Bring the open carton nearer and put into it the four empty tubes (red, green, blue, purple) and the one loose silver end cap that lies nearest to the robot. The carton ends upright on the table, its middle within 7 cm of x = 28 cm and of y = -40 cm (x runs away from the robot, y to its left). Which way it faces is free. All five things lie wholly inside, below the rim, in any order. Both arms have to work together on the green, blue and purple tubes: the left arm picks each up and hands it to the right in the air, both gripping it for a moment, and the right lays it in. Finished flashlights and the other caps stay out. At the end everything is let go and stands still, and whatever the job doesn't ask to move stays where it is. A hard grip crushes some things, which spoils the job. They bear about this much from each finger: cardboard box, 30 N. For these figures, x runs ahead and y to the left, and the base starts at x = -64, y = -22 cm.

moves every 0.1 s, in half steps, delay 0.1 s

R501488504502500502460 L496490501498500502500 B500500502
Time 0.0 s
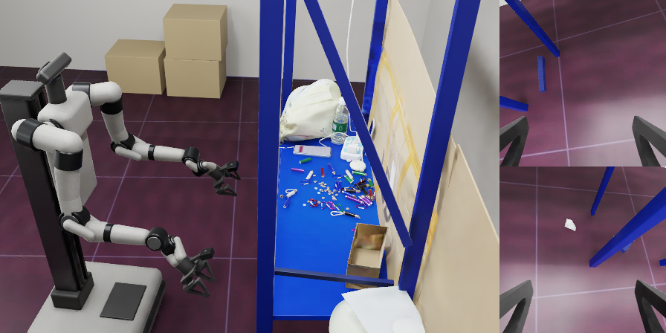C535 R466842559571565474488476404089e352789586 L486842703575566504485523404089e368789707

R503474510502500502460 L494478497
R508462511502500500460 L491468495496500503500
R506460513504498499476 L486472498497498506500
R506454513504498501492 L482468500497498506500
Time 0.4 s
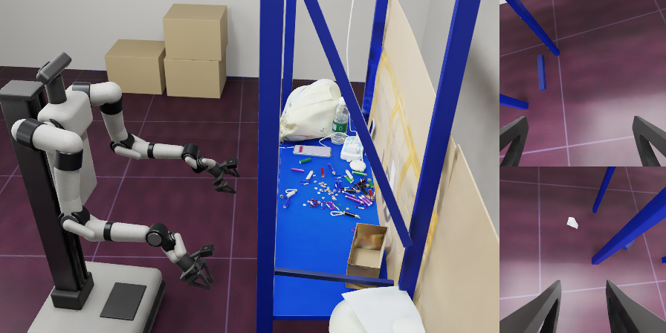C535 R466838561570567476488478403035e352789586 L484837703573568504485522404089e367789708

R506450511504500501500e505500507 L484460500495498507500
R506446513504500503500e509500509 L482458500495498507500
R506442517506500501500 L482458500495500507500
R509442521506498501500 L480458499495500507500
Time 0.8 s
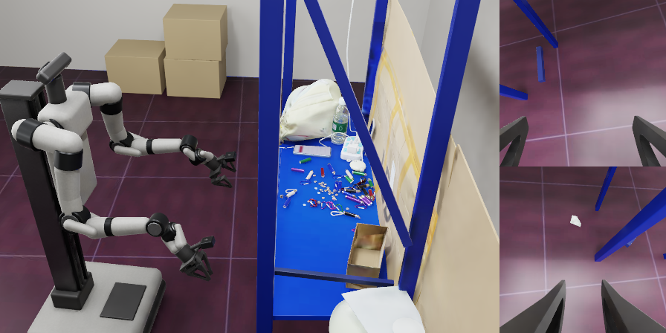C535 R466830562567570477488480403031e353789587 L480830703569572503485519403089e366789710

R508440517506500501500 L478458499495498509500
R510440517506500501500 L477456497495498509500
R511438519506500501500 L481454496495500507500
R511438519506500501500 L484450498495500507500
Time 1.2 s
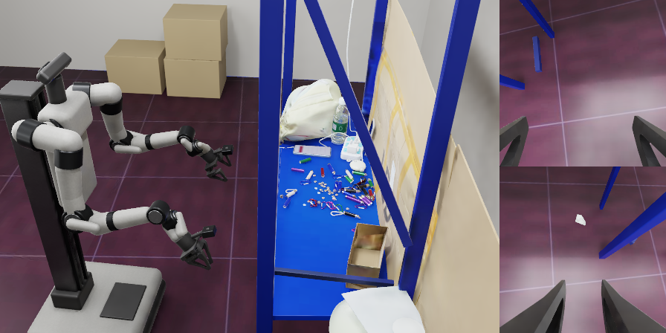C535 R466820566565573480488484402031e356788587 L475822703564577502485515402089e366789711

R513438519506500501500 L482452498495500507500
R513440519506500501500 L486446498495500505500
R515438520506500499500 L486448498495498507500
R515440520506500499500 L484448498495498507500
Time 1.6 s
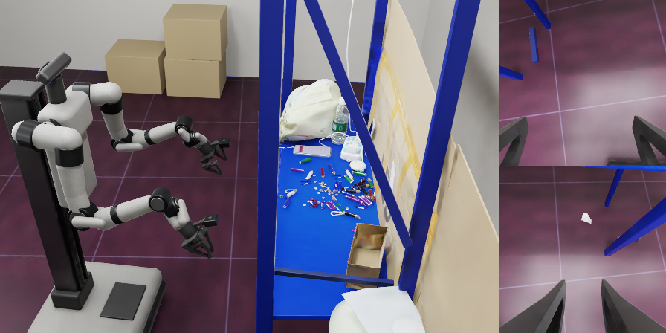C535 R468809570563576484488489401031e362785587 L470814704557582501485512402089e367788712

R517440520506500501500 L485446494495500505500
R518440518506500501500 L485448492493500505500
R521438519504500501500 L484448504497498506500
R521442521504500501500 L486454514498500502500
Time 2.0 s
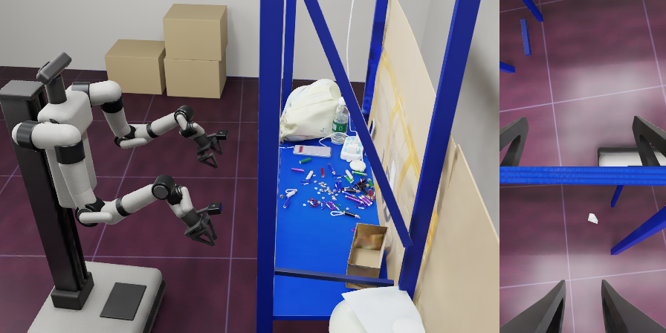C535 R470800573562577487488492401031e367781589 L466805702555584497484506401089e369785715

R512462515 L488464502499496506500
R512454515504500501500 L486462500497498504500
R509464511 L490468497499496506500
R514458516 L485462496497498508500
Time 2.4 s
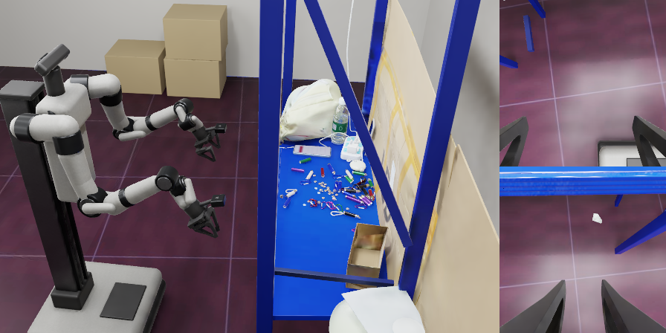C535 R472794575560579489487496401031e370773591 L464799704552585497485506401089e368777717

R521446519502500502500 L483458496495502505500
R515458520 L485464496497498506500
R520450517502500500500 L484460500499496508500
R523448519502500500500 L482456498495500505500
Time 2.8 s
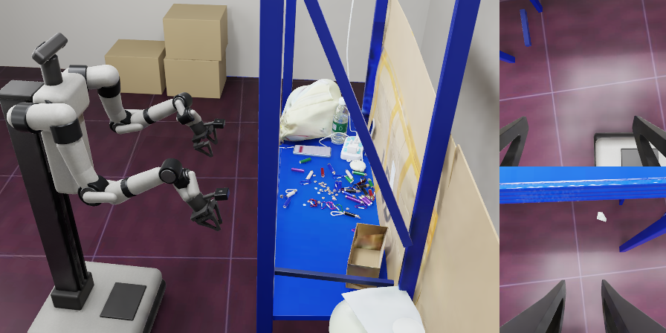C535 R475788578559581491487498401031e371762593 L461794704549587496485504401089e366768716

R516458518 L485462496497498508500
R522448517502500500500 L486460502499498506500
R514464512 L490468499499496508500
R518454516502500500500 L486462498499496508500
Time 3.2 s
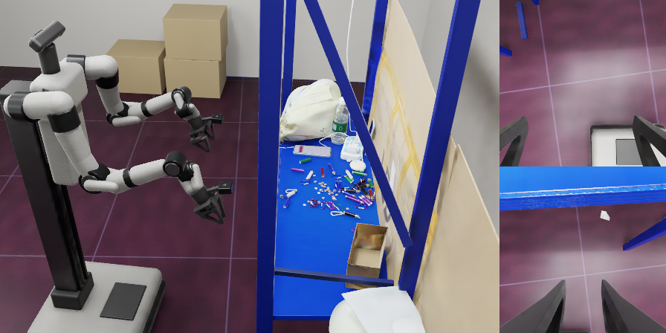C535 R477784581557582493486501401031e373752596 L459789703545589495486501401089e365759716

R513462508 L490472497499498506500
R509474507 L495480495
R504484501 L499490494
R504492501 L501494496e500506498
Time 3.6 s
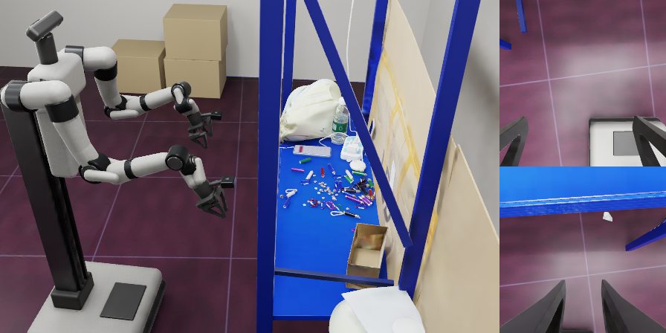C535 R479779583557582494486502401030e374744597 L457785704542591495486501401089e364752716

R504494501 L501496496
R504496501e503506504 L502498498e498508500
R502496502 Le498508500
R503498506 Le498508500
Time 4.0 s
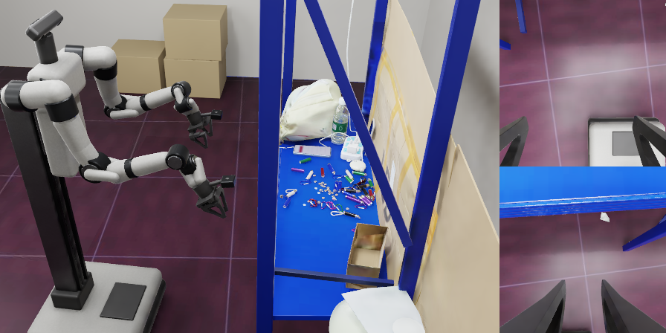C535 R479779582557582492486500401030e374744597 L457785703542591494487500401089e364752716

R501498504 Le498508500
Le498508502
B505500500
B510501500
B515501500
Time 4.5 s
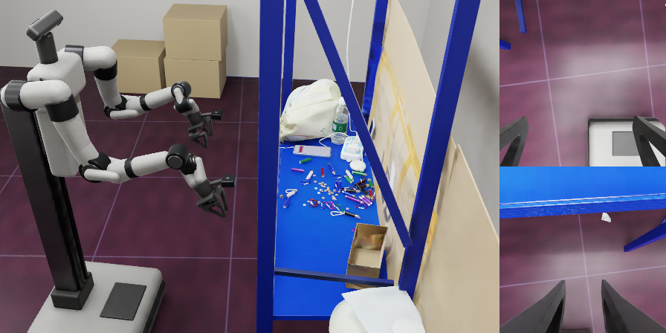C535 R479779582557582493486501401030e375744597 L457785703542591494487500401089e365752715

B518502500
B519502500
B519502500
B518502500
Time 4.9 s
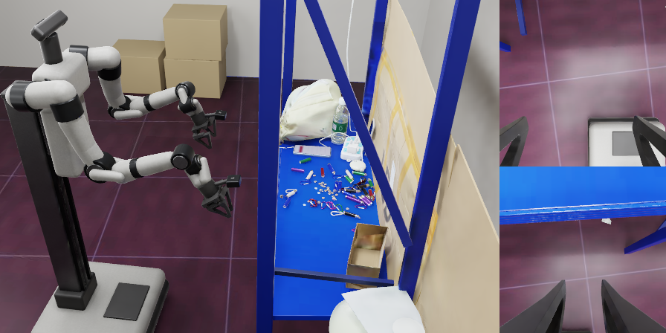C535 R484779582557582493486501401030e380744597 L462785703542591494487500401089e369752715

B518502500
B518503500
B519503500
B519503500
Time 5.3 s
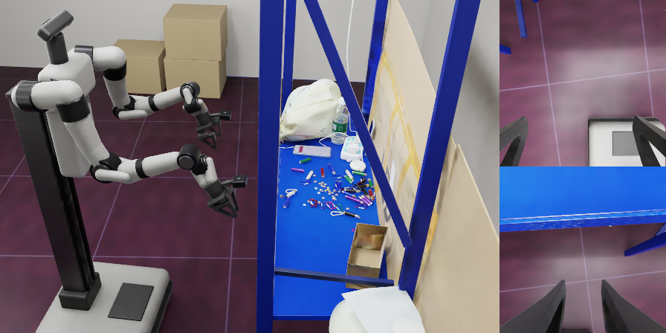C535 R488779582557582493486501401030e384744597 L466785703542591494487500401089e373752715

B519502500
B519502500
B519502500
B519502500
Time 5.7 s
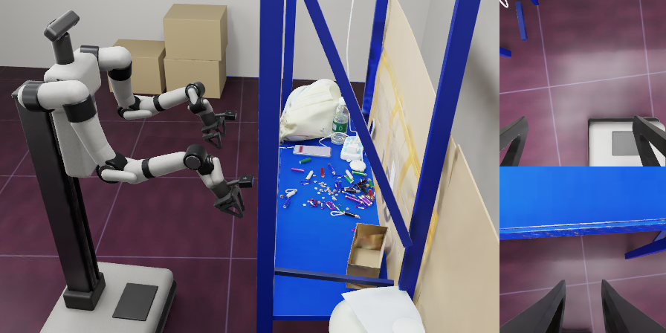C535 R493779582557582493486501401030e389744597 L471785703542591494487500401089e378752715

B519503500
B519503500
B519503500
B519502500
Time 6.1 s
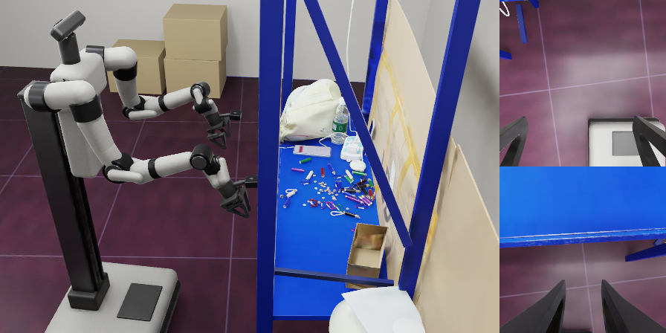C535 R499779582557582493486501401030e394744597 L477785702542591494487500401089e384752715

B519502500
B518502500
B518502500
B518503500
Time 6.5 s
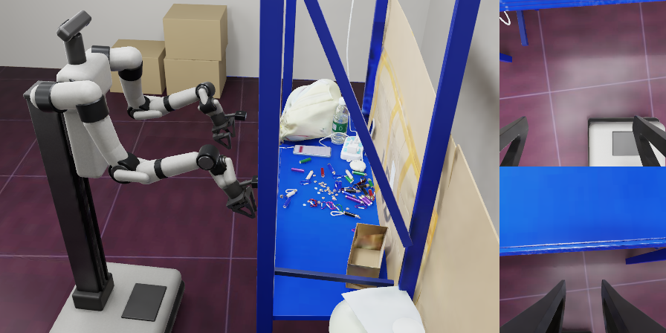C535 R503779581557582493486501401030e399744597 L481785702542591494487500401089e388752714

B519503500
B519503500
B519502500
B519502500
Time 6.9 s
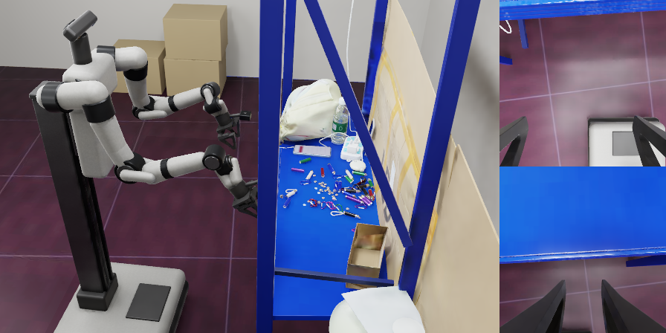C535 R508779581557582493486501401030e403744596 L486785702542591494487500401089e393752714

B519502500
B519502500
B519503500
B519503500
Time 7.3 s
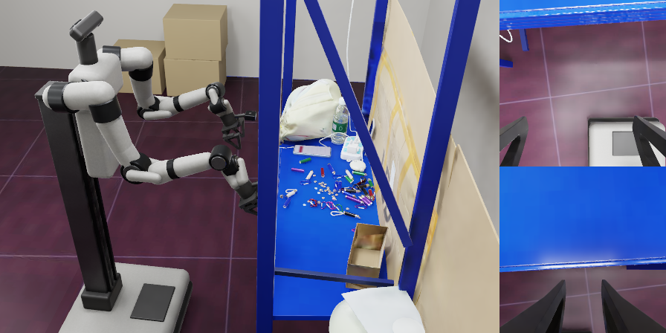C535 R513779581557582493486501401030e408744596 L490785702542591494487500401089e398752714

B519503500
B519502500
B519502500
B518502500
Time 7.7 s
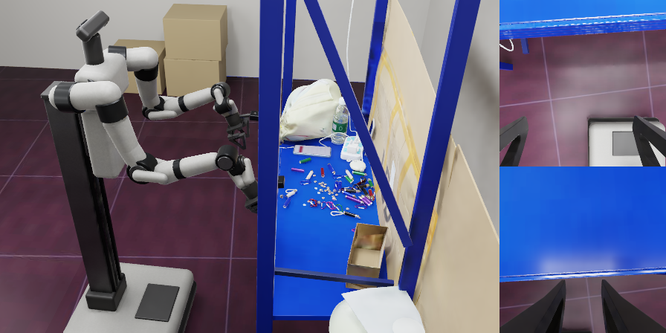C535 R518779581557582493486501401030e413744596 L495785702542591495487500401089e403752714

B518502500
B518503500
B519503500
B519503500
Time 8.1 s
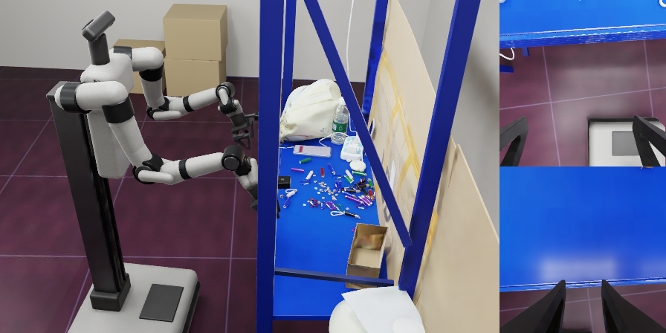C535 R522779581557582493486501401030e418744596 L500785702542591495487500401089e407752714

B519502500
B519502500
B519502500
B519502500
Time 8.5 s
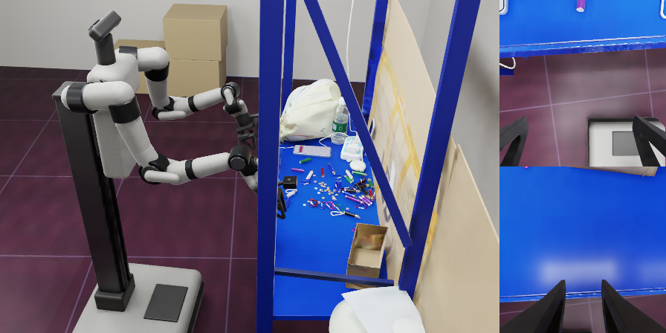C535 R527779581557582493486501401030e423744596 L505785701542591495487500401089e412752714

B519502500
B519503500
B519503500
B519503500
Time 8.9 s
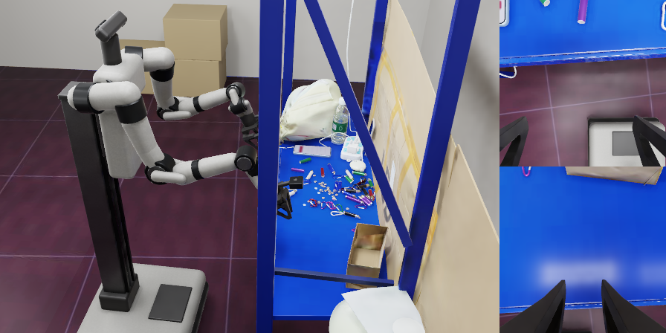C535 R532779580557582493486501401030e428744595 L510785701542591495487500401089e417752713

B519502500
B518502500
B518502500
B518502500
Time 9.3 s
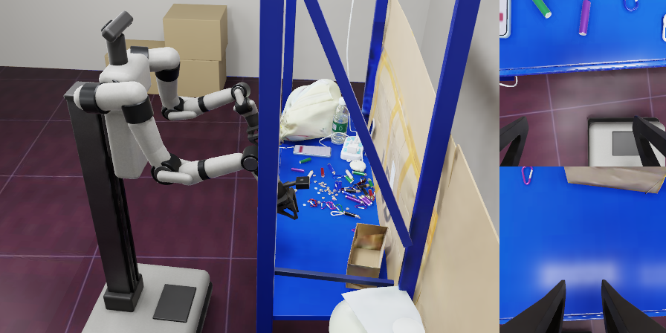C535 R537779580557582493486501401030e433744595 L515785701542591495487500401089e422752713

B519503500
B519503500
B519503500
B519502500
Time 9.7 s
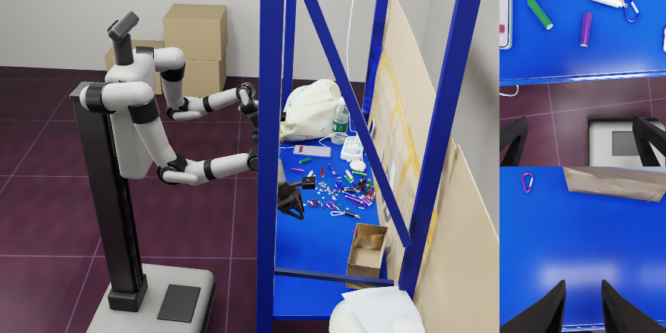C535 R542779580557582493486501401030e437744595 L520785701542591495487500401089e427752713

B519502500
B519502500
B519502500
B519503500
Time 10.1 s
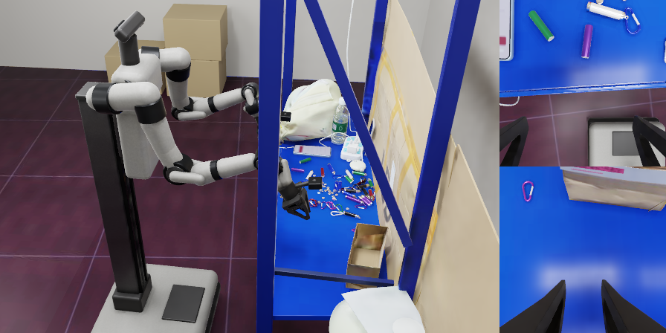C535 R547779580557582493486501401030e442744595 L525785701542591495487500401089e432752713

B519503500
B519503500
B519502500
B518502500
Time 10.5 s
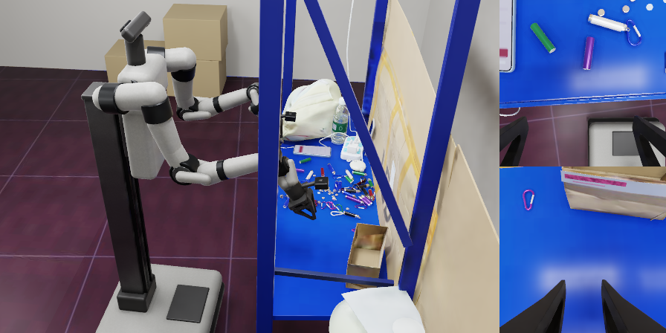C535 R552779580557582493486501401030e447744595 L529785701542591495487500401089e437752713

B518502500
B518502500
B519503500
B519503500
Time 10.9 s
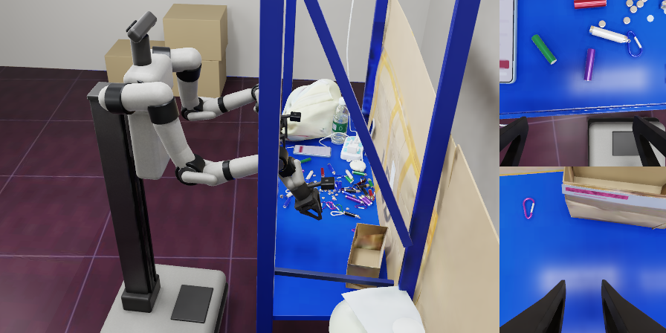C535 R557779580557582493486501401030e452744595 L534785700542591495487500401089e441752713

B519503500
B519502500
B519502500
B519502500
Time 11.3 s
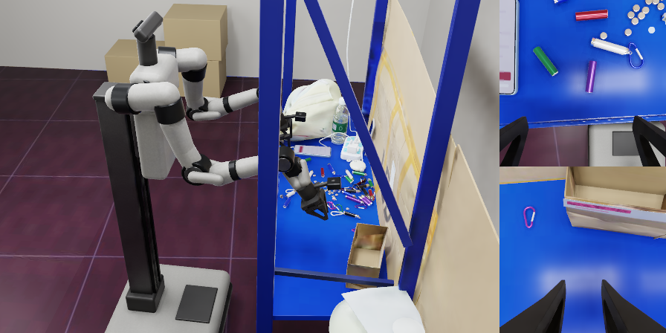C535 R561779580557582493486501401030e457744595 L539785700542591495487500401089e446752712

B519502500
B519503500
B519503500
B519503500
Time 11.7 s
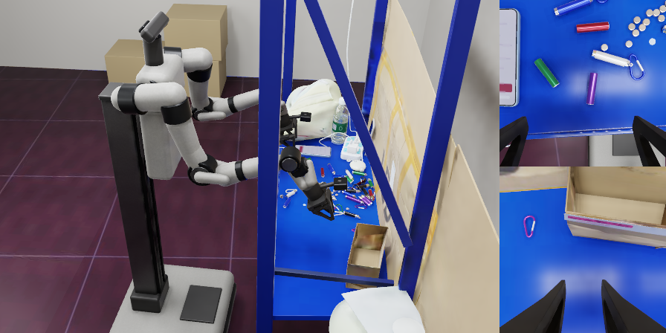C535 R566779579557582493486501401030e462744594 L544785700542591495487500401089e451752712

B519502500
B519502500
B519502500
B519502500
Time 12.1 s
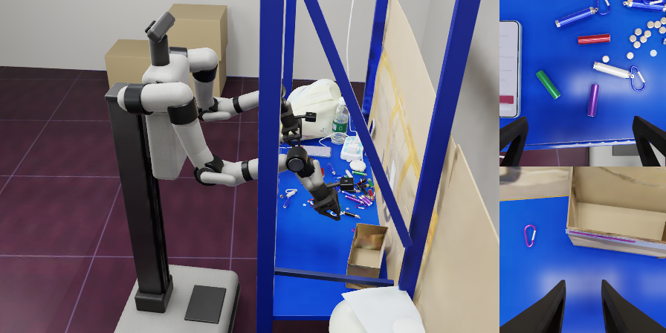C535 R571779579557582493486501401030e467744594 L549785700542591495487500401089e456752712

B518503500
B518503500
B518503500
B519502500
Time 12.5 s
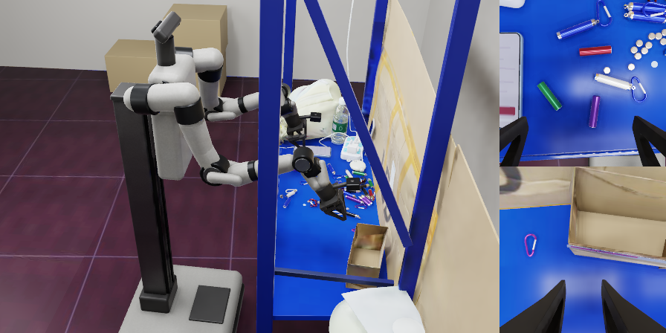C535 R576779579557582493486501401030e471744594 L554785700542591495487500401089e461752712

B519502500
B519502500
B519502500
B519502500
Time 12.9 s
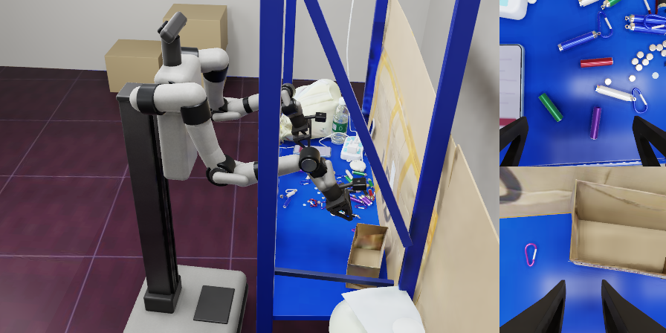C535 R581779579557582493486501401030e476744594 L559785700542591495487500401089e466752712

B514502500
B509502500
hold
hold
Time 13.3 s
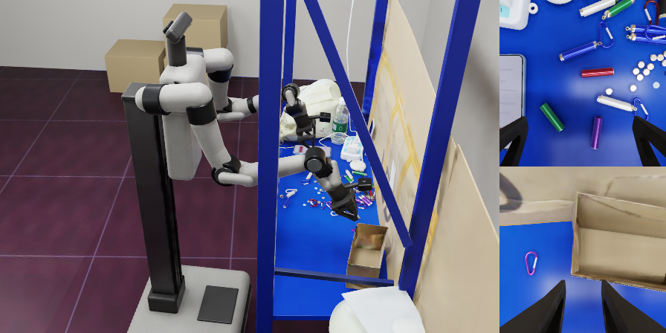C535 R585779579557582493486501401030e480743594 L562785700542591495487500401089e469751712

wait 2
R524508499 L500500502502512500500
R548518500 L499500506506526501500
R565522502 L498500514510534503500
R570520499 L503494520510534501500e507436584
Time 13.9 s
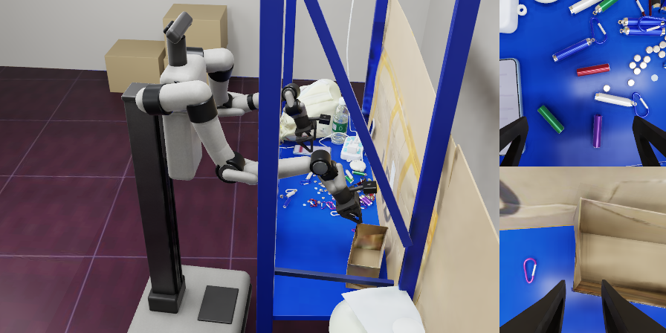C535 R590783579556582493487500401030e484740594 L562786699540591491476502403089e470748719

R552512499502500498500 L502496516508524501500e506452558
R538516501 L500496518510526499500
R538528495 L499496510508536501500
R522532497 L499496522512540502500
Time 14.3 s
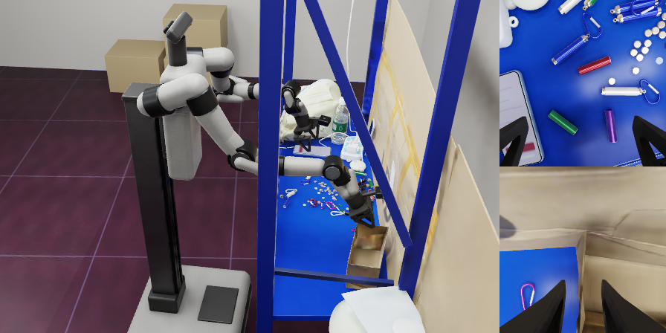C535 R600788579557582493487501401030e493729596 L562787700537592487456505410089e471736732

R508516503 L505492526514540500500
R509502505 L503494526512540500500
R504504499 L503494524512538500500
R500506500502500502483 L503494524512538500500
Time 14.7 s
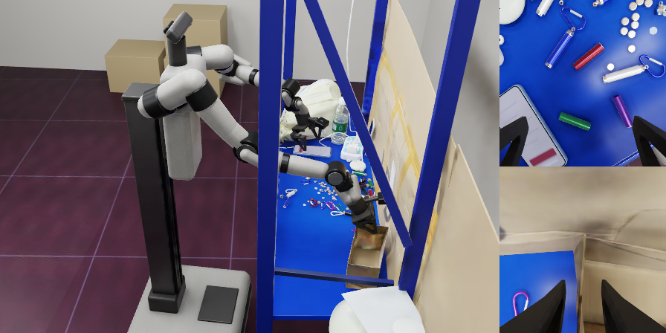C535 R602792579557582493487501401030e498723596 L561787702532593483432510427089e474719743

R500502500502500500483 L503496520510540501500
R504494499500500498484 L503496520510540503500
R504494497500500498493 L501496520512538502500
L502496518510538501460
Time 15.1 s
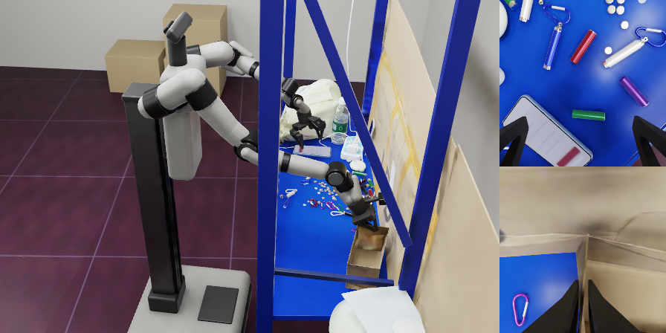C535 R602792578558581493487502401004e498722596 L561788705525595481413514453089e476708746

R498504498 L500498518510540501460
R498498500 L499500520510538503460
R498492500 L498500516510538503477
R498482502 L500502516510540503493
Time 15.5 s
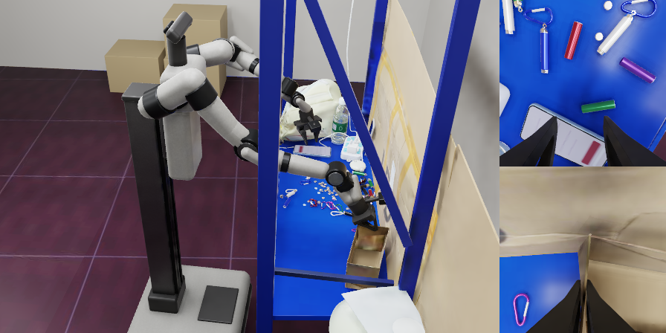C535 R602792579558581494487502401004e498722596 L561789707520596481404516477035e476704747

R499472494 L498504516510540503500
R501480492 L498502516510538503500
R499492492 L496502515510538503500
R499496494 L498504514510538503500
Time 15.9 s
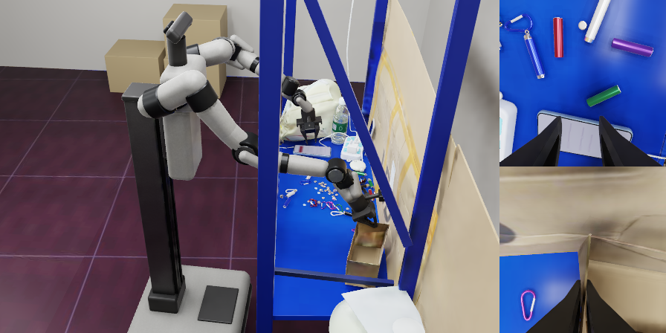C535 R602789580558582495487503401004e497725596 L561790709513598483402515509031e477703746

R499496494 L498506512510540503500
R501496494 L499506510510540503500
R501496494 L499504508510538503500
R499498496 L501504508510538503500
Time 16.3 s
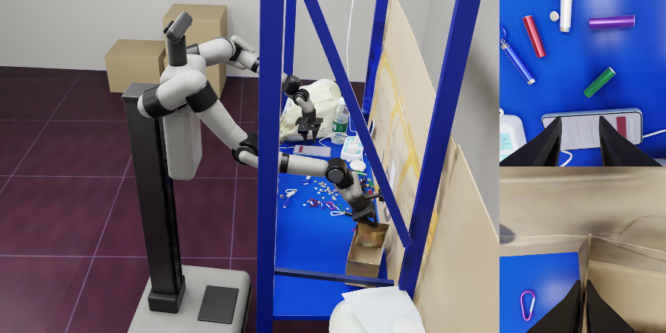C535 R602789579558582495487503401004e496725596 L560792712508599487407512535031e478704746

R499498496 L503502508510538501500
L505502507508538501500
L505504505508540501500
L505504507510538501500
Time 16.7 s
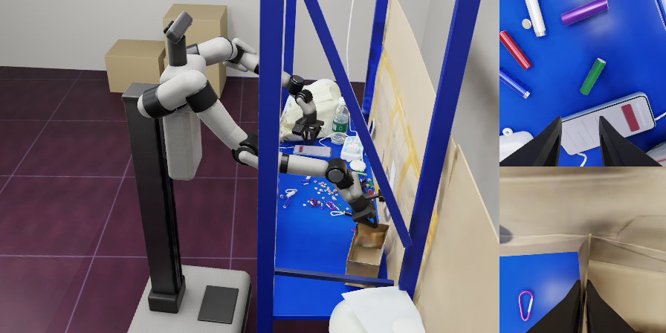C535 R602789579557582494487502401004e496725596 L559794713503600491420508560031e480706744

L504504503510538501500
L504504503510540503500
L506504503510540503500
L508510499506524499500
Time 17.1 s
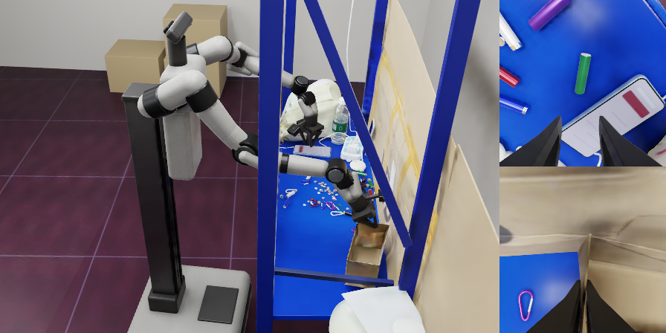C535 R602789579557582494487502401004e496725596 L559796715500600498440501580031e483709741

L508514499502510498500
L504516499
L502514502500504500500
L502512498
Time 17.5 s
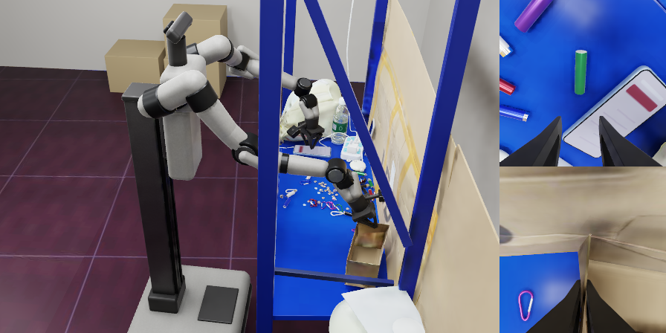C535 R602789579557582494487502401004e496725596 L560799715500600500447500585031e485712739

L500514500500504500500
L502514498
L500512500500502500500
L500506498
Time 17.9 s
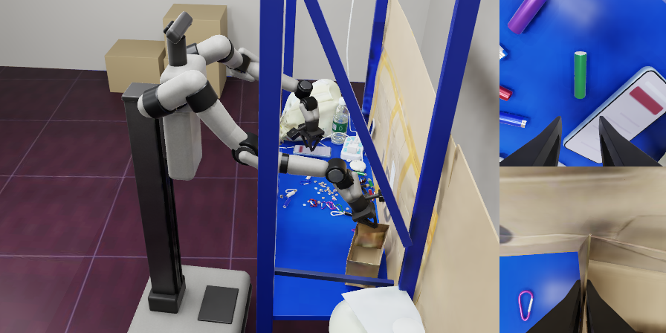C535 R602789579557582494487502401004e496725596 L560801715500600501450499586031e486713737

hold
hold
hold
R483498506 L498522500500502500500
R463498513 L496546499
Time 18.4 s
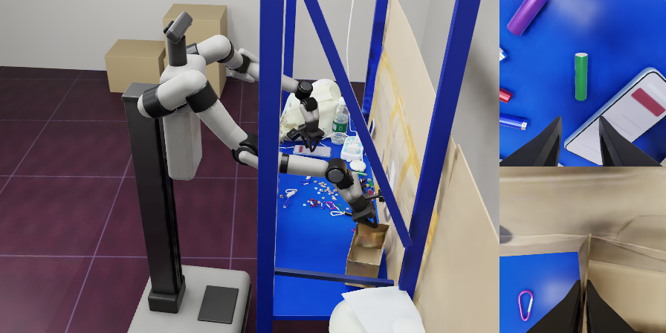C535 R602788579558581494487502401004e495726596 L560802715500600501450500587031e486715736

R446506515500494502500 L491552493
R431520515501490504500 L495542491
R427514514500480502500 L503526496
R426510520502470502500 L504518497
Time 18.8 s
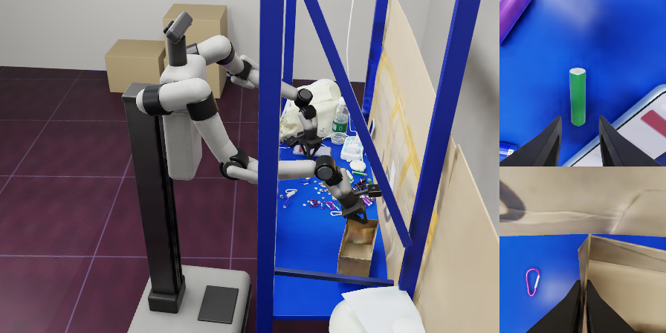C535 R592787583558581497493501400004e485739593 L559811715500600501451499587031e487719733

R448510507500480502500 L501510496
R450508503498480502500 L499506496
R442498518500472500500 L500506498
R448498515500476500500 L500506500
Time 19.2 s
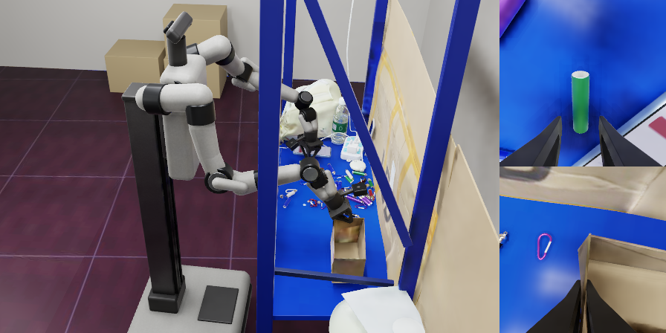C535 R581788586558581508511502401004e473745585 L560813714500600501451499587031e488721732

R442508506498478502500 L498506500
R432506519500470502500 L500504500
R446502515500476502500 L500504500
R444506507498478502500 L500504500
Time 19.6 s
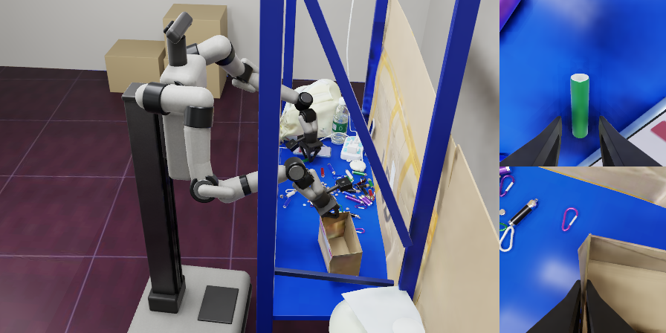C535 R570788589555581518529501404004e463746575 L560815715500600501451499587031e488721731

R436502521500470500500 L500502498
R450496519502474498500 L500502498
R445504511500476502500 L500502500500502500478
R436500521500470500500 L500500500500502500477
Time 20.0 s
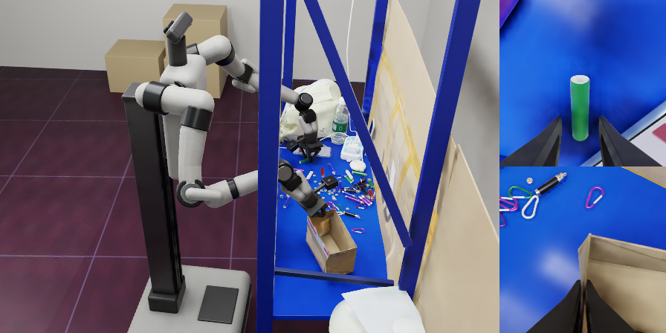C535 R559788592551581527545501411004e454744566 L560815715500600501451499587026e488722731

R450498517500476500500 L500498500500500500488
R447504513500476502500
R442500520500472500500
R442496518500472500500 L500470500498496502500
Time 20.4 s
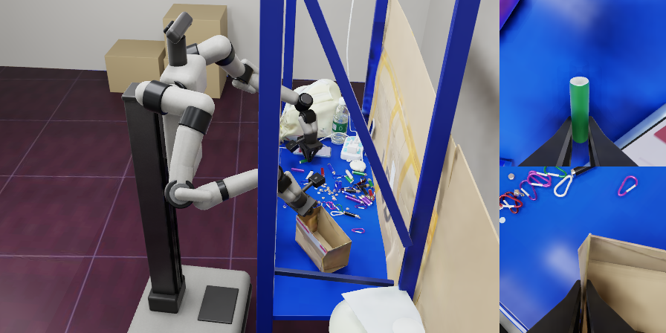C535 R549788596546581536560501420004e446740559 L560816714500600500451500587013e488721731

R448502515500476502500 L500440500495490505505
R463498509500482500500 L502430498487480508500
R472494506500486498500e488466473 L506432499483474512500
R488504502500492498500e497474480 L505444479479472513500
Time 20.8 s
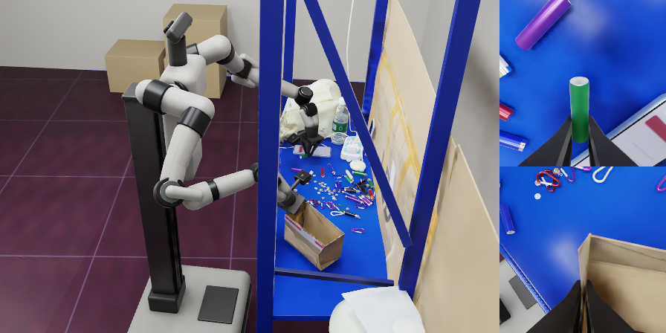C535 R539789600539581543572503430004e441735553 L559806711495599491443504582013e487718734

R497514494 L507450465479470513500
R504514497 L507460459480470515500
R506510497 L506466451480472515500
R504506499 L507474445479472513500
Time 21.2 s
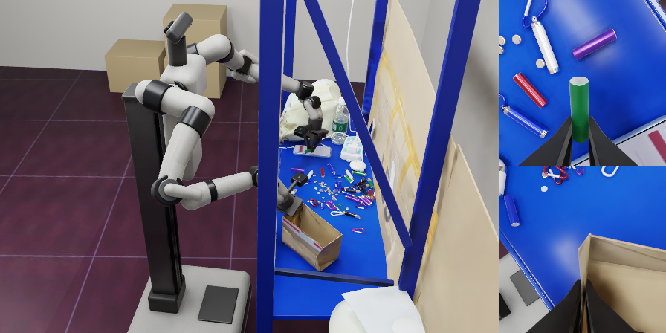C535 R537791600537582544574503432004e440732551 L560797704489596474425510566013e488715735

R506502501 L504478439478472513500
R506500499500502498527 L504484439478472515500
R504500499500502498527e507488493 L502490437478472517500
R502484500500500500517e508478487 L497496434476472517500
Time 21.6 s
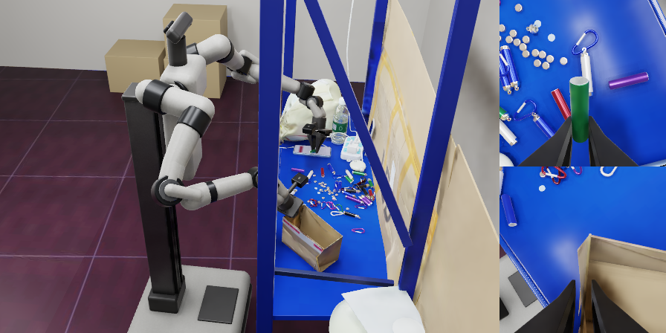C535 R537792600538581544573502432021e440732551 L563792693489590457412512547013e488715735

R504464497 L497496430476474515500
R511444492500504498500 L501496431476472515500
R510438497502508500500 L505494431476470513500
R517444504504512503500 L505496431476470513500
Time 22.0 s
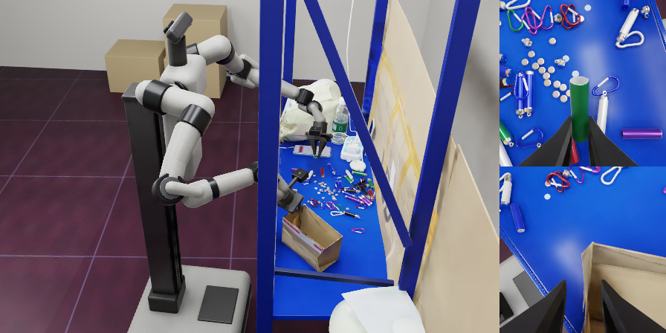C535 R537786600538581544572504431029e442730549 L564791681490580441404507526013e487719734

R526448513507514505500e533498506 L503496431476472513500
R543446523510516503500e548508516 L503496431476472513500
R550452526509516505500 L505494431474470514500
R551466532509516507496 L507494432476470515500
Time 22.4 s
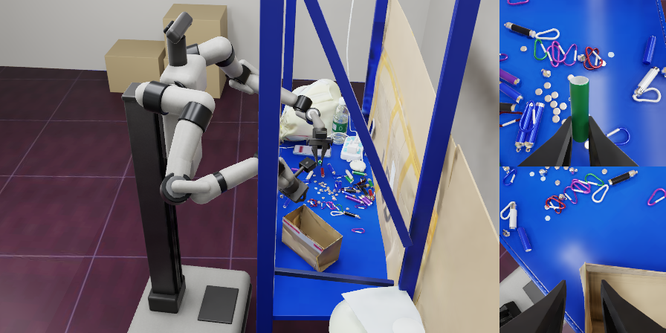C535 R543776602539581543565509424029e448730551 L565790668497568427400501504013e486724732

R552470540511516505500 L508492434476470515500
R555470537511516505500 L507490432476470513500
R555474537511516505500e561516547 L507492432476470513500
R554476539511516507500e559512547 L505494433476470513500
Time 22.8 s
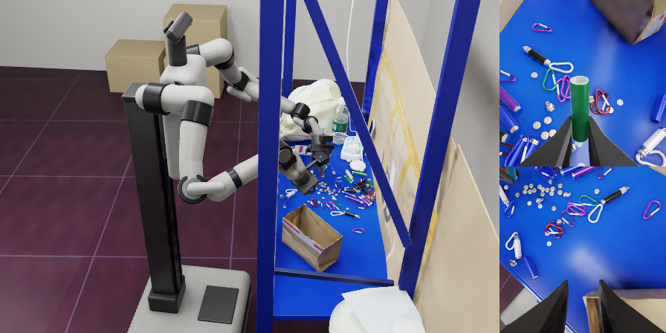C535 R552772609540581544555517418026e458737560 L567789655508556417402490484013e484730728

R553478537511516507500 L507492432474470514500
R556480541511514505500 L506492435474470516500
R554484541511514505500 L506492435476470515500
R549494536509514505500 L506492439478474513500
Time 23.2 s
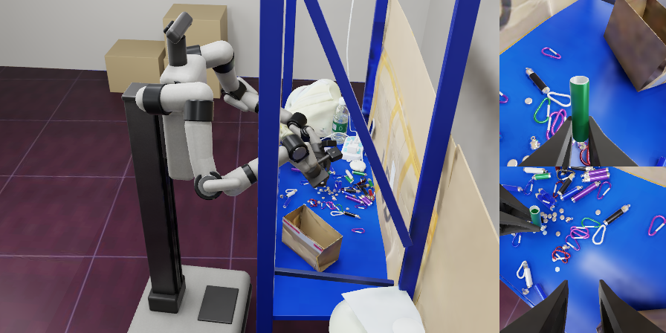C535 R561770616540580545545525414026e469739570 L569788643522543412409476466013e481738722

R540500531508512503500 L505492447479478511500
R531504518504510501500e525492519 L507492459483480508500
R519498508e514488500 L503496477491488505500
R513500504 L501496480495492505500
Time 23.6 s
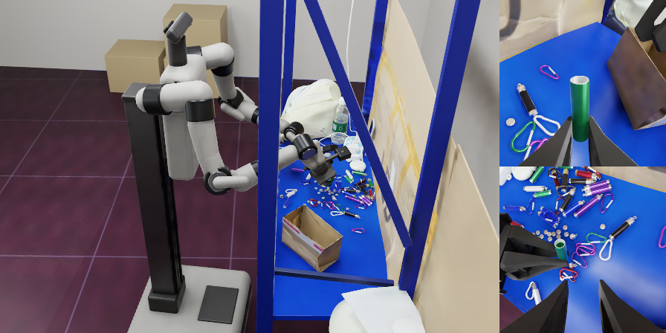C535 R568771621541579545538531413026e474741578 L570788633532534411417466457013e479744716

R510508503 L504494481494492503500
R509512505 L503492475492494503500
R509508505 L501496480494494503500
R509504507 L504496483496494503500
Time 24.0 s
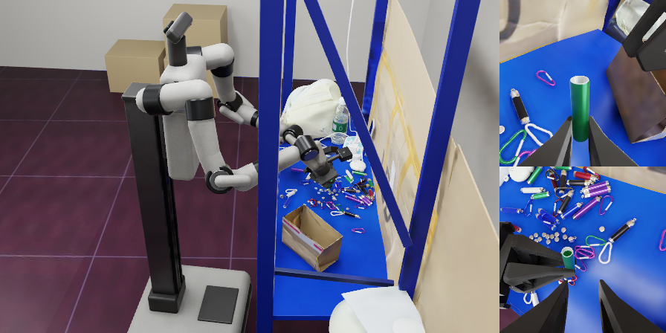C535 R569773622541580544537530412026e476739578 L570787630535531412419463454013e478746714

R509504507 L500498484497494504500
R509504509 L500498482495494505500
R507500509 L498500486494496503500
R505498507e505492495 L499498490
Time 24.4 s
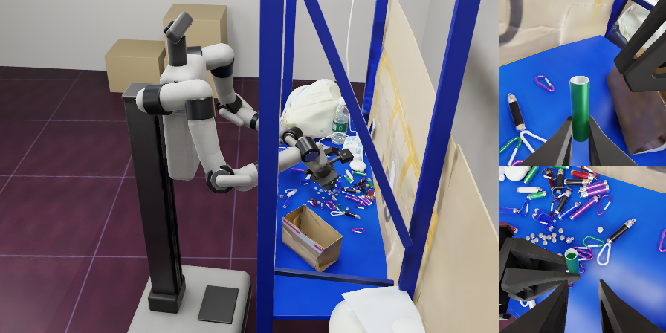C535 R570775623541580544537529412026e476739578 L571786627538529412422460453013e478747711

R505496505e505492495
R504496499
R503498496
R503498496
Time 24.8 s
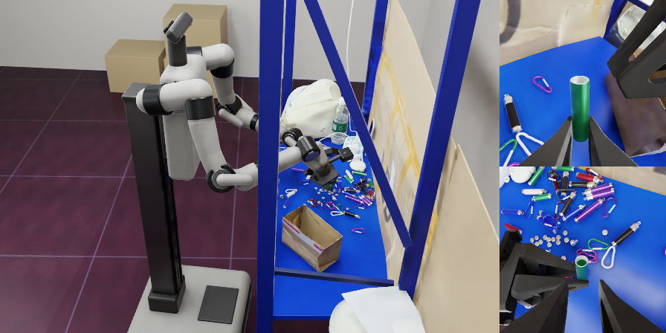C535 R570775624541579545538530413026e477738578 L571787627538529412422459453013e477747711

R504498497
hold
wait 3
R508508511498498498500
R515520522494496497500
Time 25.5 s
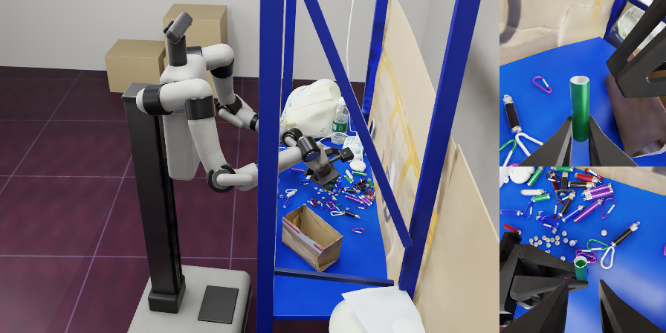C535 R571775624542579545537530412026e477738578 L571787626538529412422459452013e477748711

R513524524496496497500
R511516525
R510510515
R506508513
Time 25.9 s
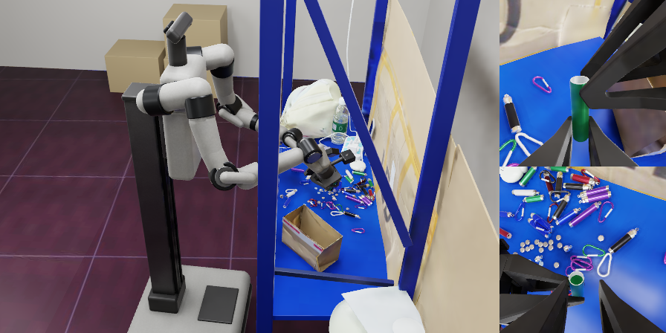C535 R574780626543580542539526412026e479737579 L571787626538529412422459452013e477748711

R504504512
R501502510
R499500508500498502482
R499500508500498502482
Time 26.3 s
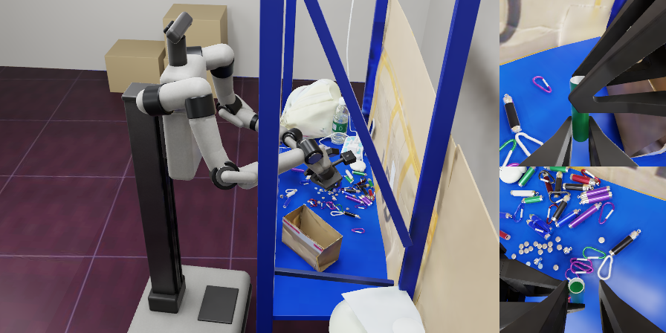C535 R574781627543579543539527412021e479737579 L571787626539529412422459452013e477748711

R502500500500500500492
R502500498500500500495
R500500500500500500495
R500500500498500500495
R500500500498500500504
hold
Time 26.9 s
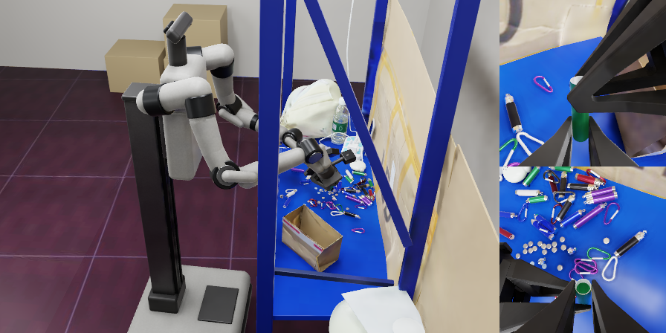C535 R574781628542579544540528412014e480737580 L571787627539529413422459452013e477748711

hold
hold
L500500500500500500519
L500500500500500500519
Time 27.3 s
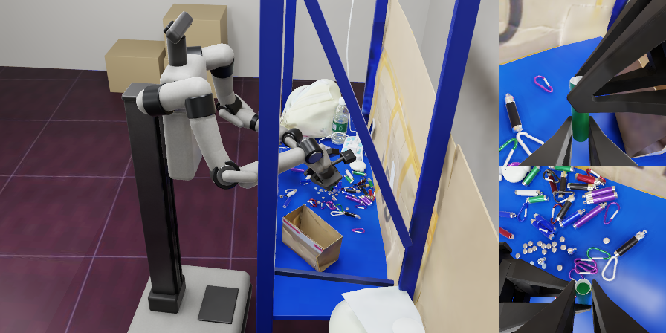C535 R574781628542580543539527412014e480737580 L571787627539529413422459452015e477748711

L500500500502500500513
R499498504
R499498504
L503498504
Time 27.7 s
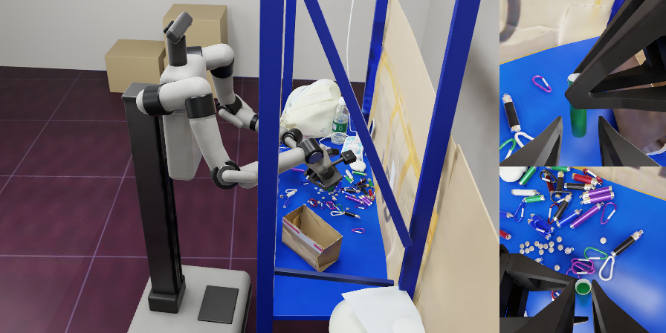C535 R575781628542580543539526412014e480737580 L571787626538529412422459452030e477748711

hold
L496492517
L488488532
R493492491498496502500 L480496535510508499500
R487486481495494505500 L476512529520516497500
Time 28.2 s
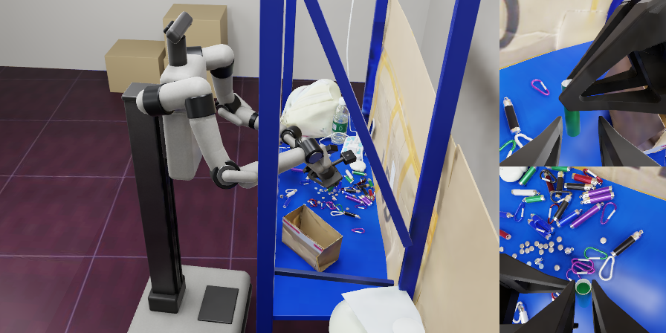C535 R575781628542580543539526412014e480736580 L569784629538529412421460453030e476747713

R484482470491494505500 L470508520528524494500
R481482466489494506500 L472498518529528490500
R476484459489492506500 L475496521529528490500
R474484453487492508500 L473502524531528492500
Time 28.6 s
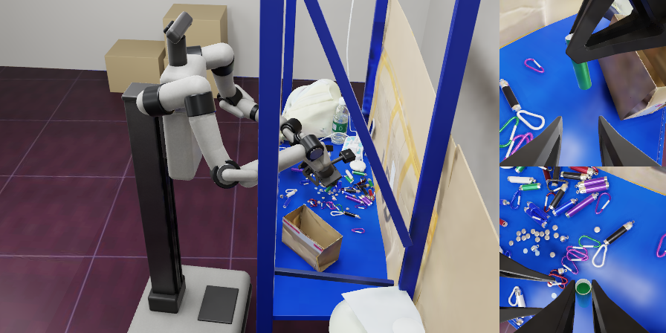C535 R572778623538584540542523412014e480734576 L563786632525542413413471460030e478741720

R471490449485492508500 L473502522531528490500
R470492454485490508500 L475500521531528490500
R469496452485490510500e498448452 L475502523531526492500
R471496449485490510500e498442452 L475502523529526492500
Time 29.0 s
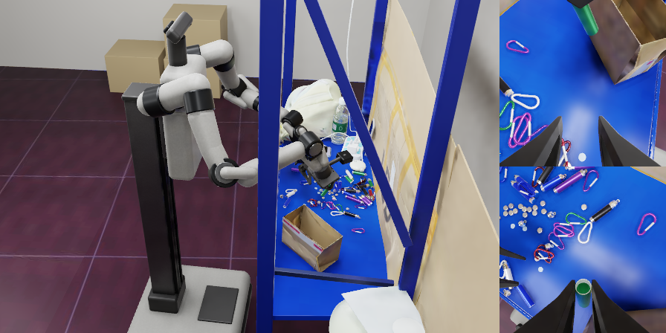C535 R566776614531589534547517413014e479728569 L557787635512559420405483474030e483733725

R476496441483492506500 L475500523529528490500
R476498439485494506500 L473502524531528490500
R471504445485492508500 L475500523531526490500
R471504447485490508500e496440466 L477500523529526490500
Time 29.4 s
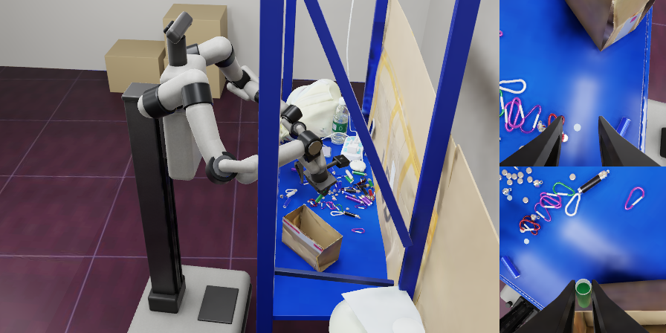C535 R561775604524593527551512415014e479719561 L550789639501574433401492490030e486726728

R473502445483492508500e496434470 L477502523529528492500
R476500443485494508500 L477504523529528492500
R477502445485492506500 L479504521529526490500
R475506447485492506500 L479504521531526490500
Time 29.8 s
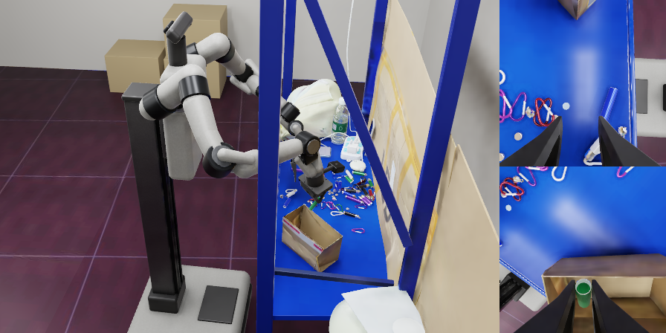C535 R555776595516597518556506417014e478709556 L544791642494586449400498509030e490719729

R475506451487494508500 L478506519531526490500
R480502456489494506500 L482506516529526490500
R490500471492496503500e499466494 L483510512527526490500
R496500484e502474498 L485514506527528490500
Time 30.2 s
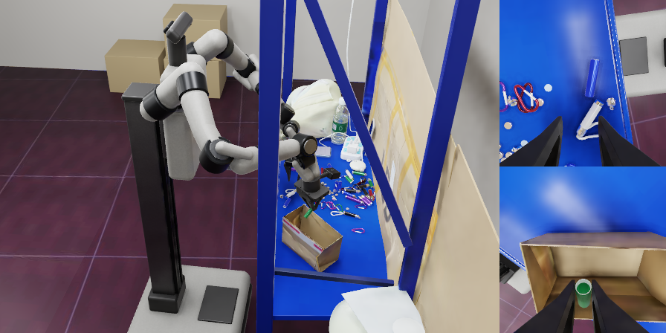C535 R550778587511599511560502420014e476703554 L538794646492595470404500528030e493713728

R503496496 L494520503519518493500
R503496496 L502518498510506497500
R499502496 L504518499
R497502496 L498518500504502499500
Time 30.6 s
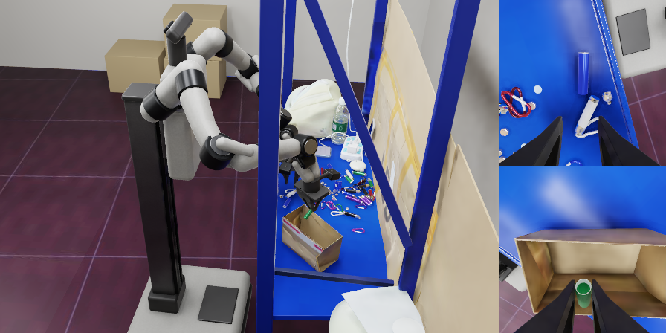C535 R550777586511599510560502420014e477700554 L537798647493598482407500538030e496712724

L500516498
Re502484500 L497516496502504500500
Re502482500 L498516498
R503496496 L496516499502502500500
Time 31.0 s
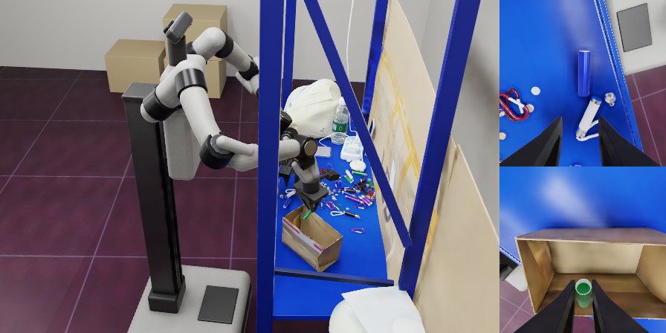C535 R550778587510599510560502420014e477699554 L537800647493598484408500539030e496714723

R506494497 L496512499
L498504498
hold
hold
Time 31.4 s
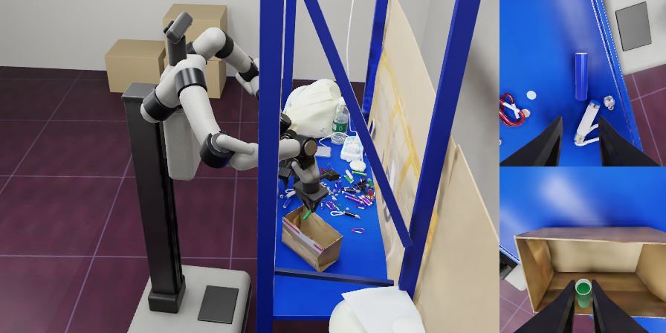C535 R550778586510599510560502420014e477699554 L536802646493598484408500540030e496714722

hold
hold
hold
hold
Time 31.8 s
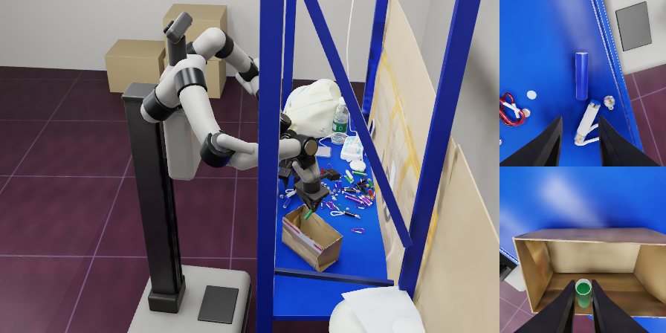C535 R550778586511599510560501420014e477698554 L536802646493599484408500540030e496715722

R495506493500502500500 L497522494
R492510485500506500500 L492546489
R494530487 L488550485
R496550497 L490538485
R498566500 L499524490
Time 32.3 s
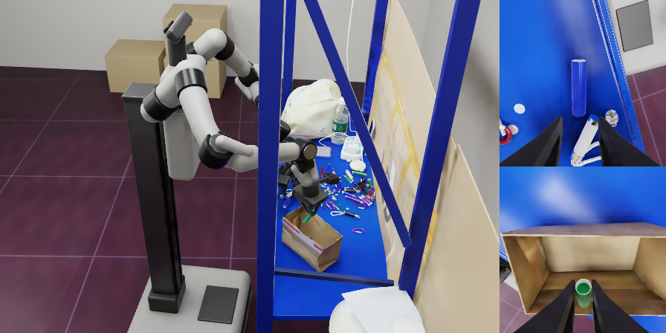C535 R550781583512599509557501418014e476700554 L535810646493599485408499539030e496719719

R499572508 L499518492
R495560511 L499510494
R493560511 L501506494
R497566510 L503506496
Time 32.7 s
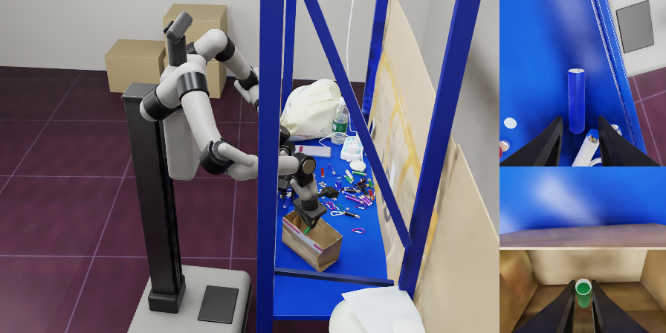C535 R550793582512599508557500418014e477706556 L534813645492599485408499540030e496721718

R497546510 L503504496
R490540513 L501502496
R497540510 L503502496
R501536510 L503504496
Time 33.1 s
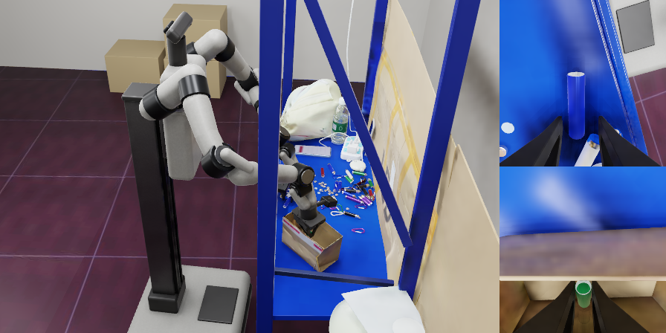C535 R550802582512599508557500418014e478711558 L534815644492599485408499540030e496722717

R494530513 L504504497
R496518513 L503500496500500498479
R499510508 L504500497500498500479
R499506508502498500514 L502500498500498500489
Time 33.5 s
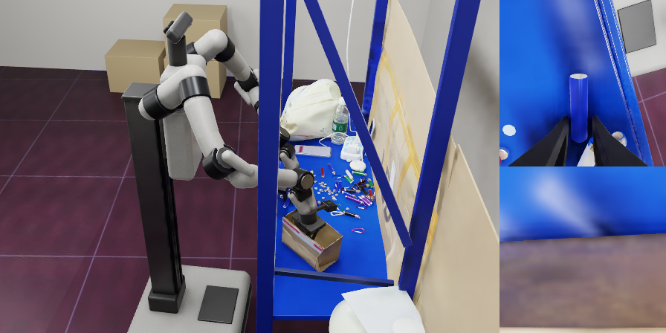C535 R550807583512599508557500418014e478713560 L535815644493599485408500540017e496722717

R499504508502498500512
R497502508502498502509
R497502506
R499502506 L500500500500500500505
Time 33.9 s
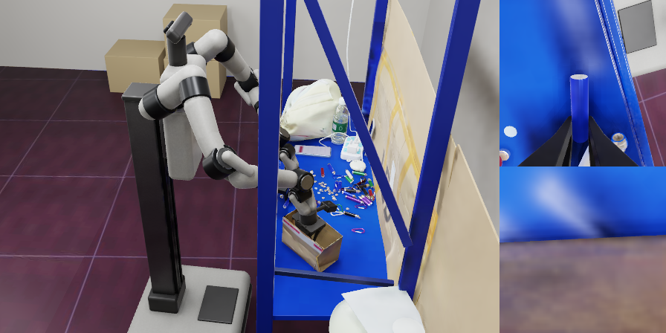C535 R550808583512599509557501418024e478713560 L535815644493599485408500540013e496722716

R499502504
R499476504 L500474500494496503500
R498452502 L500448500490490503500
R500430500 L506438499482482504500
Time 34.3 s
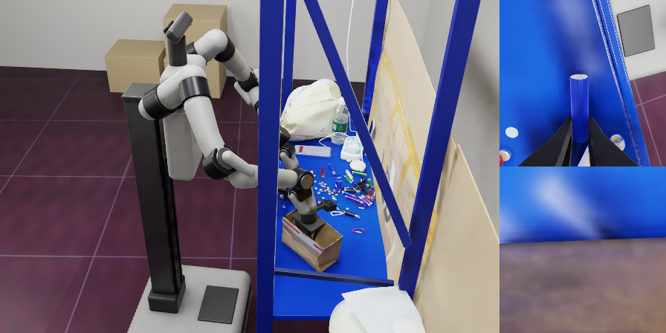C535 R549806585511599511558502419024e478712559 L534813642492598482407499538013e495722718

R504418487 L513450504476474505500
R504418487499504496500 L519458504475472507500
R505420489501506496500 L506468501475474511500
R507428491509510495500 L513468492473472510500
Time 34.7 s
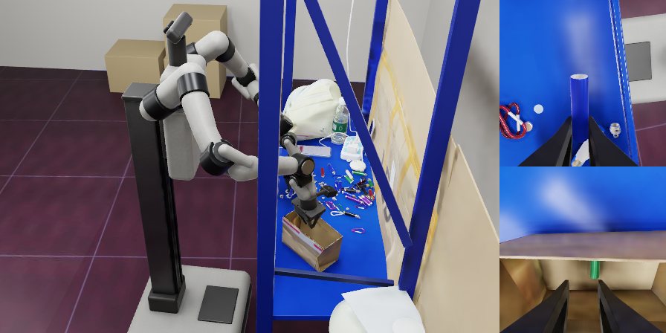C535 R549792586511599512558503419024e476706555 L537803642492593465402500521013e492721724

R509432495517514492500 L521466491471472508500
R513444506519516491506 L523472489471474510500
R517454520519516489506 L522476487473474510500
R517468536521514491500e487526496 L526476484473474508500
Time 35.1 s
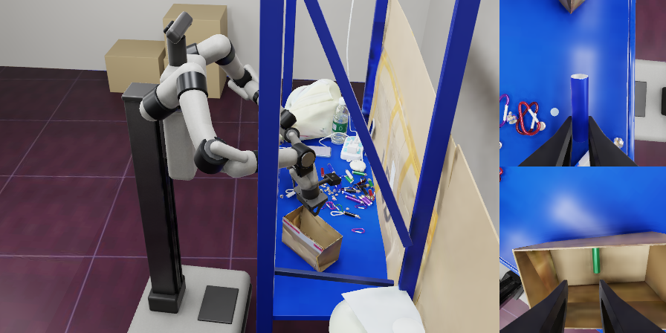C535 R552778588519595523549511414029e473703551 L543796640496583444400494498013e487725727

R520472546523514491500e492534501 L528476480471474508500
R522480544521516493500 L532478480471474510500
R519486554521514493500 L531480478471474510500
R528482557523514491500 L533480475471472508500
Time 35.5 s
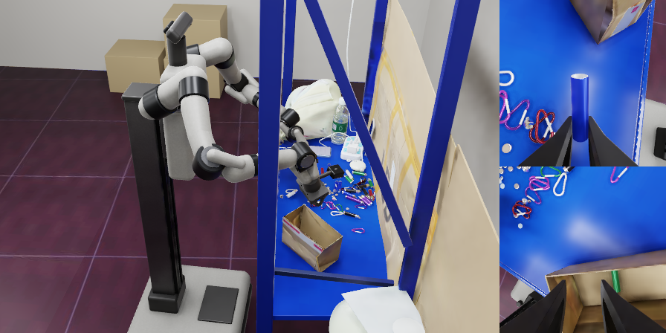C535 R555775595526591533542520412029e471708551 L549793638503572431402487483013e484730727

R529482555523514489500 L533482477471472508500
R529486553523516489500 L533484477471474508500
R527488555523516491500 L533484477471472508500
R527490555523514491500 L535484475471472508500
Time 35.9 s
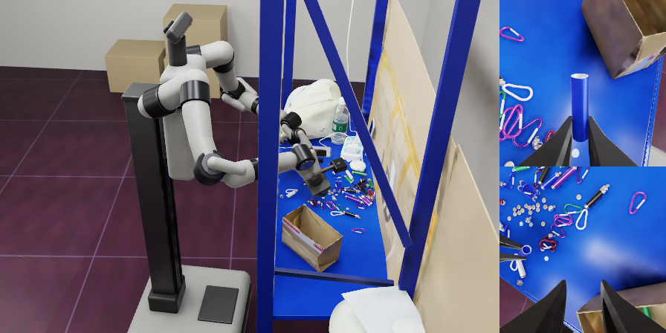C535 R560772606536583544535532412029e471714554 L556790634514558420409477467013e480737723

R529488553523514491500 L535484475469474508500
R528494547521514491500 L535484477471474508500
R526498541519512493500 L532486482475478507500
R520500532516510496500 L524488483480484505500
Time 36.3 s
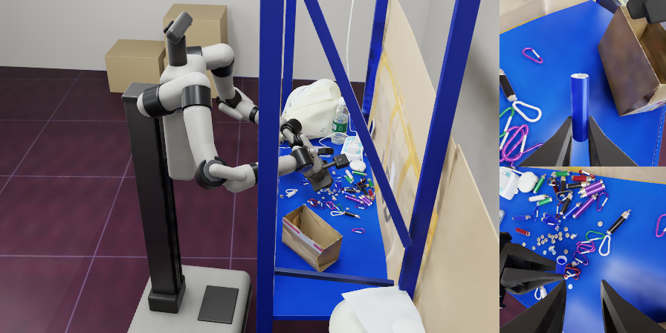C535 R565771616545573552530543415029e472721557 L563789631527543414418464456013e477744717

R518506516508508497500 L522488487488488502500
R517510510 L519486489490490501500
R515510506 L519484491492492499500
R513508508e511494507 L517488494494494499500
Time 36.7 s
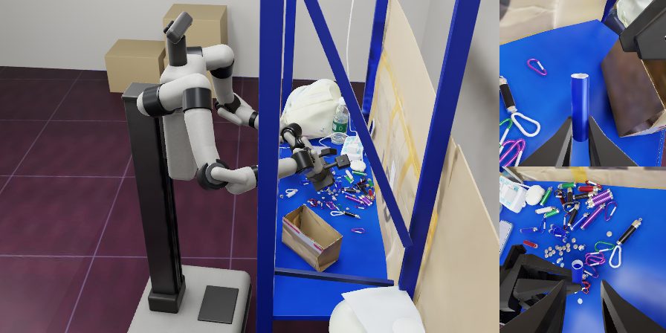C535 R568773620548569554527547416029e473725560 L567788629533537413423458453013e476748713

R511506509e511492507 L513490492494496499500
R509504509 L515488494494494499500
R513500508 L515488494494494501500
R509502509 L513488494494496501500
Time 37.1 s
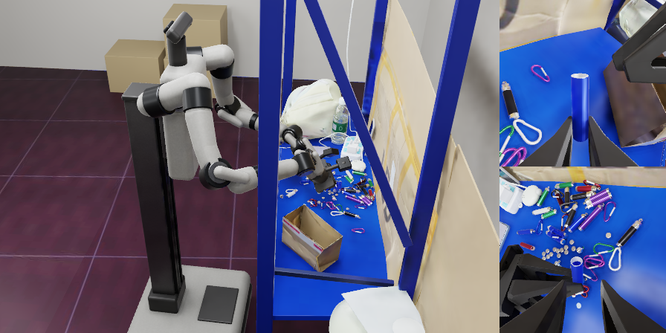C535 R570776621548570553526547415029e474725562 L569787628536534413425456451013e476748711

R505500505 L508490497
R504496501 L506490499
R502496502 L504488499
R502496502 L504488499
L504490499
L504492499
L502492500
L502494500
L502496500
hold
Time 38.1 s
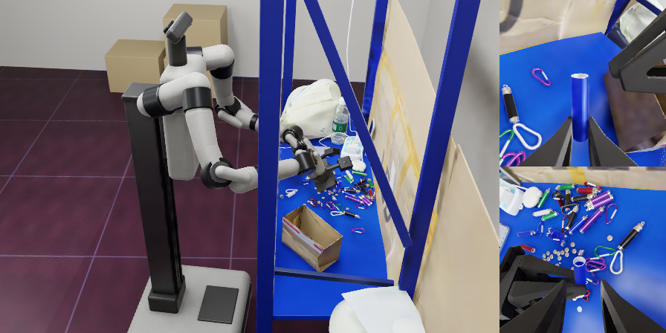C535 R571776622548569553526547416029e475725563 L570787627537533413426454451013e476749710

hold
R508514513498498498500
R513528524494496497500
R514528528
R513518521
R513506508
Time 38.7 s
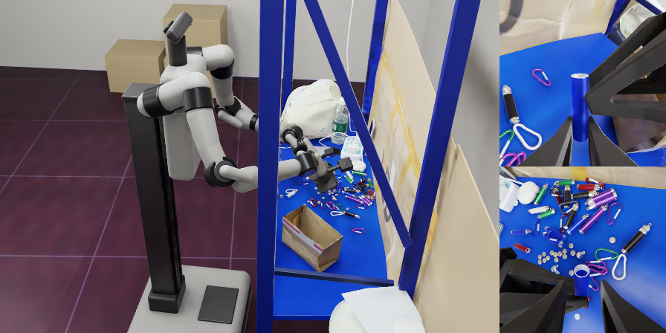C535 R573781626548570552528544415029e478727567 L570787627537532413426454451013e476749710

R507506505
R504506503
R502506502
R502502502500500500479
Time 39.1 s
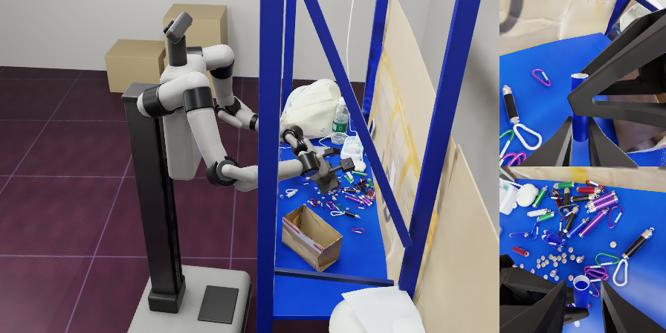C535 R574782628548570552528544415029e479727568 L570787627537532413426454451013e476749710

R500500500500500500479
R500500498500500500489
R501502496500502500495
R501502496500502500495
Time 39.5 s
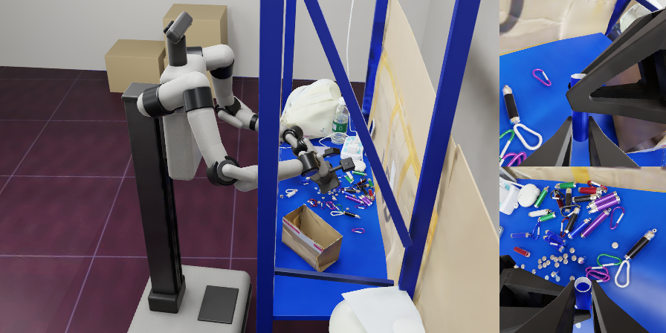C535 R574782628548570553529545415014e479727569 L570787627537532413426454451013e476749710

R499502496500502500495
R501500496
R502498498
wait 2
L498500498500500500519
L498498498500500500519
L498500500500500500513
hold
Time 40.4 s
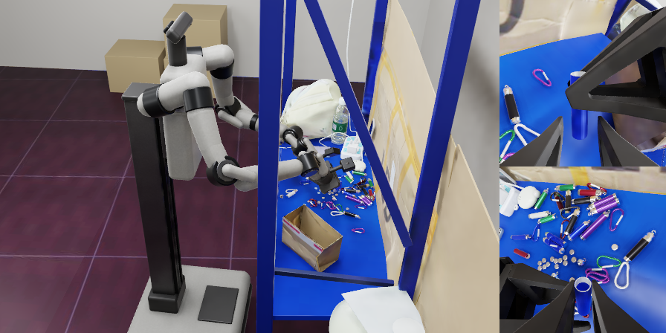C535 R575782628549569553529544415014e479727569 L570787627538532413426454451030e476749710

hold
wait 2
L494492515
L488488530
R494492487494496503490 L479498555511494505500
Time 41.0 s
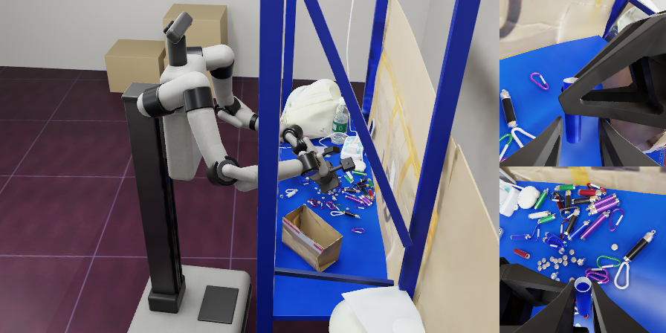C535 R575782628549569553529544415014e479726568 L570783628538530412425455452030e474749712

R486486474489492506490 L469514571522490511500
R485480460485490506504 L463516571526486515500
R485476460484490504500 L465516573526486515500
R484484470486492504500 L471514558520490512500
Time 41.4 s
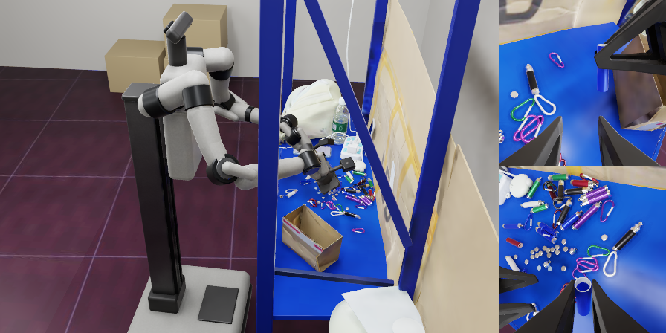C535 R573780623544575549531539413014e479723566 L565784640541544420431457441030e470747719

R482488468487490506490 L472514560522490511500
R477490463485488508490 L466512567524488513500
R483488464487490506504 L471510558521490509500
R483488464487490506500 L469514558521488509500
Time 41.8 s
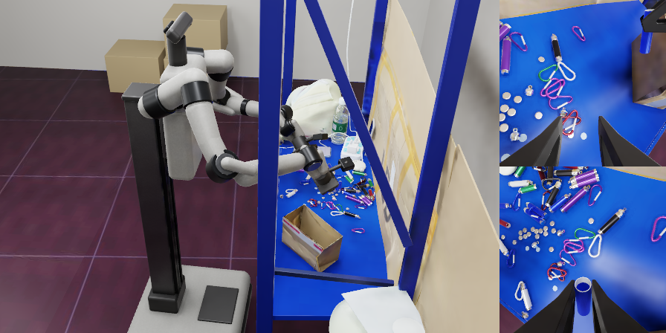C535 R569778616538581544535532412014e479718562 L559785652543558431439462431030e465746725

R477492461485488508500 L464514563524486513500
R481494462487490506490 L471510556520490512500
R483494460484490504490 L471510556520490512500
R475498461483488506504 L468512567524488511500
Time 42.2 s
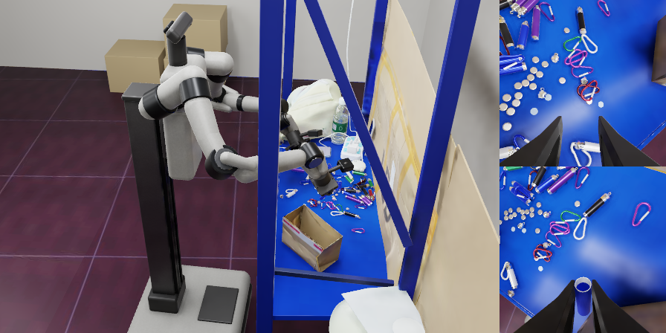C535 R565777607532587538540524411014e479712559 L553786664544571444448469420030e460745728

R479496464487490506500 L471510556519490510500
R483496460487490506500 L469512555520490512500
R478500456485488508500 L466512563524488513500
R481500462487490508490e495484491 L473510556519490510500e478518485
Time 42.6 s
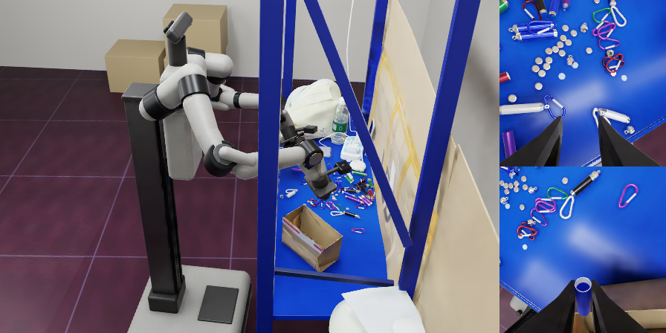C535 R561777601526591532545518412014e479708557 L549788675542580457456477413030e457745729

R483500460487492506490e495484491 L471514554520490512500e477522477
R479500460485490506504 L467516557520486514500
R479502460485492506500 L474512550517488510500
R483500462487492506500 L478518547517490508500
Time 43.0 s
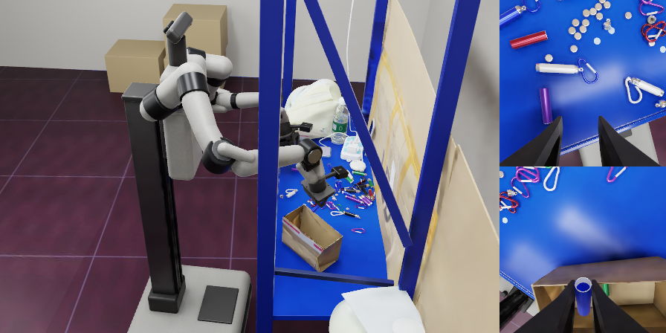C535 R557778592520596522550510414014e478704555 L543790688538589475465489407030e453749726

R481502464487490506500 L478522551519490510500
R481502462487492508490 L478524551517490510500e486518474
R489500475493496505490 L488516532511492507500e490518473
R494498483494496503504 L495520507503496506500
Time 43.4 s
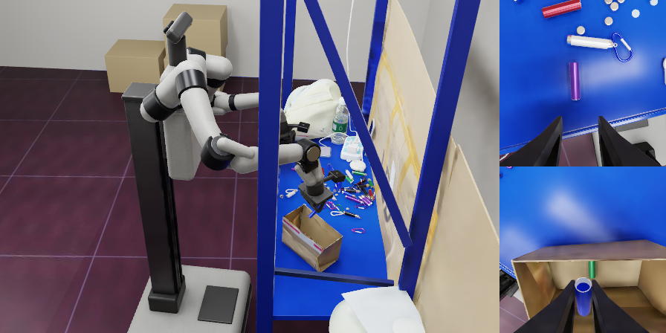C535 R555779587516597516554505416014e477701554 L540793696535593487470498405030e451750724

R489502481494496503500 L502524502
R489502481495496505500 L505528505504498501500
R492500483494496503500 L507518507e502506488
R494498487496498503490 L505516505504498501500e502508484
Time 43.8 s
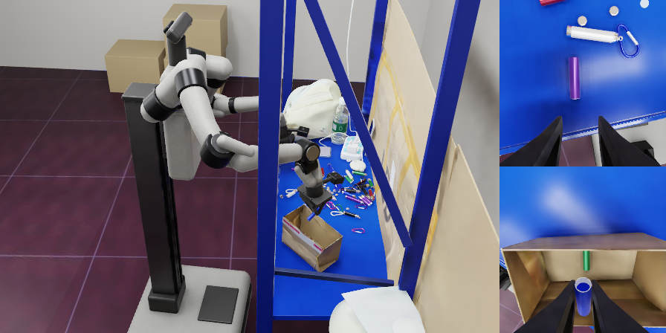C535 R553779584514598513556503418014e477699554 L540798696534593488471499404030e451751722

R492500489496498503490 L502514502
R494500489496498503504 L502516500
R492500489 L504516503502498502500
R492500489498498502500 L504512501
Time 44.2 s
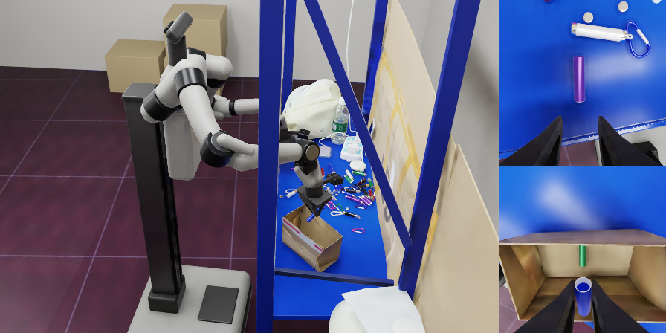C535 R553780583513599511558502418014e477698554 L540801697533594490472499404030e451752721

R495500491 L503506504
R497500496498500502490
hold
R498498498500500500504
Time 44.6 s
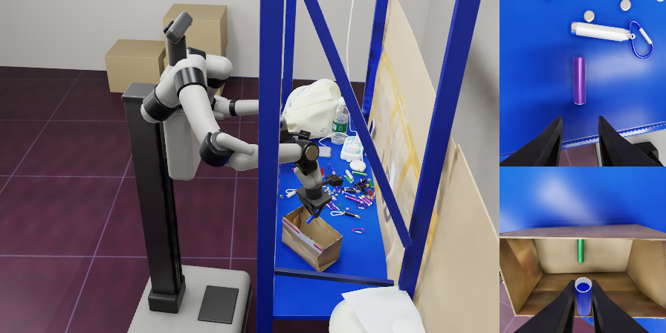C535 R552780581512599510558501418014e477697554 L540802697533594490472500404030e451752721

hold
hold
R500498500500500500490
hold
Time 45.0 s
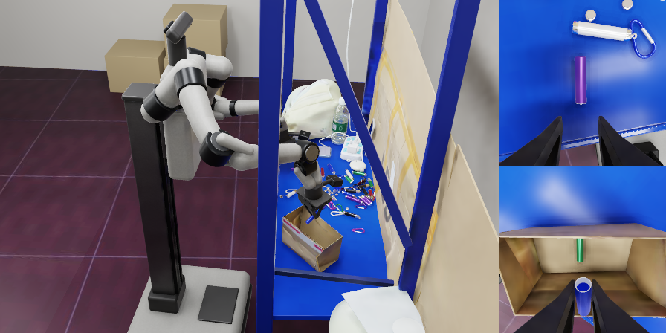C535 R552780581512599510558501418014e477697554 L540803697533594491473500404030e452752721

R498518502500500500504 L508516499500498500500
R497538504 L512534496500496500500
R498560502 L512536496
R495578505 L510528497e506508483
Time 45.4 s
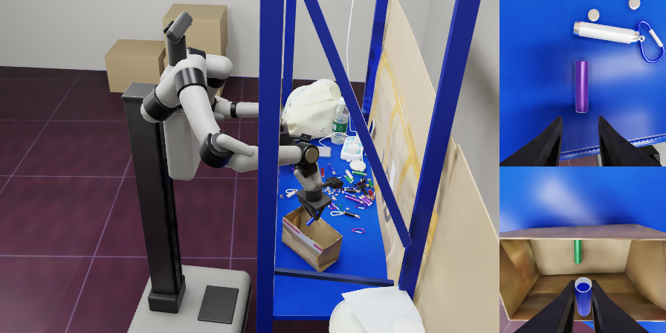C535 R552783580512599509557500418014e477699554 L542807697532594491474500403030e452752720

R497564506500498502490 L510516499e504508481
R497562508 L505514491
R499568510502498500504 L505516491
R499550510 L506510497
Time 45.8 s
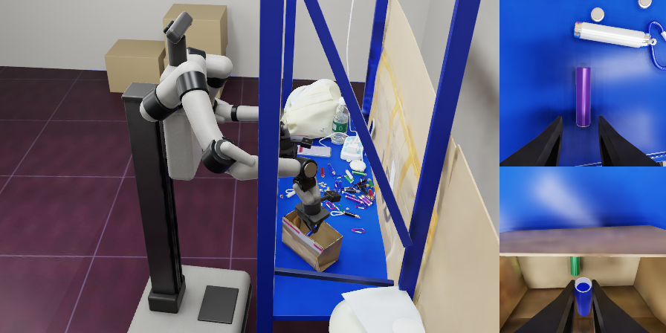C535 R552798580513599508558499419014e478706557 L543812697533594492474501403030e453753718

R493544511 L503506496
R499542508502500502490 L503506494
R503536508 L501508496
R497532510502500502504 L504504497e500506486
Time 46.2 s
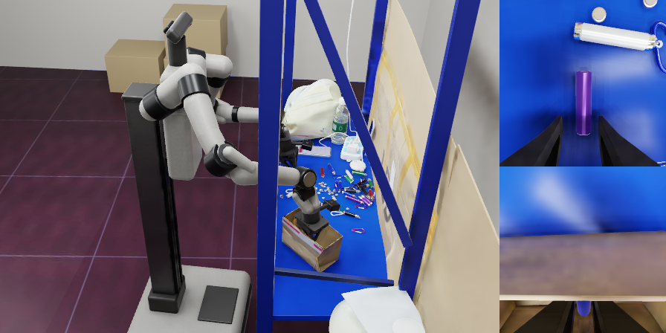C535 R551805580512599508558500418014e479710559 L544813697533594492474501403030e454753718

R499520510 L503504496e500506484
R503510506 L499504494
R503504506502500498514 L497502496498498502479
R501502506502500498512 L496502497498500502479
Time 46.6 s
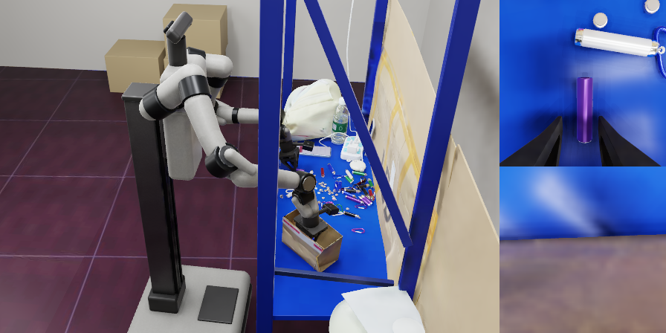C535 R551809581511599508558500419015e480712561 L545814697534594492474501403025e454754716

R501502504502500500509 L498500498500500500489
R504500503
R504498503 L496500499
hold
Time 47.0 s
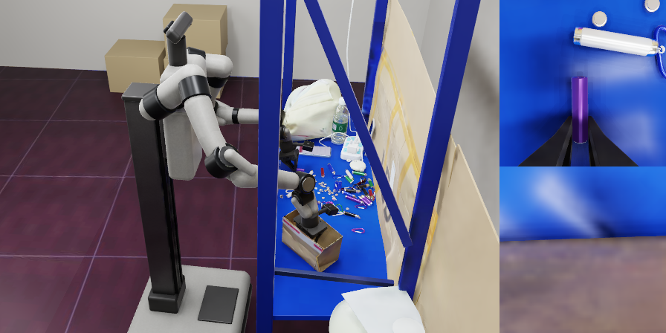C535 R551809581511599509558501419024e480712561 L545814697533594492475501403013e454754716

R504468501 L500500500500500500505
R502438502
R502434498
R502418486 L500466498496500499500
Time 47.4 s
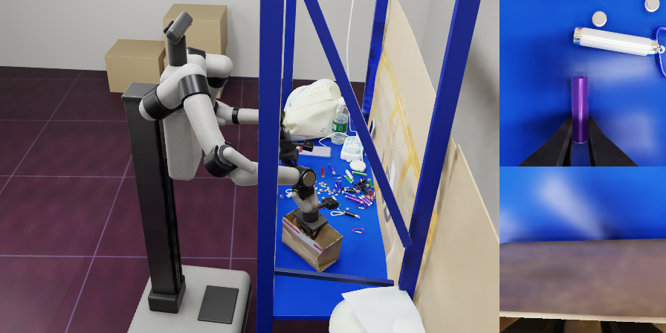C535 R551803583511599511559502419024e479710559 L545814696533594492475501403013e454754716

R496400488500502500500 L500434498493500495500
R502398498516506498500e473458465 L511414478482502486500
R512404500529510494500e469468464 L514418456473504481500
R508444517532510498506 L517442441474504483500
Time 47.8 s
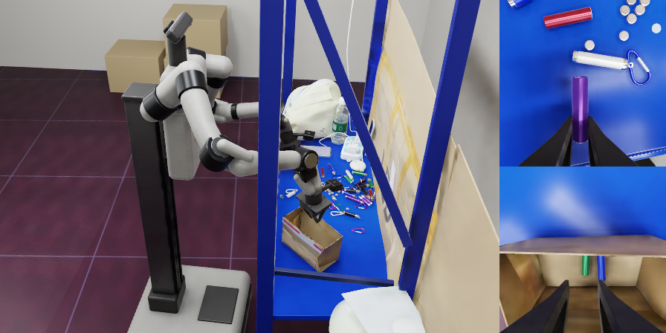C535 R555780584516596521556509418024e476702554 L547799693541589482473494404013e453755716

R503478536528508500506 L522460437476504485500
R510484549526506501500 L522470437478504487500
R519484552526506499500 L524474434478502485500
R524486559528506496500 L527478430478502485500
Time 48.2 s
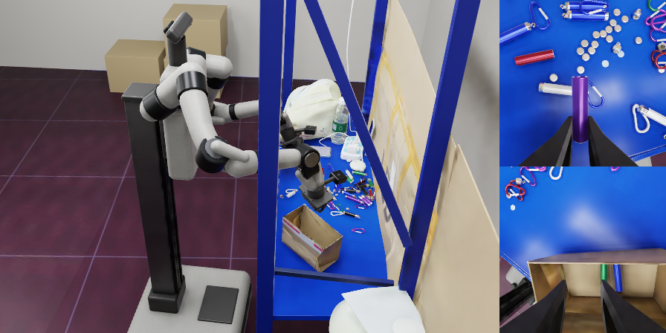C535 R556776589517592535552522417029e474702552 L551793683549582471470485406013e452756713

R521492556526506497500 L523484432478502487500e505502489
R517500554526508501500 L526488436480502486500e505500491
R521498554528508498500 L528492438482502486500
R523496553526508497500 L531490442482502486500
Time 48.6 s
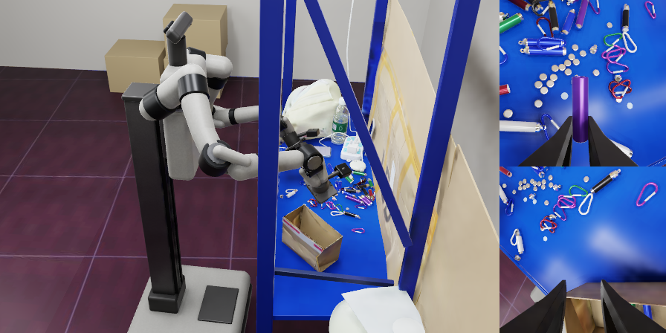C535 R561774601521583551549536421029e476706554 L556790668556572458466474410013e452757710

R521500554526506499500 L530486438480502485500
R523500555526508499500 L532486435480502483500
R521498556526506497500 L528490436480504486500
R520500558528506496500 L530490438480504486500
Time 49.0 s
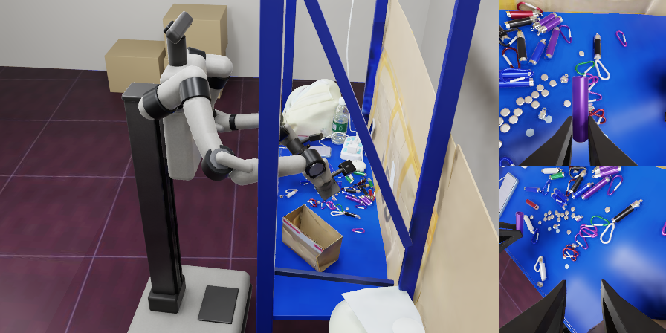C535 R566773611526572564546549426029e477712557 L561789655562559448461466414013e453758706

R521504552526506499500 L532486439482502484500
R516504548524506499500 L527488442482502486500
R511500537518504500500e503530520 L519490461487502492500
R510506531512502500500 L516490472491500493500
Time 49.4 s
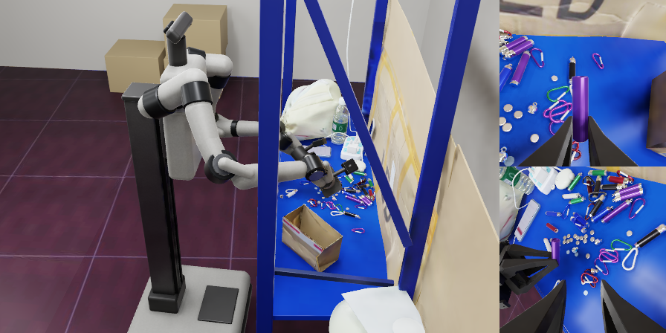C535 R570773620531560573545559433029e478718561 L566788644565547441456460420013e455759701

R510512527506500501500 L516490472493500493500
R506516529504500501500 L514492470493502495500
R505510526 L513492478494502497500
R503510520504500499500 L512492482495500495500
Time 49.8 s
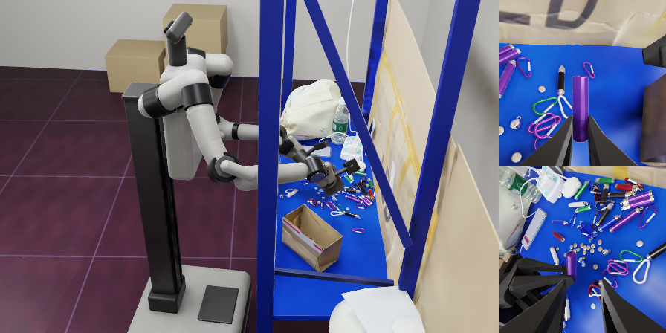C535 R572774625532557576544562435029e480722564 L568787639567543439455458421013e456759699

R504510514 L510492483496500497500
R502512514 L508496483496502499500
R502510516502500502500 L510492485496502497500
R502508518 L510492483495500495500
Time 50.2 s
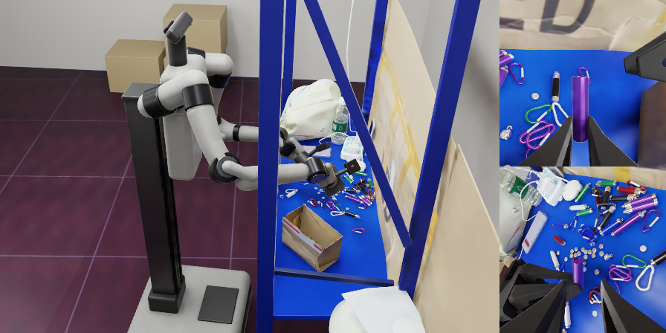C535 R574776627533555577544563436029e481723566 L570787636567539437453457423013e457760697

R500508512 L507494489
R497506506 L503496496
R497504504 L502496500
R496506503 L502496500
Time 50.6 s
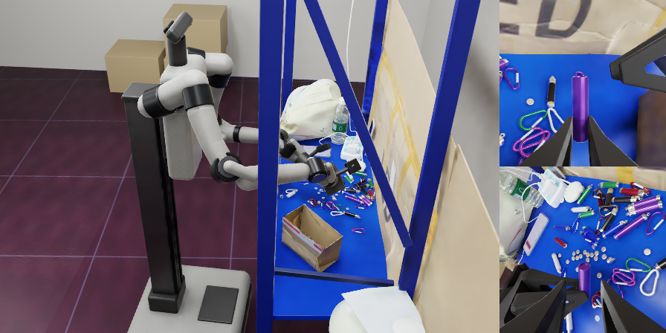C535 R574776628533555577544563436029e481723568 L570786634568538437453457423013e458760696

R496506503 L502496500
R496504503 L502496500
R496504503
R498502502
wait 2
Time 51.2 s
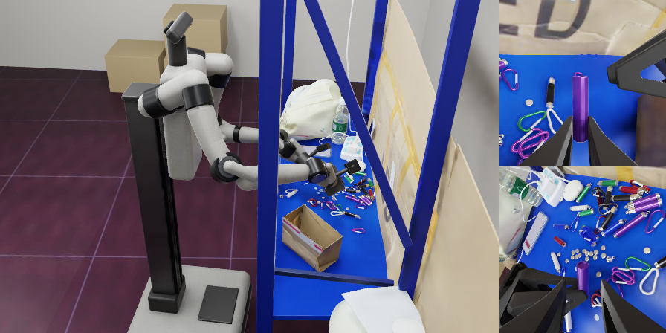C535 R574777629532555577543563436029e481724568 L570786634568538437453456423013e458760696

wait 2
R502512516501498496500
R504526530499496492500
R502526534
R506516528
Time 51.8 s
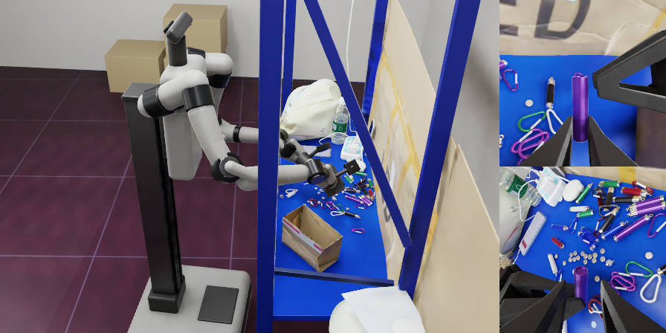C535 R574781632533555577546562436029e482725570 L570786634568537437453456423013e458760696

R510504515
R508500511
R505498507
R504500503
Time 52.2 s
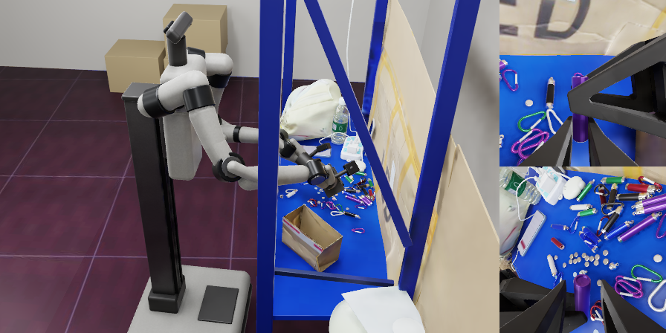C535 R575783635532554577546562437029e483726573 L570786634568537437453456423013e458760696

R504498501500500500479
R502496500500500500479
R502494502500500498489
R504494497500500498495
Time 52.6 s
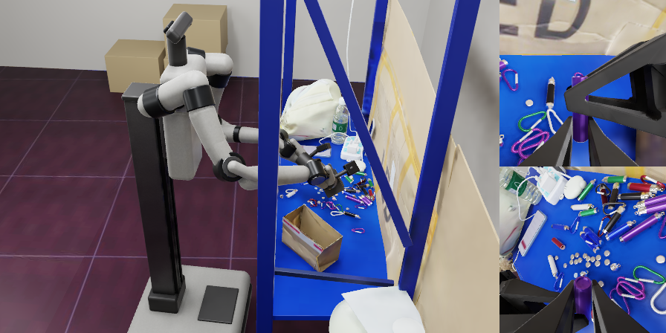C535 R575784636532554578546563437014e483727573 L570786634568537437453456423013e458760696

R503496496500500500495
R504496497500500500495
R504496497
R502496498
R502498498
hold
L500500500500500502519
L500500500500502502519
L500500500500500500513
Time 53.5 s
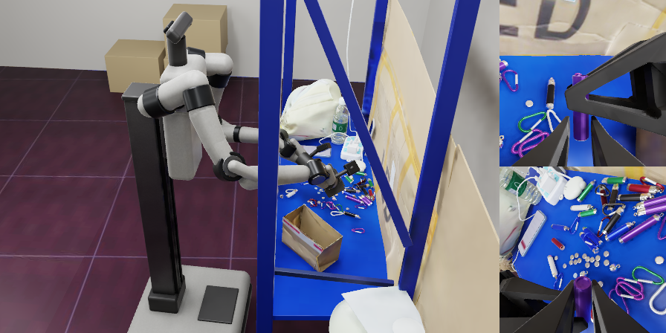C535 R575783636532554578547562437014e484726573 L570786634568538437453456423029e458760696

hold
hold
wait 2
L487492512
L475486523
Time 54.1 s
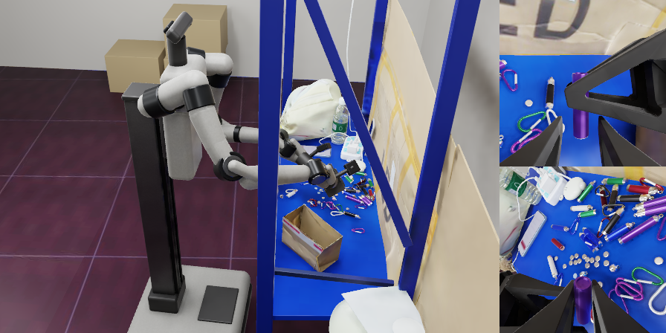C535 R575783636532554578547562437014e484726573 L570785634568537437453456424030e458759697

R494494489494500501490 L483492537508510501500
R491488477488498502490 L492510545516520502500
R487486463482496502504 L503510556522526501500
R486484455480496503500 L508502558524530499500
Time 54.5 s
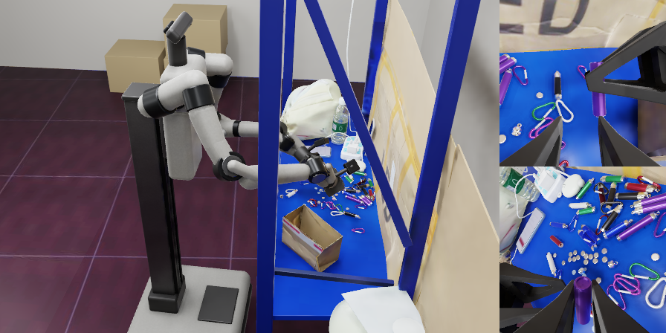C535 R574782634531558576547560435014e483725571 L568785642563541434447461425030e458758704

R484484452478496503500 L506502560526530499500
R481486448476496503500 L504506562528530500500
R481490446476496503490 L504508562528530500500
R481490446476496503490 L509506565528530498500
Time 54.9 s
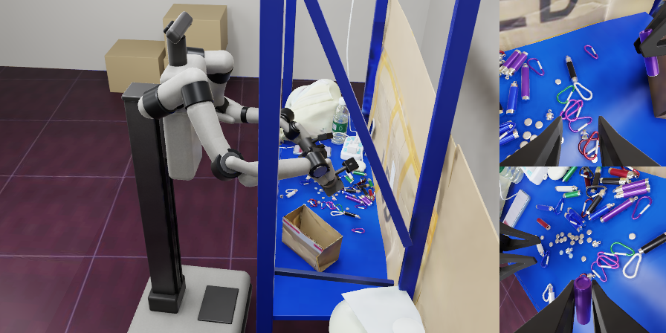C535 R571779625527568568548551429014e483719566 L569785652548552429431473433030e465750718

R481492444476494503504 L509506567526530499500
R479494444476494503500 L507504566526530499500
R480496442474496503500 L504506562526530501500
R479498444474496503500 L506504562526530501500
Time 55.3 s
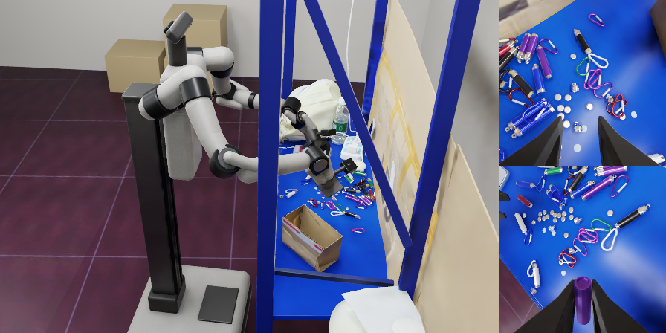C535 R567778615523578557549541424014e481713562 L570787665534564431418484445030e473739728

R480498442474494501490 L509504565526530499500
R480500442476494503490 L509504565526530499500
R480502440476496503504e490482485 L506506564526530499500
R481502444476494503500e490484487 L506504564526530499500
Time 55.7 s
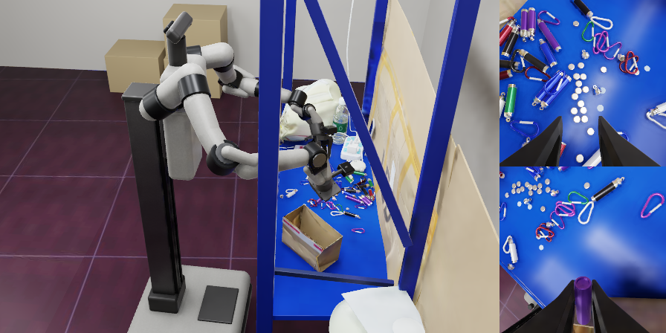C535 R563778604520588544551529419014e480708559 L571788677520575437408492461030e479729734

R479504448478494503500 L507506566526528499500
R479506444476496505500 L507508566526528501500
R479504444476494505490 L506512562526530501500
R479502446476494503490 L508512561524530501500
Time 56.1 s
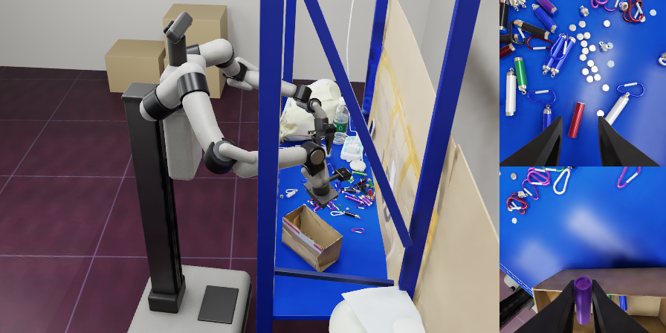C535 R559780594516594531554518418014e479705556 L572790689508585449402498481030e483722735

R481502444478496503504 L507516556524528499500
R481504450480496503500 L506520544520524499500
R487502463484496502500 L501518520512518500500
R489500475490498501500 L501522504506510501500
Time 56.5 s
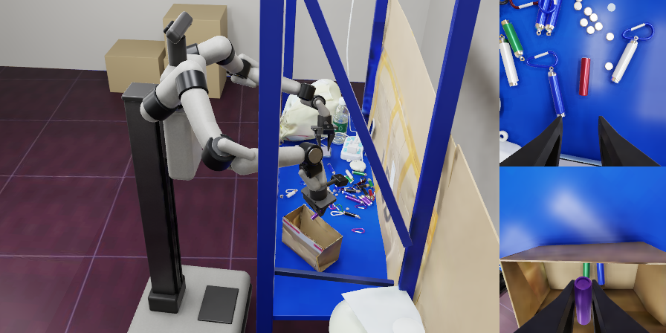C535 R556781584513597518556508418014e478702555 L573794700501593462400500498030e487719734

R494498485492498501490 L499524494504506501500
R492500483492498501490 L497524490
R494500487494498501504 L497520490502504502500
R494500487 L499516494
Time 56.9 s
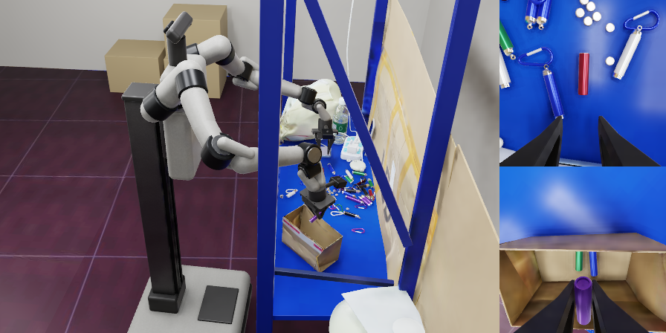C535 R555781581513598514557504418014e477700554 L573798700499594465400500502030e488720732

R494500489496500501500 L499514494502504500500
R494500489494500501500 L499514494
R495500491494498501490 L499516494
R497498490 L499512494
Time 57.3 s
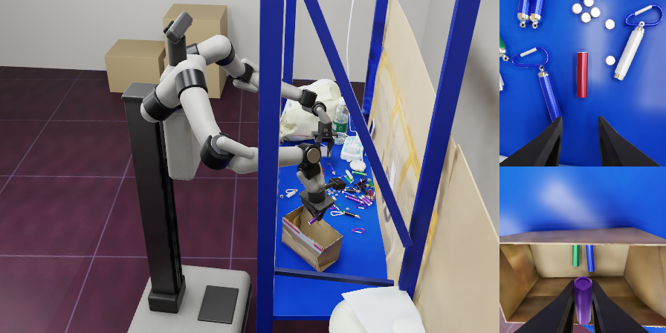C535 R554782580512599512557503418014e477700554 L573801700498594466400499503030e489722730

R497498494496500501504 L499506496
R497498494
hold
hold
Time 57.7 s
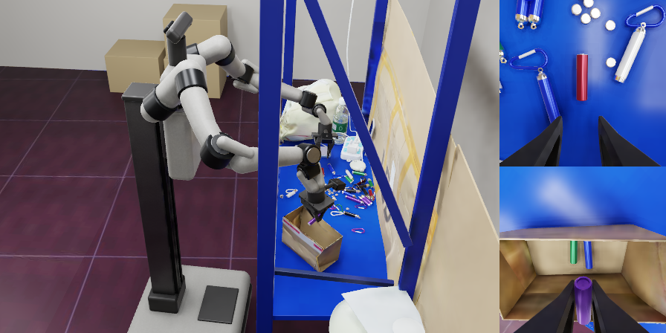C535 R554782579511599511558502418014e477700554 L573802699498594466400499503030e489722730

R500498498500498500490
R500512498 L499522490502502500500
R501524496500500500504 L497540480
R500550500 L497540474
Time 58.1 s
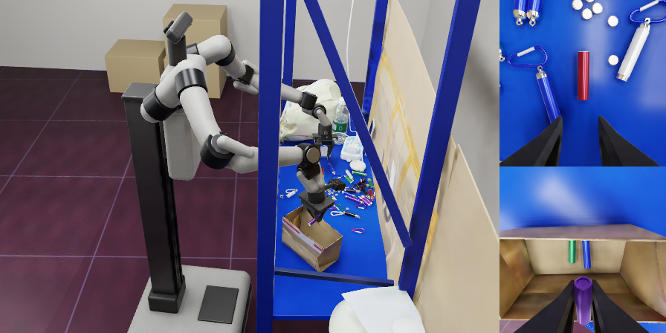C535 R554782578512599509558501419014e477700554 L573805699498594467400500504030e490723729

R499572504 L499530478
R495566511 L499522490
R495566511 L499518492
R499570508500498500490 L499516492
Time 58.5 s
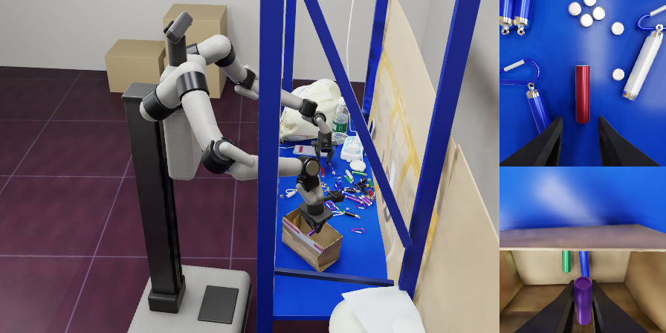C535 R554794577511599509557501418014e478706556 L573810696498594467400500505030e491726725

R501550508 L499510494
R495544511502498500504 L499508496
R501542508 L502508498
R503536504 L502508498
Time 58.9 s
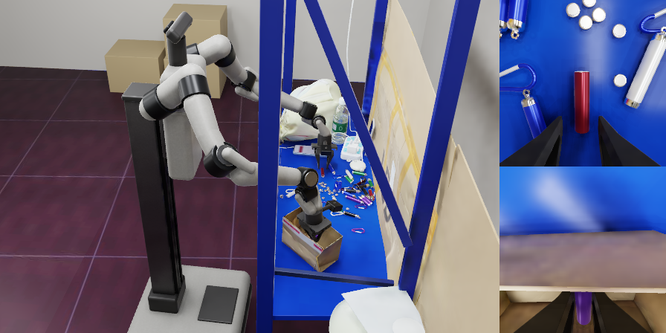C535 R554804577512599509558500419014e479711559 L573813695498594467400499505030e491727723

R499532506 L502504498
R501518508 L502502498
R503510506502500500490 L502504500
R503504506502500500514 L502504500500500500479
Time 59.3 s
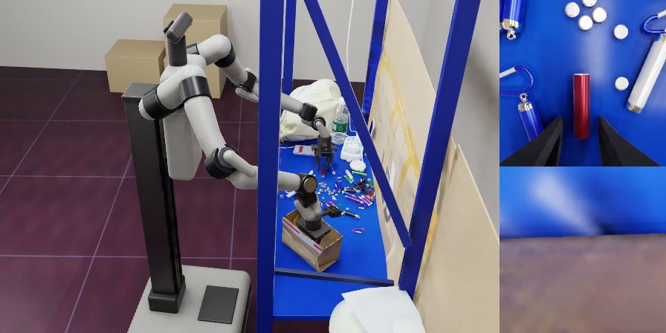C535 R553809577511599508558500419014e480713561 L573814694498594467400499505030e492727722

R503502506502500500513 L502500500500500500479
R503502506502500500511 L502496500500500500489
R503500504
R503500504
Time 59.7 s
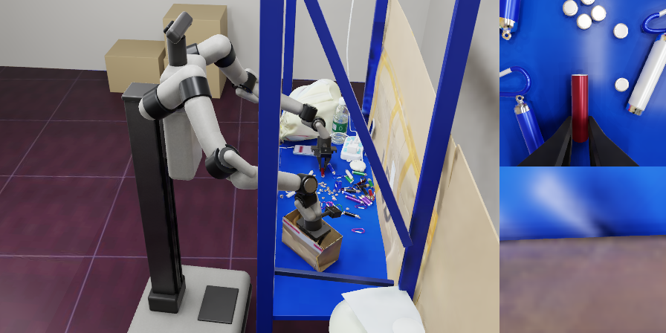C535 R553809577511599508558500419025e480714561 L573815694497594467400499505013e492728722

hold
R502472502 L502498500500500500505
R502446502
R500420498 L500470498496496501500
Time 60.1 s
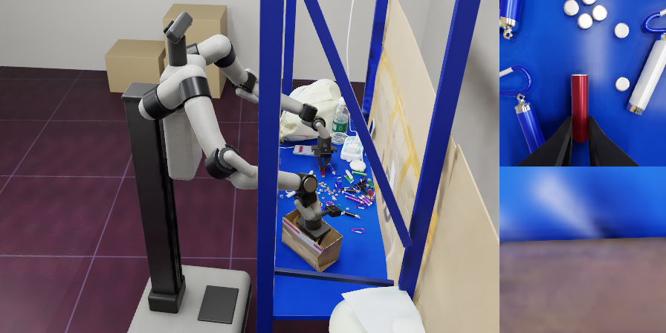C535 R553807579511599510558501419025e479713561 L573815694498594467400499505013e492727722

R502408488 L500440498492492501500
R500410488502504498500 L497430496482486504500
R501416490506508497500 L494440497477478509500
R502424498513514494500 L489452477475476511500
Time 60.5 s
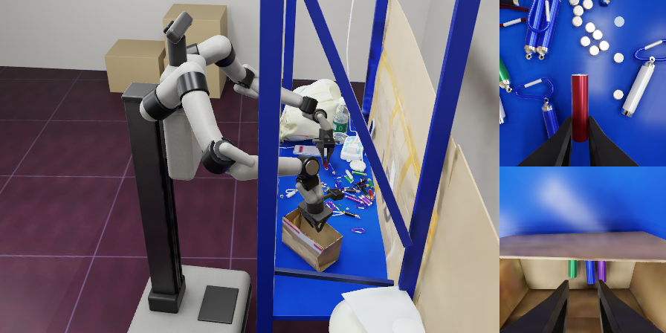C535 R554791580512598513558503418025e477705556 L575803691501590457400499497013e489725727

R503432508519516493500 L485462462473476512500
R508448527521518493506e480516484 L490466451473476510500
R505468542522518495506e485534494 L493472448473476508500
R502486558522516497500 L493480444473476508500
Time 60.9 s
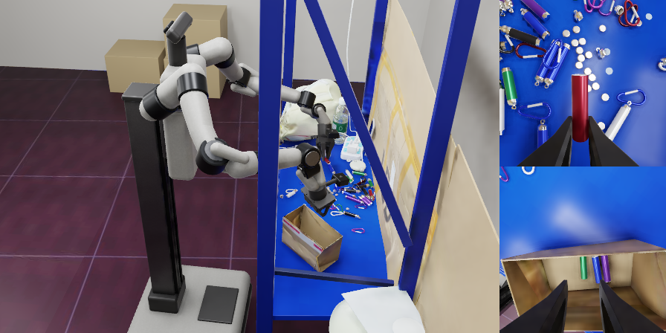C535 R557776583521595524548512413028e474704552 L573794683503581441402490481013e486727730

R505490566524516497500 L492486441473474508500
R513490571525516493500 L493488434473474508500
R515492571523516493500 L493488428471476508500
R514496573523516493500 L493492430471476508500
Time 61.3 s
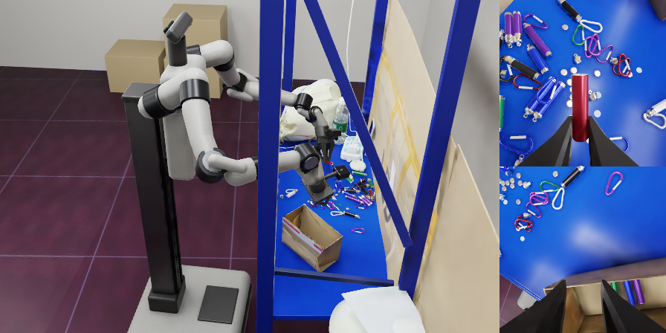C535 R559774595528589536538524411030e472712553 L573790672512569428408481467013e482732728

R516492575525516493500 L493494430471476508500
R517492570525518493500 L493494430471476510500
R517492570525518493500 L493494428471474510500
R518494572525516493500 L495492430471474508500
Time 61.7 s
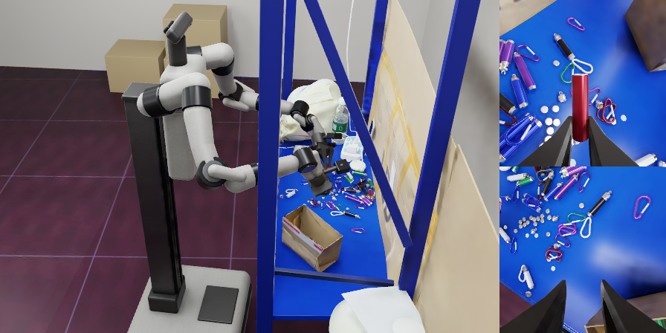C535 R563773608538580546528537412030e472722558 L572788659522555419416469456013e478741722

R517494570525516493500 L493492428469476508500
R518496562523516493500 L494494436471478508500
R517500554519514493500 L495494444477480507500
R514500545516510496500 L496494456481484507500
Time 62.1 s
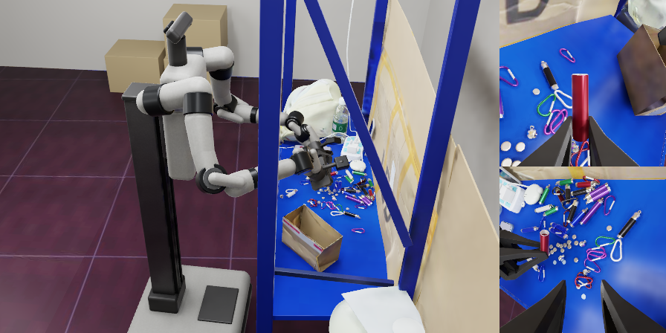C535 R567773621548570554521550416030e471731563 L571787646533540414425456450013e473749713

R514506532508506497500 L498494466486488504500
R513512521 L499496474490490503500
R510514515 L499496476492494501500
R506512517502500500500 L497496480494496501500
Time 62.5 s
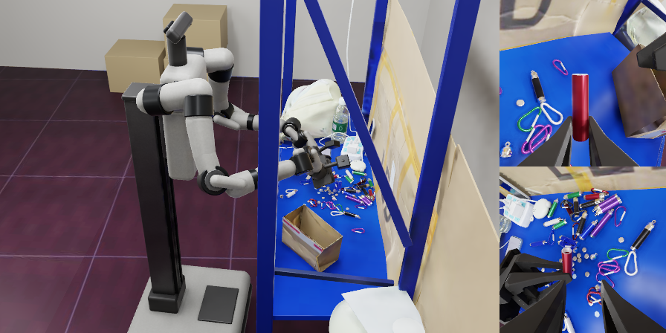C535 R570774626552566555518554418030e472734567 L571787640539533414430450449013e470753708

R506508517 L498498482494496503500
R506508515e510492503 L495498480494496503500
R504508516e510490503 L495496480494496503500
R506504513 L495498480494496501500
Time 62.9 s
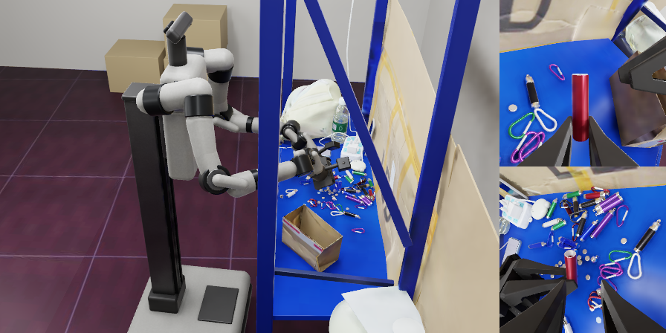C535 R571777628552565555518555418030e473735569 L571786637541531414432448448013e469754705

R507498507 L498498486
R503498508 L497500490
R499498506
R499498504
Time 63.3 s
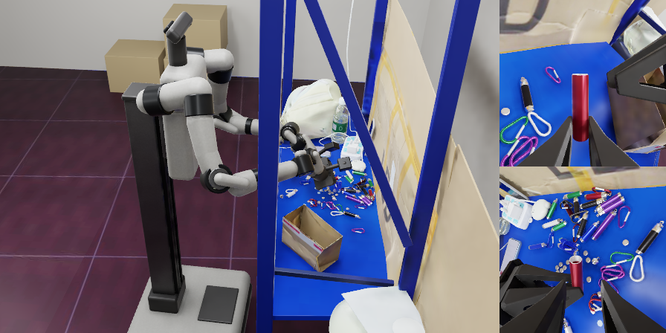C535 R572777629552565555518555418030e474734570 L571786635542529414433446448013e468755704

R499498504
R499498504
R499498504
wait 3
R510508515500498498500
R518518530497496494500
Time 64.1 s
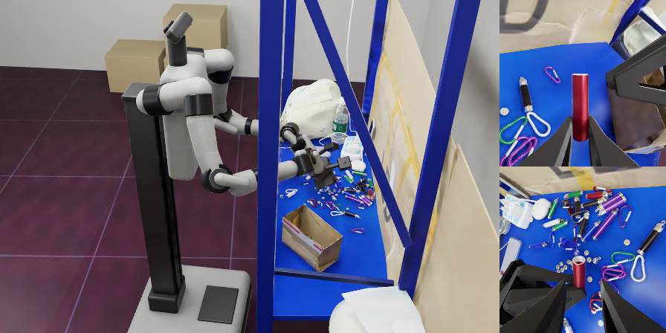C535 R572777630552565555519555418030e474734570 L571786635542529414433446449013e468755704

R518518530
R513512522
R513508508
R509506509
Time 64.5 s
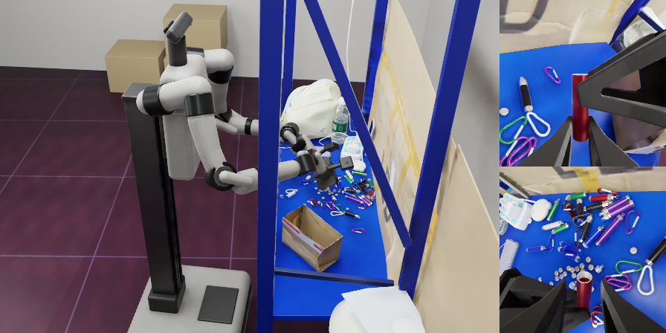C535 R575781634552565556521553418030e477735574 L571786635542529414433446449013e468755704

R505504507
R505502505
R502502502500500500478
R500502500500500500478
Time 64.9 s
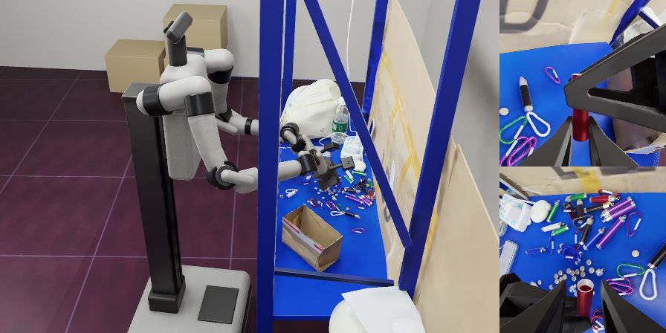C535 R576782635553564556521553418025e478735575 L571786635542529414433446449013e468755704

R500502500500500500489
hold
hold
hold
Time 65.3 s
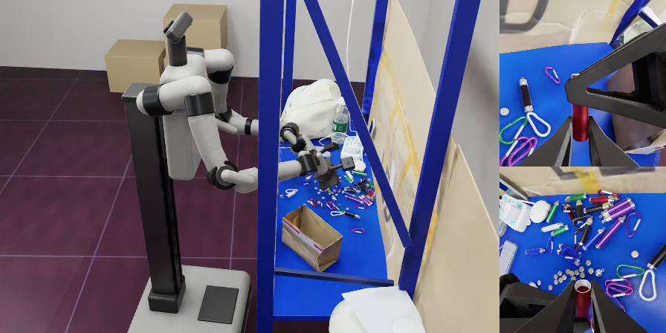C535 R577782635553564556521553418013e478735575 L571786635543529414433446448013e468755704

R498500502500500502504
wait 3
L500498500500500500518
L500498500500500500518
L500500500500500500513
R499500496
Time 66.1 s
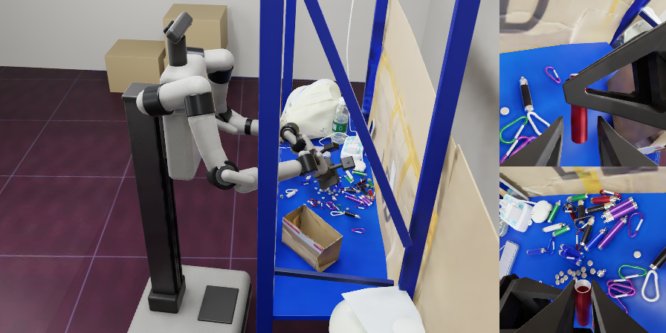C535 R577782636553564556521554418013e478735575 L571786635543529414433446448029e468755704

R499500494
R499500494
hold
L492494515
L484488532
R493490475490494503500 L485482540506498503500
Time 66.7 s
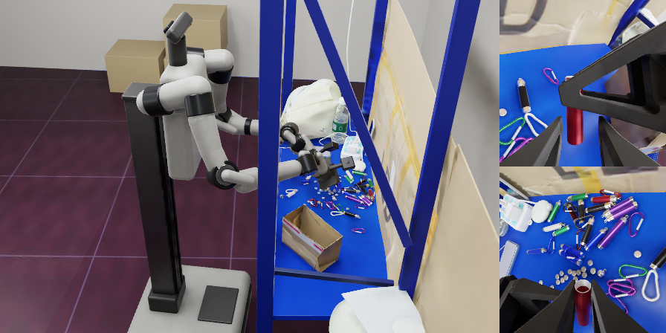C535 R577782636552564556521554418013e478734575 L570784635543528414433446449030e467755704

R483482450481488507500 L487484538511494507500
R483474430476486505500 L494476531513492506500
R482476428476484505500 L496478535513492506500
R482486440481486507500 L498484533511494505500
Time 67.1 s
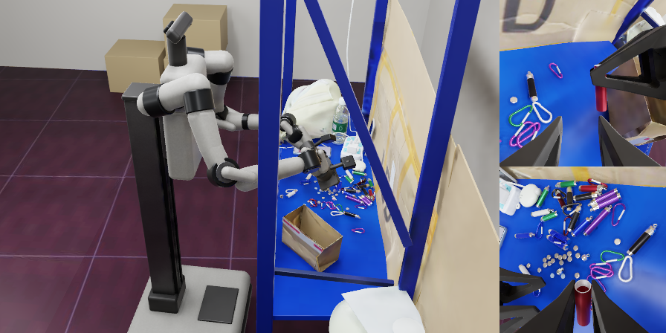C535 R573779625544575550526543414013e479728569 L568779642545536418438447443030e464755707

R480490442481486507500 L500484532511494507500
R476492439479484507500e499466474 L503482538513492508500
R480494438479486507500e497470476 L507480535513492504500
R482496438481486507500 L509478535513492504500
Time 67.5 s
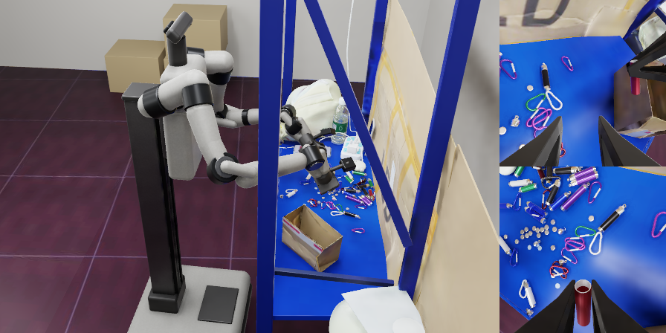C535 R568778615535583544533534412013e479721564 L567777647546543422443447437030e464755708

R483496432478484505500 L511478537513492506500
R481498434478486505500 L517474536510492503500
R478506436479486507500 L516474532510494503500
R477508432479484509500 L517476536513492504500
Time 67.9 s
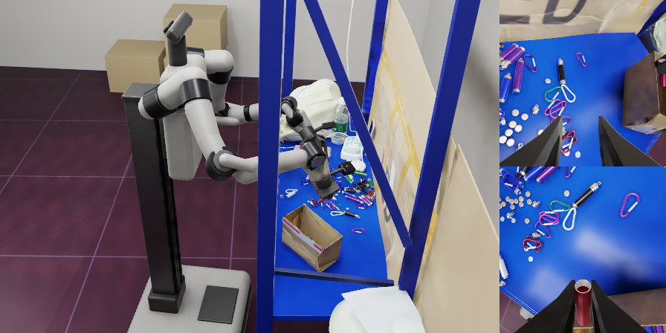C535 R565777602528589535541522411013e479713559 L568775654547551428448450431030e466754709

R482506436481486509500 L519474534510492503500
R483504432479488507500 L518474530510494503500
R480506438479486507500 L514480528511494505500
R480508442481488507500 L516478528508494503500
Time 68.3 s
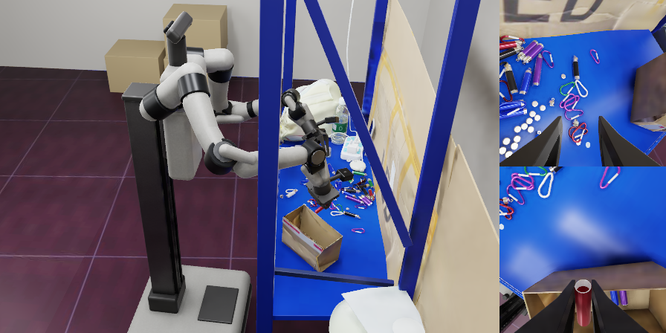C535 R561779591520595525549512414013e479706557 L570772660547559434453454425030e470753709

R488504457488492504500 L513482519504496501500
R492502469492494503500 L510486515504496501500
R492504473492494503500 L508488515504496501500
R492504473492494503500 L510488515504496499500e510488517
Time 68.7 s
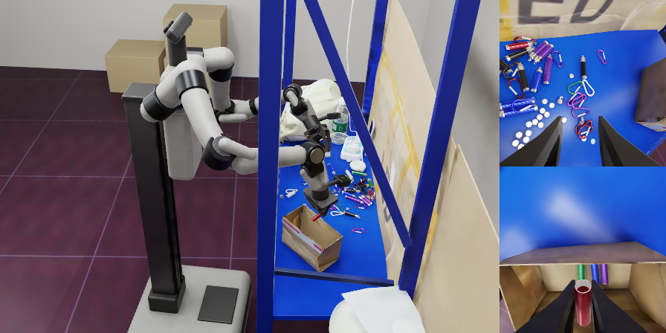C535 R558780583515597517554506416013e479701555 L572769663548562437456455422030e472752708

R495502478492494503500 L510488513e511486521
R495502480494496501500 L508494515506498499500
R496502484496496501500 L506496515506498501500
R494502485496496503500 L506494513
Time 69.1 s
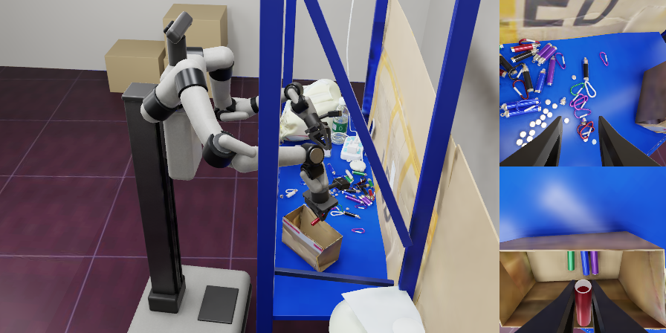C535 R557781578513598512556503417013e479699555 L573768664548563439457456421030e474751710

R496502486496494503500 L506494513504498501500
R498500486496496501500 L506496513
R499500492 L508494511e506490515
L505496507e504490516
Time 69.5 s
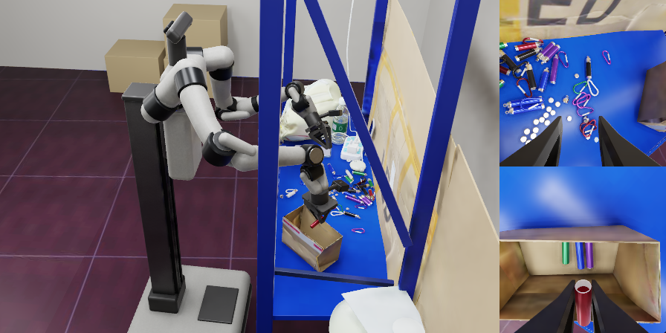C535 R556781576512599510558501418013e478698555 L573767665548564439458456421030e474750710

L505496509
L503498506
L503498506
L503498504
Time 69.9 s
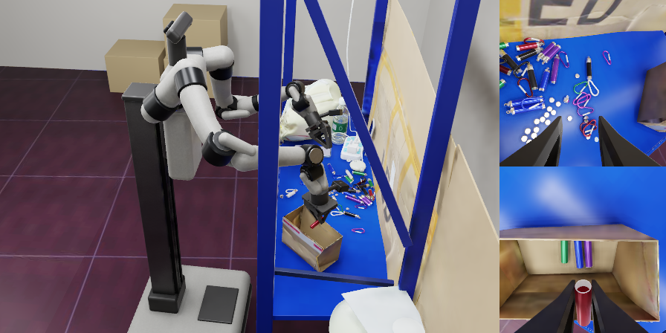C535 R556781576512599510558501418013e478698555 L573767665548564440458457420030e475749712

L503498504
L502498502
hold
hold
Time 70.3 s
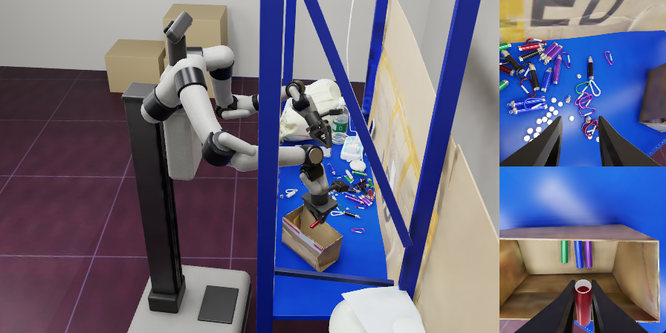C535 R556781576512599510558501419013e478698555 L573767666548564441458457420030e475749712

hold
R496512499
R494526499
R496550497
R494574499
R495566507
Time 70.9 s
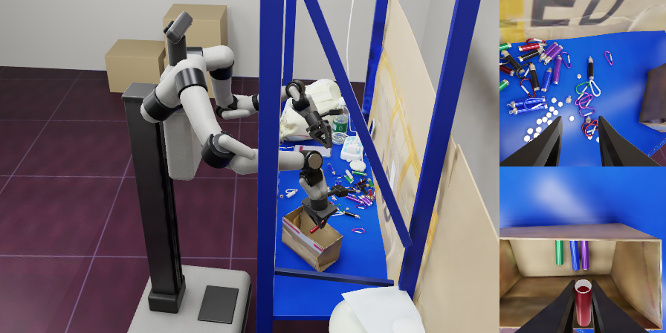C535 R556789573512599509558500418013e478701556 L573767666548564441458457420030e475749712

R498564514
R503568510
R503548508
R498542512
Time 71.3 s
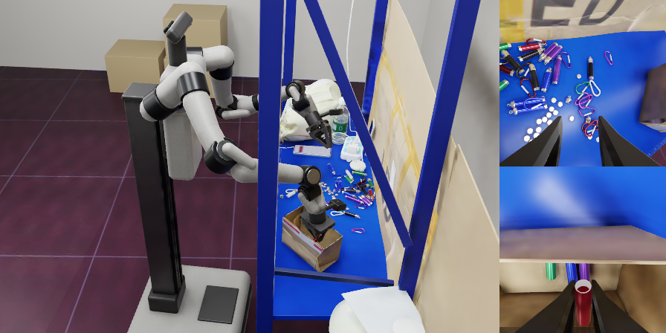C535 R554802574511599509558502419013e480708559 L573767666548564441458457420030e475749712

R503542508
R505536507
R501530510
R505516509
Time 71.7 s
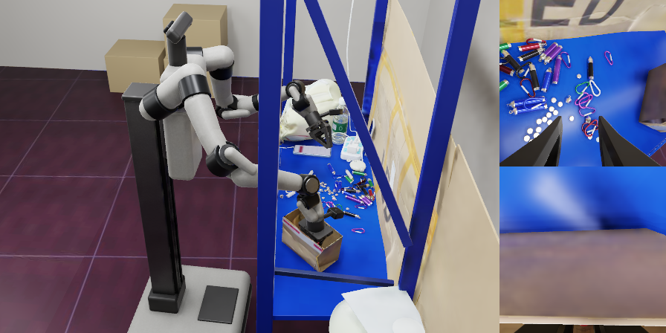C535 R554808574511599509558501419013e481711561 L573767666548564441458457420030e475749712

R507506507
R505502507502502500514
R505502507502500500513
R503500508502500500509
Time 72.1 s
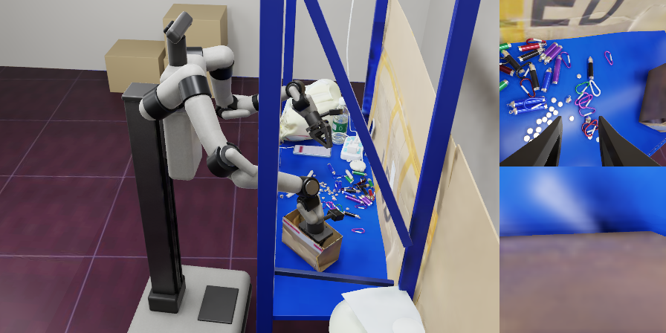C535 R555810574511599509558501419024e481712562 L573767666548564441458457420030e475749712

R503498508
R503498508
R503498506
R503462506
R503424504
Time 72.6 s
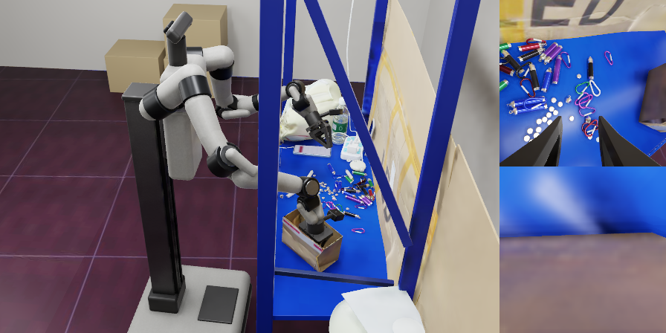C535 R554809575511599510558502419024e481711561 L573767666548564441458457420030e475749712

R505390495
R505378479
R498404486496484499500e482440472
R495432493496466499500e485442480
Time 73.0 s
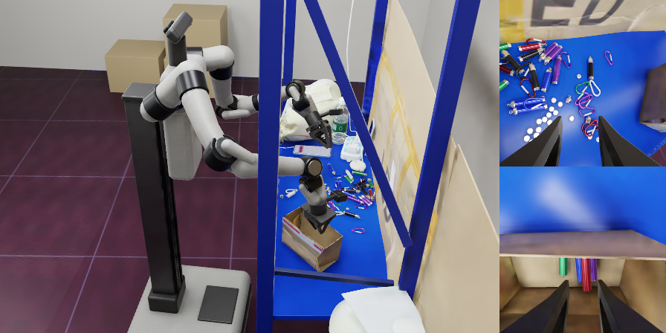C535 R556789576512599511560502420024e479702557 L573767666548564441458457420030e475749712

R487452510498460500500
R487458524498462502500
R489466540500460500500
R490474548500460498500
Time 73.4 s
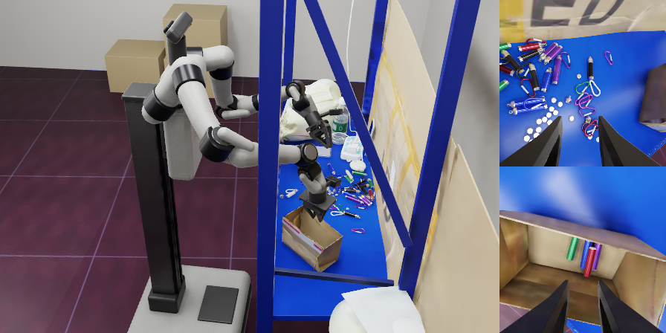C535 R554780580508599513579502439024e477693554 L573767666548564441458457420030e475749712

R482490549500460500500
R480498549500460500500
R480502551500460500500
R483500555500460500500
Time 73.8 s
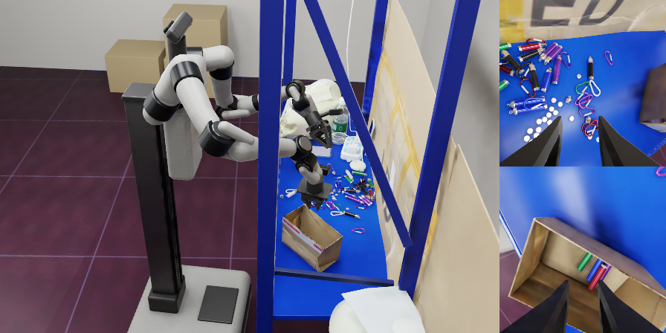C535 R551779590505599515593501463024e477689555 L573767666548564441458457420030e475749712

R483502557500460500506
R484502563500458500506
R482504561500458500500
R481502559500458500500
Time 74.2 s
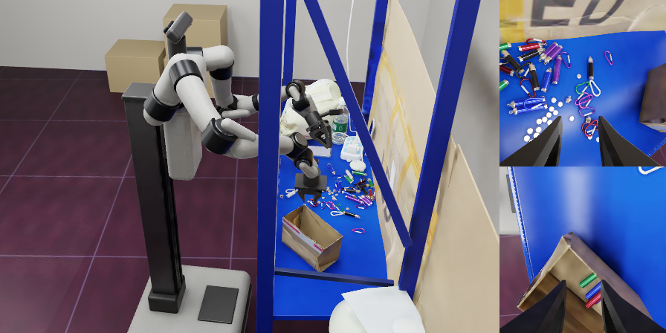C535 R548780600500599516600501490029e479689556 L573767666548564441458457420030e475749712

R481502559500458500500
R483504559500458500500
R482504561500460500500
R481506559500460502500
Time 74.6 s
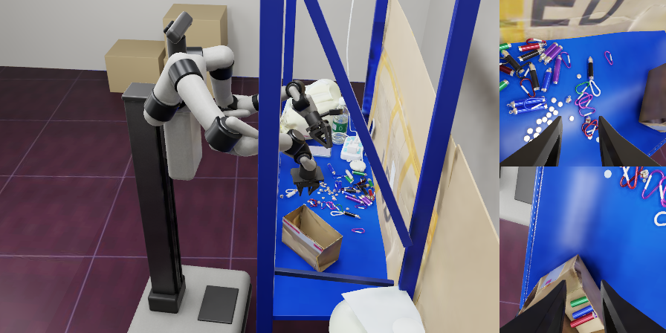C535 R545781612496599516598501519029e482689559 L573767666548564441458457420030e475749712

R481508555500460502500
R483508553500460500500
R481510553500458500500
R483510553498458500500e519520522
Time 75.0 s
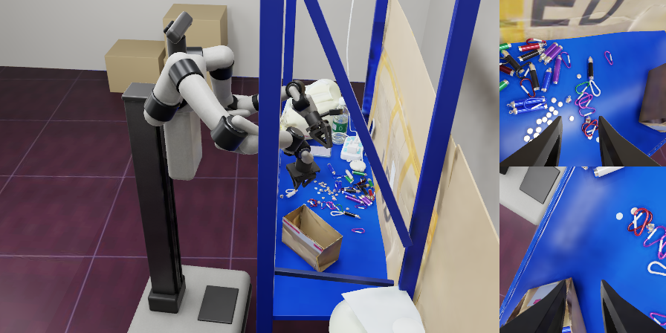C535 R541782624492599515589500546029e485691563 L573767666548564441458457420030e475749712

R481514553498460500500e519522524
R479518557500460502500
R481518555500460502500
R478520551500460502500
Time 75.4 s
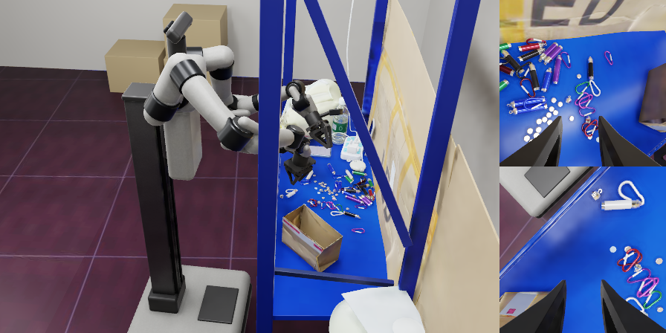C535 R539784634489599512572500569029e489694568 L573767666548564441458457420030e475749712

R474528550500460502500
R476532548500460500500
R476536546500458500500
R475538544500458502500
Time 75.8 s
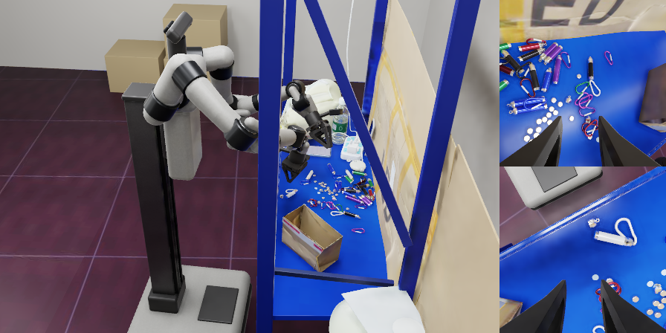C535 R536789644486599509550499587029e493699575 L573767666548564441458457420030e475749712

R478546533498460502500
R479546527498464502500
R484534516500476502500
R487526510502488500500
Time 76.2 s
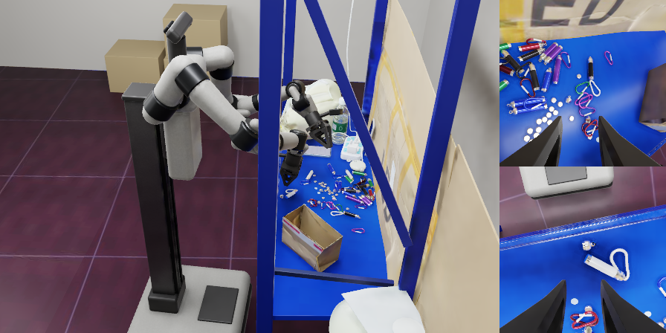C535 R532797649484599504526501597029e496704583 L573767666548564441458457420030e475749712

R493526505500492500500
R492528501
R491524505
R491518505502496500500
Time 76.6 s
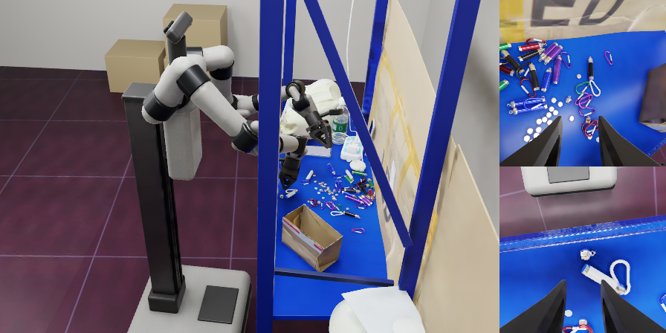C535 R532803650484599503522501598029e496707586 L573767666548564441458457420030e475749712

R492518503
R492518501500496500500
R492518501500496502500
R492514503
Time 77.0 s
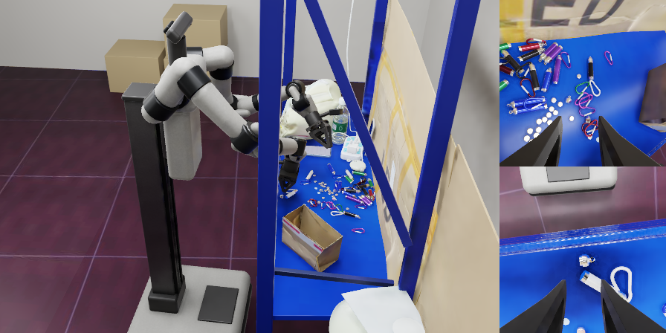C535 R531805650484599503520500598029e496709587 L573767666548564441458457420030e475749712

R494508503
R498500502
hold
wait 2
R496506503
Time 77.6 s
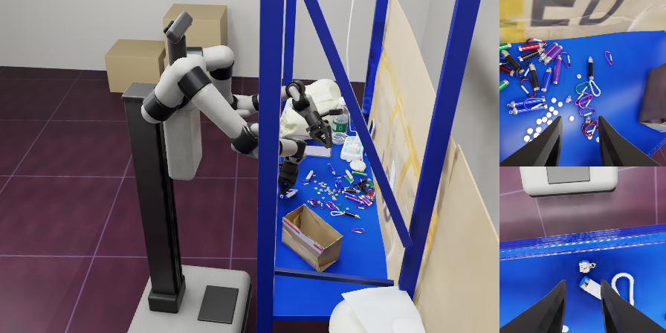C535 R530807650483599503519500598029e496710588 L573767666548564441458457420030e475749712

R494512503500498498500
R494514503
R494516501
R496516501
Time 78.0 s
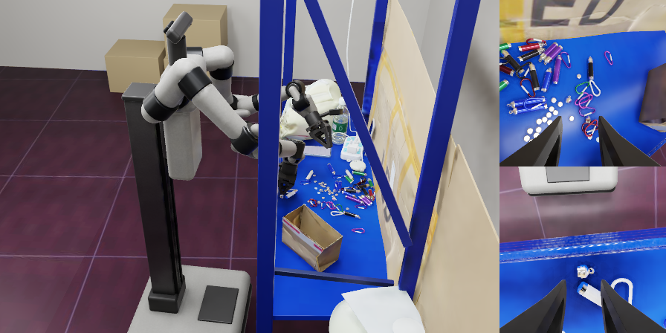C535 R530808651484599503518500598029e496711589 L573767666548564441458457420030e475749712

R494516503
R494512503
R494512503
R496514501
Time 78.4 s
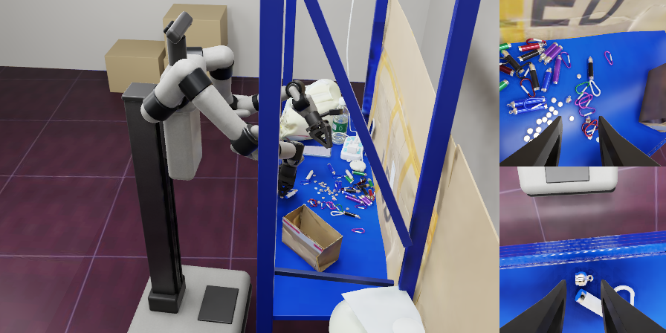C535 R529811652484599503518500598029e496712590 L573767666548564441458457420030e475749712

R494516501
R494512501
R496508501
R498508500
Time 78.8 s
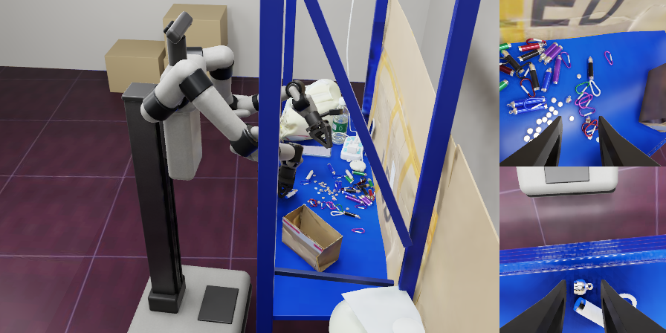C535 R528813652484599503518500598029e496713590 L573767666548564441458457420030e475749712

R498508498
R496508501
R498506500
R498508500
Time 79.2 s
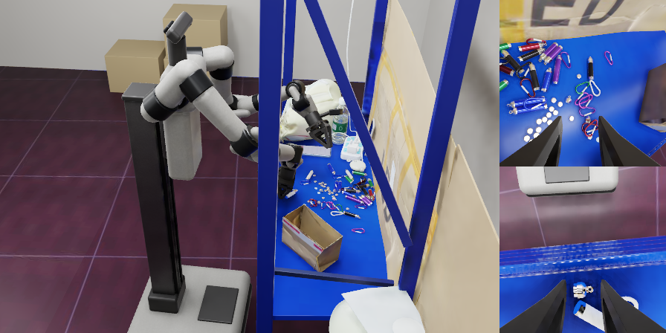C535 R528814652484599503518500598029e495714591 L573767666548564441458457420030e475749712

R498508498
R498506498
R498506500
R498508498
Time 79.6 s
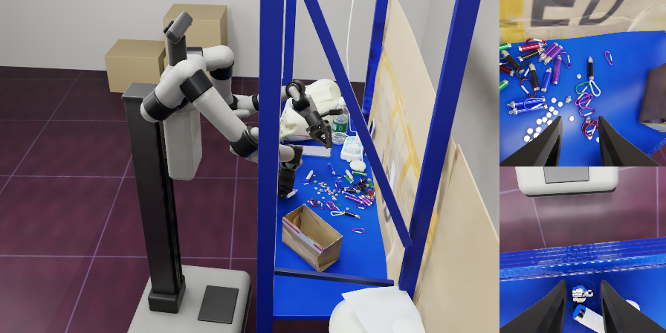C535 R528815652484599503518500598029e495714591 L573767666548564441458457420030e475749712

R500500500
hold
hold
hold
R500500500500500500479
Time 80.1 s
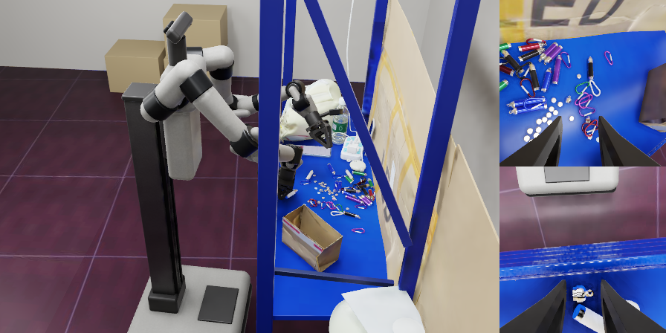C535 R528815652484599503517500598029e495714591 L573767666548564441458457420030e475749712

R500500500500500500479
R500500500500500500489
R500500498500500500494
R500500500500500500494
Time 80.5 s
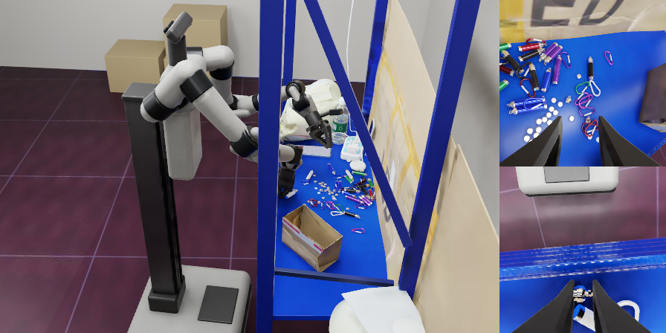C535 R528815652484599503517500598015e495714591 L573767666548564441458457420030e475749712

R500500500500500500494
R503470492500508500490
R504440485500516500490
R511428474498526498490
R518436467496536499490
R510444466496540501490
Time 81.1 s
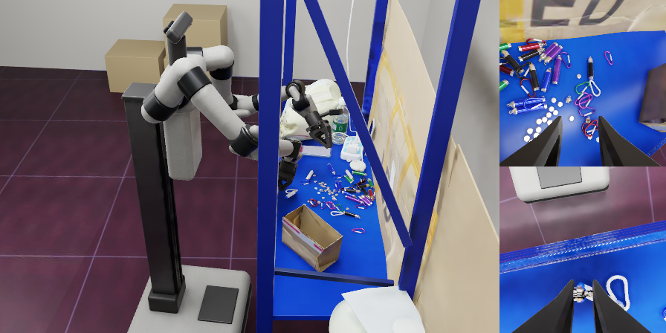C535 R529805652485599507531498595015e495709584 L573767666548564441458457420030e475749712

R508444469496540501490
R509444464496538501490
R511444462496538501490
R515446458498540500490
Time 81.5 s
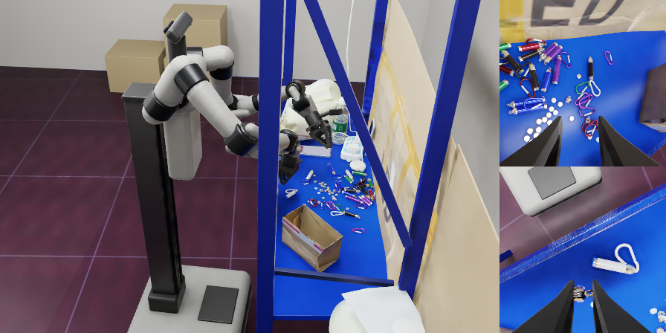C535 R530794647486599510556500583015e492702575 L573767666548564441458457420030e475749712

R517448457498540500490
R522450455498540498490
R524452452500540498490
R519464461500530498490
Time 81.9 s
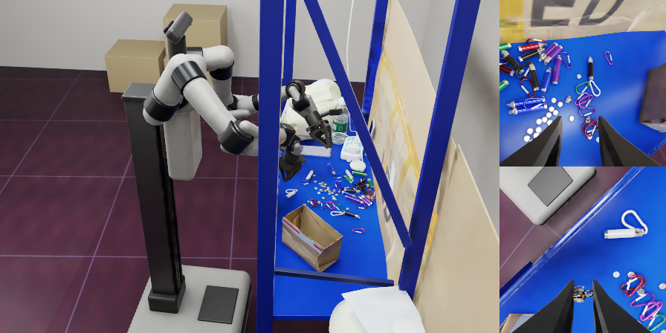C535 R532786639488599512577502564015e489697568 L573767666548564441458457420030e475749712

R516478470500520498490
R510484485500514498490
R511484489500512498490
R510484487502510498490
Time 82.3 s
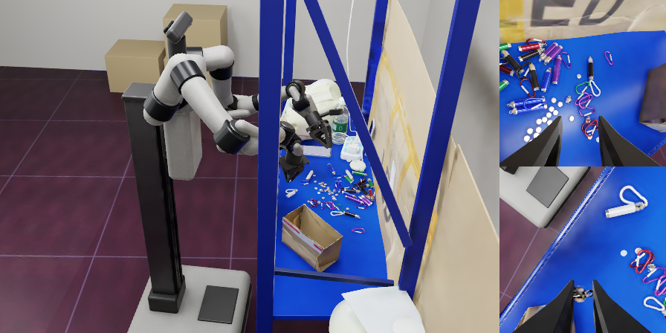C535 R534783634490599512585502553015e486694565 L573767666548564441458457420030e475749712

R512482486502510498490
R512484484500512498490
R511486491500508498490
R508488497
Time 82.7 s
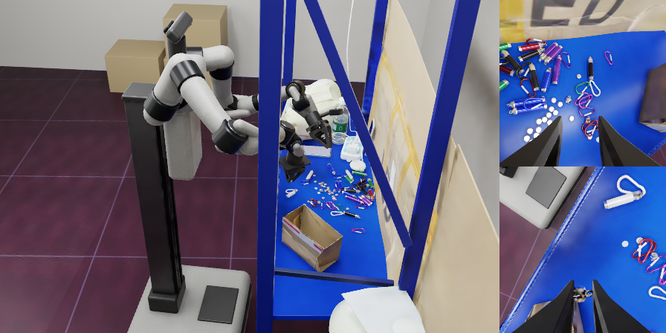C535 R534782631491599513588502547015e485693563 L573767666548564441458457420030e475749712

R506490499
R506490501
R506490499
R506492499
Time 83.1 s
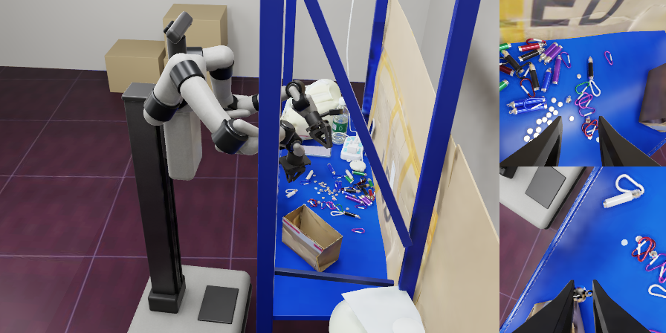C535 R535781631491599513589502546015e485693563 L573767666548564441458457420030e475749712

R502496500
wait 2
R506492485500510500490
R511486472500522500490
R516484456500532500490
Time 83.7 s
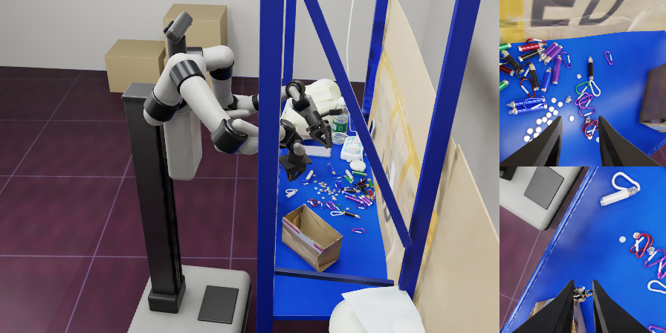C535 R536779630492599514591501542015e484692562 L573767666548564441458457420030e475749712

R518486449500534500490
R517490443500536500490
R517492443498538500490
R515496446498538500490
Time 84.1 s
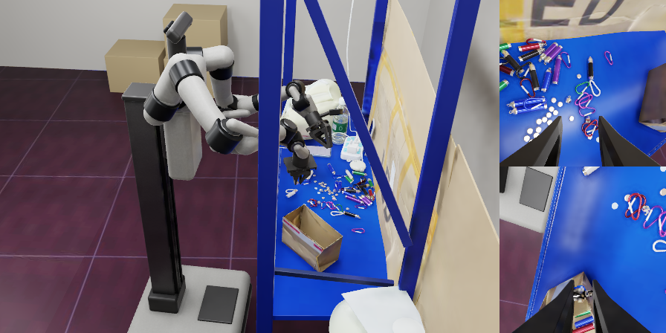C535 R540776620497599515598500518015e481690558 L573767666548564441458457420030e475749712

R513500448500538502490
R513502446500538502490
R515504444500538502490
R515508444500536502490
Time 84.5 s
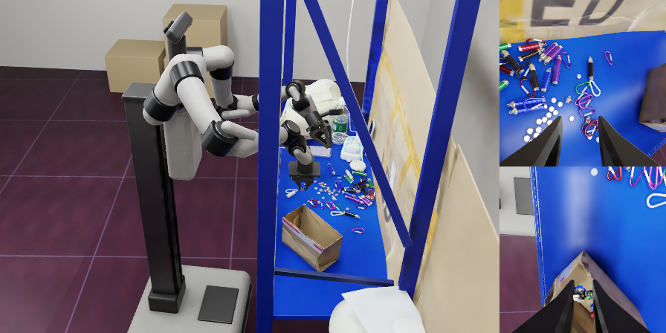C535 R544775609501599515600500491015e478691556 L573767666548564441458457420030e475749712

R515510444500536500490
R513514442500538502490
R513516442500540502490
R513518444498540502490
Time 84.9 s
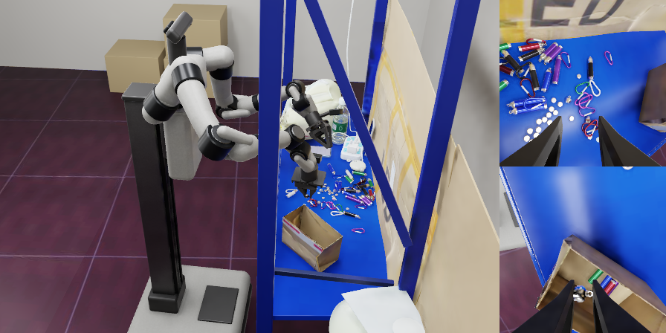C535 R548775599506599515594500465015e476693554 L573767666548564441458457420030e475749712

R511518444498538502490
R511520446500536502490
R513520448500536502490
R504516467501522504490
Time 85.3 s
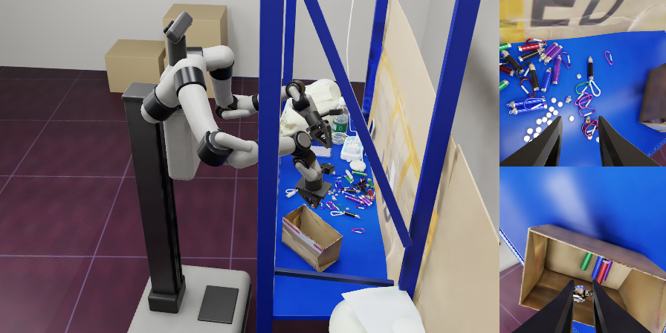C535 R552777587510599513581500441015e475697553 L573767666548564441458457420030e475749712

R503514475500520502490
R507512477502522502490
R509512475502522502490
R502514484500514502490
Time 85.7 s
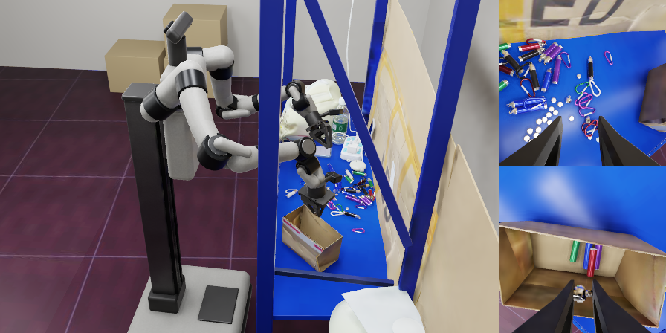C535 R554779580511599511570500429015e475700553 L573767666548564441458457420030e475749712

R501512490500510502490
R503510492502510502490
R505508489502510500490
R503508490500510500490
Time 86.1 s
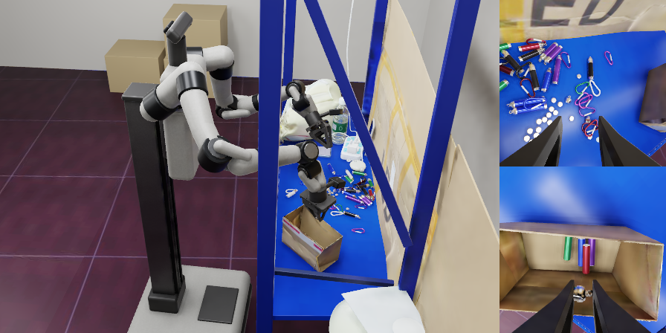C535 R555780577512599510564500423015e475702553 L573767666548564441458457420030e475749712

R499510492500510502490
R501510492500510502490
R501508496502506502490
R500506500
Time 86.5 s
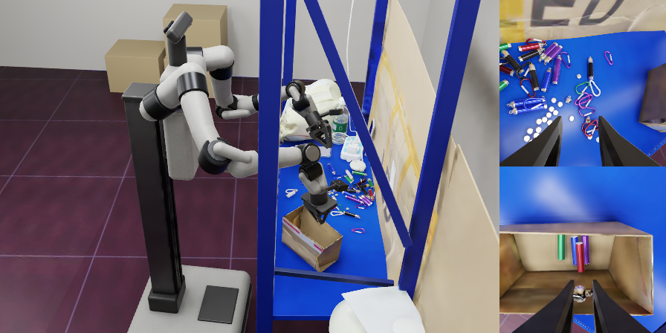C535 R556780574513599509559500419015e475703553 L573767666548564441458457420030e475749712

R499506504
R501504506
R501504506
R499504506
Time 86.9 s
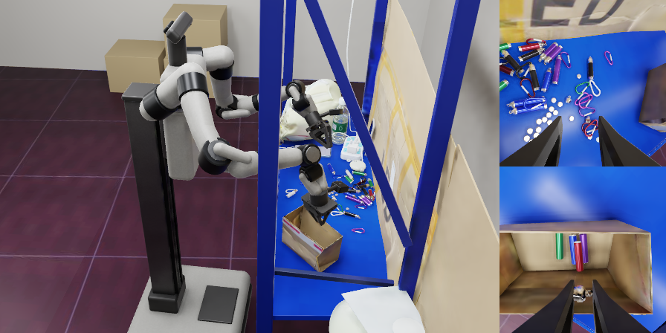C535 R556781573512599508558500419015e475704553 L573767666548564441458457420030e475749712

R499502504
hold
hold
hold
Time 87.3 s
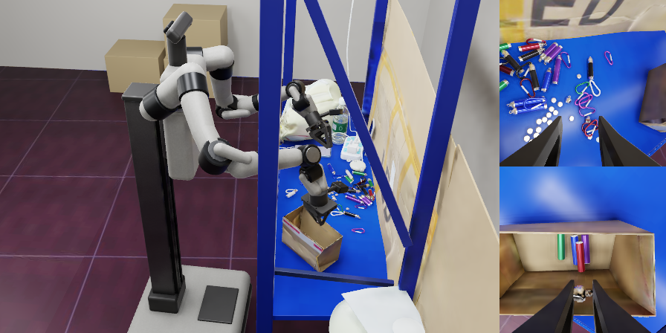C535 R555781574512599509558501419015e475704553 L573767666548564441458457420030e475749712

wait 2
R489502522
R477504541
R465506555
R465506553
R478516531
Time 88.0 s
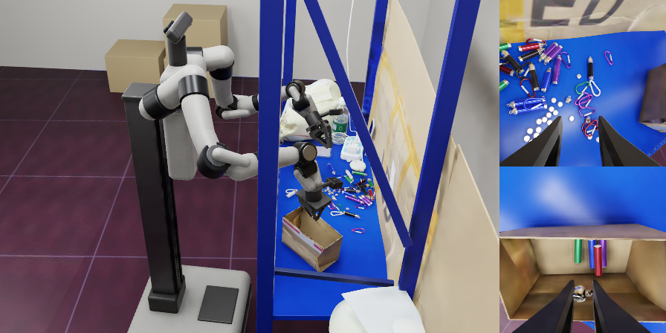C535 R551782582512599510558501419015e474708553 L573767666548564441458457420030e475749712

R491526511
R497548496e505506507
R501566496e508512513
R494558503
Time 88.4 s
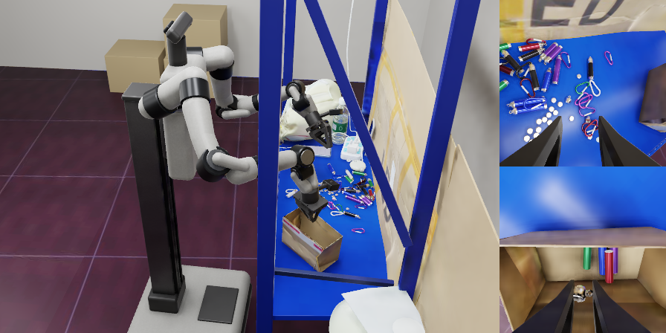C535 R550789584512599510558501418015e474712555 L573767666548564441458457420030e475749712

R499556504
R500566500
R496550501
R491542505
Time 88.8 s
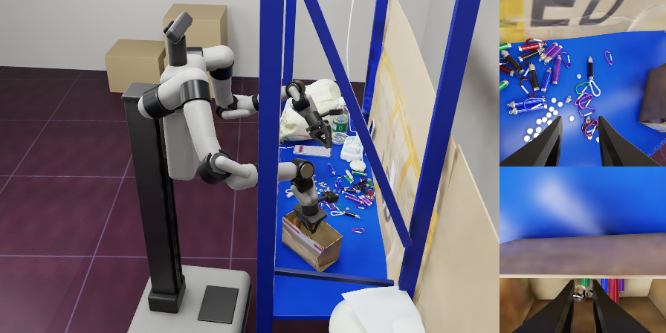C535 R550800584512599510557501418015e475716558 L573767666548564441458457420030e475749712

R498538502
R500536502
R495530505
R493520505
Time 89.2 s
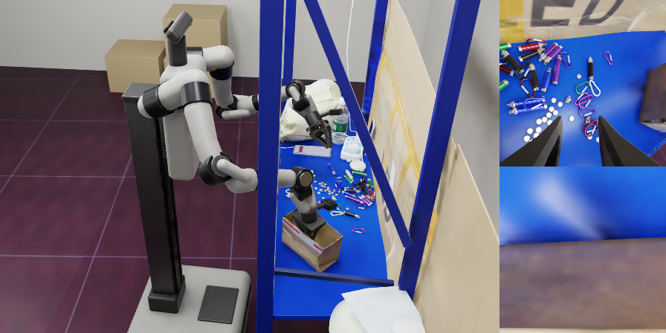C535 R550807584512599509557501418015e475719560 L573767666548564441458457420030e475749712

R496512503
R496506503498500500514
R496504503498500500511
R496502503500500500509
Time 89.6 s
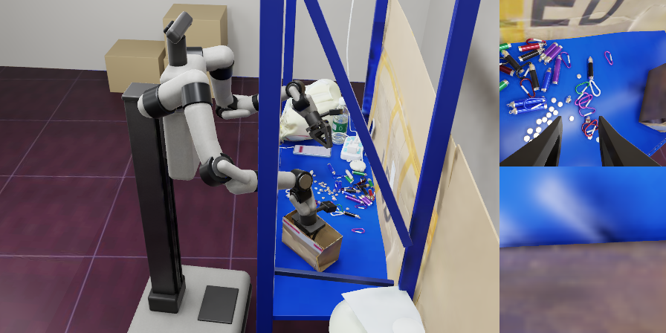C535 R550809584512599510557501418020e475720560 L573767666548564441458457420030e475749712

hold
R498500498
R497500496
R499462496
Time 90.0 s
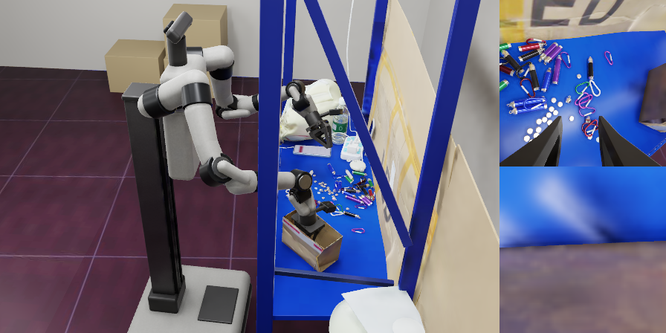C535 R549809585512599510557501418025e475720560 L573767666548564441458457420030e475749712

R500424498
R501394494
R506380487
R506376487496500499520
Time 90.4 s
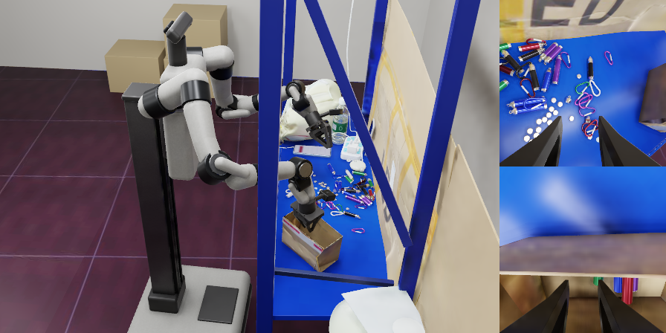C535 R548793586511599511558502418025e474714556 L573767666548564441458457420030e475749712

R505380489498500498520
R503392494500500498511
R503406492e502436486
R499448496e505454493
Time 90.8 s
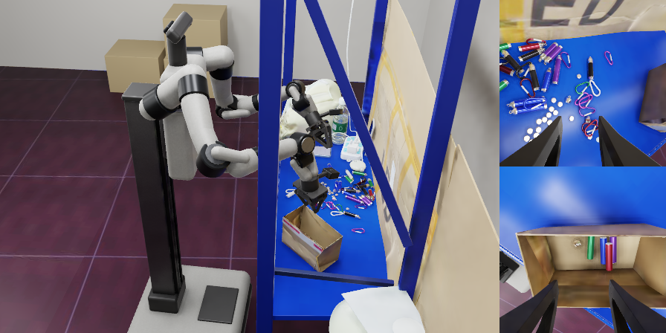C535 R549772586512599511558502419043e474704552 L573767666548564441458457420030e475749712

R503478492
R497502494
R495504495
R496504497
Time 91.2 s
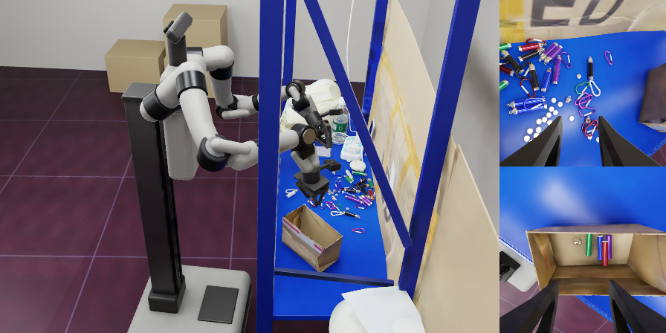C535 R550768585513599510558501419043e475700552 L573767666548564441458457420030e475749712

R496502497
R497502496
hold
hold
hold
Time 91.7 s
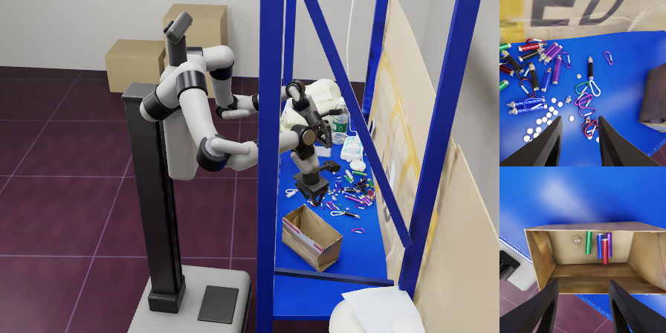C535 R549768585512599510558501418043e474700551 L573767666548564441458457420030e475749712

hold
hold
hold
hold
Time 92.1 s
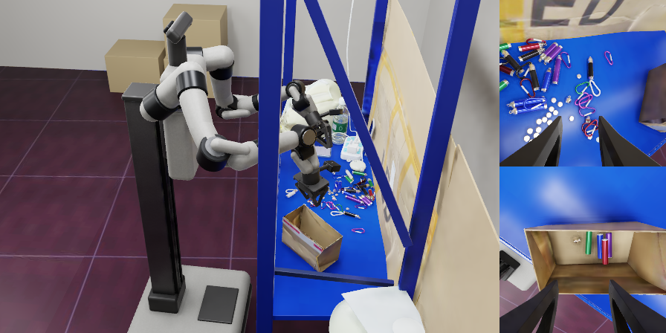C535 R549768585512599510558501419043e474700551 L573767666548564441458457420030e475749712

hold
hold
hold
hold
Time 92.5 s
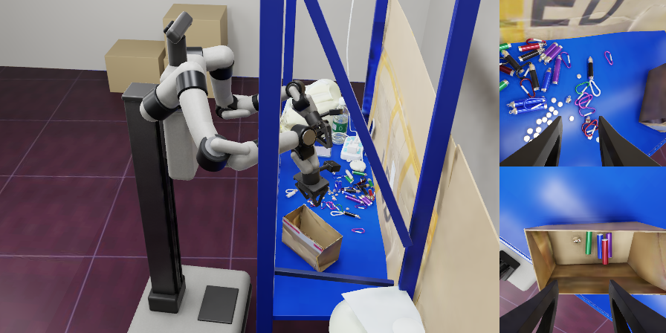C535 R549768585512599510558501419043e474700551 L573767666548564441458457420030e475749712

hold
hold
hold
hold
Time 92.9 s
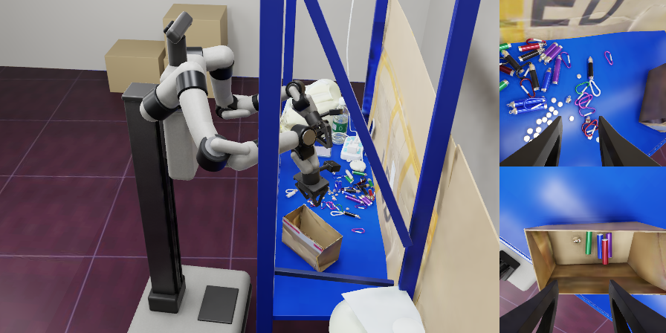C535 R549768585512599510558501419043e474700551 L573767666548564441458457420030e475749712

done
